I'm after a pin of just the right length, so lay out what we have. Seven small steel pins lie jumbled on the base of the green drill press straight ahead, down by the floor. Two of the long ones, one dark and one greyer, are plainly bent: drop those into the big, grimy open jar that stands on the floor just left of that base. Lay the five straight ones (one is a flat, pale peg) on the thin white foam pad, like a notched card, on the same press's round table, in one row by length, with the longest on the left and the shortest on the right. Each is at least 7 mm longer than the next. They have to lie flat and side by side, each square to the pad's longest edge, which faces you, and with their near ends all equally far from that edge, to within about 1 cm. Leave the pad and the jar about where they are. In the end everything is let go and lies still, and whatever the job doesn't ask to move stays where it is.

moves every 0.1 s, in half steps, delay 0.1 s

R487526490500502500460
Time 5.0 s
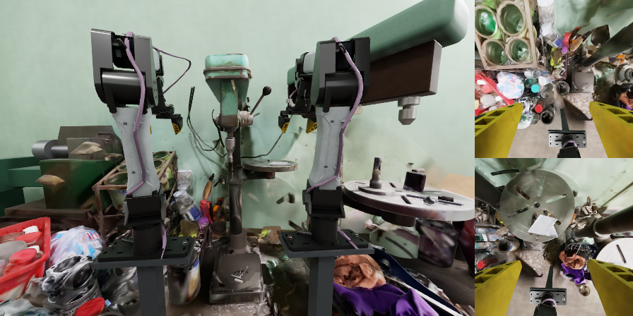C506 R557493420496588546600500509094 L426490411493587548599503510095

R473550482498504499460
R465558476498506499460
R463550479506508499460
R468550486508512499468
R466558485508512499488
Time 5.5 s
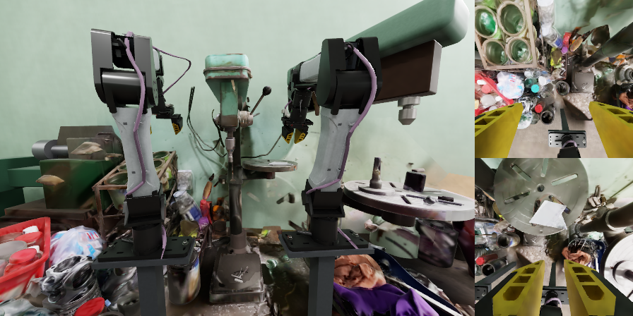C506 R550506413496591542600501509015 L426490411493587548599503510095

R478536496508512499500
R477534497508512499500
R475540496510514500500
R465558486507514500500
R479538492507512500500
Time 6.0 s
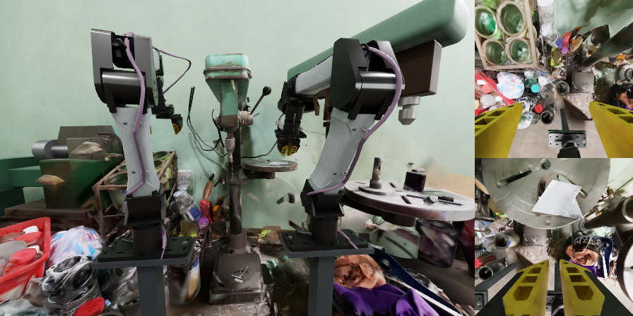C506 R544517410498591541600500506015 L426490411493587548599503510095

R478536499510514500500
R473542499510516500500
R462560491508514499500
R475538496507514500500
R479536502510516500500
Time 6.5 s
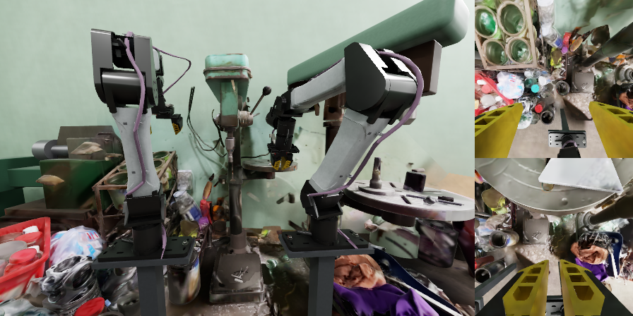C506 R536531405500592539600499504015 L426490411493587548599503510095

R473540502512518501500
R462560494508514499500
R476542499507514500500
R478542506509516502500
R472548507510518500500
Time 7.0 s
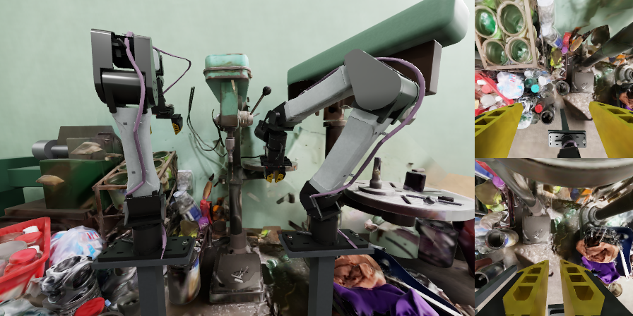C506 R530541403502592540600499498015 L426490411493587548599503510095

R462566501508516499500
R473548502507514500500
R474544511509516502500
R472548514510518503500
R463566509509516502500
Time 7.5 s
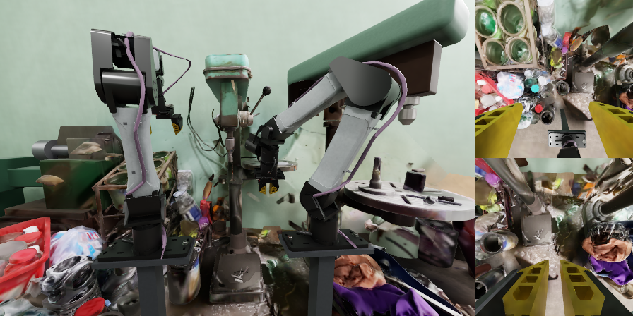C506 R524552401504592540600498494015 L426490411493587548599503510095

R475550506507514500500
R473546512510514503500
R468550519513514502500
R464570515510514500500
R476552512507512500500
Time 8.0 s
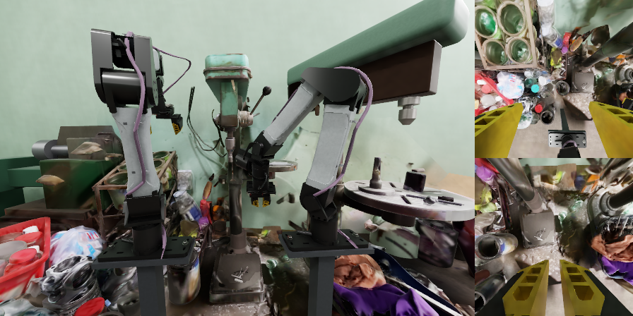C506 R517568401508592538599496489015 L426490411493587548599503510095

R474546518510514503500
R472550521512514504500
R467570517509514502500
R476552515507512500500
R474546521510512503500
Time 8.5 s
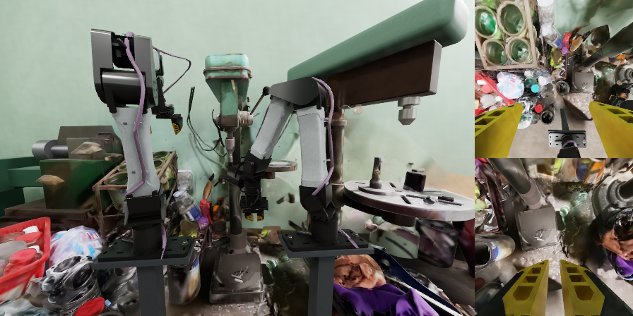C506 R513580401511592537598495483015 L426490411493587548599503510095

R467548527512512504500
R463566529510512503500
R470548523509510502500
R471546525510510503500
R469552527510510503500
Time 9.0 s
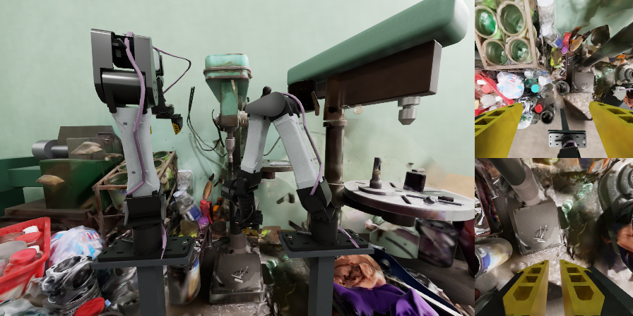C506 R509593403512592536597496477015 L426490411493587548599503510095

R469572527509510502500
R481554518507508500500
R481552518507510500500
R476556522507510500500
R475574523508510499500
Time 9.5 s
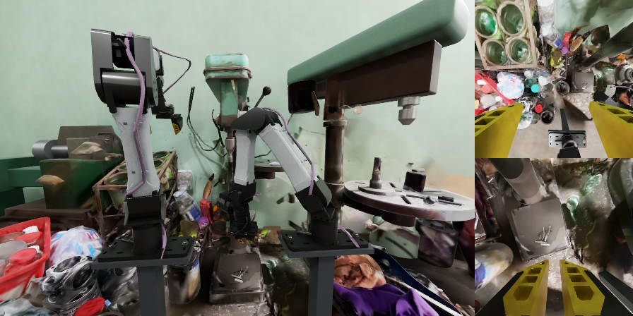C506 R503606406512592537596498472015 L426490411493587548599503510095

R486556515505508496500
R490556513505508496500
R488560516507510498500
R487574518507510498500
R497560510504508495500
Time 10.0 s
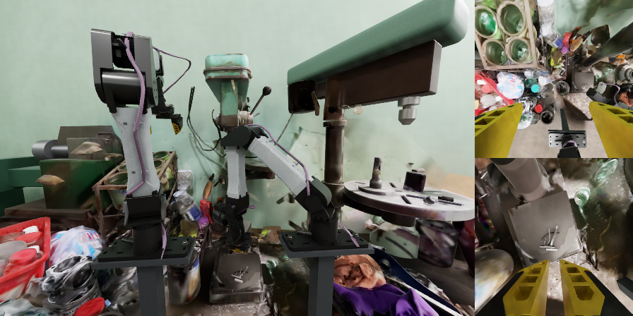C506 R499621409513592536595500468015 L426490411493587548599503510095

R500550507504506495500
R497540510504506495500
R498542509504506495500
R505538504502506494500
R510532500502504494500
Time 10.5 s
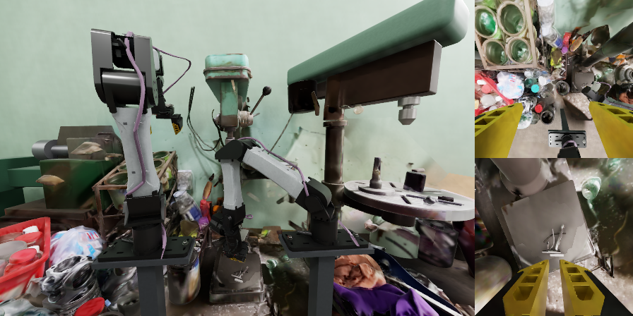C506 R497629411513592536594501465015 L426490411493587548599503510095

R510526500503504492500
R509524502503504492500
R509524502503504492500
R512522501503504492500
R514522498502502491500
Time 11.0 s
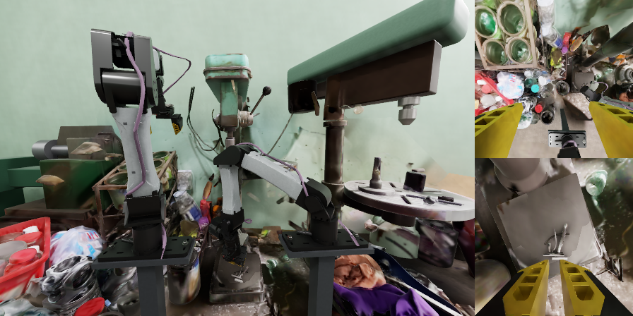C506 R496633412513592536593501464015 L426490411493587548599503510095

R515516496502502491500
R515512496502502491500
R515508496502502491500
R515508496502502491500
R518508496502502491500
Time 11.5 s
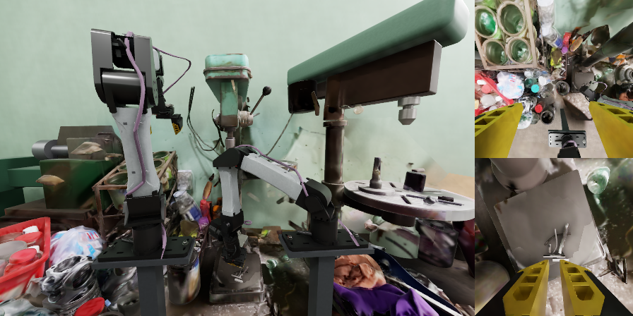C506 R495635412513592536593502463015 L426490411493587548599503510095

R519508494502502491500
R516506495502500491500
R510502497
R506500499
hold
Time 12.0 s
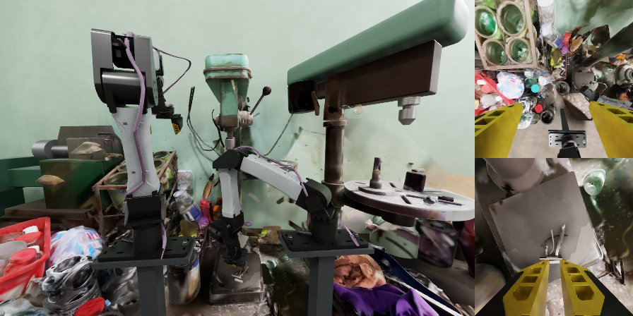C506 R497636412516591537593499463015 L426490411493587548599503510095

hold
hold
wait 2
R505502504503514502500
R508502509506528502500
R515504514512542501500
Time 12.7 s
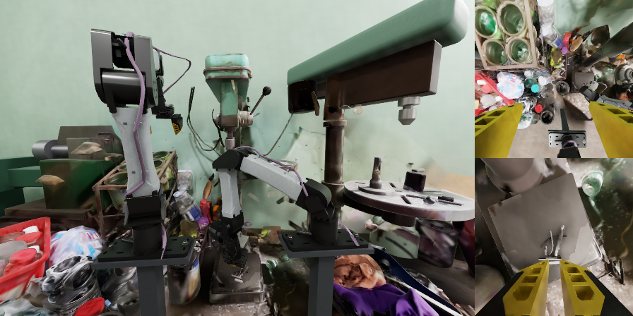C506 R497636412517591538591500459015 L426490411493587548599503510095

R521504516514548501500
R523502510511538498500
R522506501505526496500
R518510499502516497500
R513516500500508497500
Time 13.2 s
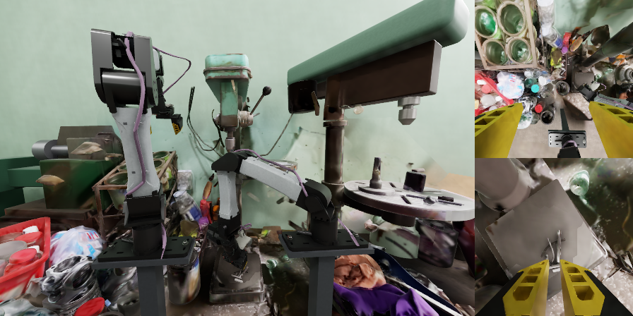C506 R499637415525589539582503442015 L426490411493587548599503510095

R511518498
R508516499
R507508500
R506502502
R503498502
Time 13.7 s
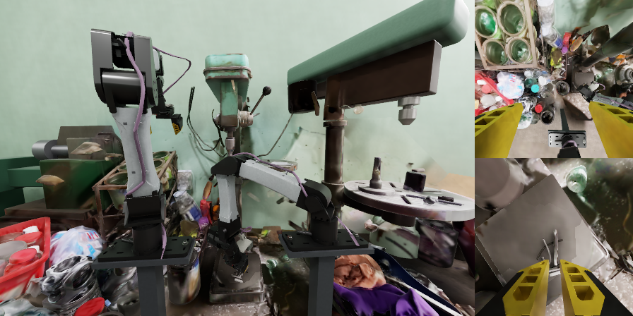C506 R500640414526589538581502441015 L426490411493587548599503510095

R505498504
R505498504
R503498502
hold
R504502505
R507506508500502497500
R510510510
R513514512
R518516509496500495500
R518516509496498495500
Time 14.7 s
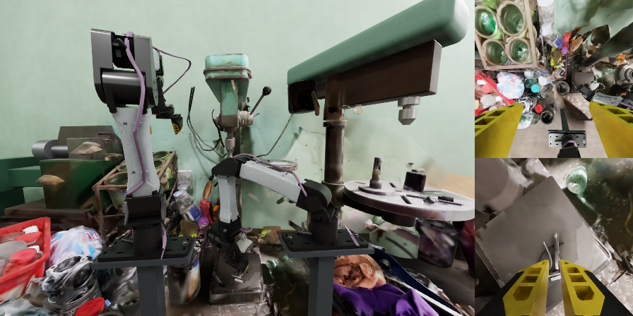C506 R501641416527588538580501439015 L426490411493587548599503510095

R511512508496496495500
R506512505
R503514502
R503512500
R505508496
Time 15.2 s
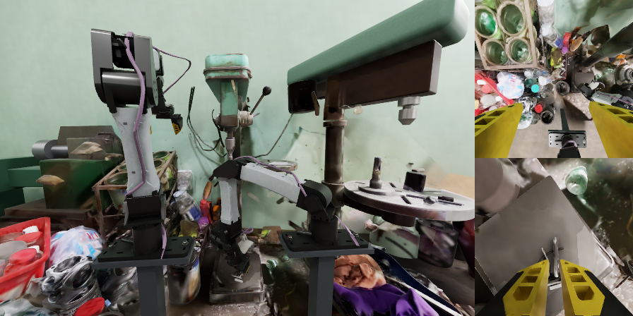C506 R502644417528588538580500440015 L426490411493587548599503510095

R504504498
R503502500
R503502500
R503502500
R503502500
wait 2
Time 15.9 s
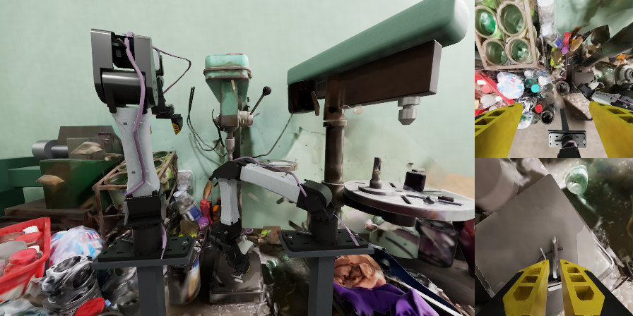C506 R502644417528588537581499441015 L426490411493587548599503510095

hold
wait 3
R500502500
R501504498
R501510498
R500512500
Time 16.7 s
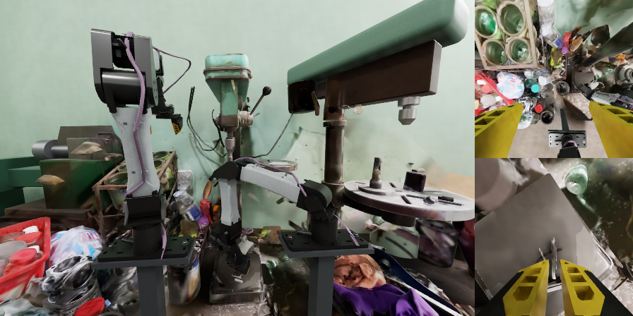C506 R502645417529588537581498441015 L426490411493587548599503510095

R499514502
R498514503
R498508503
R496504502
R496500502
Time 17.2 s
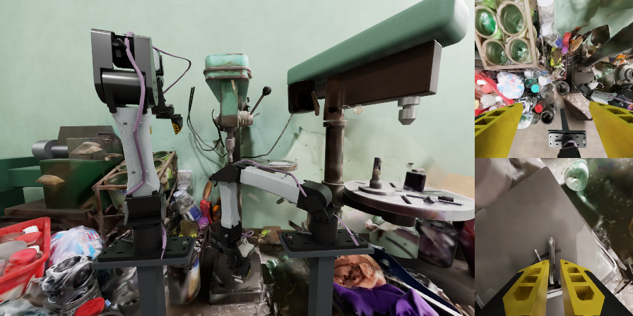C506 R503647416529588536581497441015 L426490411493587548599503510095

R495500504
R495500504
R495500504
R496500502
hold
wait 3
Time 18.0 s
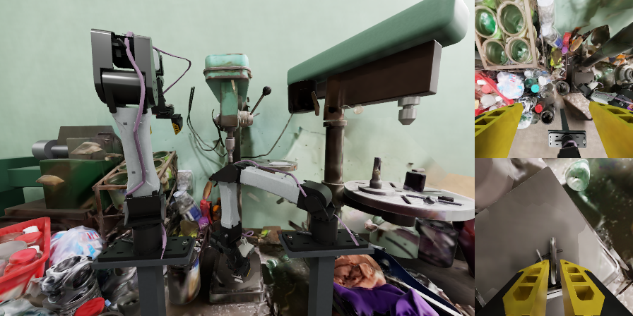C506 R502647417529588537581499441015 L426490411493587548599503510095

hold
R501500498500500500495
R501500498500500500495
R501500498498500499494
R501500498498500499495
R501500498498500499495
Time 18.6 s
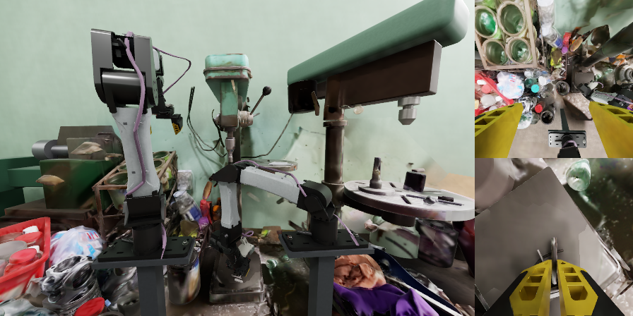C506 R502647417528588537581499441006 L426490411493587548599503510095

R501500498498500499495
R501500498498500499495
R501500498498500499495
R501500498500500500505
hold
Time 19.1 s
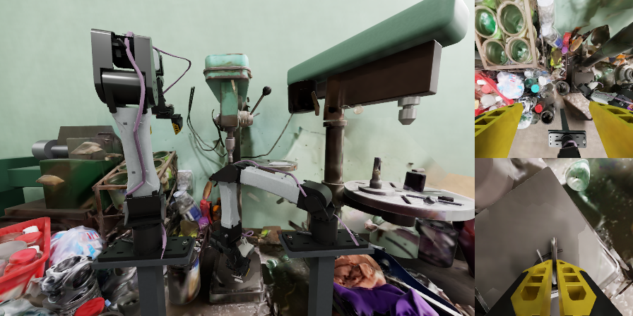C506 R502647417529588537581498441006 L426490411493587548599503510095

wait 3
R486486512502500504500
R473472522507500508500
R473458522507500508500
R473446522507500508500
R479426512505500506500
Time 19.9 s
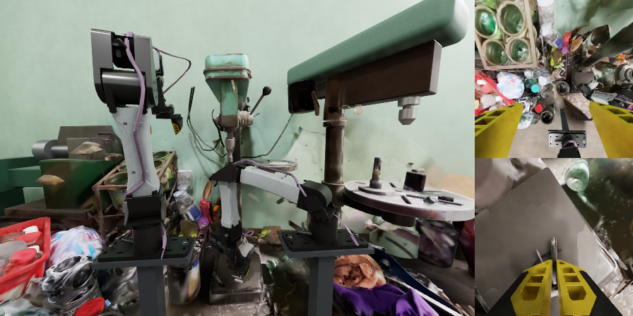C506 R503646417529588537581498441006 L426490411493587548599503510095

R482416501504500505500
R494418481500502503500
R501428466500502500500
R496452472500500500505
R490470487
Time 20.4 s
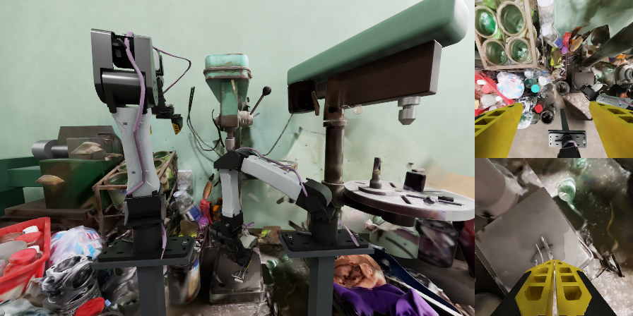C506 R505634411530588536581496441000 L426490411493587548599503510095

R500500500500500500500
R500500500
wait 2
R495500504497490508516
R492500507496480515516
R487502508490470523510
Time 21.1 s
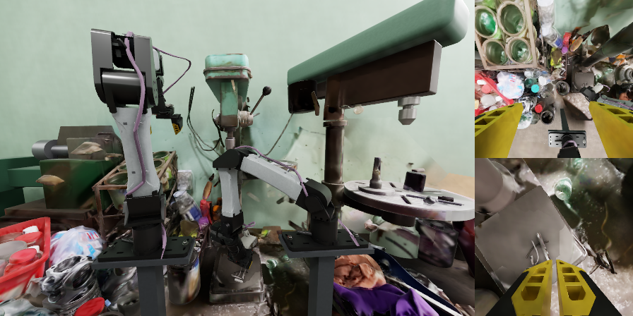C506 R507634410529589536583495444015 L426490411493587548599503510095

R472498517490466530500
R455494526489460537500
R443490532491458541500
R437486533490454543500
R436482535490454543500
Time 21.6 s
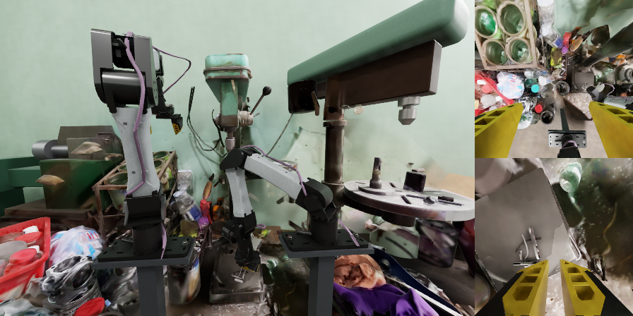C506 R509637408513595529592500460015 L426490411493587548599503510095

R439488531495464534500
R444492528498474526500
R447498523501482518500
R457502517501488516500
R469510511502492511500
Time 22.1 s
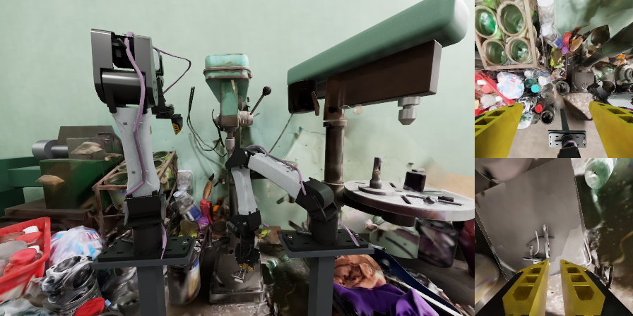C506 R504638412499596527596509472015 L426490411493587548599503510095

R479516504498494509500
R483516500497496508500
R480508503498496509500
R479502504500496507500
R481500506500496507500
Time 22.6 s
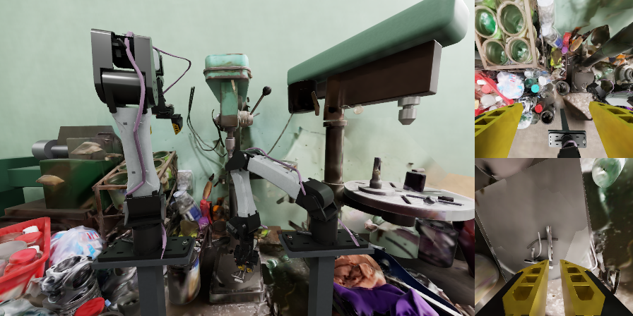C506 R504640412499597526596509473015 L426490411493587548599503510095

R482500504500496507500
R483500502500496507500
R484500501500496507500
R486500502500496507500
R488500503501498506500
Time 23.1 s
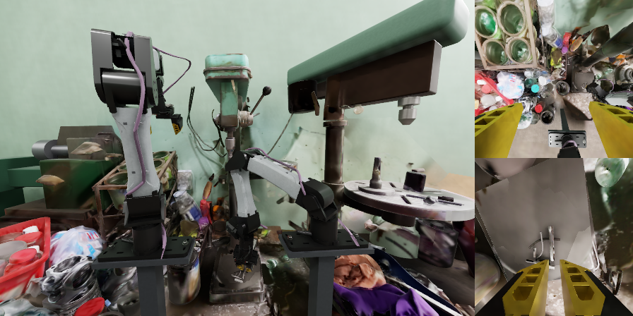C506 R503640412497597526596510473015 L426490411493587548599503510095

R490498503
R493498502
hold
hold
hold
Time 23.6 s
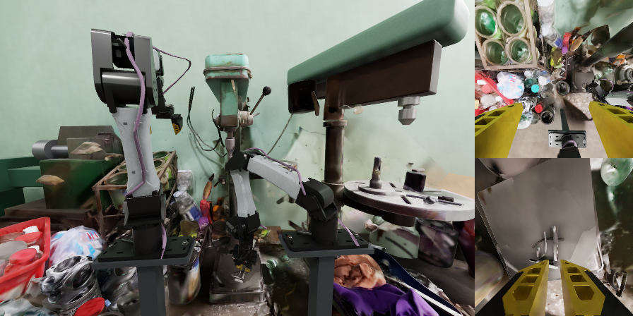C506 R502640413495596526596512474015 L426490411493587548599503510095

R499504504
R501508508
R502512511
R506514512
R506514512
R507512510
R510514507
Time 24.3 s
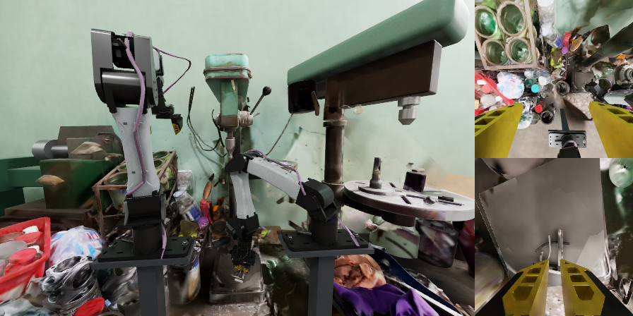C506 R500642415494596527596513475015 L426490411493587548599503510095

R513518502
R514516498
R514516498
R510516500
R509516502
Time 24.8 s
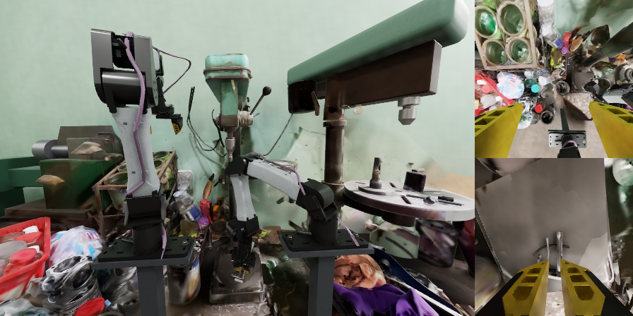C506 R501645415495596526596512475015 L426490411493587548599503510095

R508516503
R509518502
R508514503
R506512505
R500500500
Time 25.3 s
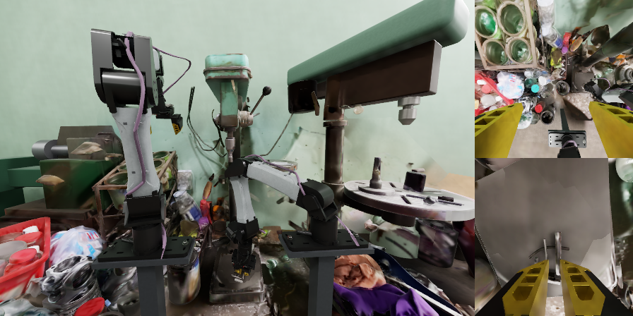C506 R501647415495596526596512475015 L426490411493587548599503510095

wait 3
R503500502500500500495
R503500502500500500495
R502500501500500500493
R500500500500500500495
R500500500500500500495
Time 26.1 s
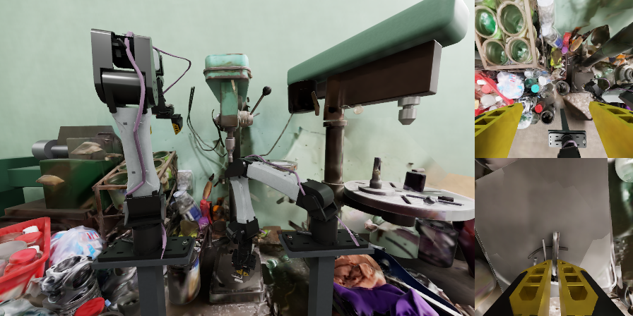C506 R501647415495596526596511475004 L426490411493587548599503510095

hold
hold
hold
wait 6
R485486516505500504519
R472468534508500509519
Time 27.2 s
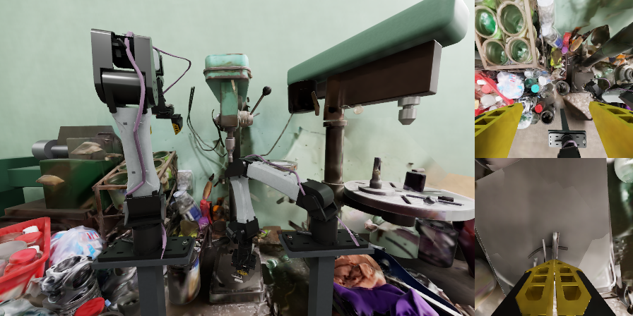C506 R501647415495596526596512475006 L426490411493587548599503510095

R474466531508500506513
R482464524506500505500
R489466514503500502500
R497468508
R503472500501500498500
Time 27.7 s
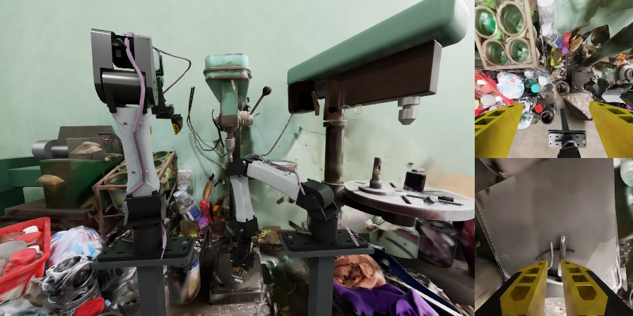C506 R499645416493596528596514475018 L426490411493587548599503510095

R507476498
R504476501501500498500
R503474502501500498500
R502474504
R498474509
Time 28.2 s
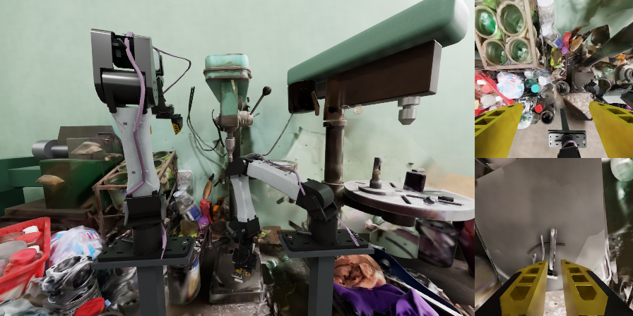C506 R502645413495597525596511475018 L426490411493587548599503510095

R496474512
R491474516
R490474517
R490474517
R490474517
R491478516
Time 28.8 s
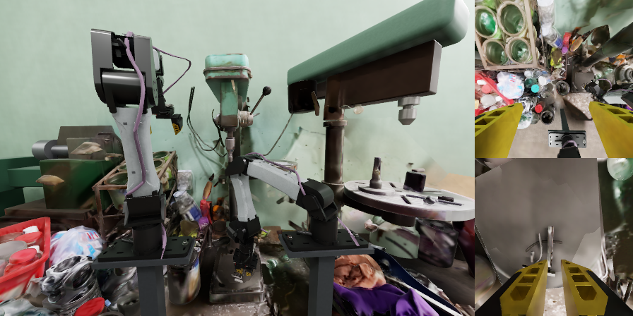C506 R502644413495597526596512475018 L426490411493587548599503510095

R498488509
R504498501
R508502496
R507502498
R506502499
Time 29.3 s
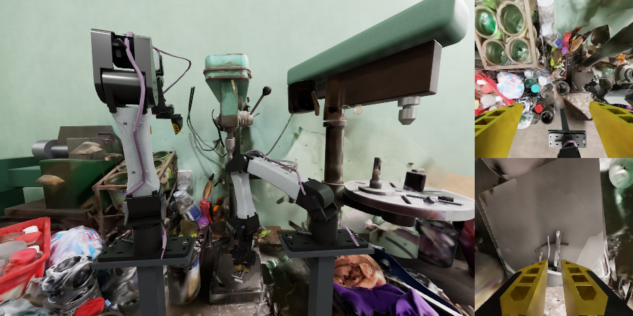C506 R501642415494596527596513476018 L426490411493587548599503510095

R506502499
R506502499
R504502498
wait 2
R503508500497506500500
R502512501496512502500
R501518506498518503500
R502518504498516503500
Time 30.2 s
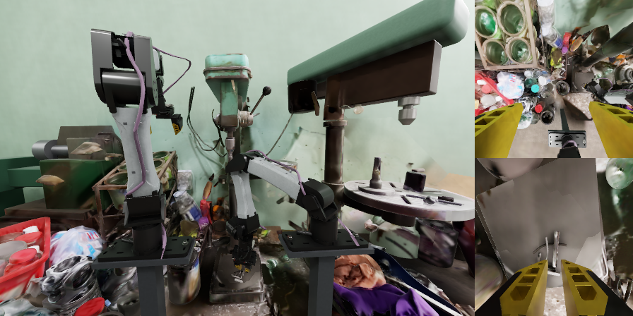C506 R501642416495596527595513473018 L426490411493587548599503510095

R505524496496512502500
R512530487496508499500
R512530484494504498500
R511532486494504498500
R507532490
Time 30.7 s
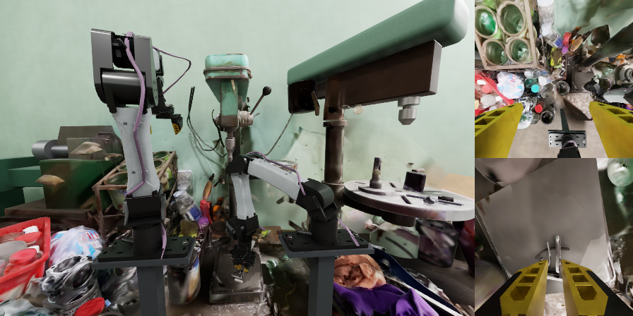C506 R501644416495596527594513469018 L426490411493587548599503510095

R506530492
R508530489
R510532487
R508528486
R507522488
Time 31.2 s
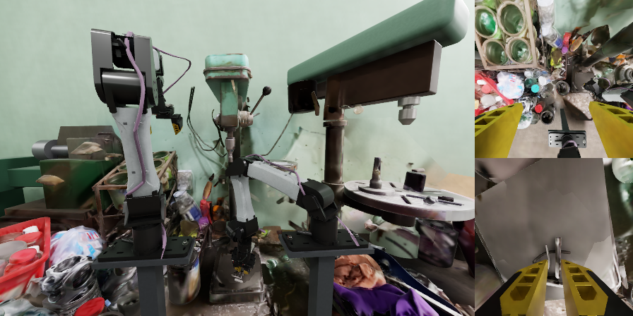C506 R501647417495596527594513469018 L426490411493587548599503510095

R507518488
R506516489
R506516489
R504516491
R504514491
R501508496
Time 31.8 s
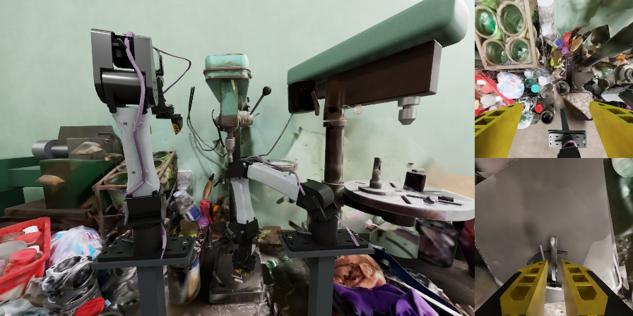C506 R502648416496597526594512468018 L426490411493587548599503510095

R500500500
hold
R500498500
R501496498
R500494497
R500494497
R500496497
R500496500
R498494499
R498494499500500500495
R497496500500500500495
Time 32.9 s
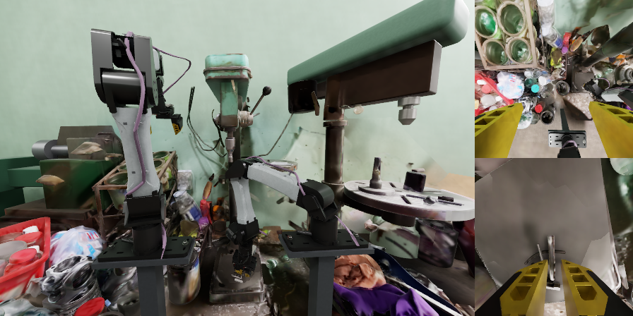C506 R502648415496597525594512468017 L426490411493587548599503510095

R496496502500500500492
R494494505502500501493
R494494505502500501494
R494494505502500501495
R495494506502500501495
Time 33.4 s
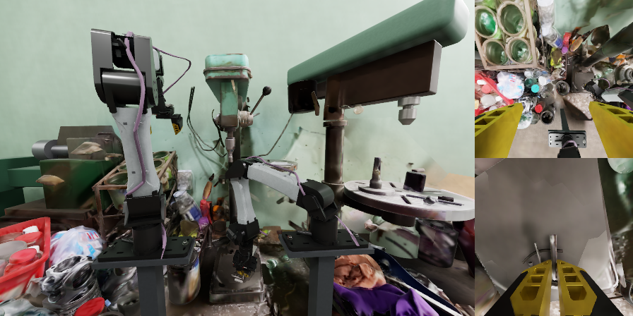C506 R503649414497597525594512467006 L426490411493587548599503510095

R495494506502500501495
R495496506502500501505
R496498505
hold
hold
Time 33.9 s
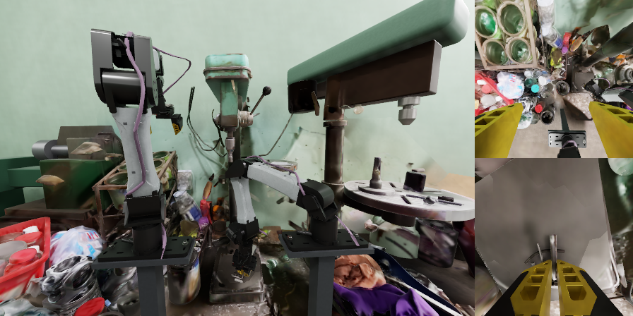C506 R502648415496597525594512467006 L426490411493587548599503510095

hold
R486486515503498502500
R475472529508500506500
R475458529508500506500
R482452521506500505500
R500448493500500500500
R516446469495500496500
R527452448492500494500
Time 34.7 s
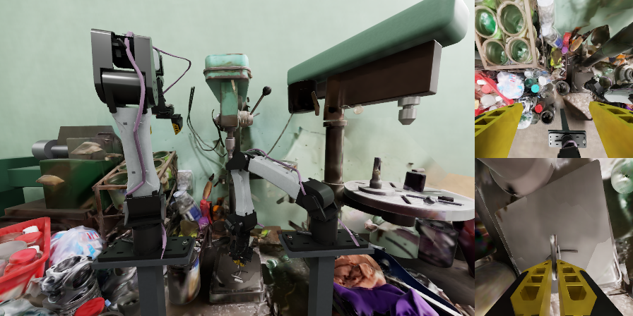C506 R499637418493596529593516467006 L426490411493587548599503510095

R525458437493500492500
R516478452495498494500
R509492472
R506500492
R505502496
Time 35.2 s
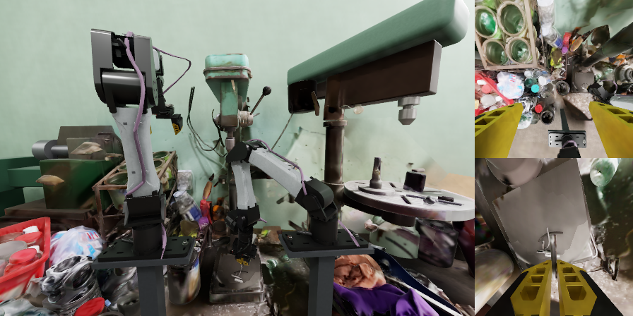C506 R502632411495597525594513468006 L426490411493587548599503510095

R505502496
R505502496
R505502496
R505502496
R504502495
R502502497
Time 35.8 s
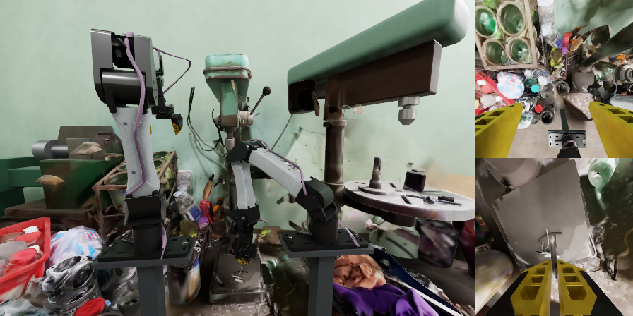C506 R502632411496597526594512467006 L426490411493587548599503510095

hold
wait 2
R514462488
R528424479497498498500
R538384476
R538368483497498500500
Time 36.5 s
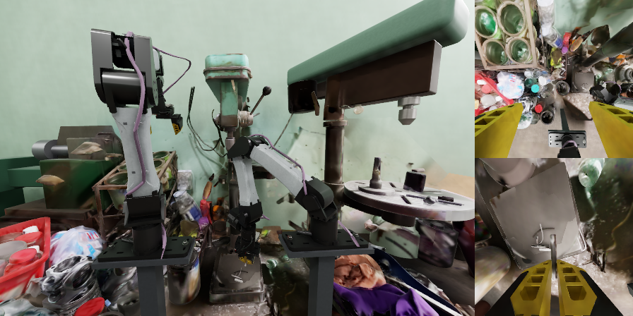C506 R507622406498597524594510468006 L426490411493587548599503510095

R539368485497496500500
R551374473494496498500
R559382459489494494500
R563386450488492493500
R566386449486492492500
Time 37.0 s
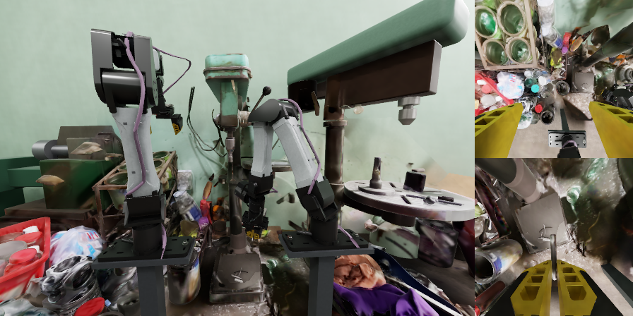C506 R514593405496596528594513468006 L426490411493587548599503510095

R571388446483492492500
R574390446482490491500
R577392441480490490500
R579394442478488489500
R575388451477486490500
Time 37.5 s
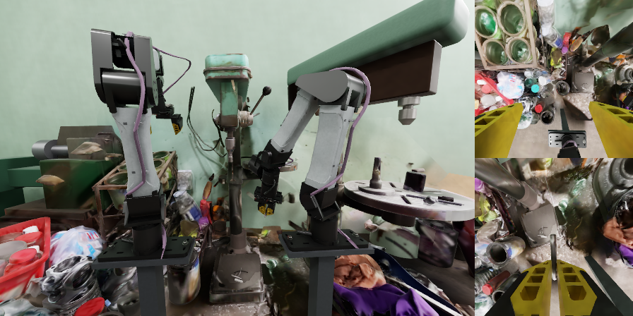C506 R527567400497596529595512470006 L426490411493587548599503510095

R571382469479486492500
R567380478479484494500
R563382493478480496500
R559384505480478497500
R547388528480476500500
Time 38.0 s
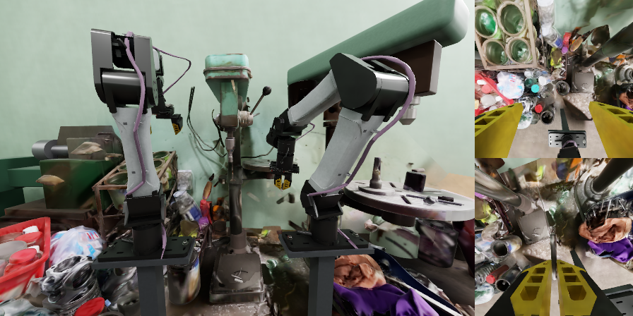C506 R542541402501597525595507470006 L426490411493587548599503510095

R536396545480474500500
R518410569480474500500
R503418585483474500500
R489442584487478500500
R479460577489482502500
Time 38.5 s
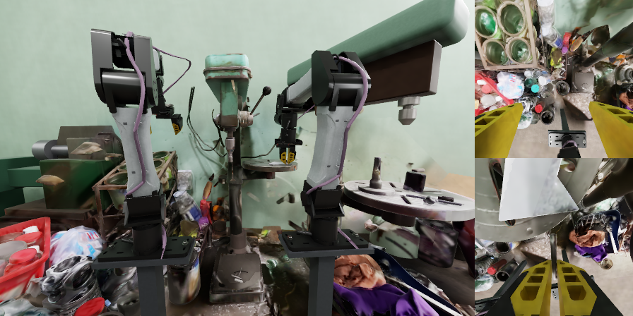C506 R547522419503598519598501481006 L426490411493587548599503510095

R477476563489488502500
R478484549490490503500
R479496544495492504500
R481504538496494502500
R483508540498494503500
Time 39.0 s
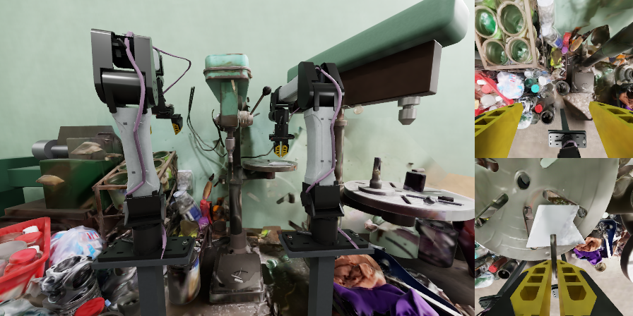C506 R544519430503599514599499485006 L426490411493587548599503510095

R484508541
R488506536
R487502533500496503500
R487502530
R488504529
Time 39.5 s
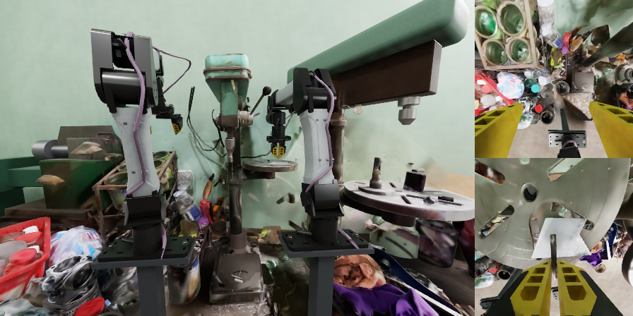C506 R542520435503599514599499486006 L426490411493587548599503510095

R489506527
R489504527
R490502523
R492502517
R494502511
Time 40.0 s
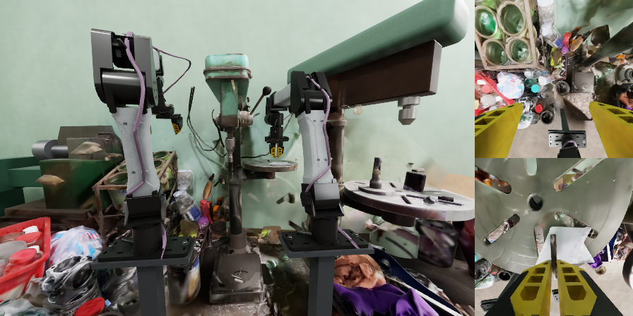C506 R542521438503599513599499487006 L426490411493587548599503510095

R494502511
R494502511
R494502511
R496502509
R496500505
R496500502
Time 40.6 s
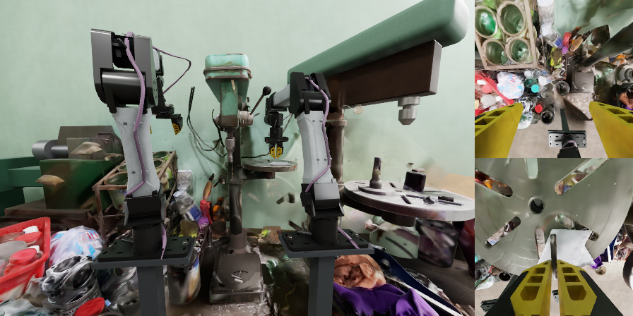C506 R542521439503599513599499487006 L426490411493587548599503510095

R496498502
hold
hold
hold
hold
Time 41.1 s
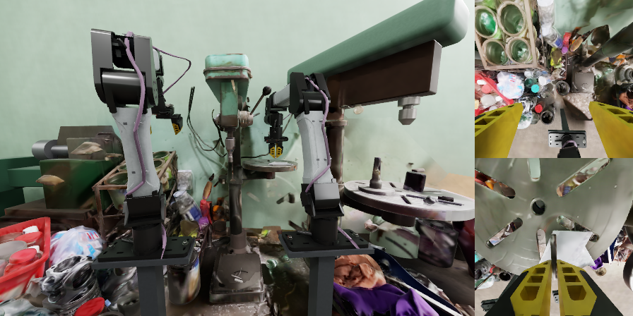C506 R541521439502599514599500487006 L426490411493587548599503510095

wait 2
R500508500500498497500
R500512500
R500518503
R499524502498496499500
R499526502
R499526502
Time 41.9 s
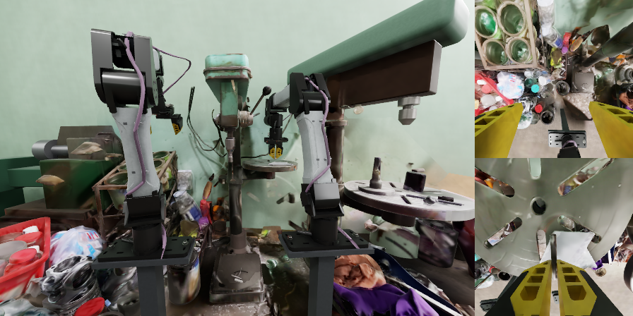C506 R541523439502599513599500489006 L426490411493587548599503510095

R499528502
R499528502
R499522502
R498514503
R499510502
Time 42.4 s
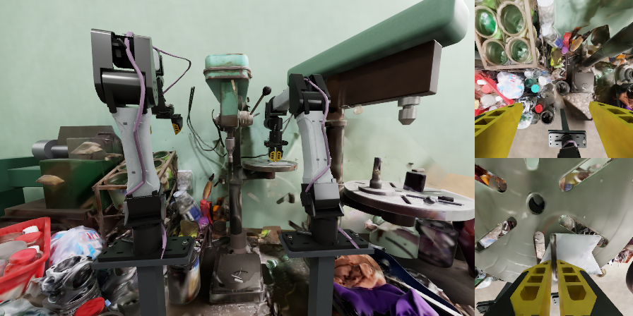C506 R541526439502599513599499489006 L426490411493587548599503510095

R500508500
R498508499
R500508497
R500506497
hold
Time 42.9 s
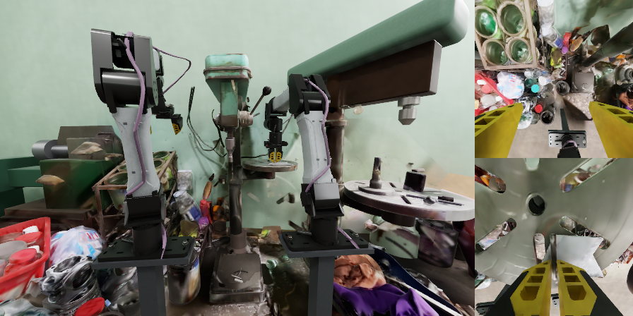C506 R541527439502599512599499489006 L426490411493587548599503510095

hold
hold
hold
hold
hold
R500464500501500498514
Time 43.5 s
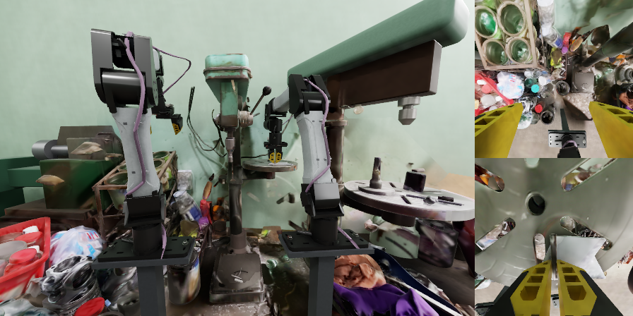C506 R541527440502599512599499490006 L426490411493587548599503510095

R500432500501500498505
R505430471503500500500
R511456438500502500500
R521496406493502502500
R529502402496504505500
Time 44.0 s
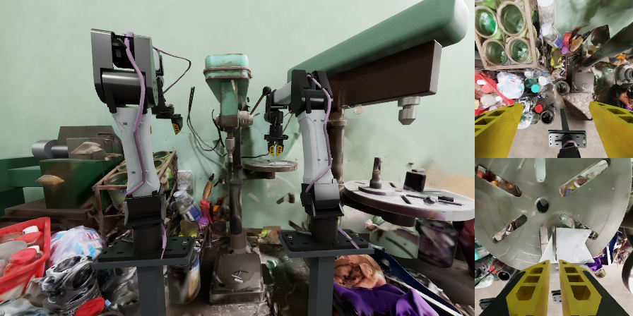C506 R541519433502599514600500490011 L426490411493587548599503510095

R532504411504504508500
R524500448508504506500
R518512456510504507500
R513524457511504508500
R515538441508504509500
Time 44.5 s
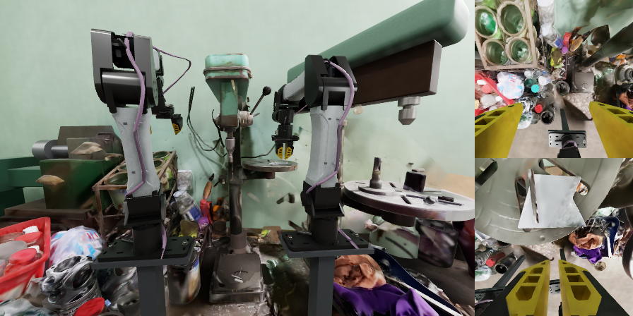C506 R546523417499599515599502488011 L426490411493587548599503510095

R511520458510504507500
R497522468512504507500
R486536469514504508500
R481554456511506508500
R482534471511506506500
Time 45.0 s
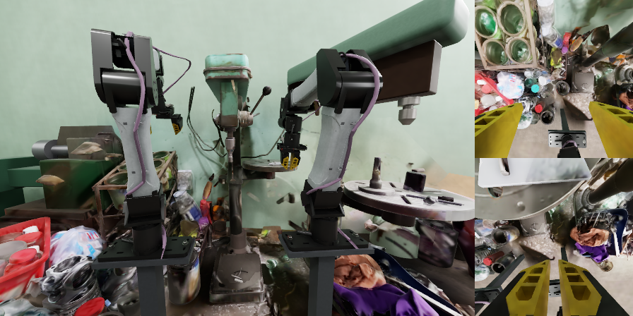C506 R546532404497598518599505487011 L426490411493587548599503510095

R472534487512506507500
R464544491512508507500
R460562480512510507500
R471542488511510506500
R472540504514512505500
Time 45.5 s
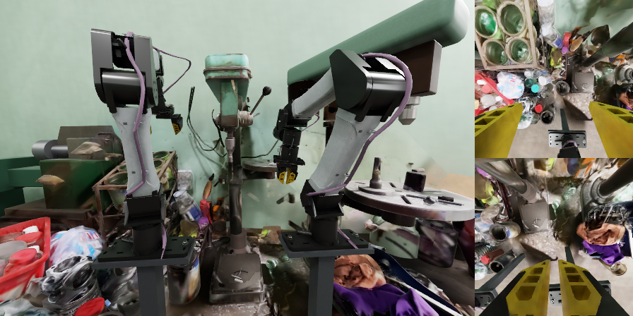C506 R539543396493598520599509488011 L426490411493587548599503510095

R468546513515514504500
R461564505513512502500
R473544509513514502500
R473542522515516504500
R467546530516514505500
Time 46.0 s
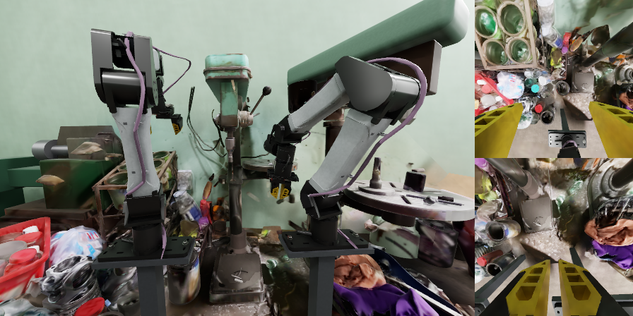C506 R533553394493597523599510487011 L426490411493587548599503510095

R459564527515512504500
R469550524512512504500
R468546536515514506500
R463548545518514506500
R457562543516510505500
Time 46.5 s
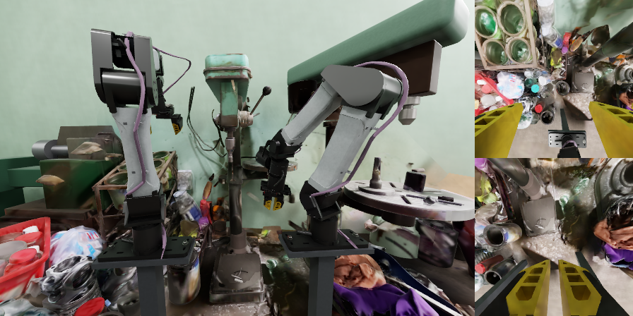C506 R526567395492596526598512485011 L426490411493587548599503510095

R456568545515510506500
R455564553517510508500
R454558558518512509500
R453558559520510510500
R453560562520510510500
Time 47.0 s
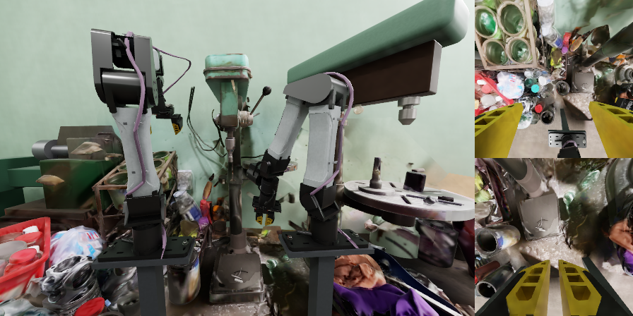C506 R519583399492596526598512484011 L426490411493587548599503510095

R453562562520510510500
R462536554518508509500
R457532560522508511500
R455538566522508511500
R455562563517508508500
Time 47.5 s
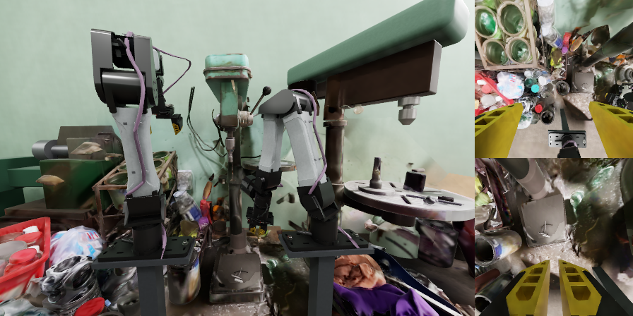C506 R513595404490595531597516483011 L426490411493587548599503510095

R467548550514506505500
R464544551515506506500
R463548552517506508500
R462568554515508506500
R474554541512508504500
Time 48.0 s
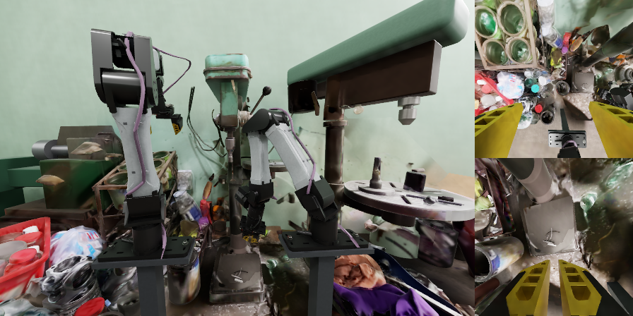C506 R507608410488593534597518483011 L426490411493587548599503510095

R474552541512508504500
R472556544514506505500
R468574546512506504500
R480558533510506503500
R485558529509506502500
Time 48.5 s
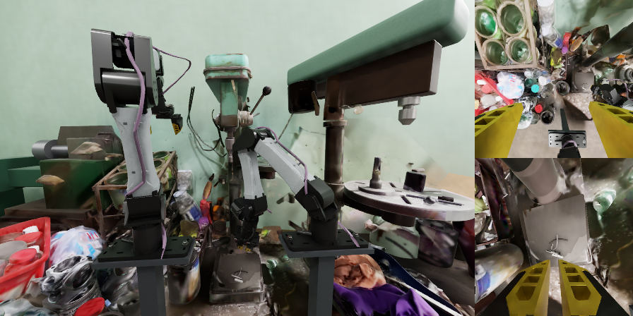C506 R502621416487592537596521483011 L426490411493587548599503510095

R485558529510508503500
R485568529509508502500
R492562521507506500500
R498542516506506499500
R500534513506506499500
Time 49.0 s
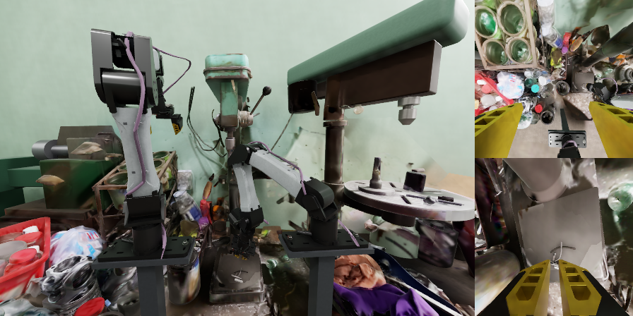C506 R498632419486591539596523483011 L426490411493587548599503510095

R504532511504506498500
R507534508502506497500
R510534503502504497500
R510530503502504497500
R510530503502504497500
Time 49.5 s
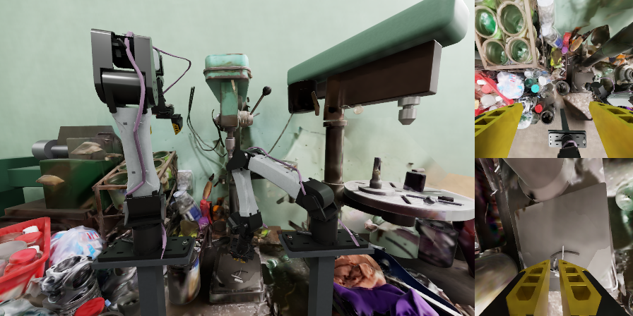C506 R498636420485591540596523482011 L426490411493587548599503510095

R509528504502504497500
R509528504502504497500
R510522503502504497500
R512518501501504496500
R510514503502504497500
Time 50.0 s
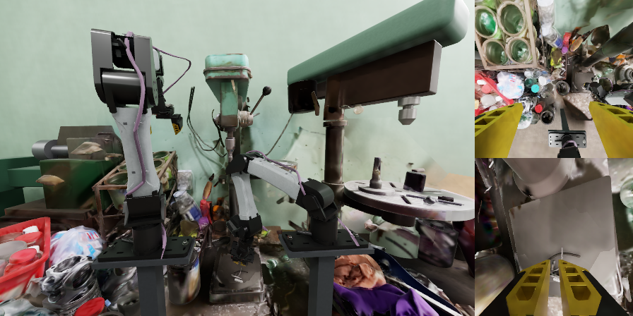C506 R498639420486591540596523482011 L426490411493587548599503510095

R510512503502504497500
R512514501501504496500
R513514500501504496500
R511512498501504496500
R508506499
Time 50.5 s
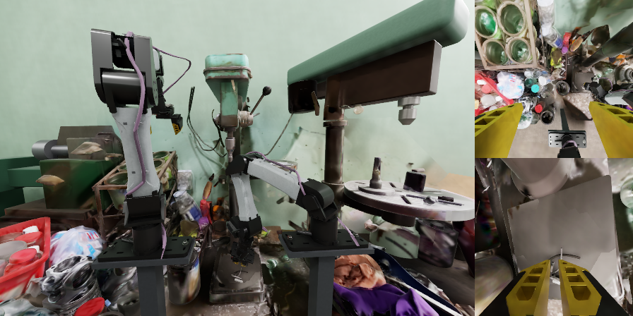C506 R498640420487591540596522482011 L426490411493587548599503510095

R503502502
hold
hold
hold
hold
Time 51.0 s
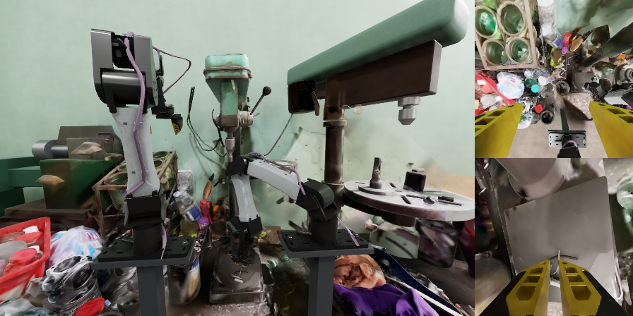C506 R499641421488591541596521481011 L426490411493587548599503510095

hold
R502504501
R504510505
R504514508
R506514512501500498500
R506514512
R508514513
R509508512
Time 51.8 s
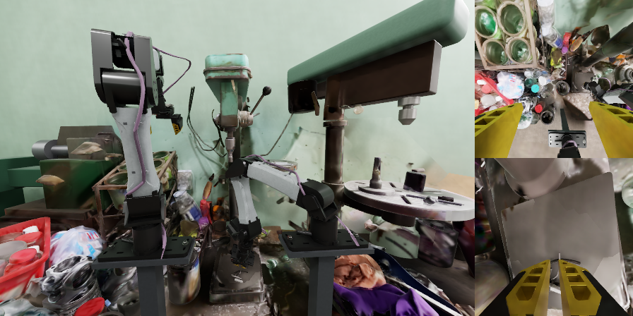C506 R498644422488590541596521481011 L426490411493587548599503510095

R507510508
R505512504
R505510504
R505506504
R504500505
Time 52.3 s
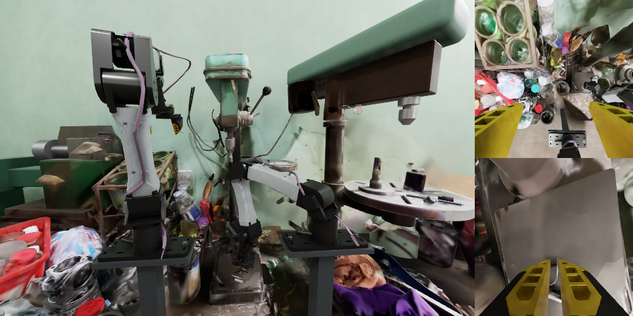C506 R499646422489591541596521480011 L426490411493587548599503510095

R502500507
R504500505
R504500505
R503500502
hold
hold
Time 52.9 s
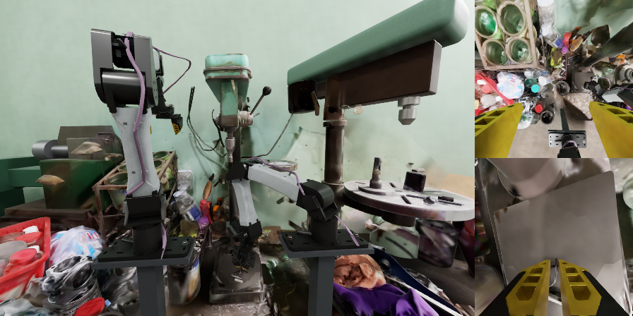C506 R499646423489590541596520481011 L426490411493587548599503510095

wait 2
R500502500
R500508500
R500512500
R500512500
R497510500
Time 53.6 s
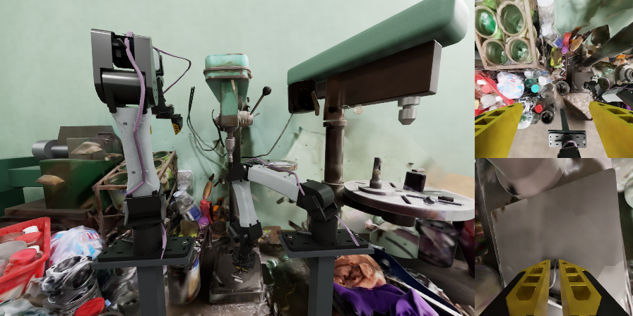C506 R500647423489590541596520481011 L426490411493587548599503510095

R496506502
R497504500
hold
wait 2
R500502497498500499495
R500504497498500499495
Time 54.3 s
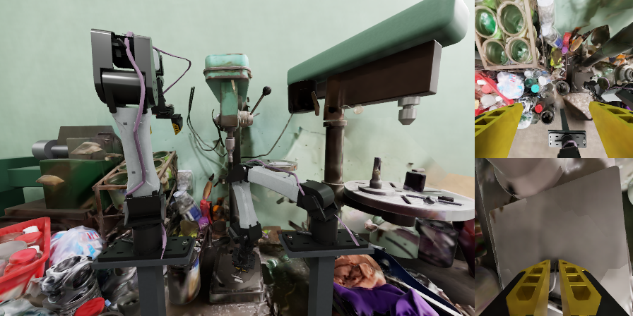C506 R499648423489590542596521481007 L426490411493587548599503510095

R500504497498500499495
R500502497
hold
R502502497
R502502497
R502502497498500499505
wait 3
R488482516503500502500
R473462532508500509500
R473450532508500506500
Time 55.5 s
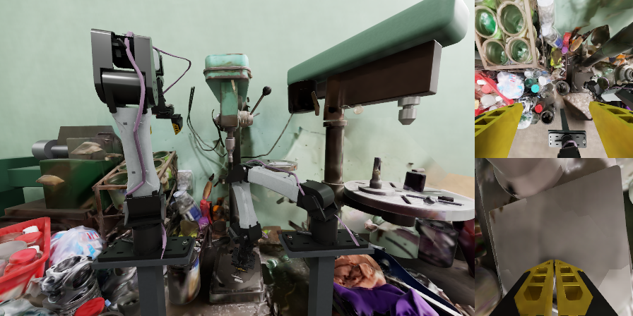C506 R499648423489590542596521481002 L426490411493587548599503510095

R474438531508500506500
R489426512505500504500
R506422495500500500500
R506440495
R495460506
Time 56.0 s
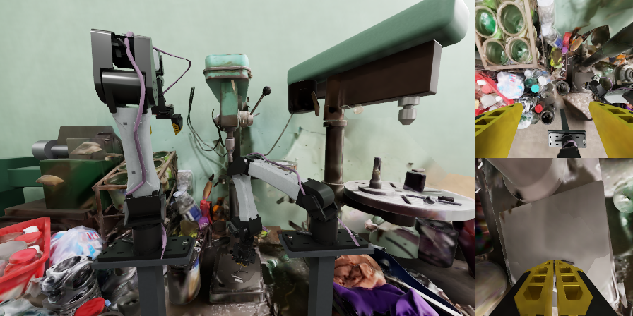C506 R501640421491592539597517481002 L426490411493587548599503510095

R484474518506500505500
R484476518508500506500
R484474521508500506500
R484474521508500506500
R483476522508500506500
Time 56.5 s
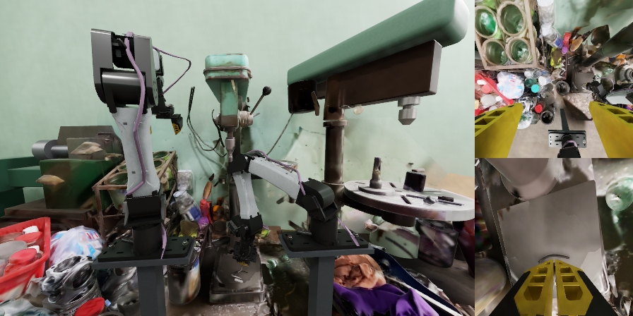C506 R502639420492592538597517480002 L426490411493587548599503510095

R483480520508500506500
R490488513505500504500
R496496505
hold
hold
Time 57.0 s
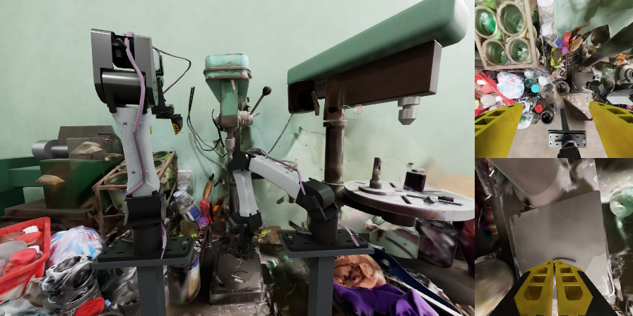C506 R500637423489591541596520481002 L426490411493587548599503510095

R502470494
R502440487499498502500
R501402468499492502500
R494384458499488502500
R488380436496482502500
R485388421493476500500
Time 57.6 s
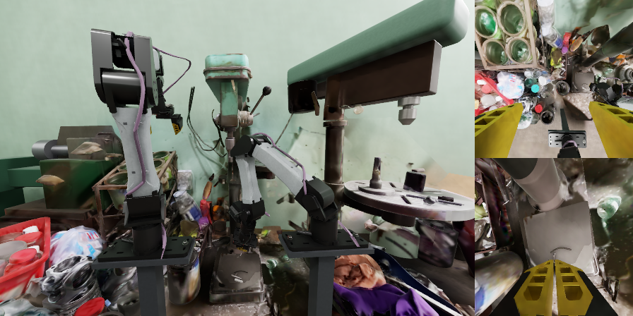C506 R500616418486589543596522485002 L426490411493587548599503510095

R466402416490470497500
R447416415486464495500
R429458438483466492500
R430498457480470490500
R432528474480474487500
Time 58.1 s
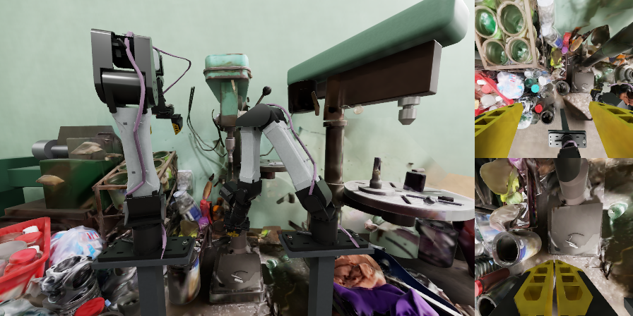C506 R486597408475589539597525503002 L426490411493587548599503510095

R455534476482480487500
R457544477484478485500
R453548482484478485500
R435550493485476486500
R447542490487480490500
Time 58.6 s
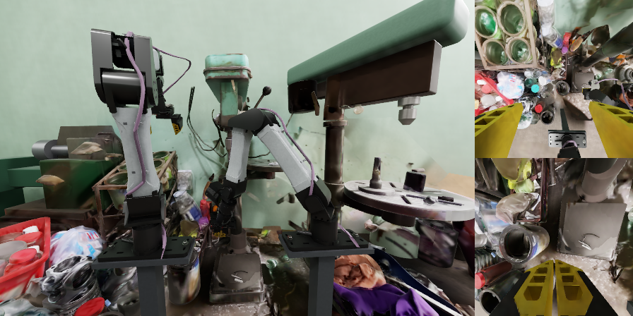C506 R472600410474591532596523513002 L426490411493587548599503510095

R448542489486478489500
R448548489485478486500
R434554495487476488500
R450550487487478488500
R453552482487478488500
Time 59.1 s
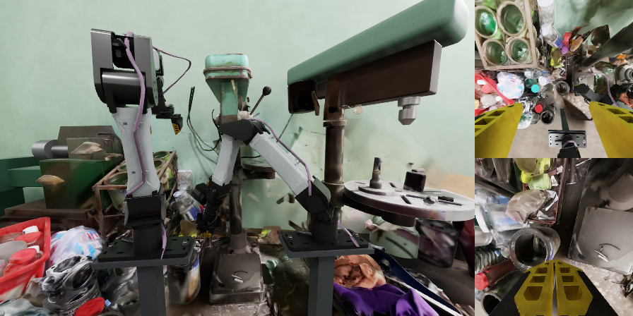C506 R457603414471592528595523523002 L426490411493587548599503510095

R452554484485476486500
R441556488487474488500
R452552484488476489500
R466550479488478489500
R475550476487482488500
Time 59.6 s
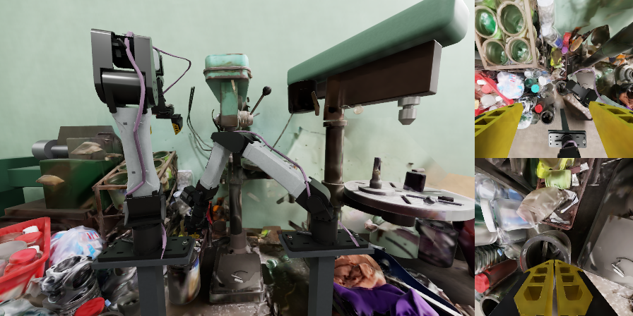C506 R445606416470592524592522532002 L426490411493587548599503510095

R478550479488484489500
R481548478488484489500
R488544476490486490500
R491542476490486490500
R494542475489488492500
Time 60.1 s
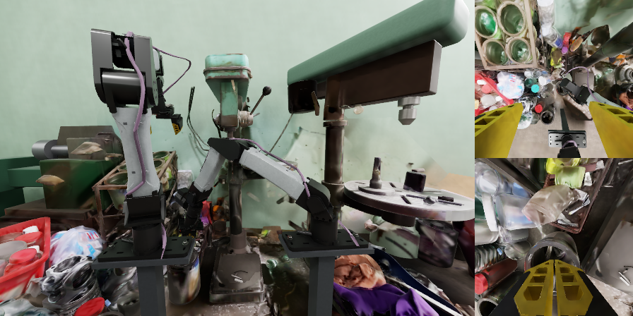C506 R439609417470593521590520538002 L426490411493587548599503510095

R493542477490488493500
R493542477490490493500
R494542475492490491500
R498538476490490493500
R504536475490492493500
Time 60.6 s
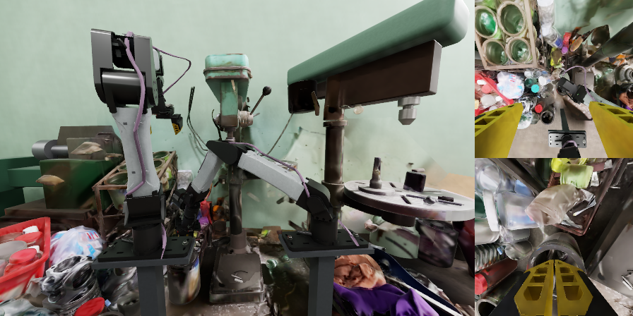C506 R436610417470594519589520541002 L426490411493587548599503510095

R508536476490494493500
R507536478492494494500
R506534479492494494500
R506534479492494494500
R507530480494496495500
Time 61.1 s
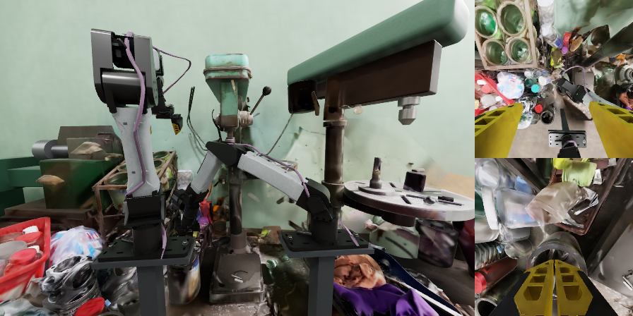C506 R436612416471594517589520542002 L426490411493587548599503510095

R506520485495496496500
R500506493
hold
hold
hold
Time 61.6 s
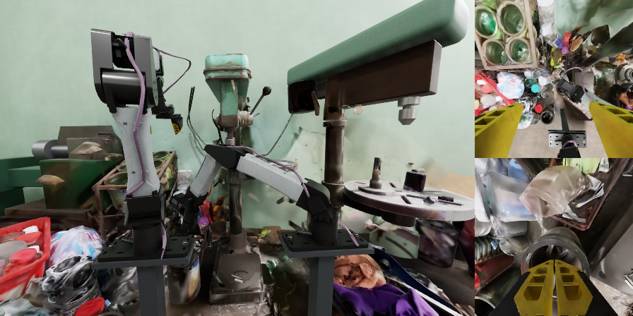C506 R437615414472595514588519543002 L426490411493587548599503510095

hold
hold
R499498502500502500525
R500498503500502500525
R500500503500502500516
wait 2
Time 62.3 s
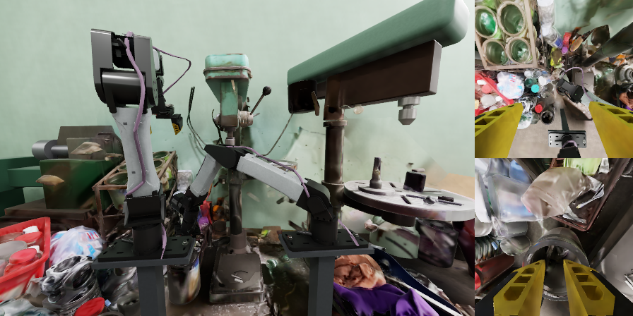C506 R437615414472595514588519543026 L426490411493587548599503510095

hold
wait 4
R523484493502496497495
R545468487504490495495
R571466479505484494492
R568450484510478500495
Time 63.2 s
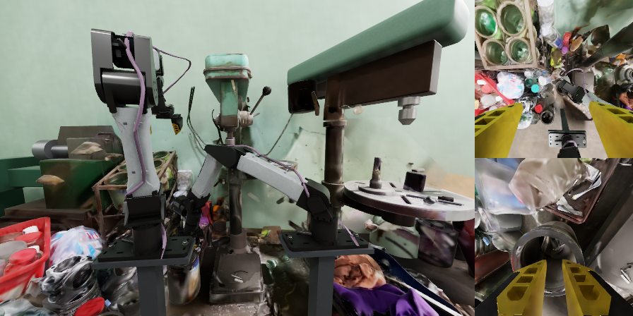C506 R446618408479597510588514545020 L426490411493587548599503510095

R552440497515474506500
R522446511516480512500
R524462511514480511500
R536478502516476509500
R560486493514474505500
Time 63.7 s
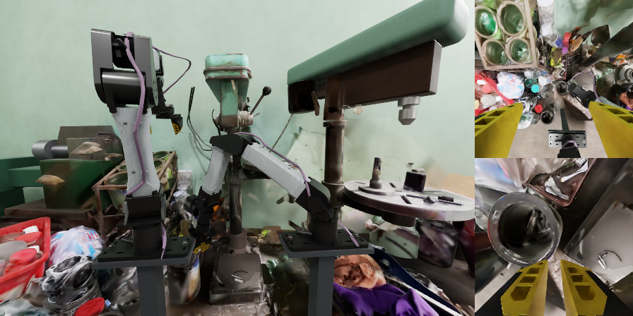C506 R459615405479597511582511556017 L426490411493587548599503510095

R540482500512478507500
R533482510513476510500
R530486513516474512500
R547494508516470509500
R534492508511476508500
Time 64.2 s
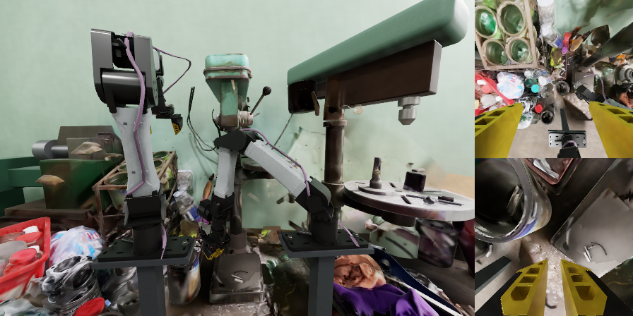C506 R472619402481598511576507565017 L426490411493587548599503510095

R534488515511474508500
R540490520513470510500
R561496516511466506500
R546492515509472504500
R542484521509468504500
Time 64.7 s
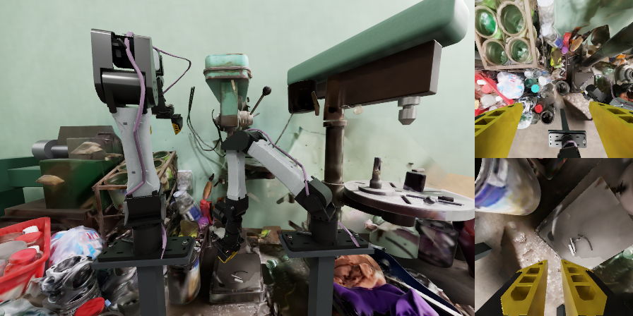C506 R488622403482598511566504575017 L426490411493587548599503510095

R547480528509466504500
R564478528509462502500
R547478523508470503500
R535484537509464502500
R528494549508458499500
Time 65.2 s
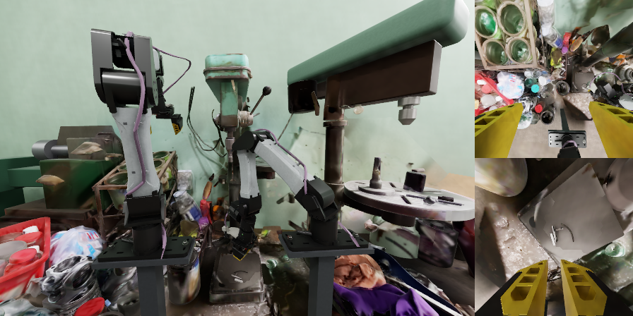C506 R501623407483598510555501583017 L426490411493587548599503510095

R529500552507458498500
R529530545505462494500
R527556518499466492500
R523568500494470491500
R518556496494474491500
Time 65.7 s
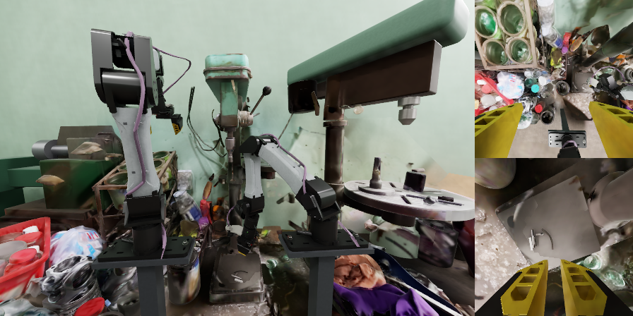C506 R505630418484598512538495592017 L426490411493587548599503510095

R510530500498480496500
R506522502498488499500
R506522495497492498500
R507526490496496499500
R508524489494496498500
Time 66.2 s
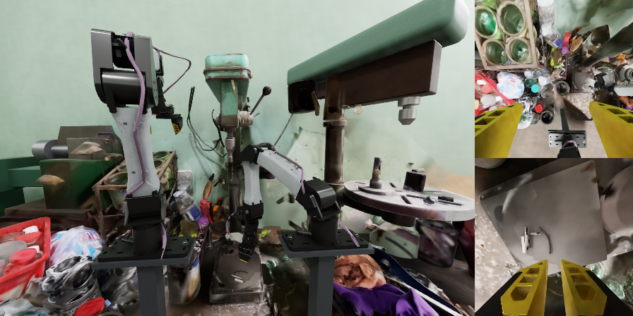C506 R505636419485598510532495595017 L426490411493587548599503510095

R508520489
R506516492
R507516490
R507518490
R507512490
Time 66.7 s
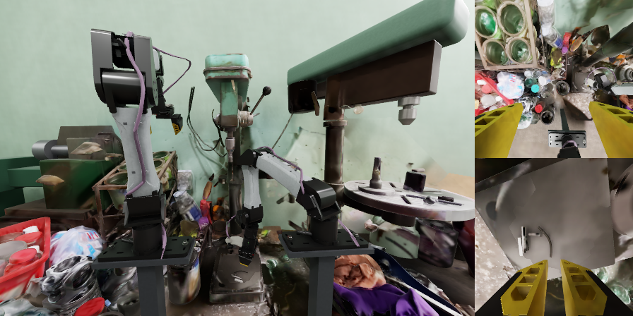C506 R506640419486599509531496595017 L426490411493587548599503510095

R505506494
R504500495
R504498495
R504500495
R505500494
R505500494
R503500492
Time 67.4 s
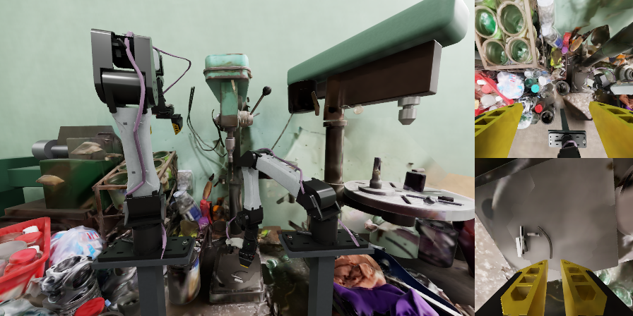C506 R506641419486599509531496595017 L426490411493587548599503510095

R503500492
R500500493
R498498496
hold
hold
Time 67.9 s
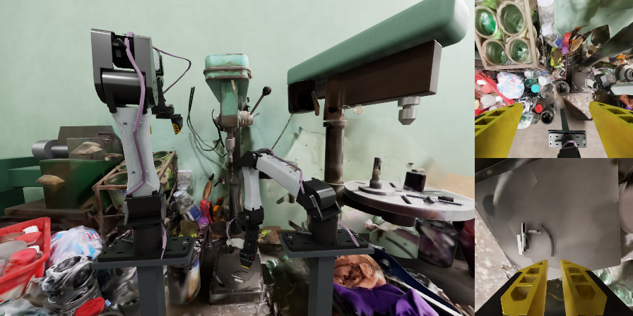C506 R507641418486599508530497595017 L426490411493587548599503510095

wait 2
R496504502
R493510502
R492514504
R490518503
R490520503
R489520502
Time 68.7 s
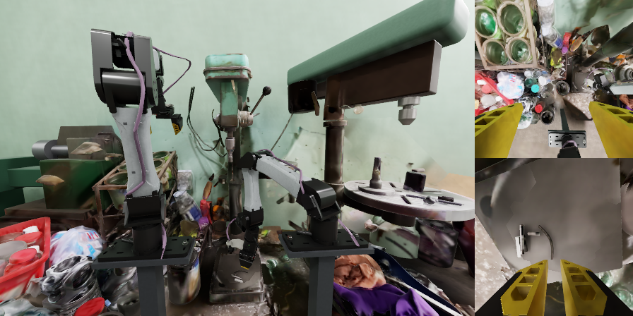C506 R506643418486599508530497595017 L426490411493587548599503510095

R489522502498500499500
R491522498
R494518495
R496518492
R496518492
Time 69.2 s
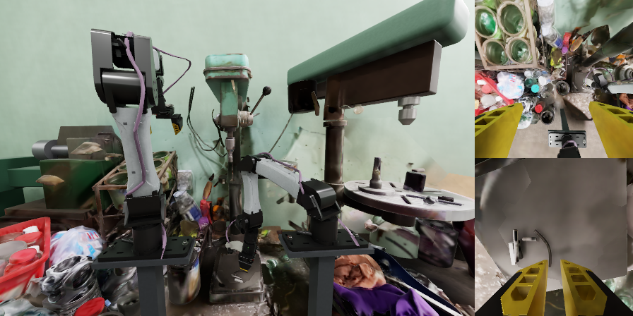C506 R505646419485599508530497595017 L426490411493587548599503510095

R495518494
R495516494
R495512494
R495508496
R494506498
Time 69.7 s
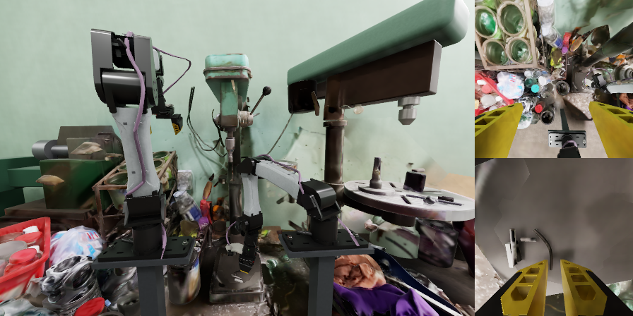C506 R506648419486599507530497595017 L426490411493587548599503510095

R494506498
R495504496
R499504494
R501502496
R502502497
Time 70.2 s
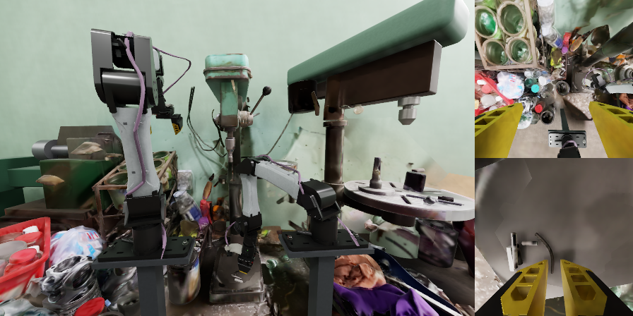C506 R504649418486599507530497595017 L426490411493587548599503510095

hold
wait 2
R502500501500500500495
R502500501500500500495
R502500501500500500492
R502500501500500500494
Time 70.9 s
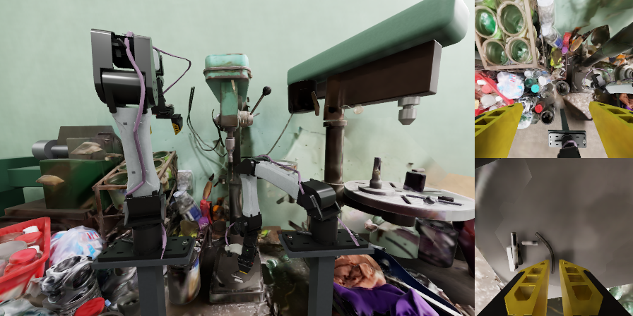C506 R505649418486599507530497595009 L426490411493587548599503510095

R502500501500500500495
R500500503500500500495
hold
hold
hold
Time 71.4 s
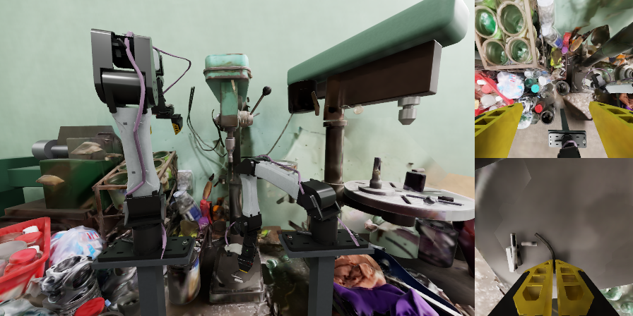C506 R504649419486599508530497595003 L426490411493587548599503510095

R501502498498500499505
hold
R491486516503500502500
R481472531509500504500
R481458531509500504500
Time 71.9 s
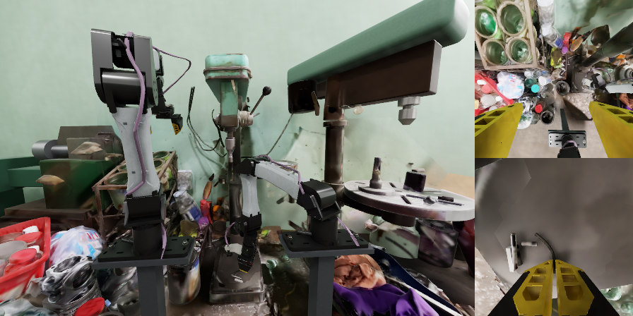C506 R504649419486599507530498595003 L426490411493587548599503510095

R483444530509500504500
R493436512503500502500
R502432497500500500500
R502448497
R500466503
R493476512
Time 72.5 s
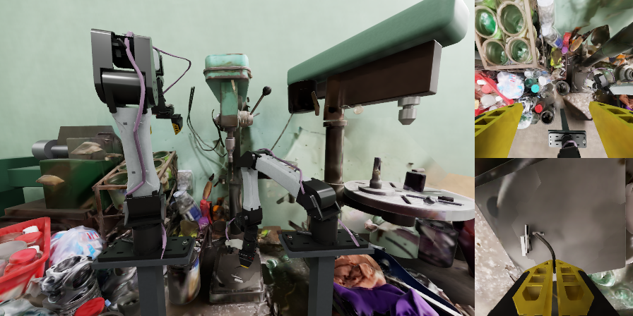C506 R506642416487599505530499595003 L426490411493587548599503510095

R491478516
R490478517
R490478517
R490480517
R492484514
R497492508
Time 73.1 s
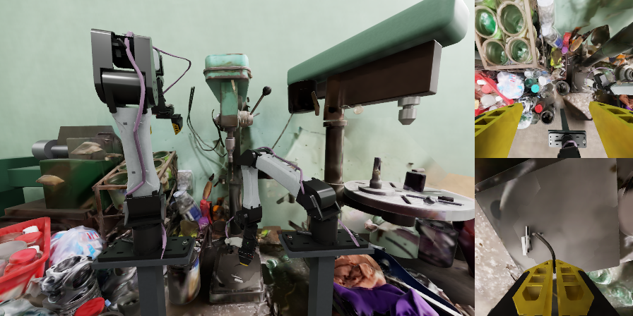C506 R505639418486599507530498595003 L426490411493587548599503510095

hold
hold
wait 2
R506474495
R513448490500500503500
R530416477504500508500
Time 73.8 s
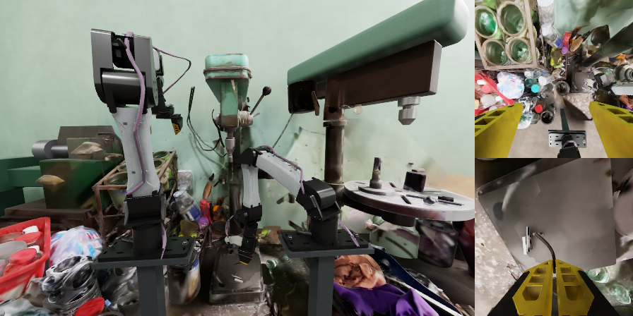C506 R506636416487599506530499595003 L426490411493587548599503510095

R538400476508500516500
R519410459512500521500
R486426449515500524500
R439460459514498521500
R407484474511498518500
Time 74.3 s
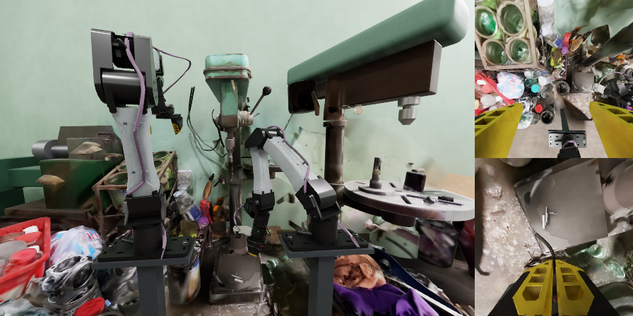C506 R512619404480598509531498595003 L426490411493587548599503510095

R389500494511502516500
R424502505507508510500
R432506504505510506500
R437508497502510501500
R425510493501510498500
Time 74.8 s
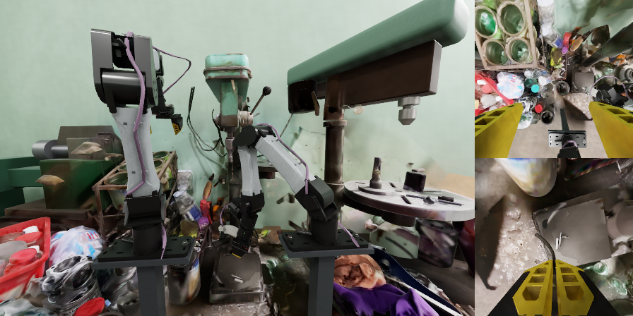C506 R495618403473595513529495596003 L426490411493587548599503510095

R446514489500508497500
R452512491498508496500
R456510492496510492500
R438504496498508493500
R450506493496506495500
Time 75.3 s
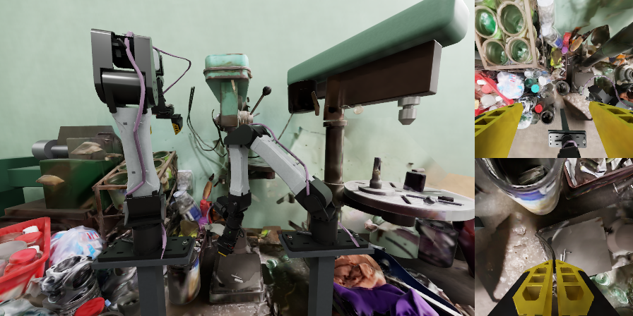C506 R478615404471594515530494595003 L426490411493587548599503510095

R452506494498506493500
R454506498496506492500
R435500506498506493500
R452506501498504493500
R456516499496504492500
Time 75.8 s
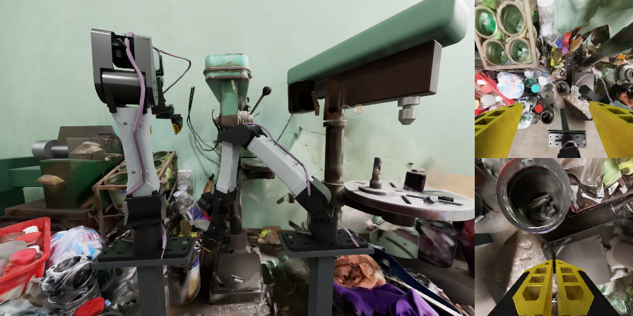C506 R463610405469594516529494595003 L426490411493587548599503510095

R458526499496504489500
R446528505497504490500
R456522502498502493500
R464524501498502493500
R476530502499504492500
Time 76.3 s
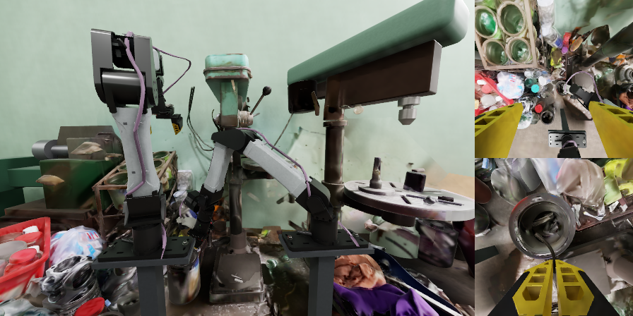C506 R452610407470594515529494596003 L426490411493587548599503510095

R475534503499504492500
R476534502499502494500
R480530500
R484528501
R486528499
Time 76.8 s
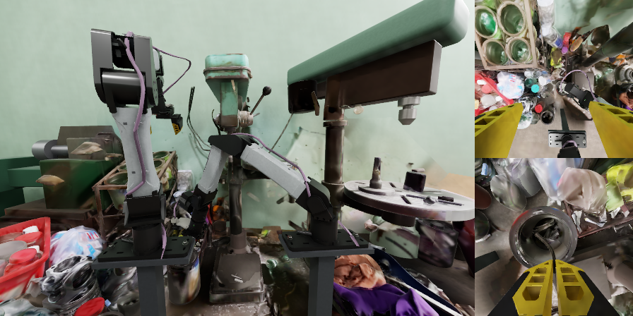C506 R447611408471595514529495595003 L426490411493587548599503510095

R484528498
R483528500
R486528499
R491526498
R497526498
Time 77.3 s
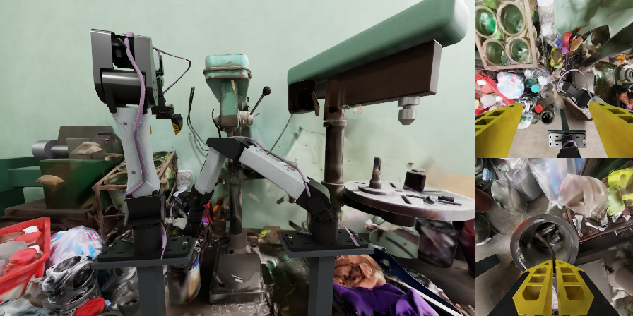C506 R443612409471595514529495596003 L426490411493587548599503510095

R500526497
R501526498
R500526497
R500526497
R501522498
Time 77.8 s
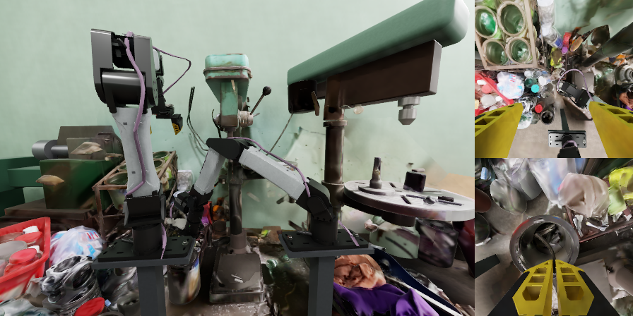C506 R443614408472595514530495595003 L426490411493587548599503510095

R500512500
R495500504
R491494506
R492496504
R496498502
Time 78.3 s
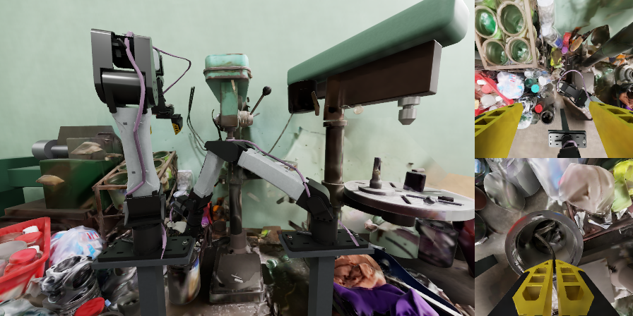C506 R443615408473595514530494595003 L426490411493587548599503510095

hold
hold
hold
hold
R501500498500500500524
R501500498500500500524
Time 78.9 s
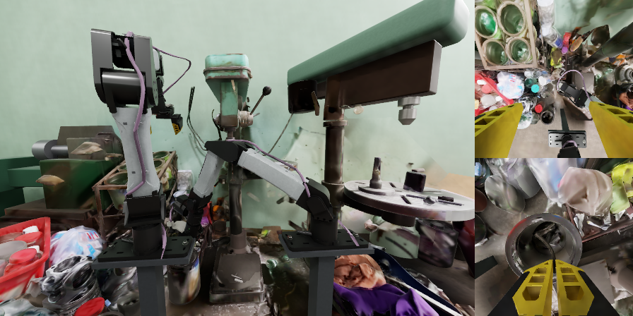C506 R443615408473595515530494595011 L426490411493587548599503510095

R501500498498500499515
hold
hold
hold
hold
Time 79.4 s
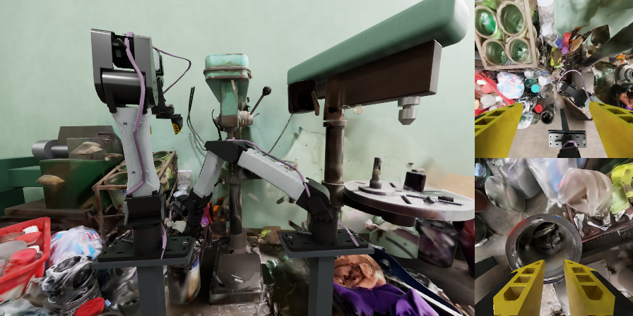C506 R443615408473595515530494595026 L426490411493587548599503510095

hold
hold
hold
hold
R510486500500510500495
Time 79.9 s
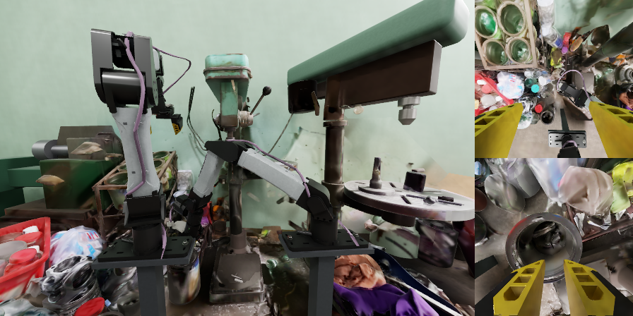C506 R443615408473595514530494595026 L426490411493587548599503510095

R518472499500518500495
R534468495499532502491
R537460498502544504494
R531454506504552508500
R524454511508556513500
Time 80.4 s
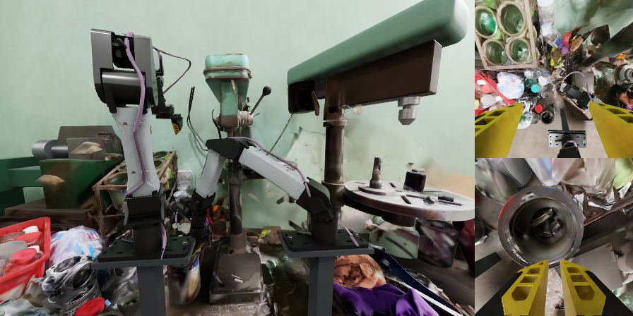C506 R452615405480597515547496588016 L426490411493587548599503510095

R526460512508558513500
R530468510508558513500
R530472510509558512500
R531476509509560512500
R532478511509560512500
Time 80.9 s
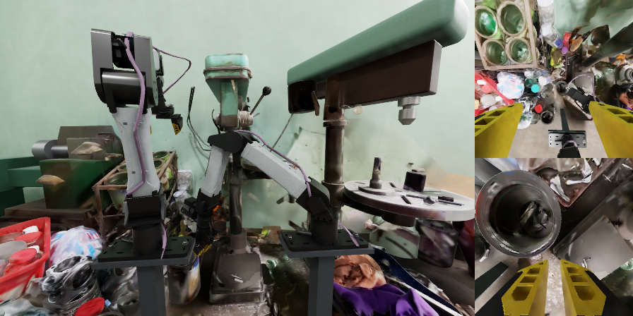C506 R461615404486597522574495567016 L426490411493587548599503510095

R532482511510560513500
R535486514510560513500
R536490512510560513500
R538492513512560511500
R539496515512562511500
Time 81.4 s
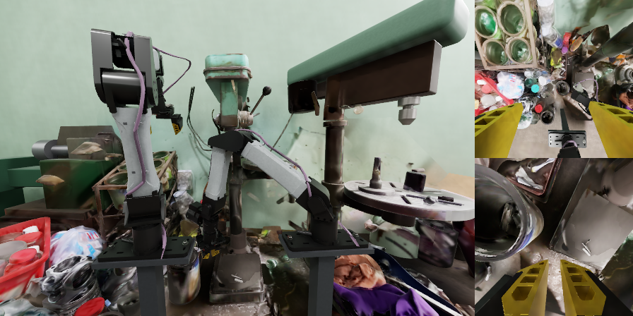C506 R469618403493596527593496538016 L426490411493587548599503510095

R545502517511562508500
R551510519511562508500
R563520523509562504500
R573530526508560503500
R587542534504562501500
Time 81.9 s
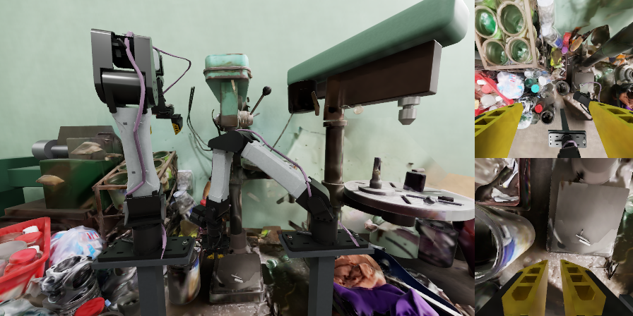C506 R476620404498595531600501504016 L426490411493587548599503510095

R597548538504562501500
R585554537506554499500
R571556532506544499500
R555550527506534499500
R538538526507526500500
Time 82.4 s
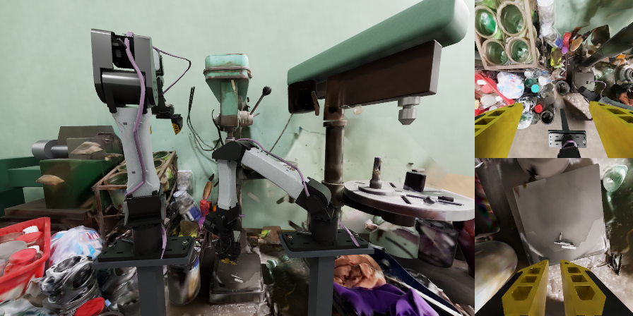C506 R490632409508595529596500473016 L426490411493587548599503510095

R523528523507518500500
R514526518507510498500
R513526512505506496500
R517522508504504495500
R521518506503504492500
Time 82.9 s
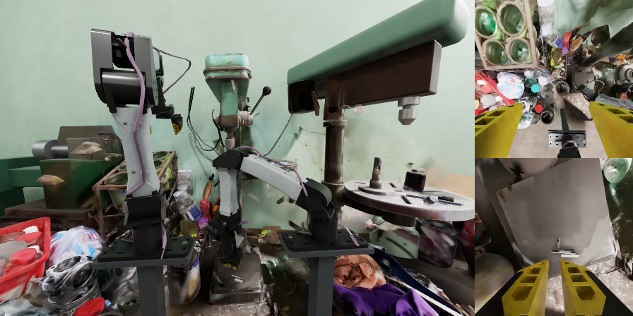C506 R490638412508595529594502467016 L426490411493587548599503510095

R521518506503504492500
R520518507503504492500
R522518504503502492500
R523512503503502492500
R523506503503502492500
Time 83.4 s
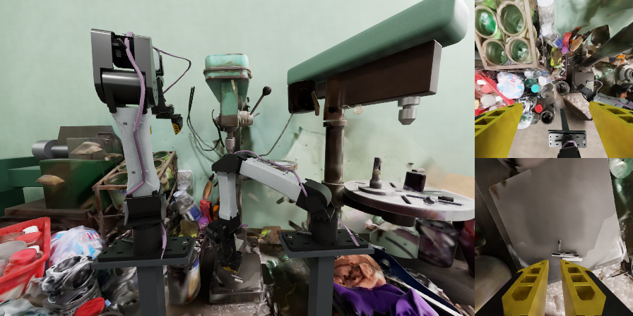C506 R490641412509595529594502466016 L426490411493587548599503510095

R521502506503502492500
R520500507504502495500
R520500507502502494500
R522502504503502492500
R520502503502502494500
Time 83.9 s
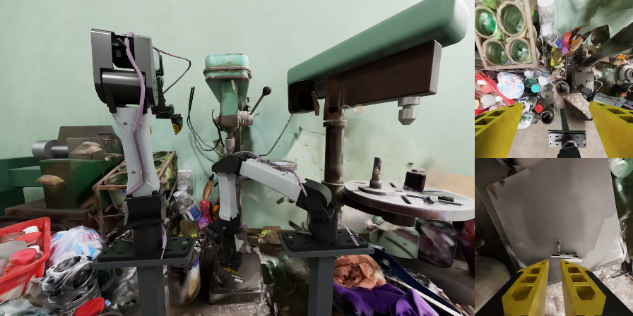C506 R491641412509595530594502466016 L426490411493587548599503510095

R517502500
R512502497
R507500498
hold
hold
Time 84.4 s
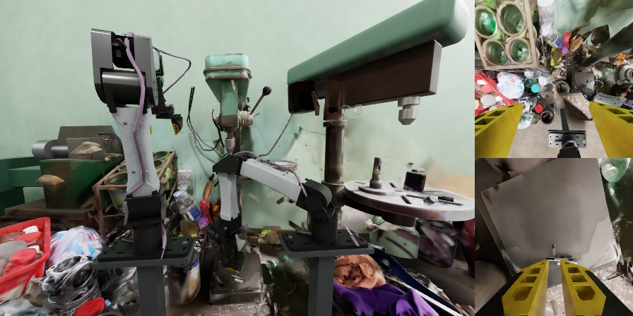C506 R493641413511595530594500465016 L426490411493587548599503510095

hold
R500504503
R502510507
R503514510
R499514514
R494512518
R490510520502500501500
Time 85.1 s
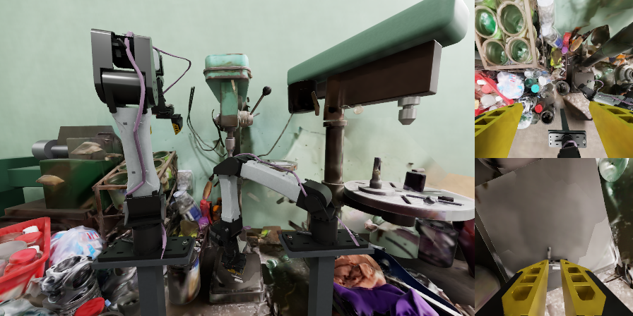C506 R495644413513595529594498465016 L426490411493587548599503510095

R491510518
R492512514
R496514509
R495512506
R495508506
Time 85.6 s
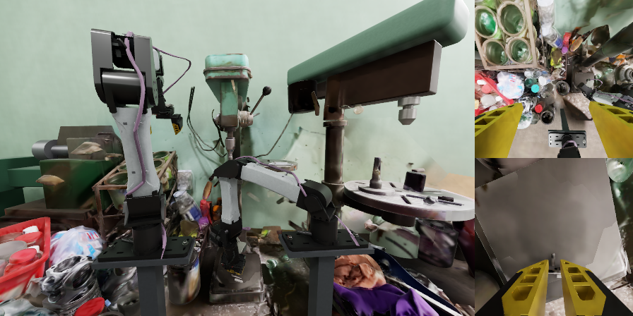C506 R494647415513595530594498465016 L426490411493587548599503510095

R492502507
R491498508
R491498508
R491498508
R492498507
R498500503
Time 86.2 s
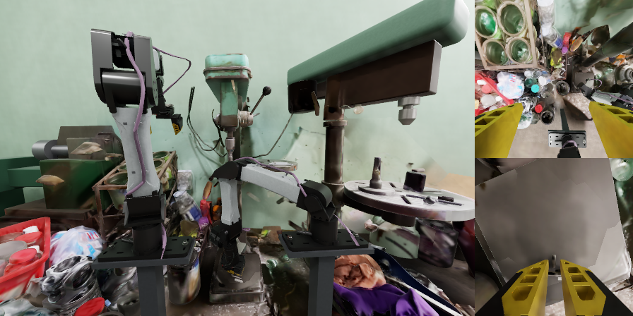C506 R493647416512595530594499465016 L426490411493587548599503510095

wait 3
R501502498
R503504500
R503508500
R501510498
R500510500
R498508499
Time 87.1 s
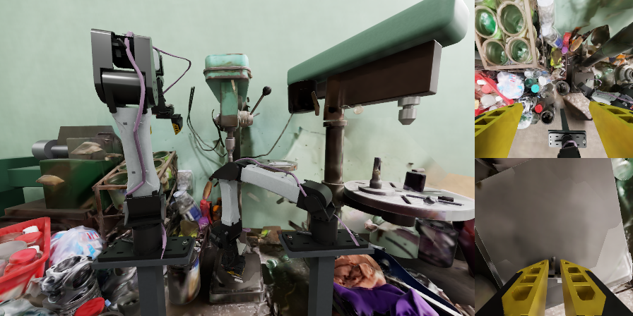C506 R494648415513595530594498465016 L426490411493587548599503510095

R497504500
hold
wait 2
R497500500500498500495
R497502500500498500495
R497502500500500500493
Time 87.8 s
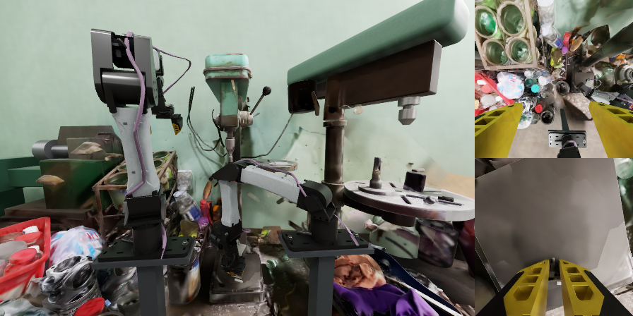C506 R494649415513595530594498465012 L426490411493587548599503510095

R500502500500500500494
R501500498498500499495
R502500497498500499495
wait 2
R487486510503500502505
R473470522507500508500
R473458522507500508500
R473444522505500506500
R480426510504500505500
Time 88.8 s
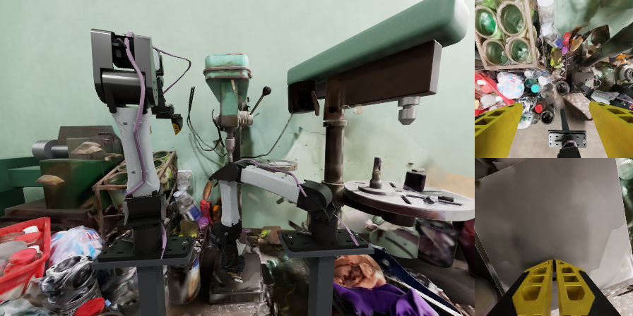C506 R494648416512595530594499465004 L426490411493587548599503510095

R486412499
R497416478502500501500
R503428462498500499500
R496450472
R491466488
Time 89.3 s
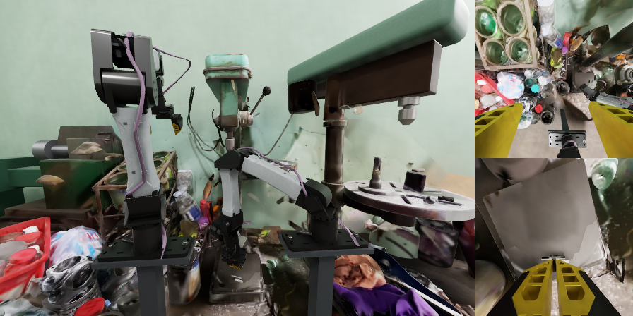C506 R496636410514595528594496466004 L426490411493587548599503510095

R486474505505504504500
R486476509505504504500
R486476509505502504500
R484476508504502505500
R486478509
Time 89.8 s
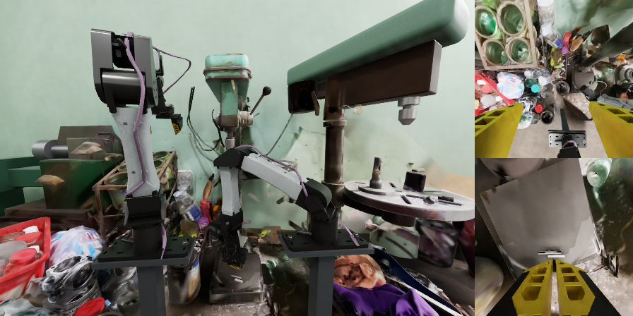C506 R496636410514595528594496465004 L426490411493587548599503510095

R488486506
R494494501
hold
R502502497
hold
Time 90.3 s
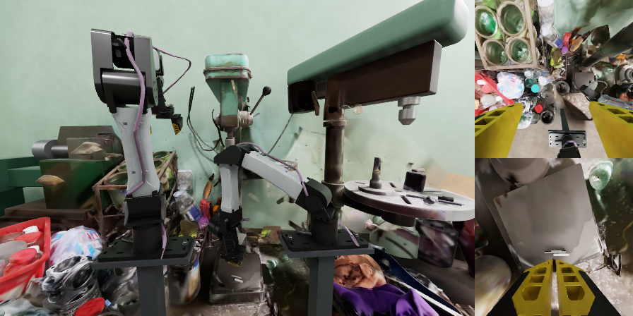C506 R494633411512595530594499465004 L426490411493587548599503510095

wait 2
R512462491501498498500
R520422483501496498500
R526384479501494498500
R517366488504492501500
R522366487504490501500
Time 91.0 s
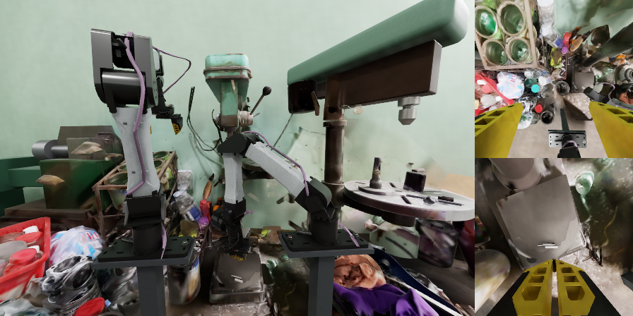C506 R498617408512595530594499465004 L426490411493587548599503510095

R535372477502488497500
R549378472500488493500
R553380473499488492500
R558380476497488490500
R564382478496490489500
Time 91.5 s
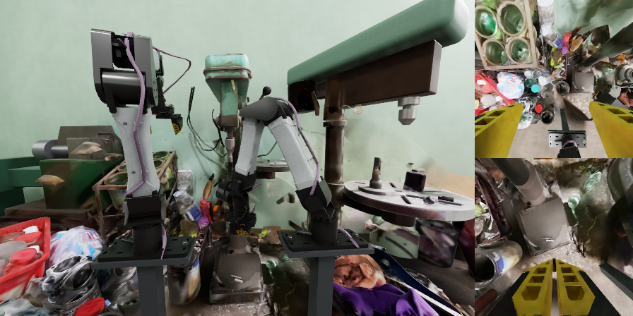C506 R504589404507593535596503472004 L426490411493587548599503510095

R573384477496490489500
R581388476492490487500
R587390475491488486500
R588392476490488487500
R586394482487486488500
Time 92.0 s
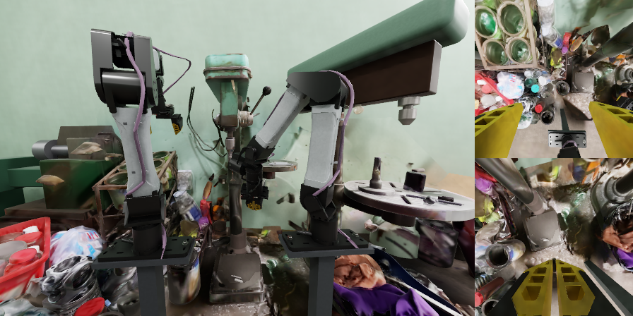C506 R517563402507592538597503474004 L426490411493587548599503510095

R578390489487484490500
R573388503488482493500
R572390507486480495500
R573396520486478495500
R568400529487476498500
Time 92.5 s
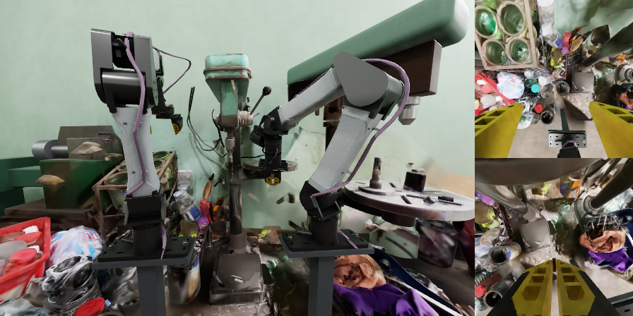C506 R533541405509592538597500475004 L426490411493587548599503510095

R565410547487474500500
R561416561488474503500
R546440568488474503500
R532456570489474504500
R522468564492474504500
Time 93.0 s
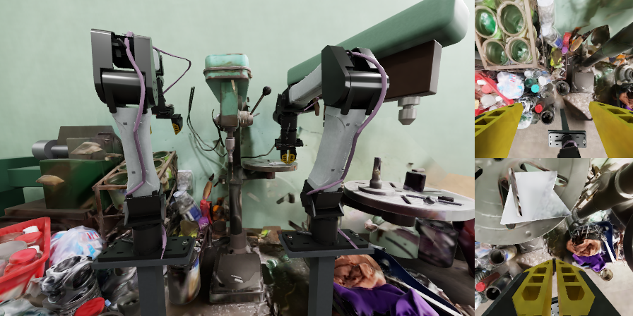C506 R550523417510594533598497480004 L426490411493587548599503510095

R511476551495480506500
R508488549500484507500
R504496548500486507500
R501502551500490507500
R501500551502492507500
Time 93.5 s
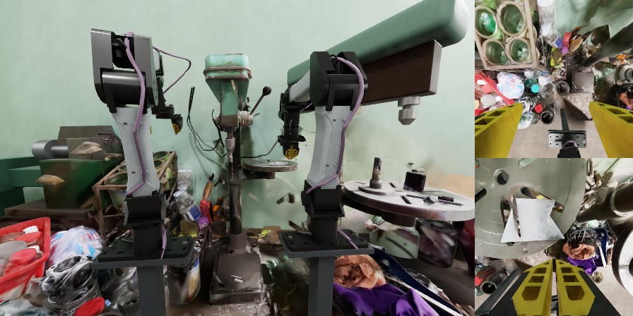C506 R554521425508595529599496486004 L426490411493587548599503510095

R499498547505492506500
R500496543507494508500
R499494544507494508500
R499494544507494508500
R498494546508494506500
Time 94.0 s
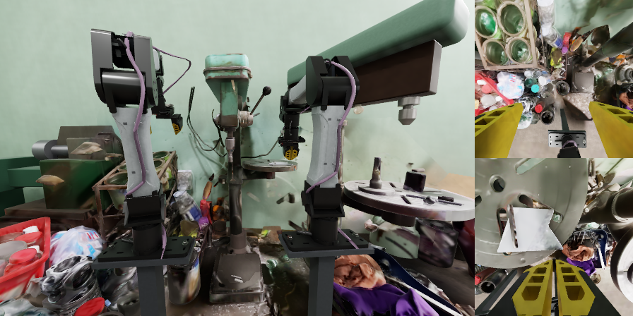C506 R555522428507596528599496488004 L426490411493587548599503510095

R499496544508496506500
R498496539508496506500
R496494535508496506500
R495492529508496506500
R495492529510496507500
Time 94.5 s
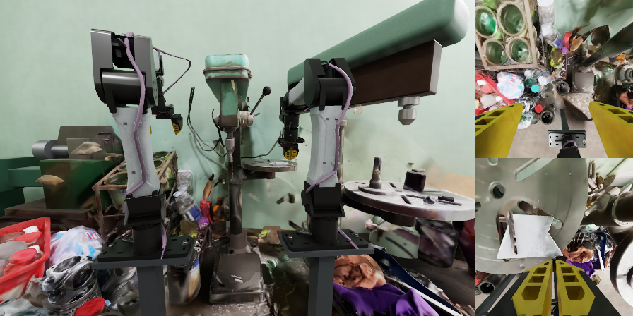C506 R556522430508596528599496489004 L426490411493587548599503510095

R495492529507496508500
R495494529507496508500
R495494524508498506500
R495498514505498504500
R497498508
hold
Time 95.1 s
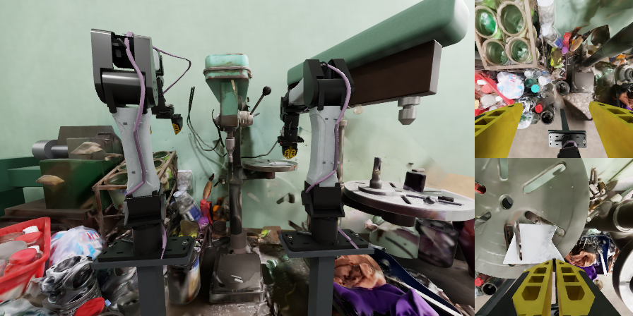C506 R555521434504595531599499490004 L426490411493587548599503510095

hold
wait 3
R502506501
R503512502
R505518504
R506524502
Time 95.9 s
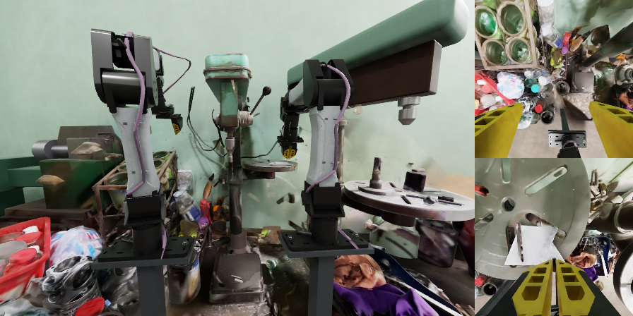C506 R555521435504595532599499490004 L426490411493587548599503510095

R506526499
R502532497
R501532496
R500534493
R500528493
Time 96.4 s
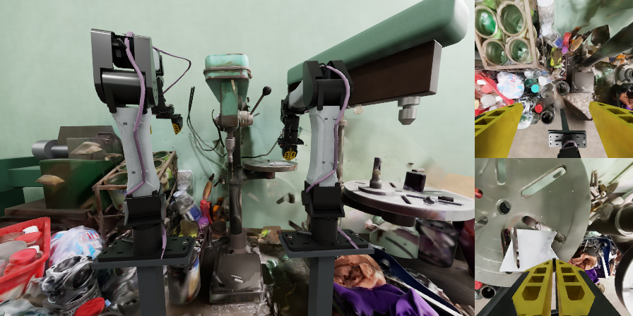C506 R556524436504594533599499490004 L426490411493587548599503510095

R500522493
R499514494
R500514493
R500516490
R500516490
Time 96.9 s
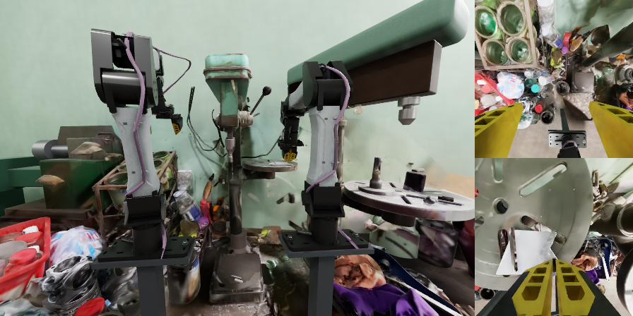C506 R556525436504594533599499490004 L426490411493587548599503510095

R499512492
R501506496
hold
hold
hold
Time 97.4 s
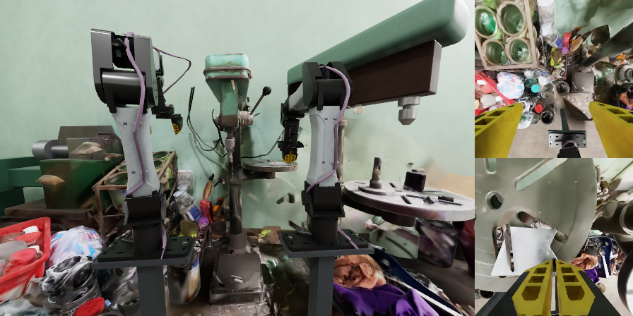C506 R556527435504595531599499490004 L426490411493587548599503510095

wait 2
R500466500500500500514
R500434500500500500507
R491432473500496500500
R482452441500492500500
R481484433494494501500
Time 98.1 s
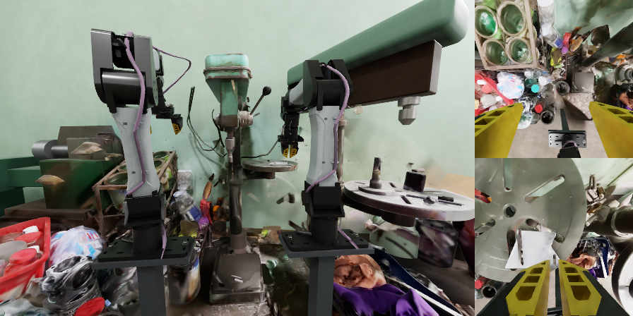C506 R556520434504594533600499490011 L426490411493587548599503510095

R470500427494486501500
R454510432497478500500
R444524425497472500500
R456510449502478501500
R457512460507476500500
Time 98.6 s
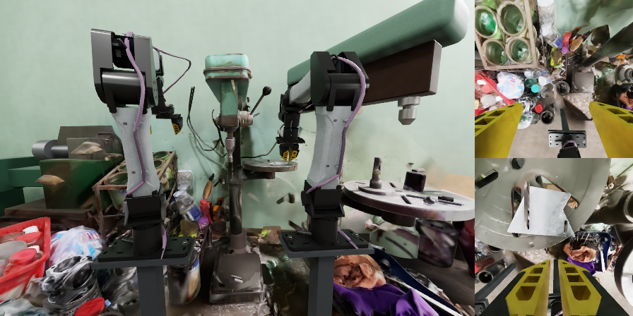C506 R549523419501596529600499502011 L426490411493587548599503510095

R454522465507474500500
R442538454506468499500
R454522468506474499500
R455524476507476500500
R454534481509474502500
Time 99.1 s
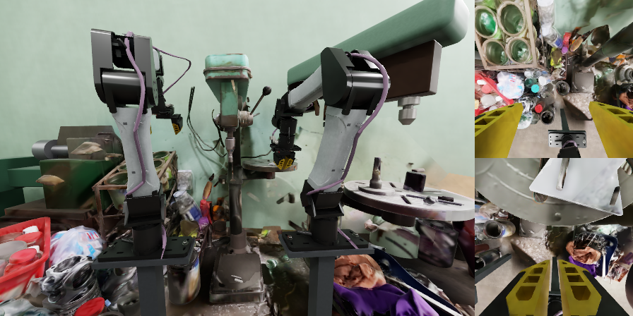C506 R541530411497595530598498518011 L426490411493587548599503510095

R446550472507470500500
R456534482506476502500
R456534492509476502500
R455540496510476503500
R448558489509470502500
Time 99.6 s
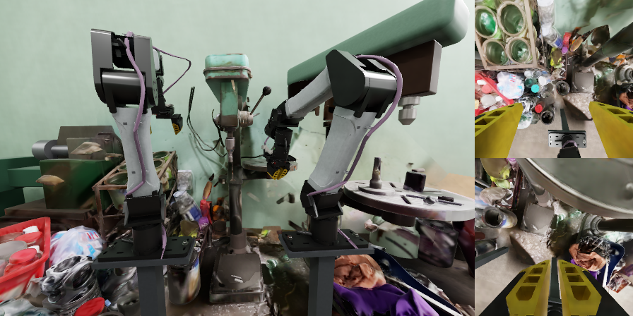C506 R533541405492596528594497534011 L426490411493587548599503510095

R459540494508478503500
R459538504509478504500
R457546507511478506500
R452566501508472503500
R460552503505478504500
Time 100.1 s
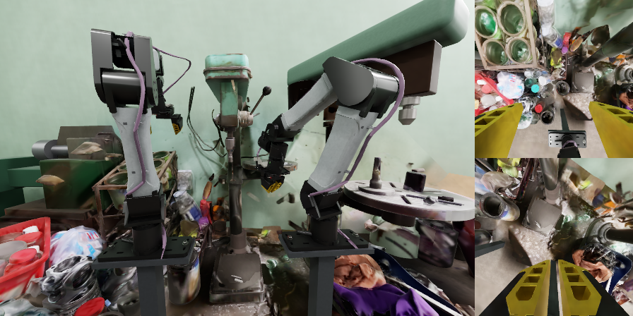C506 R527554401489596527587497548011 L426490411493587548599503510095

R457548510508478503500
R454552515511476506500
R451568508508472503500
R461552508506478505500
R458546516508478506500
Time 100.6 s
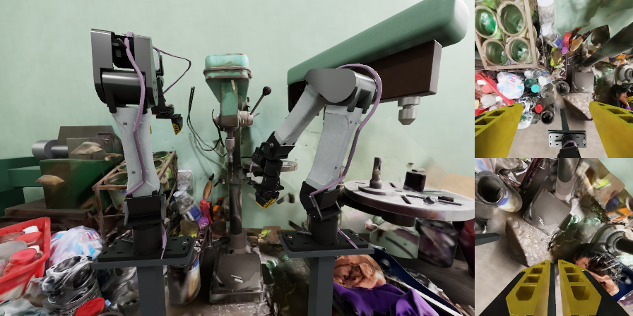C506 R522569400486596523580497560011 L426490411493587548599503510095

R453550519511476508500
R449568514508474506500
R460552510506478505500
R455548516510478507500
R450550523511476508500
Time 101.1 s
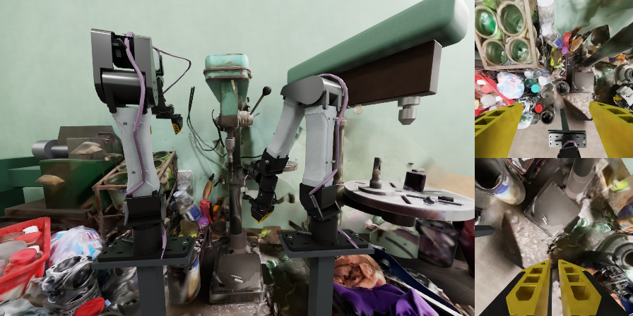C506 R517581401483596522572497570011 L426490411493587548599503510095

R448570516508474506500
R459554511505478506500
R454548518508478509500
R448550526510476510500
R442566524510474507500
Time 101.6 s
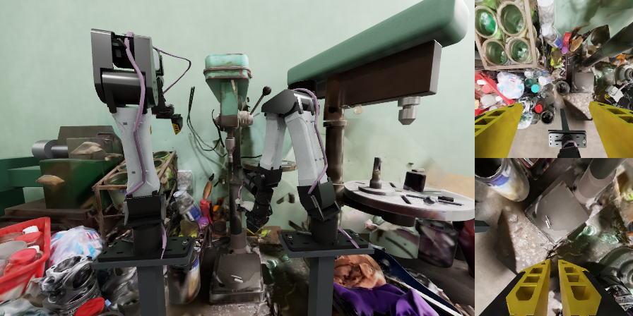C506 R512595401480596520562497578011 L426490411493587548599503510095

R449548521508478506500
R447544527508478509500
R443550532508478509500
R441568528507474508500
R454554515504478505500
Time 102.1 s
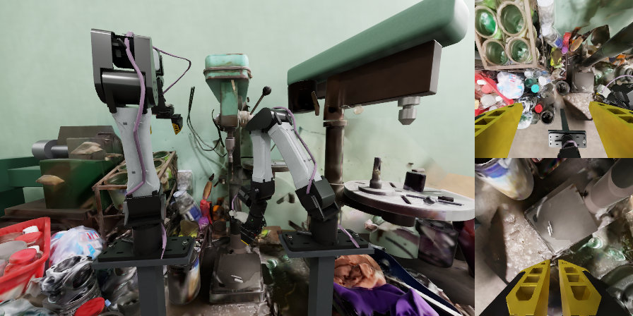C506 R505608405477596518552496585011 L426490411493587548599503510095

R455552513504478505500
R450556520504478505500
R446572522504476505500
R460556510500480503500
R465558503500482503500
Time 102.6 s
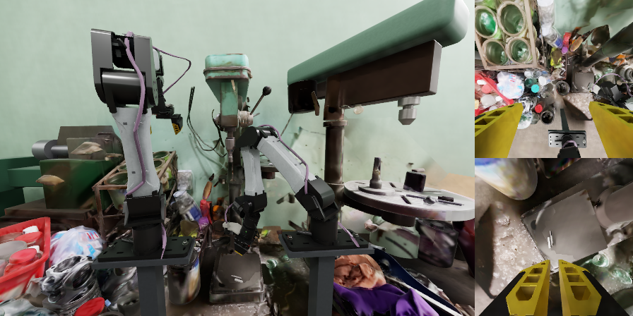C506 R499621409475595517542495591011 L426490411493587548599503510095

R466560505500482503500
R465568506500484503500
R470562500499484502500
R478540496499488502500
R482532494496490502500
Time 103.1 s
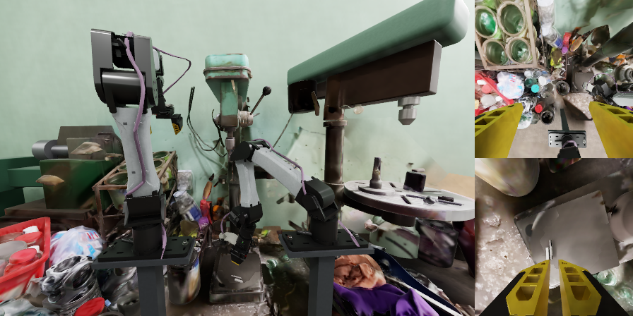C506 R495632411473595516535494594011 L426490411493587548599503510095

R486530492496494502500
R490532490494496501500
R494532485496496499500
R494528485496496499500
R493526490496496499500
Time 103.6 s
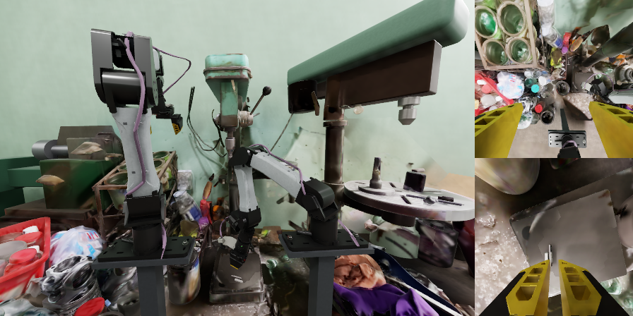C506 R494637411473595515534495594011 L426490411493587548599503510095

R492526491
R493526490
R495522486496496499500
R496516485496496499500
R494510488
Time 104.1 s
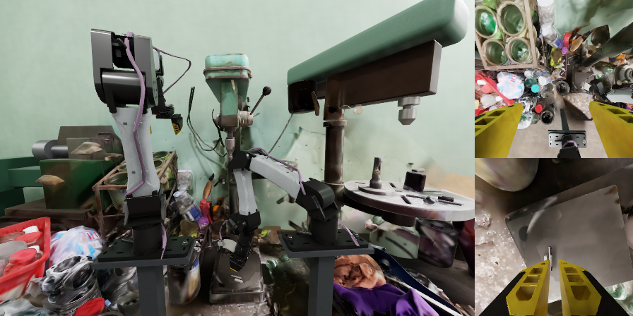C506 R494640411474595515533495594011 L426490411493587548599503510095

R493510490
R494510488
R494510488
R495508486
R498506489
R500502493
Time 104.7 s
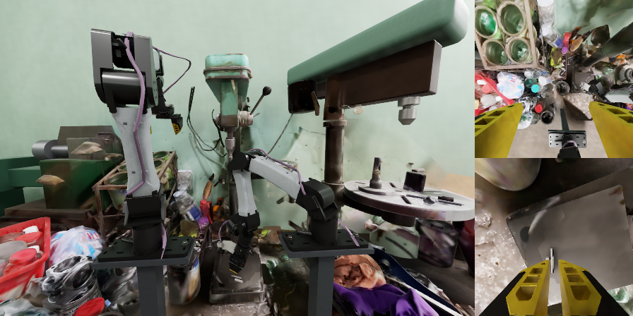C506 R493640410473595514532496595011 L426490411493587548599503510095

R501502496
hold
hold
hold
hold
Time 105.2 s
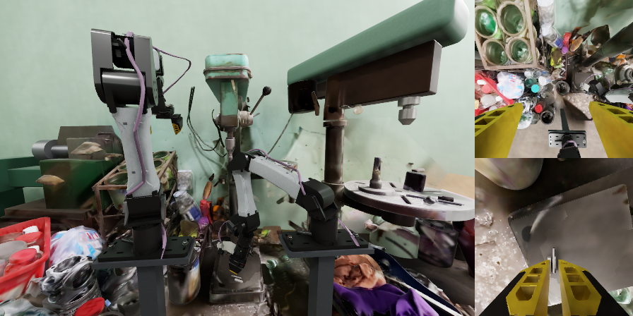C506 R493641410473595513532496595011 L426490411493587548599503510095

hold
R497504500499502502505
R493510502499502502505
R492514504
R489514504
R490512503
R490512503
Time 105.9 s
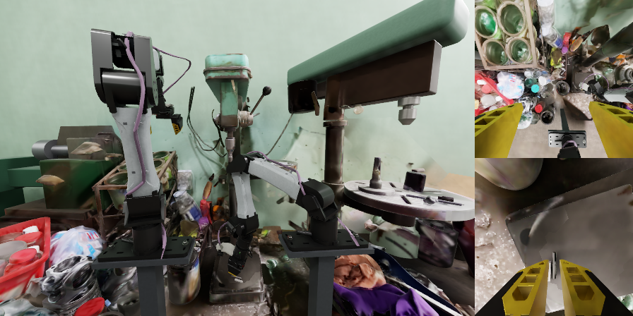C506 R491643410473595513531497595015 L426490411493587548599503510095

R494514501
R499516502
R502510501
R502504501
hold
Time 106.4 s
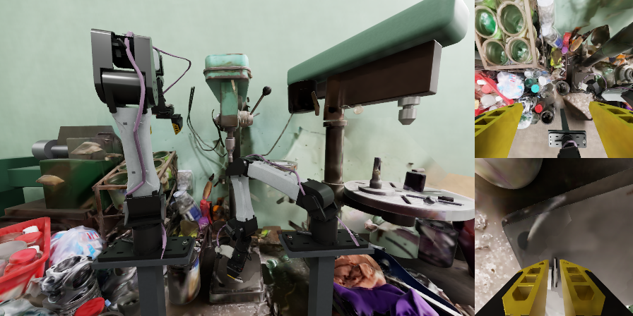C506 R491646410473595512531497595015 L426490411493587548599503510095

hold
R499498504
hold
hold
hold
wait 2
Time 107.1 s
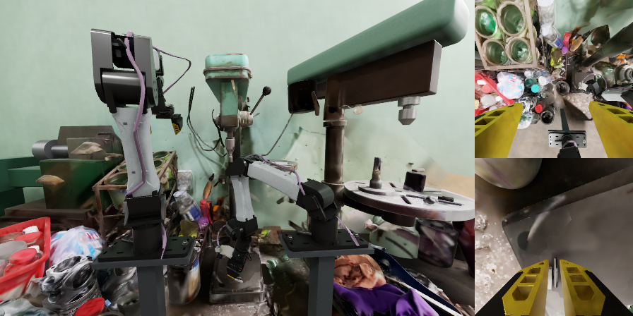C506 R491646410473595512532497595015 L426490411493587548599503510095

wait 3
R500502503
R499504504
R500508503
R503512500
R505518496
R506520495
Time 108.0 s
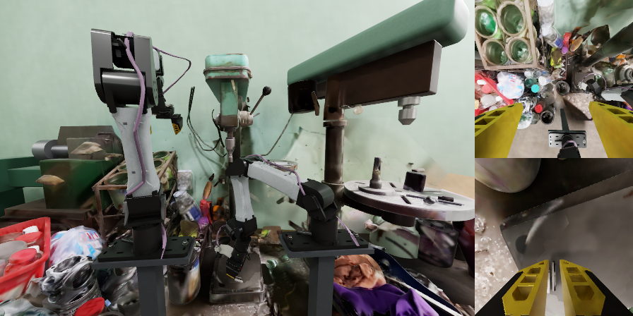C506 R490647411472595513532497595015 L426490411493587548599503510095

R505514496
R505508496
R502504497
R502504497
R504504498
R504504498
R502504497
R502504497
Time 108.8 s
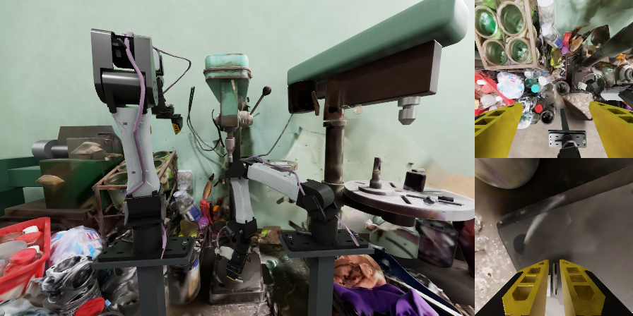C506 R490648411472595512532497595015 L426490411493587548599503510095

hold
hold
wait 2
R500500500500502500495
R500500500500502500495
R501500498498500499493
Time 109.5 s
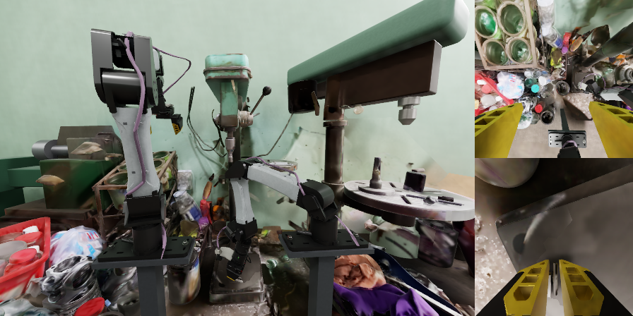C506 R490648411472595513532497595011 L426490411493587548599503510095

R501500498498502499494
R501500498498502499495
hold
hold
hold
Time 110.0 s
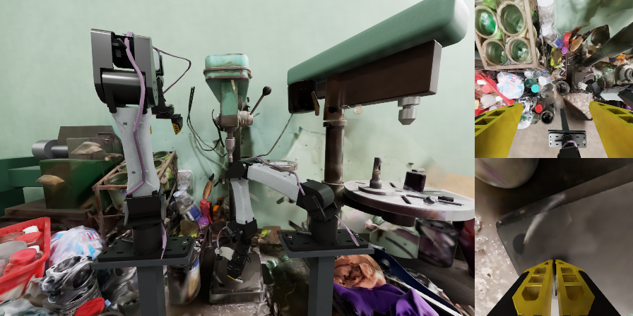C506 R490648411472595512533497594004 L426490411493587548599503510095

R502500501500500500505
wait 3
R488484513503498502500
R477470527508498506500
R477456527508498506500
R477442527506500505500
R488424519506500505500
R502416511505500504500
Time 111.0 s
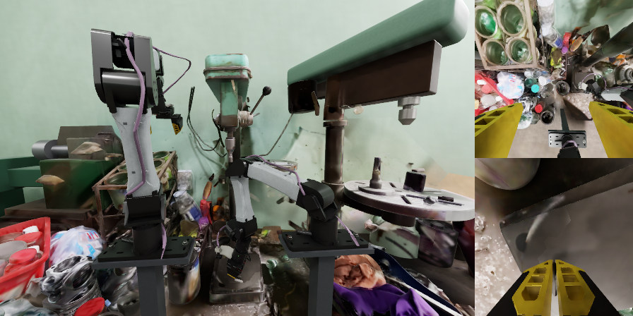C506 R490644411472595512533497594004 L426490411493587548599503510095

R510430503
R509450504503500502500
R507466508
R504470508503498502500
R499468512505498504500
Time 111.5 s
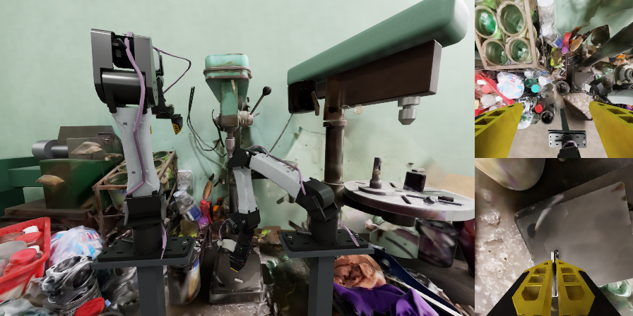C506 R495638407475596510534499594004 L426490411493587548599503510095

R495464516506496505500
R495464516506496505500
R496468515506498505500
R492474517505498506500
R488476519505498506500
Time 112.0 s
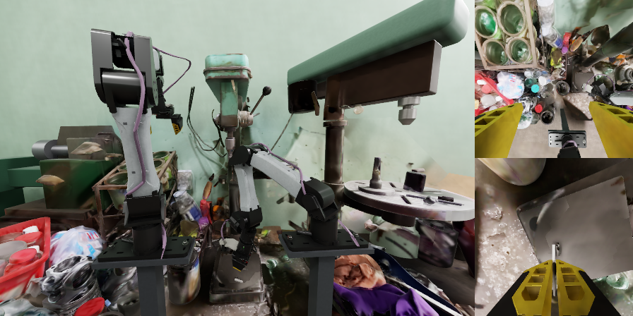C506 R497635406475596510534499594004 L426490411493587548599503510095

R484476521505498506500
R483476520505498506500
R483476520505498506500
R484480518505498506500
R491488508
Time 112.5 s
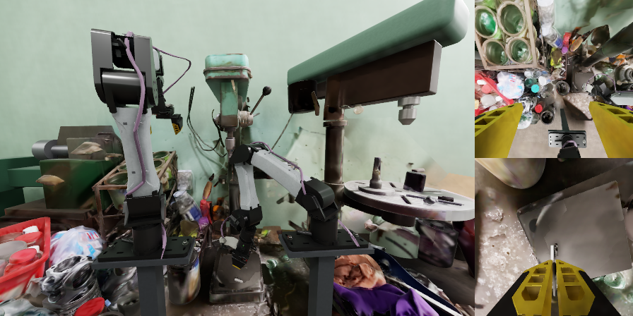C506 R495633409473596512533498594004 L426490411493587548599503510095

R499498502
hold
hold
hold
R515462496500508500500
R534426491500518500500
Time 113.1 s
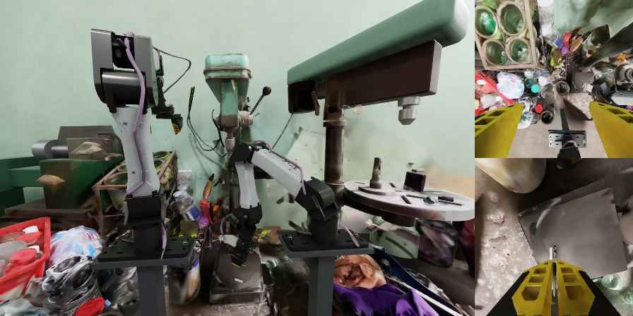C506 R496632408473596511533498594004 L426490411493587548599503510095

R546388492502526501500
R547374501502534501500
R548372499502536501500
R558378489497538498500
R564384478494538495500
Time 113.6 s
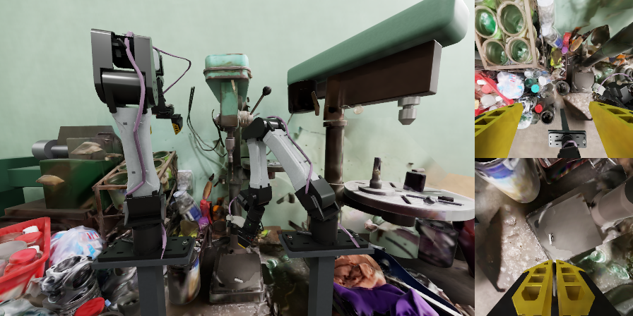C506 R504605407471594519548498587004 L426490411493587548599503510095

R568386474490538493500
R570388470489538492500
R573390467487538490500
R576394462486540489500
R578396456481540488500
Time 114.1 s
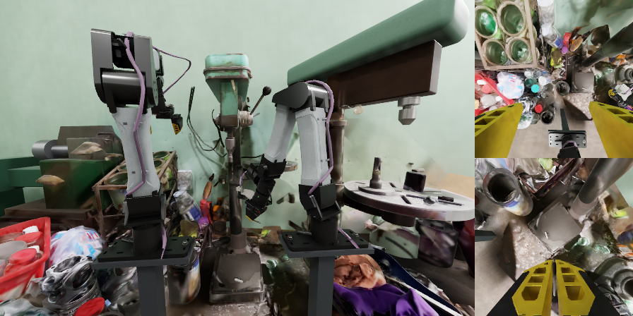C506 R512576407471591529566497575004 L426490411493587548599503510095

R579398455480540487500
R579394462480540487500
R577388475483542490500
R578386479483544490500
R581390489482544491500
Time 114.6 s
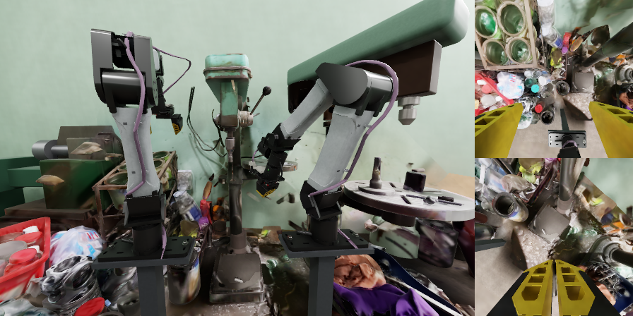C506 R524551406478592533582500557004 L426490411493587548599503510095

R584390496482546491500
R583394513483548492500
R579398525485548494500
R569414545485550494500
R559428557484552495500
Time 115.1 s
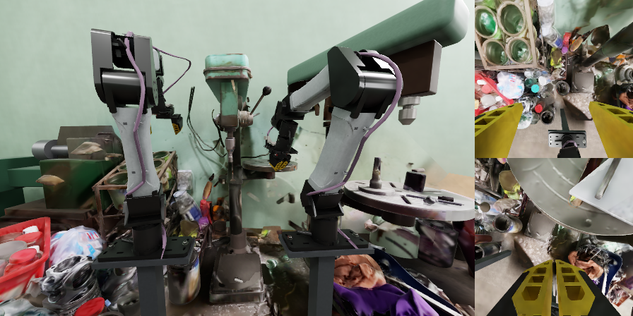C506 R538526413488593535595501530004 L426490411493587548599503510095

R542450567485550496500
R531466569488548496500
R524478561489544494500
R519494554492536494500
R517502548495530494500
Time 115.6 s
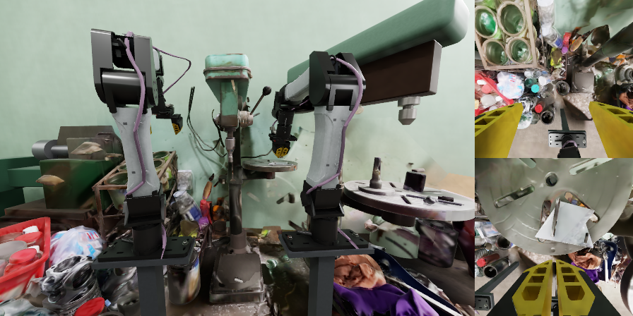C506 R542519428496595532600503505004 L426490411493587548599503510095

R514508541498524493500
R511508538498520493500
R509504537499516494500
R508502536502514494500
R509502532502512494500
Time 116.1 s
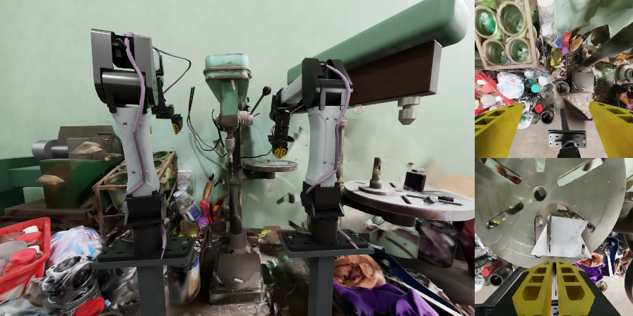C506 R543521433499596529600502496004 L426490411493587548599503510095

R509500532502510494500
R509500534502510494500
R508500536502510494500
R507500528503508492500
R506500522503508492500
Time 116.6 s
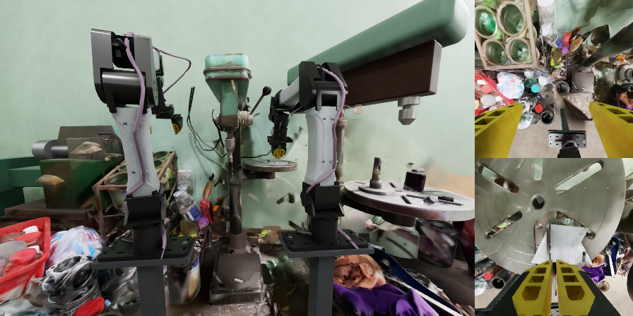C506 R543521436500596529600502493004 L426490411493587548599503510095

R507498518503506492500
R508498516502506494500
R508498516502506494500
R508498516502506494500
R508498513502504494500
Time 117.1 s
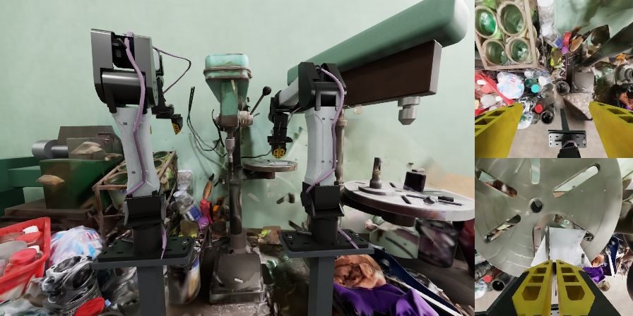C506 R544521438502596530600501491004 L426490411493587548599503510095

R504500508
R502500504
hold
hold
hold
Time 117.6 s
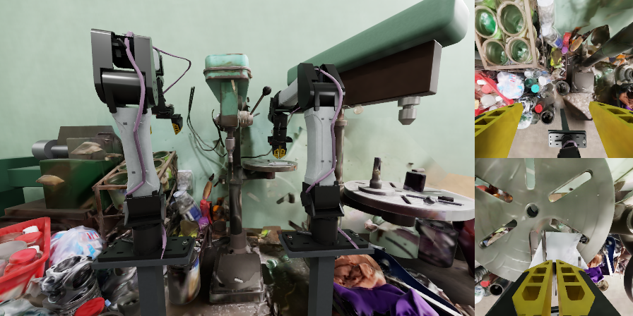C506 R545521438504595530599499489004 L426490411493587548599503510095

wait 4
R498500506
R499502512
R498504516
R500504517
R500502510
R502504511
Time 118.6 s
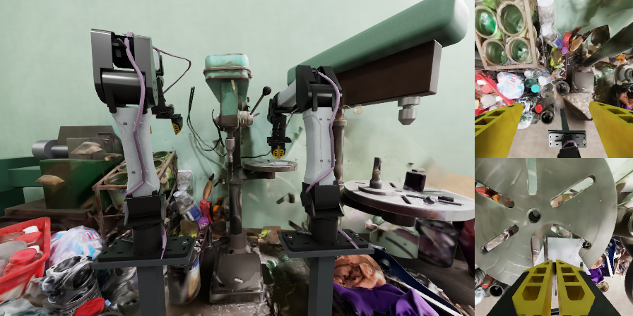C506 R544522442504595530599499489004 L426490411493587548599503510095

R502506511
R502508514
R502512511
R503514510
R504512505
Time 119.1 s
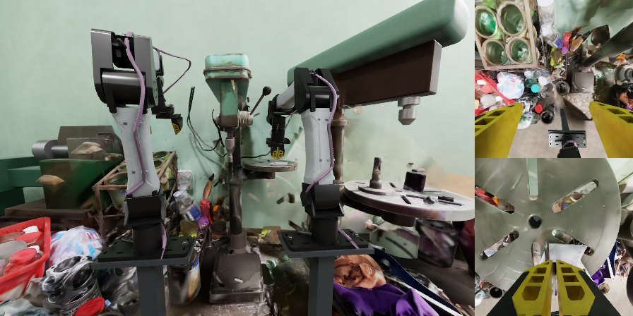C506 R544523444504595530599499489004 L426490411493587548599503510095

R503518502
R504524498
R505530494
R504528491
R504520491
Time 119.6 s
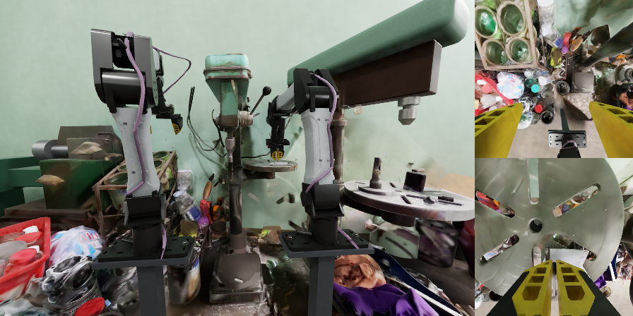C506 R544525445504595531599499489004 L426490411493587548599503510095

R505514494
R505514494
R503512492
R502506494
R499504494
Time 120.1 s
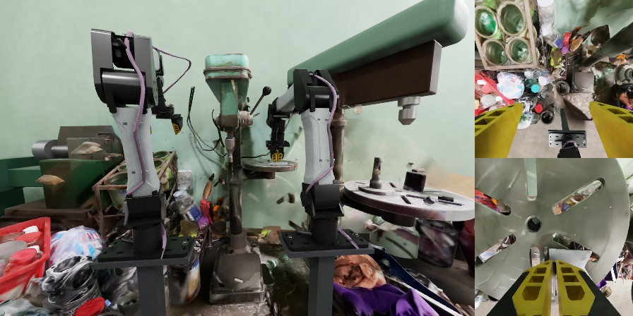C506 R544526445504595531599499489004 L426490411493587548599503510095

R499504494
R499504494
R500500500500500500500
hold
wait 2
R500468500500500500514
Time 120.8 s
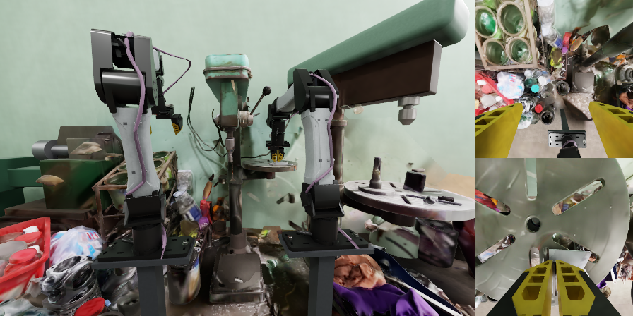C506 R544526445504595531599499490004 L426490411493587548599503510095

R500434500500500500507
R499432472500496500500
R498446443500492500500
R499480409494484501500
R502488398496478502500
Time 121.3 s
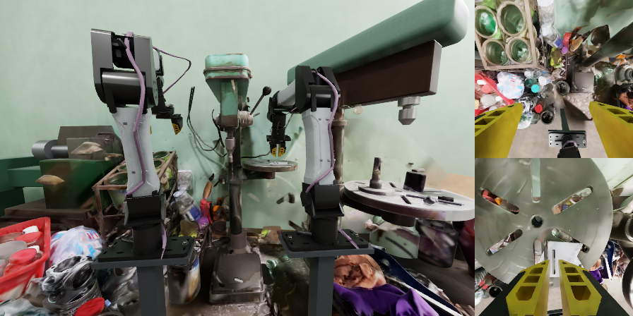C506 R545520439504595530600498492011 L426490411493587548599503510095

R500488407499474502500
R494500415500468503500
R493512420500464503500
R492516428500464503500
R483522440503464502500
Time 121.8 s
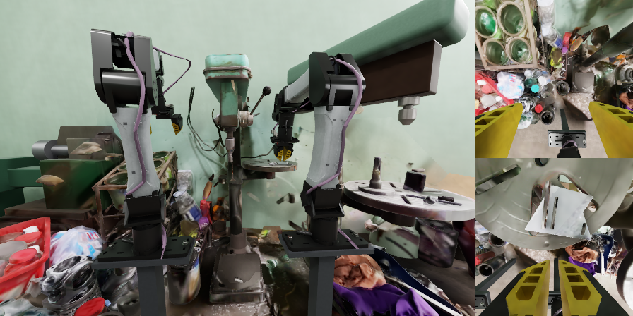C506 R544523418498597525599499511011 L426490411493587548599503510095

R474528448506462502500
R469536449503462502500
R460540457506464502500
R454544468506464502500
R451550473506466502500
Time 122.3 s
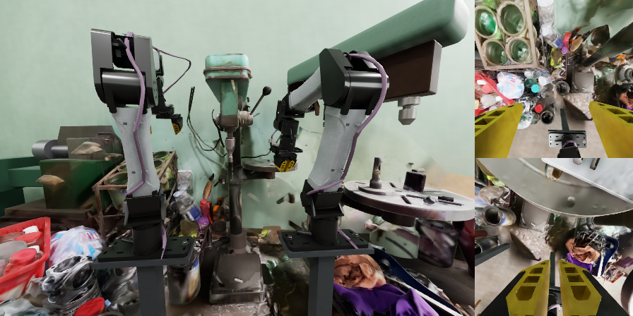C506 R540534405493598521595500533011 L426490411493587548599503510095

R464528491508476503500
R465532496509478504500
R463538499510478503500
R455556493508474503500
R464536501508480503500
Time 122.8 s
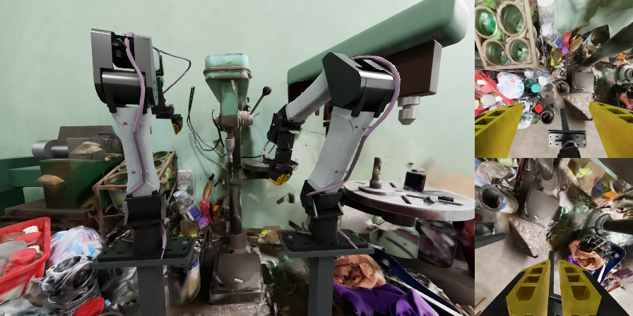C506 R534546399491598517588500548011 L426490411493587548599503510095

R466538509509482504500
R462546514508480503500
R455568506503476502500
R466546509505482504500
R465544516508484503500
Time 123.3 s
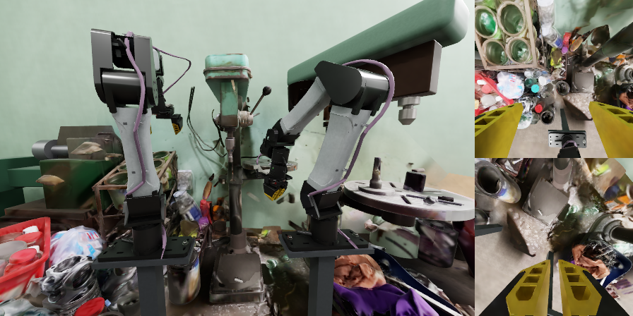C506 R529559396490599514581500559011 L426490411493587548599503510095

R462548521509482504500
R455568516505478504500
R466550515505484504500
R463546522508482506500
R458548529511480506500
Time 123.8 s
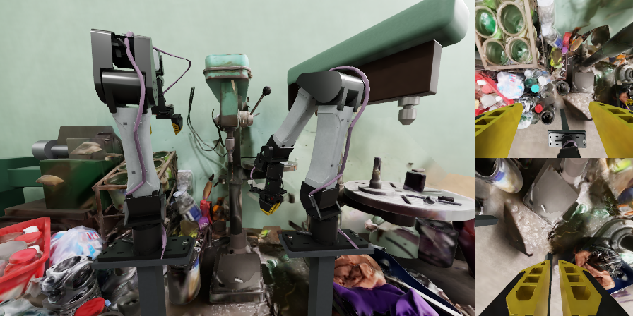C506 R525571396489599512575500567011 L426490411493587548599503510095

R454568521506478505500
R464550518506482505500
R462548524508484506500
R457552530510482507500
R453570525506478505500
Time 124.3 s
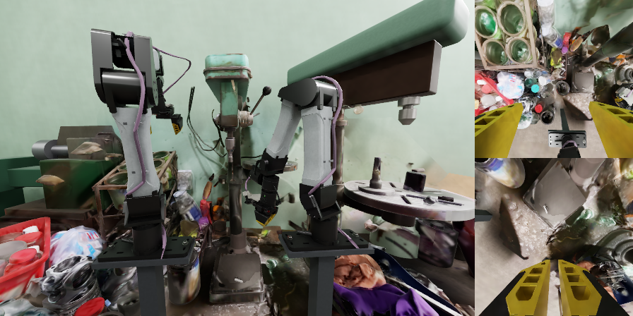C506 R521584397489599510566500575011 L426490411493587548599503510095

R462550521506482505500
R457546527508482506500
R451550535510482507500
R447570533506480505500
R457550527505484506500
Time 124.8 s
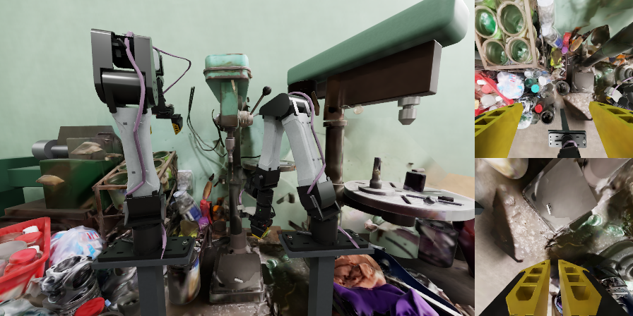C506 R517599397491599506558500582011 L426490411493587548599503510095

R454548531507484508500
R451554535508482506500
R446572532505480504500
R459554521505484504500
R462552521505484504500
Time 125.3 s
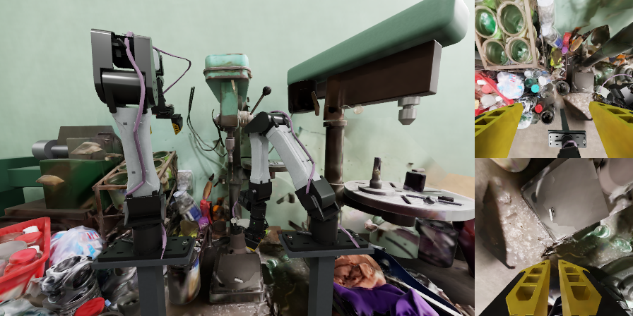C506 R512612400490599506549500587011 L426490411493587548599503510095

R459558524505484504500
R453578525503482502500
R464558515502486501500
R469558511502486501500
R470558513502488501500
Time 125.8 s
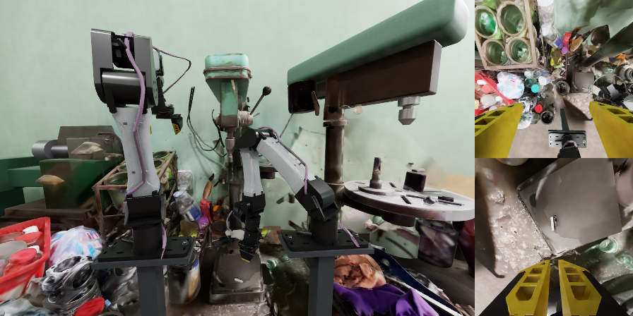C506 R507623402490599506541499591011 L426490411493587548599503510095

R469566514502488501500
R475560506500490500500
R482538504500492500500
R486532505
R490530503
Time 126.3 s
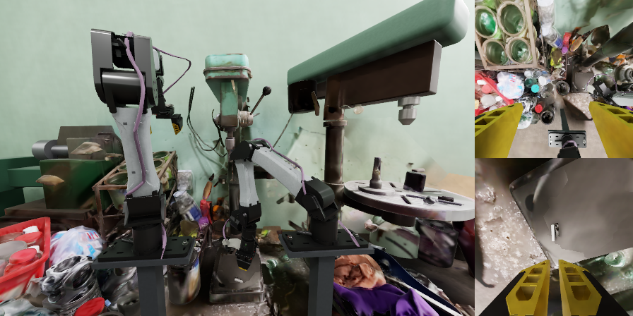C506 R504633404490599506537499593011 L426490411493587548599503510095

R492534501497496500500
R494532498
R493528500
R494524498496498499500
R495524496
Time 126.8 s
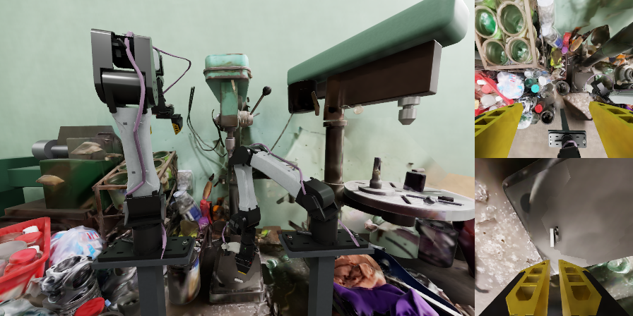C506 R503638404490599505536499593011 L426490411493587548599503510095

R495526496
R498520493
R498516493
R496510495
R495508496
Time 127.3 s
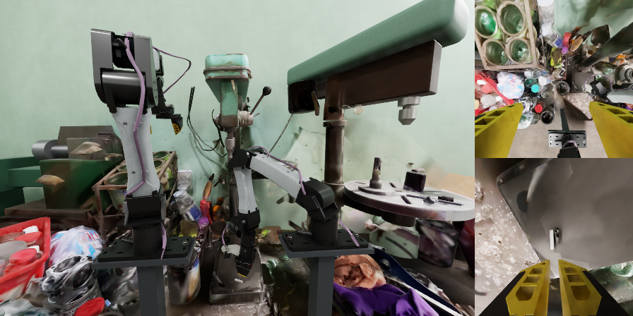C506 R503640404491599505536499593011 L426490411493587548599503510095

R495508496
R495508496
R496508495
R500506493
R499502494
hold
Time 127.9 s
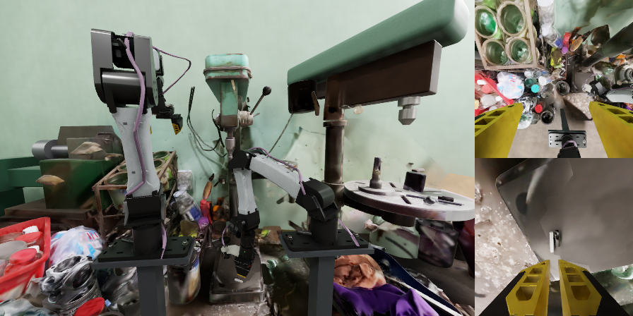C506 R503641405490599504536500593011 L426490411493587548599503510095

hold
hold
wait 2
R500506500501502498512
R498512499500502500512
R497516498498502499507
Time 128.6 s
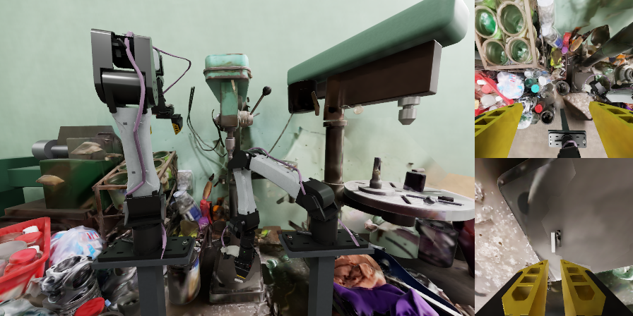C506 R502642404490599504535500594022 L426490411493587548599503510095

R500520497
R498518499
R500514497
R501514496498504499500
R501516498
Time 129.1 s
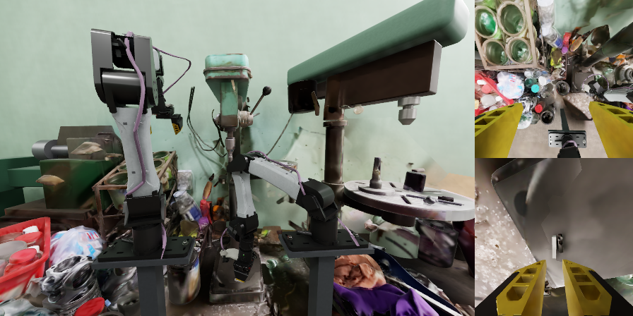C506 R502645404490599503534500594023 L426490411493587548599503510095

R501514498
R503508500
R504502498
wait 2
R503504500500506500500
R503506500500506500500
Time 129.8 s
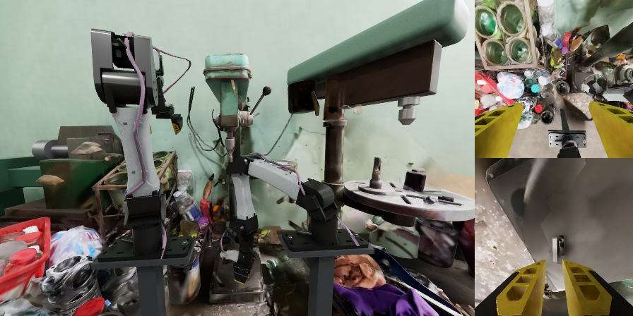C506 R502647404491600503535501594023 L426490411493587548599503510095

R503508500
R502510501
R500510503
R500510503
R500508503
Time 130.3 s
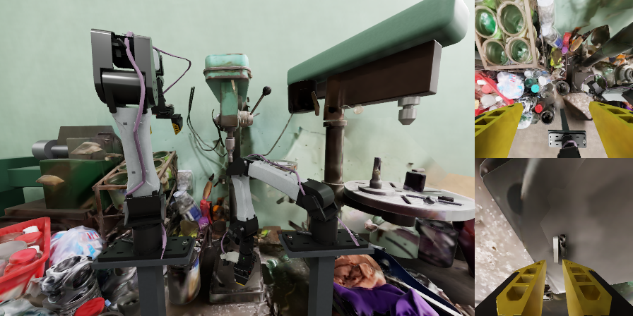C506 R502648403491600502537501593023 L426490411493587548599503510095

R500504503
R499502504
R498502506
R498500506
R499500504
hold
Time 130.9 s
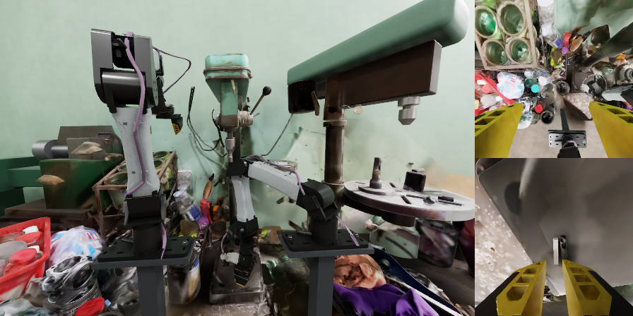C506 R502649403491600502537501593023 L426490411493587548599503510095

hold
hold
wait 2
R503500500500500497495
R503500500500500497495
R503500500500500497490
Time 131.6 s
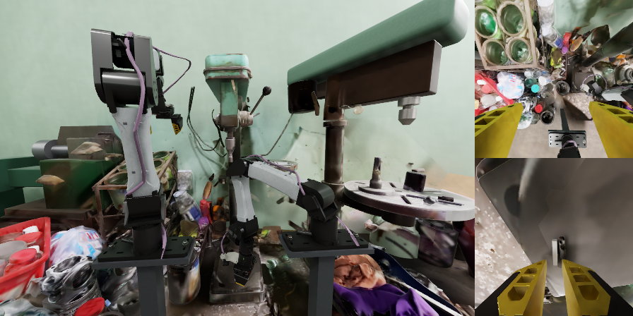C506 R502649404491600503537501593018 L426490411493587548599503510095

R502500501500500497491
R502500501501500498492
R502500501500500500495
R502500501500500500495
R500500500500500500495
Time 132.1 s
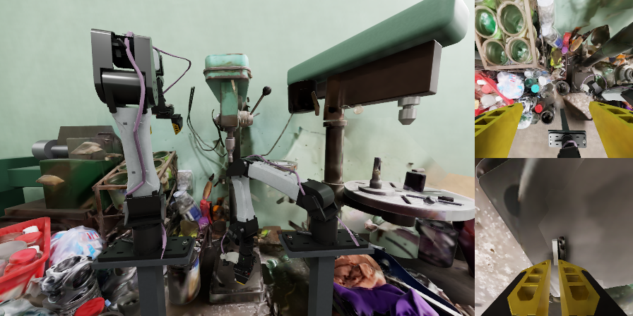C506 R502649404491600503537501593009 L426490411493587548599503510095

R500500500500500500495
R500500500500500500505
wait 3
R488488516503500502500
R477476530506500505500
R477462527506500505500
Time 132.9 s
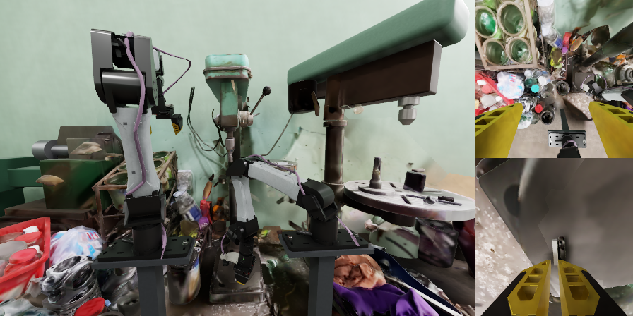C506 R502649404491600502537501593009 L426490411493587548599503510095

R477448527508500506500
R488428519506500505500
R502418507503500502500
R522422491500500500500
R534432481498500499500
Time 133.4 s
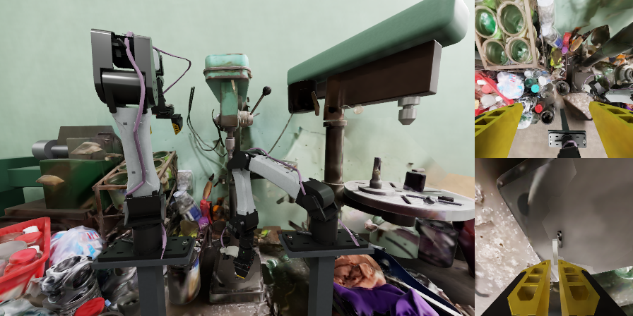C506 R503639403491600503537501593009 L426490411493587548599503510095

R526454489
R510472503
R491482516505496504500
R487482518506496505500
R486482519506496505500
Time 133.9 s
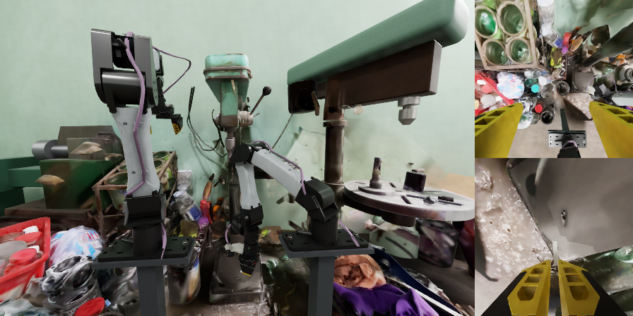C506 R508635399494600500538502592009 L426490411493587548599503510095

R487482518506498505500
R488484516505498504500
R492488511
R496496505
hold
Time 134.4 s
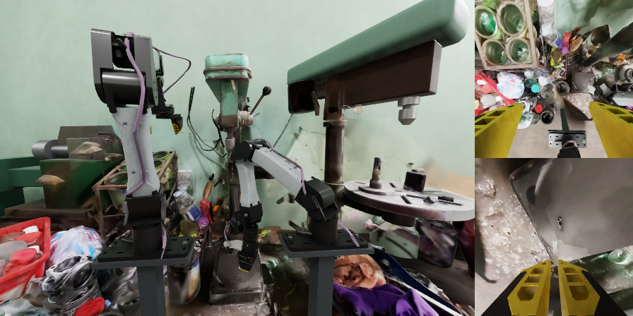C506 R506633402492600503537501593009 L426490411493587548599503510095

hold
hold
R513460492499512502500
R525420487499522502500
R534380485499532502500
R534366485499538502500
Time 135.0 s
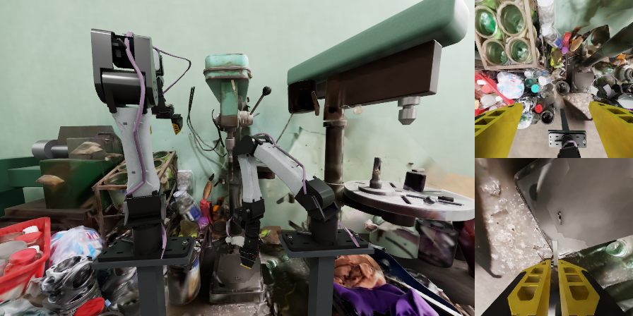C506 R510623399492600502543501590009 L426490411493587548599503510095

R534366485500542500500
R543370477497542498500
R553376467492542497500
R558378463491544496500
R561378459489544494500
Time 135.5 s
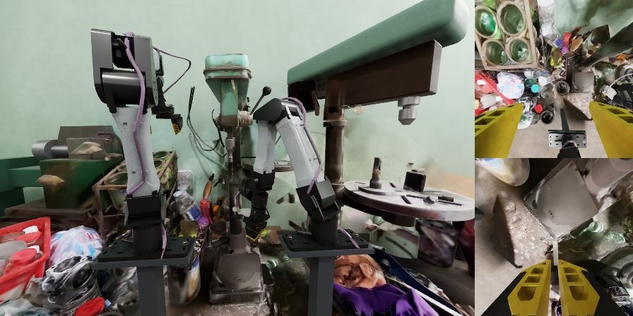C506 R515593400488599510563499578009 L426490411493587548599503510095

R563378457488542493500
R565380454485542494500
R568382454483542492500
R566380462483542492500
R563374473486542495500
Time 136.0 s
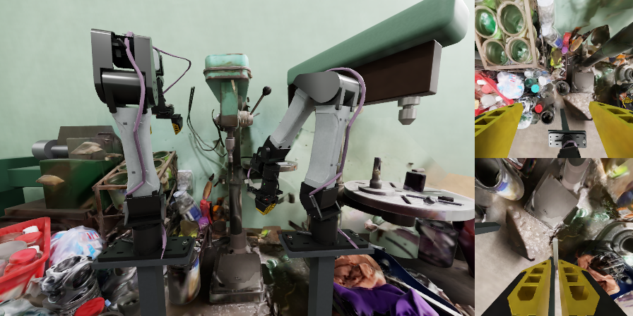C506 R524565397489598515580500559009 L426490411493587548599503510095

R568374484486544495500
R570378490485546494500
R568382509485548494500
R567388524485548494500
R563398545485548496500
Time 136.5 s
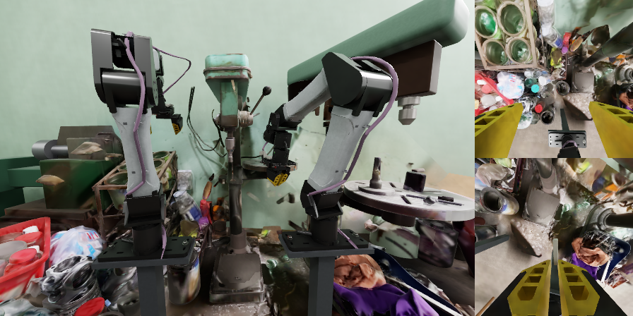C506 R535540401493598517593501536009 L426490411493587548599503510095

R557408561484548495500
R547422581484550495500
R540430593485550496500
R528462579487540498500
R521488556490530497500
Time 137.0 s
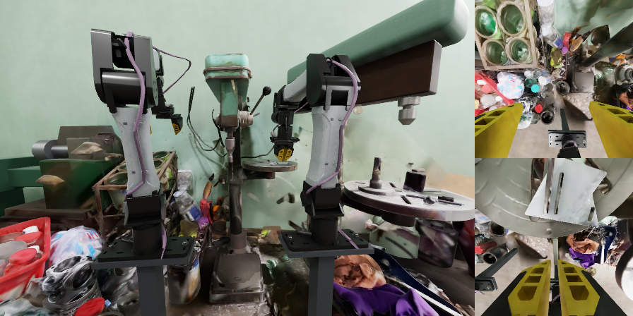C506 R545520422499599515600501503009 L426490411493587548599503510095

R510506533491520498500
R507508528493516500500
R506504532496514499500
R506504532498512499500
R505504529498510499500
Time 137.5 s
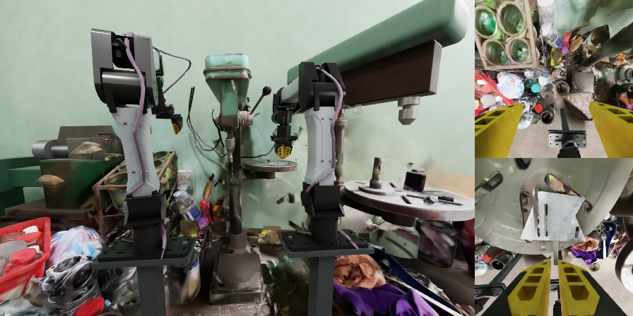C506 R546520427500599510600501495009 L426490411493587548599503510095

R507506528498510499500
R505506529500510497500
R505506529500508497500
R505506524500506497500
R504504518498506499500
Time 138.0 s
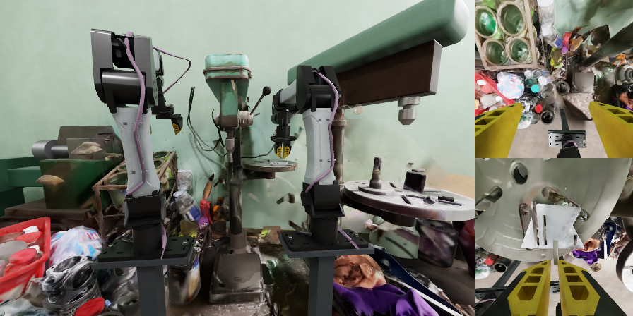C506 R546520430500600510600500492009 L426490411493587548599503510095

R504504515
R503504512
R503506512
R502506511
R503506510
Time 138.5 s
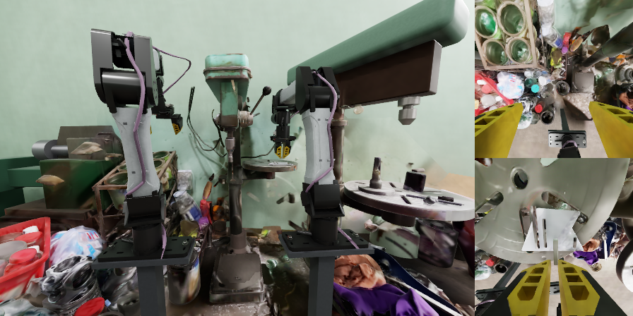C506 R546521431500600509600500491009 L426490411493587548599503510095

R502502507
R502500504
hold
hold
hold
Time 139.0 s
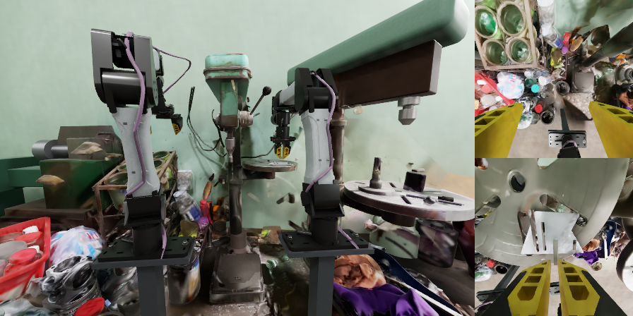C506 R547521432501600509599500489009 L426490411493587548599503510095

R500506503
R502512504
R504518505
R504522505
R502526504
R502528501
R500528500
R501530498
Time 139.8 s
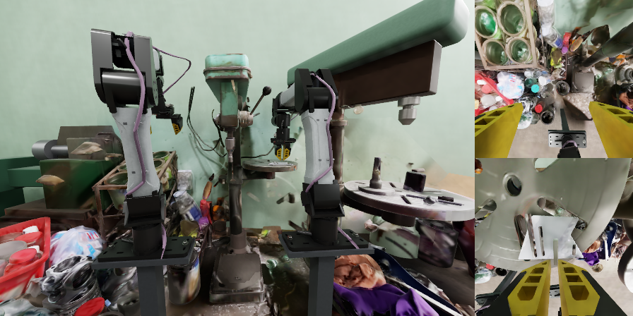C506 R547523433501600510599500488009 L426490411493587548599503510095

R498522499
R498516499
R498510499
R500510497
R498510496
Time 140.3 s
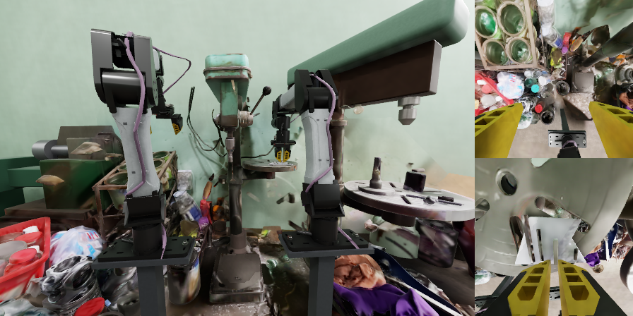C506 R547525433501600510599500488009 L426490411493587548599503510095

R499510494
R498508496
R498504499
hold
hold
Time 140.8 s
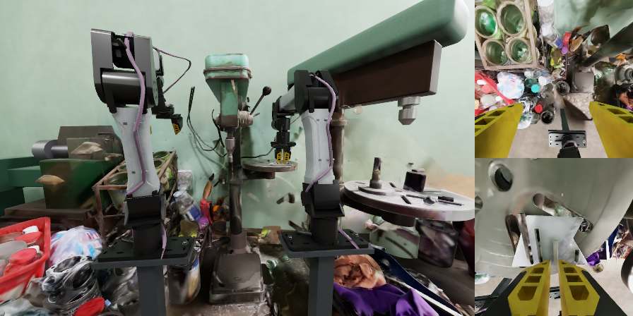C506 R548527433501600509599500489009 L426490411493587548599503510095

hold
hold
hold
R498464499501500498514
R500432497
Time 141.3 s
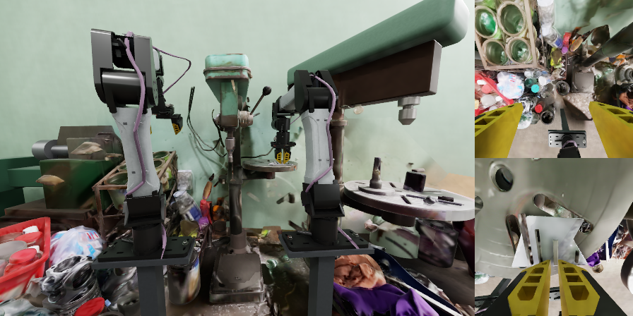C506 R548527433501600509599500489013 L426490411493587548599503510095

R497434470503496500500
R493460437500492500491
R494492432494492498495
R487504428497484498494
R482516434503478500500
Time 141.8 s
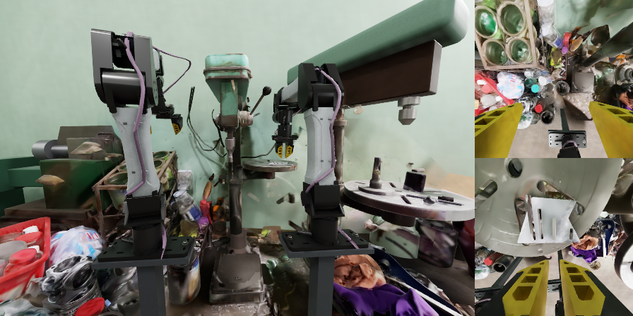C506 R547519425501599510600499492015 L426490411493587548599503510095

R481530426504472498500
R478532433510466500500
R471536445512464501500
R471540455513464502500
R465548463513462502500
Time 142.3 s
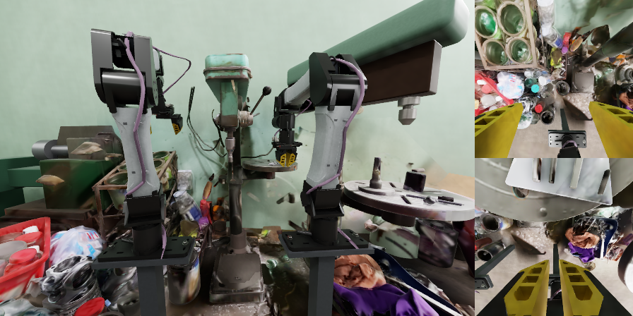C506 R544529408501600510599498512013 L426490411493587548599503510095

R461552465512462504500
R457552470512462504500
R456554479512464504500
R454558485512464504500
R451562488511466506500
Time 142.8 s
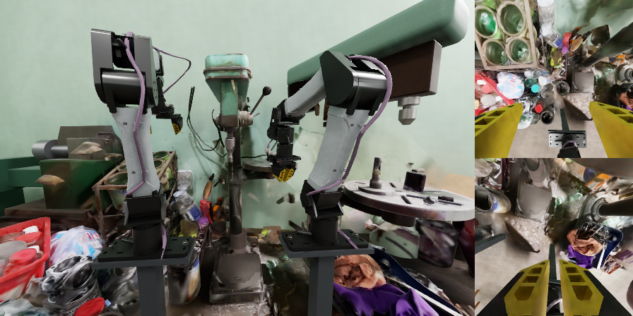C506 R538542398499599512593497536013 L426490411493587548599503510095

R461540498511476506500
R461542505511476506500
R457550510512476507500
R454568505510470507500
R461552508508478506500
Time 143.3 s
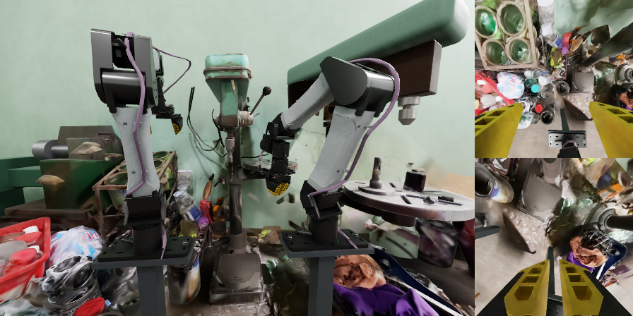C506 R532555394497599514586496552013 L426490411493587548599503510095

R460552517508478506500
R455558523510476507500
R452574517507472508500
R461556515505478506500
R457552523508480509500
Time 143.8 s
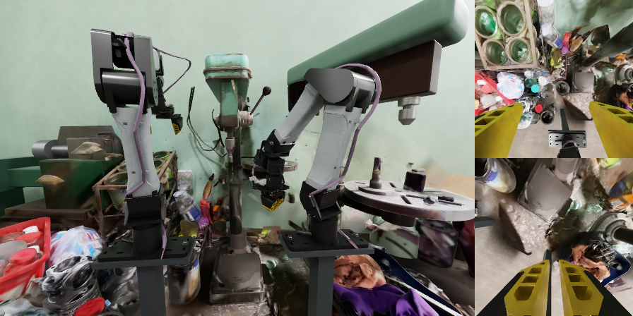C506 R528569394496599512577496564013 L426490411493587548599503510095

R451556528510478510500
R450574523508474509500
R458558516506478509500
R455554523507478510500
R450556530509478512500
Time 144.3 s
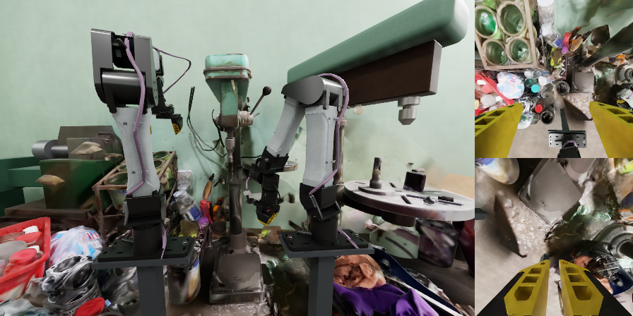C506 R524581395494599512569495572013 L426490411493587548599503510095

R447572527508474509500
R454556521506480509500
R449552527509480512500
R446556532509478512500
R440570533507474510500
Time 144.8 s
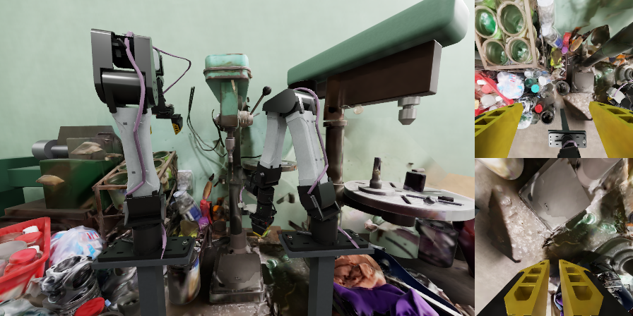C506 R518595398492599512559495581013 L426490411493587548599503510095

R448552529507480510500
R445550533509480512500
R443554535509478512500
R440572533506476509500
R452556521504480508500
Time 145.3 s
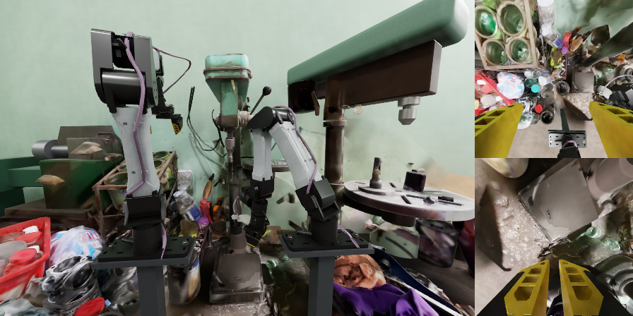C506 R512609402490599513548493587013 L426490411493587548599503510095

R453556519503480510500
R449560521503478510500
R445576523501476508500
R456558512501480506500
R461560508501482506500
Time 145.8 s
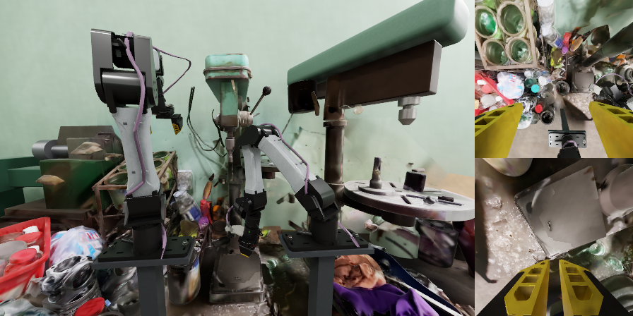C506 R505622406487598513537492592013 L426490411493587548599503510095

R464562508500484507500
R466570509498486506500
R470564503498488506500
R477542497498490506500
R481536496496492505500
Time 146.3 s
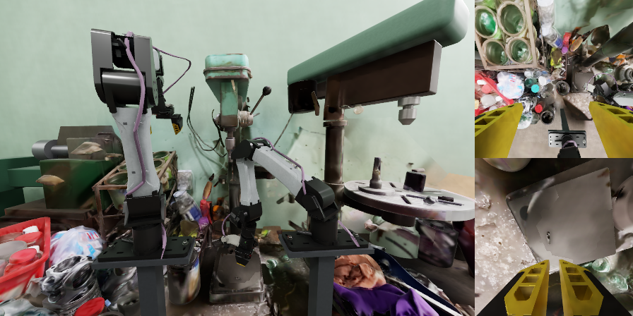C506 R501633409485598514531491595013 L426490411493587548599503510095

R485532494495494504500
R487536490495496504500
R491534486493496502500
R494530485493498502500
R492528487493498502500
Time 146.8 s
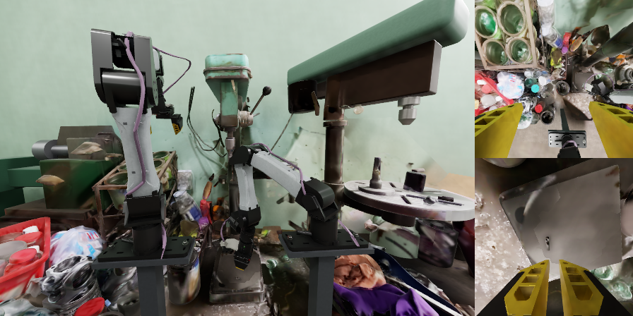C506 R501637410486598513530492595013 L426490411493587548599503510095

R491528488493498502500
R492530487493498502500
R495524484493498502500
R496518482493498502500
R495512484493498502500
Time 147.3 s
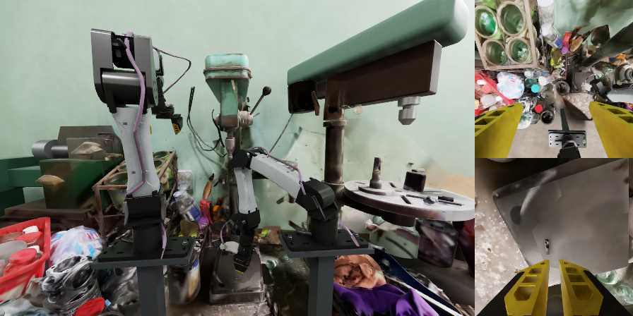C506 R500640410486598513530492595013 L426490411493587548599503510095

R494512485495498504500
R494512485495498504500
R495510486
R494506491
R494502498
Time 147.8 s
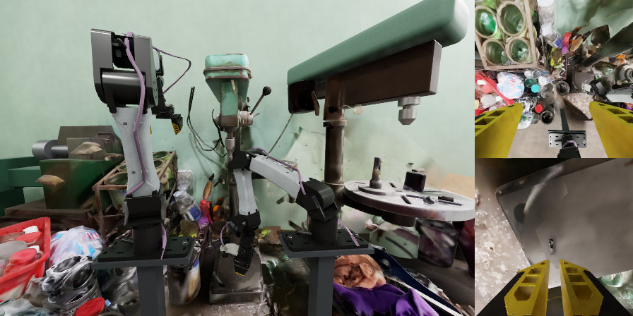C506 R500642408485598510529494596013 L426490411493587548599503510095

R496500502
hold
hold
hold
R500506500498502499507
R497510500498502499507
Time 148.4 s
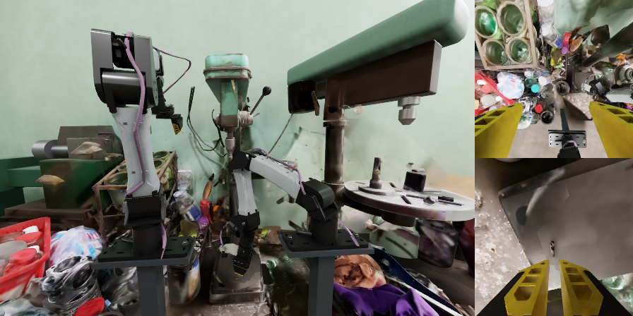C506 R499642408484598510529495596016 L426490411493587548599503510095

R494514501
R495516496
R495518494498504499500
R498514493
R500512497
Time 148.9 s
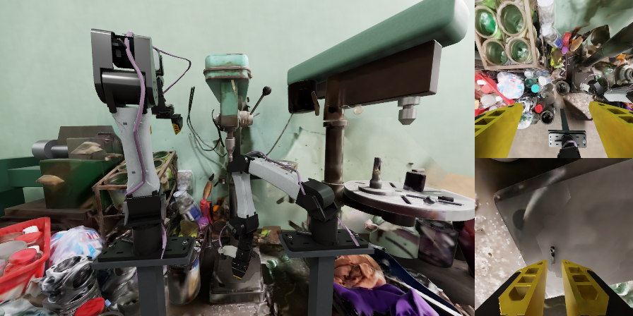C506 R498645408484598510530495595020 L426490411493587548599503510095

R500512503
R499510504
R500512503
R502512501
R502514501
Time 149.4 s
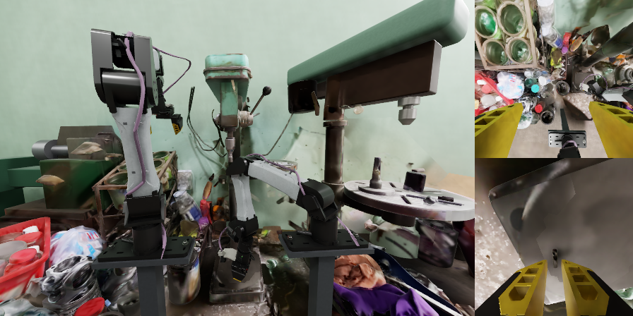C506 R498647408484598510530495595020 L426490411493587548599503510095

R500512503498500499500
R500508503
R500502503
R500500500
hold
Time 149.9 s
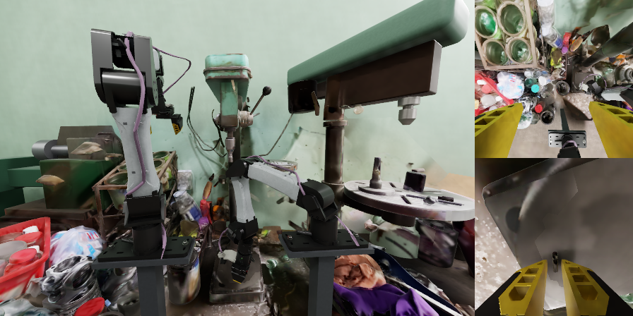C506 R498649408484598510530496595020 L426490411493587548599503510095

R500498500
R502496501
R502494501
R502492501
R503490500
R503490500
R503490500500500500495
R503490500500500500495
R502490501500500500491
R499490504500500500492
R497490508502500501494
R497490510503500500495
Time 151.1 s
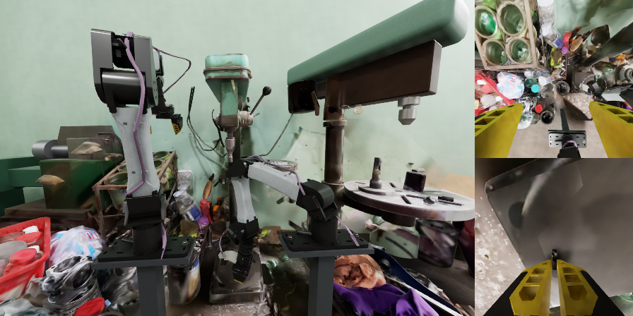C506 R499649406485598508530497595006 L426490411493587548599503510095

R494492511504500501495
R494494511503500500495
R497496508503500500495
R501500506503500500505
R501500506
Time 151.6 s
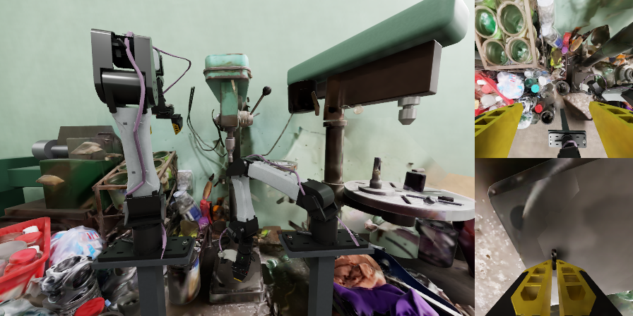C506 R498648407484598509530496595005 L426490411493587548599503510095

R499500504
hold
hold
hold
hold
hold
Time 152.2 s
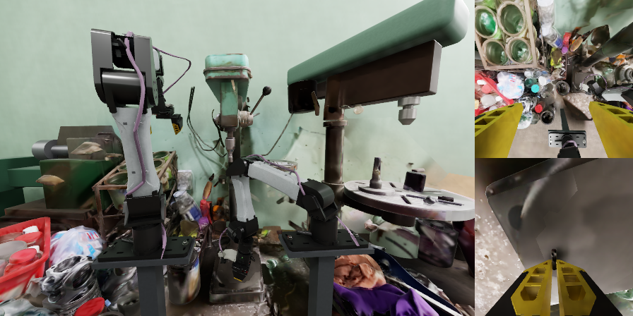C506 R498648408485598510530495595005 L426490411493587548599503510095

hold
hold
hold
R500502500499500502514
R500506500497500500510
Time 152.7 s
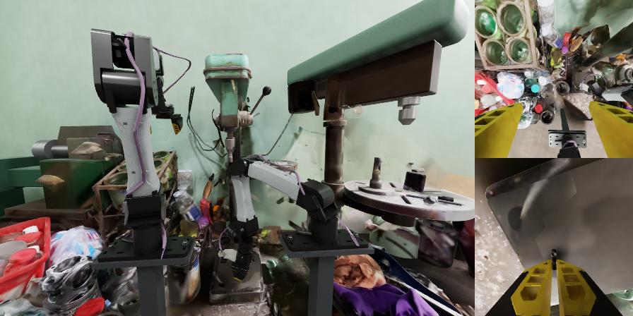C506 R498648408484598510530495595009 L426490411493587548599503510095

R500508500497500500505
R500510497
R504510488
R508512483
R509512484
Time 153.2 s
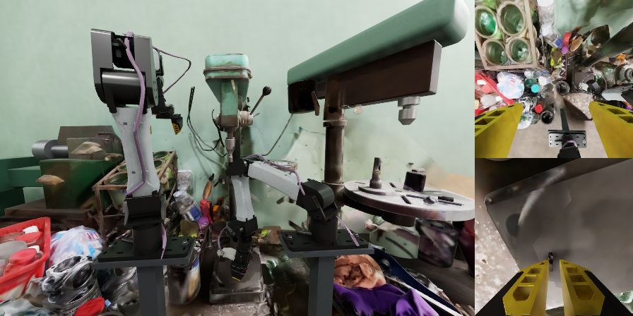C506 R496648410483598511530494595015 L426490411493587548599503510095

R509512484
R509512484
R509512484
R509510484
R509510484
R508510486
R508510486
R504506491
R501502496
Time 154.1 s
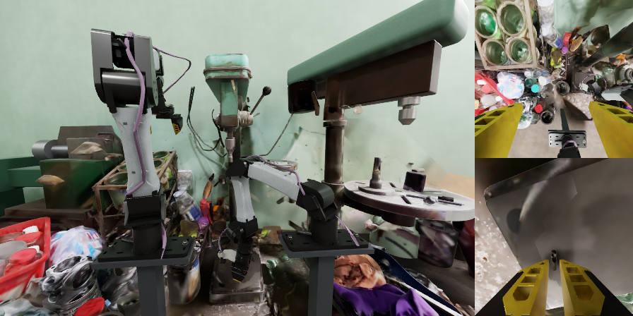C506 R498649408484598509530496595015 L426490411493587548599503510095

hold
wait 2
R499500502502500501495
R500500503502500501495
R499498502502500501494
R499500502502500501495
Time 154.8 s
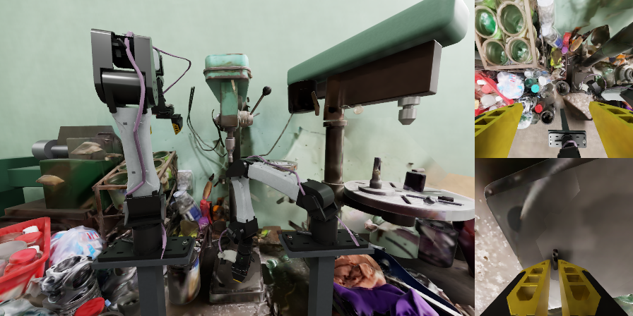C506 R498649408484598509530496595007 L426490411493587548599503510095

R499500502502500501495
R500500500501500498495
R499500502500500500495
R502500501500500500495
R500500503500502500505
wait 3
R488486516505500504500
R477472530508500506500
R478458529508500506500
R477444527508500506500
R488426519506500505500
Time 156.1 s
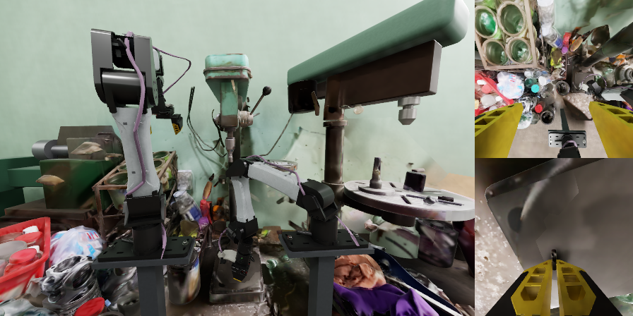C506 R497648408484598509530496595005 L426490411493587548599503510095

R503416510503500502500
R525422494501500498500
R539434485498500496500
R530456490
R513472500
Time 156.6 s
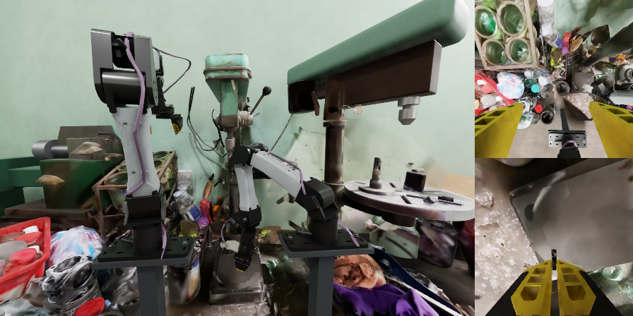C506 R503635405485599508531497595005 L426490411493587548599503510095

R497482510
R493482512
R493482512
R493482512
R493484512
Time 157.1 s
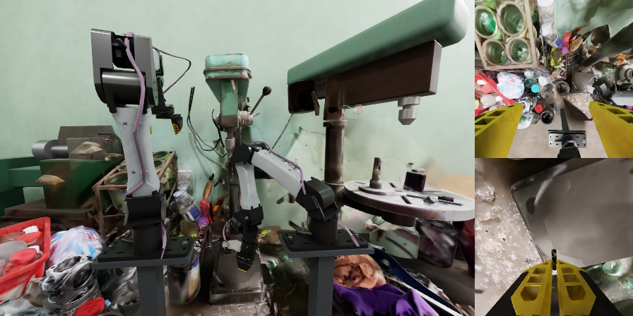C506 R503635405485599508530497595005 L426490411493587548599503510095

R497490508
R502496501
R504500498
R504500498
hold
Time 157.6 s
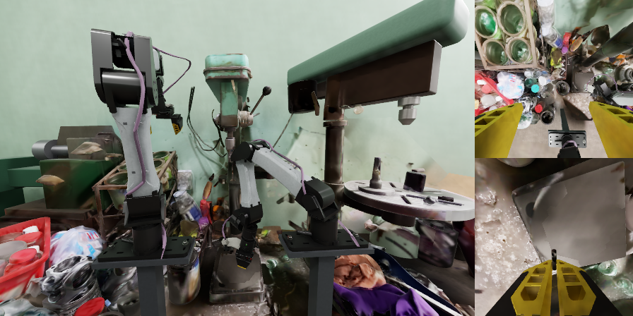C506 R502633406485598509530496595005 L426490411493587548599503510095

hold
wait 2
R511462496500510503500
R523426490500520503500
R531390489500530503500
R533378493500536503500
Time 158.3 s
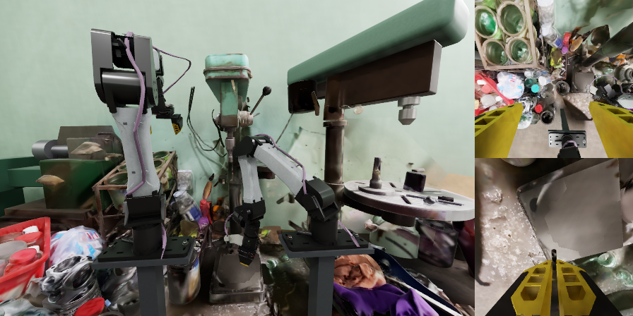C506 R506623403485598509535497593005 L426490411493587548599503510095

R536378492500538503500
R546382482497540500500
R549388475494542498500
R552388471492542497500
R553388470491542496500
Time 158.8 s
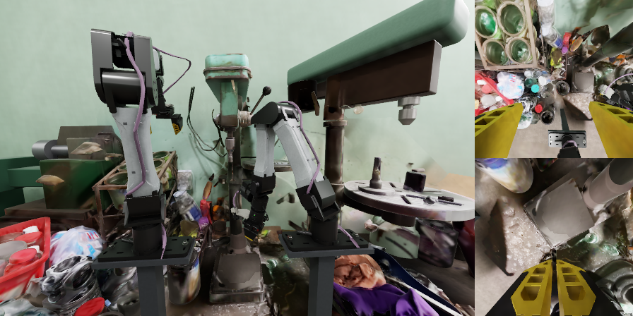C506 R511595403482597517556495583005 L426490411493587548599503510095

R555388467489542494500
R559392462486542492500
R561394459484542491500
R563394463483544490500
R561386473486544492500
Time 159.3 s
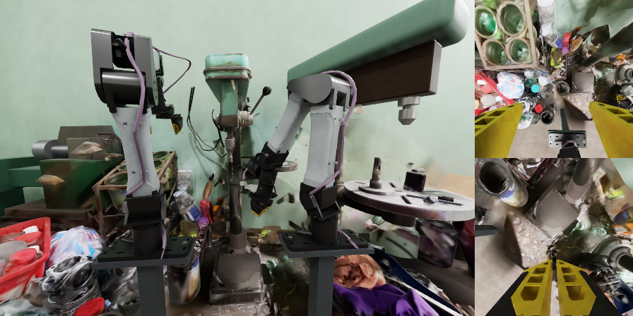C506 R519569401484596522574497567005 L426490411493587548599503510095

R560382483486546492500
R564384485485546494500
R568388496485546494500
R570390503485546494500
R572394517486548495500
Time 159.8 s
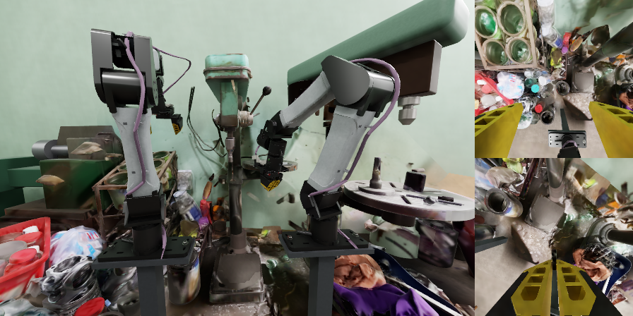C506 R529544403489597524590499544005 L426490411493587548599503510095

R573398530486548495500
R575410547486548495500
R574422558485548496500
R564444561487544498500
R555458559488538499500
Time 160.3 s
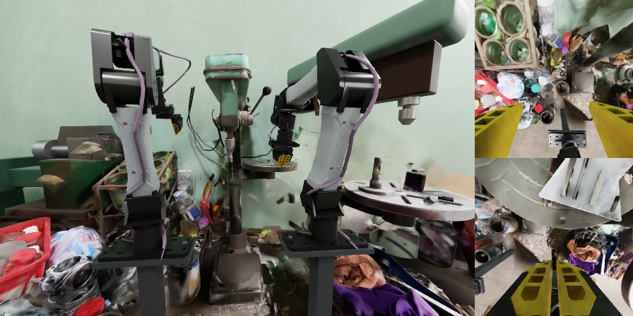C506 R543523415496597523599501513005 L426490411493587548599503510095

R545472554490532497500
R531482541491524498500
R523494540494520498500
R518502539495516496500
R517508543497514498500
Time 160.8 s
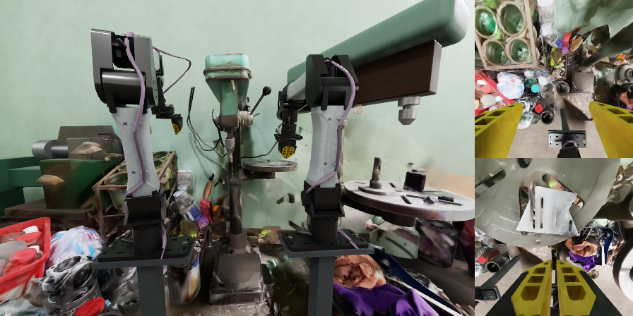C506 R549519423499598519600501498005 L426490411493587548599503510095

R517508543498514496500
R515506539500512497500
R512502537501510498500
R511502536501510498500
R511504536501508498500
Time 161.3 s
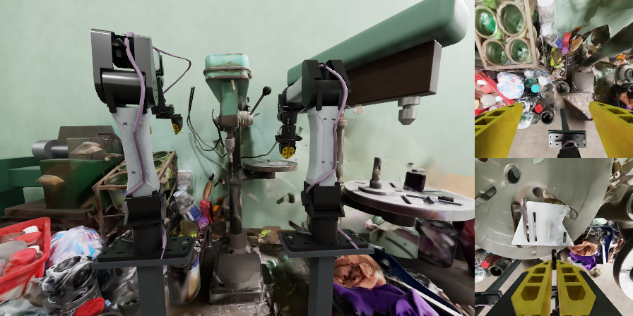C506 R551520428500598518600501493005 L426490411493587548599503510095

R511506536500508497500
R510506533500508497500
R508504526501506496500
R507502520501506496500
R507502518502504497500
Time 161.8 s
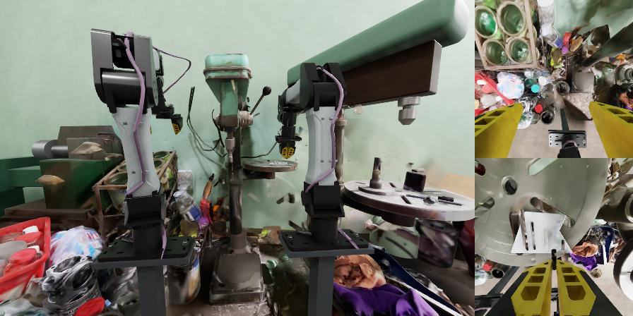C506 R552521431500598517600501491005 L426490411493587548599503510095

R507502518
R507502518
R507502518
R505502516
R504502515
R501500508
R502500504
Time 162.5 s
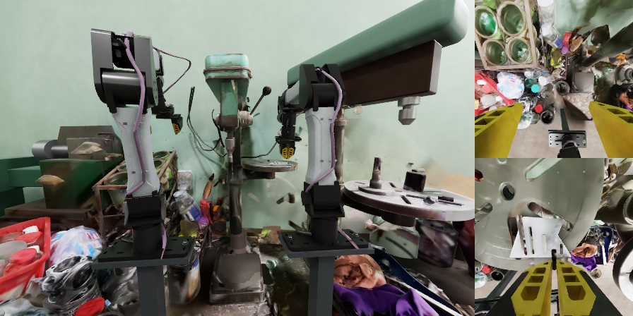C506 R552521433502598518599500490005 L426490411493587548599503510095

hold
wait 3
R499506502
R498512503
R496516505497500500500
R496522505
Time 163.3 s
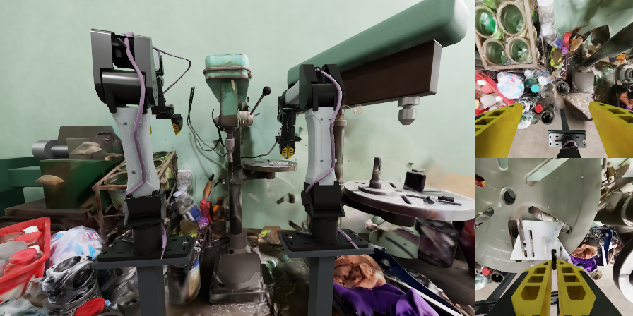C506 R552521434502598520599500489005 L426490411493587548599503510095

R496526502
R496526499
R496528495
R496532495
R496526495
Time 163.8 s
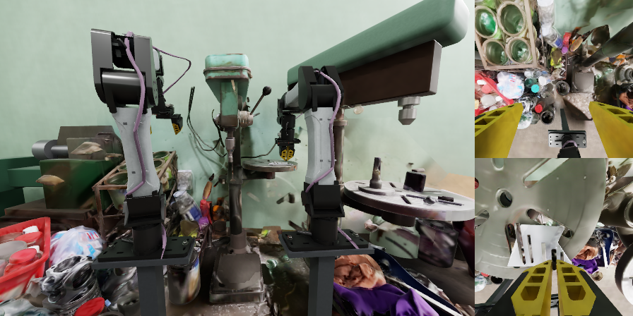C506 R552524435502598519599500489005 L426490411493587548599503510095

R496516495
R496512495
R498512493
R496512492
R496512492
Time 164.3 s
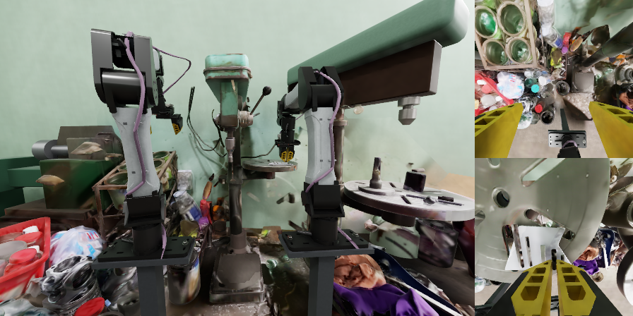C506 R552525435502598519599500489005 L426490411493587548599503510095

R496510492
R498504496
hold
hold
hold
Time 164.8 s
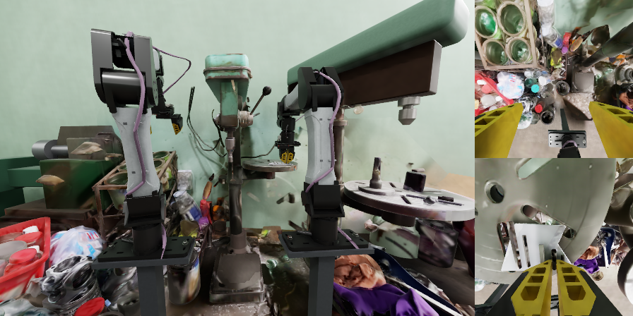C506 R552526434502598518599500489005 L426490411493587548599503510095

R501466498500500500514
R500434500500500500506
R501418478503500500500
R501424453504500498500
R502454434501500498500
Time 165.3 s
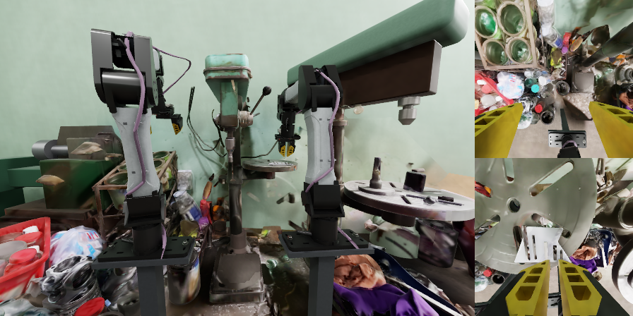C506 R553517434502598521599500489012 L426490411493587548599503510095

R503462437
R502474451503500500500
R502484464
R502490471501500498500
R501488473
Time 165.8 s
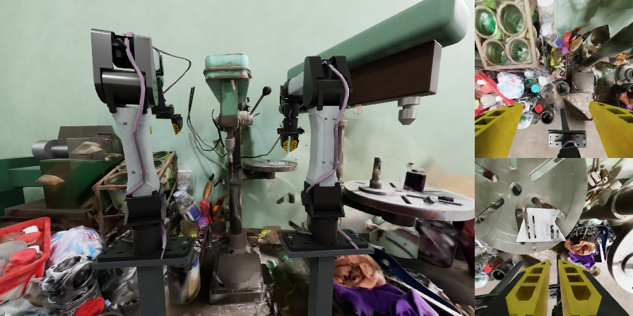C506 R553513426502598522599500489012 L426490411493587548599503510095

R501484473506500499500
R502482474506500499500
R501484478
R501488486
R500492490
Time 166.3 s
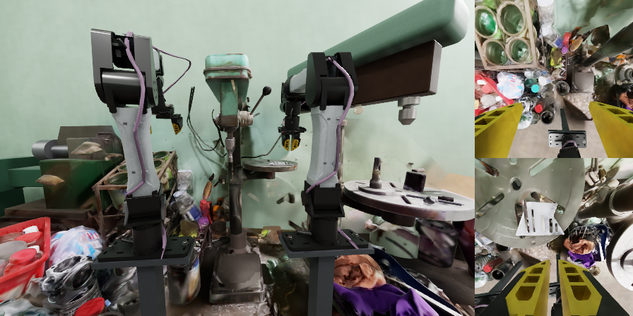C506 R553511423503597524599500489012 L426490411493587548599503510095

R502494491
R502494491
R502494491
R500494493
R500494493
R500498497
hold
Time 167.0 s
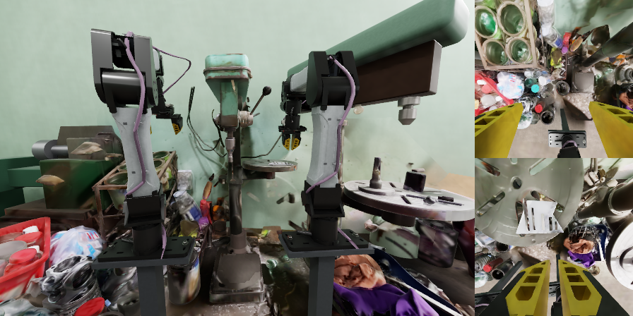C506 R553510422503597524599500489011 L426490411493587548599503510095

hold
hold
hold
hold
hold
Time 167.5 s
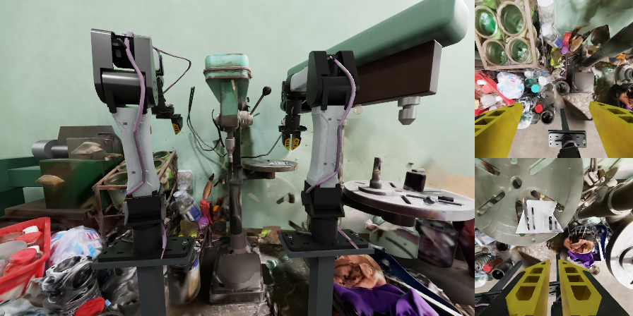C506 R553511422503597524599500489011 L426490411493587548599503510095

hold
hold
hold
hold
hold
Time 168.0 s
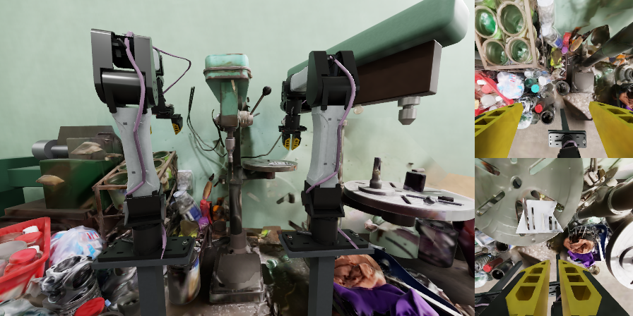C506 R553511422503597524599500489011 L426490411493587548599503510095

hold
hold
hold
hold
hold
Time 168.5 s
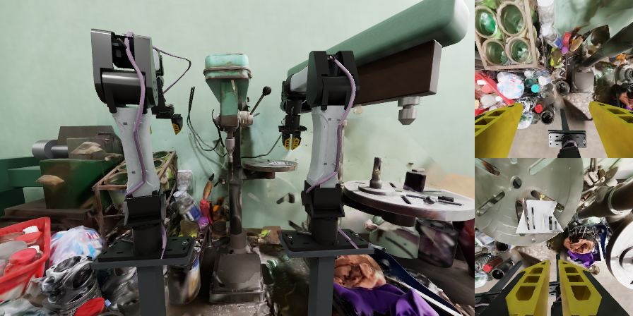C506 R553511422503597524599500489011 L426490411493587548599503510095

done
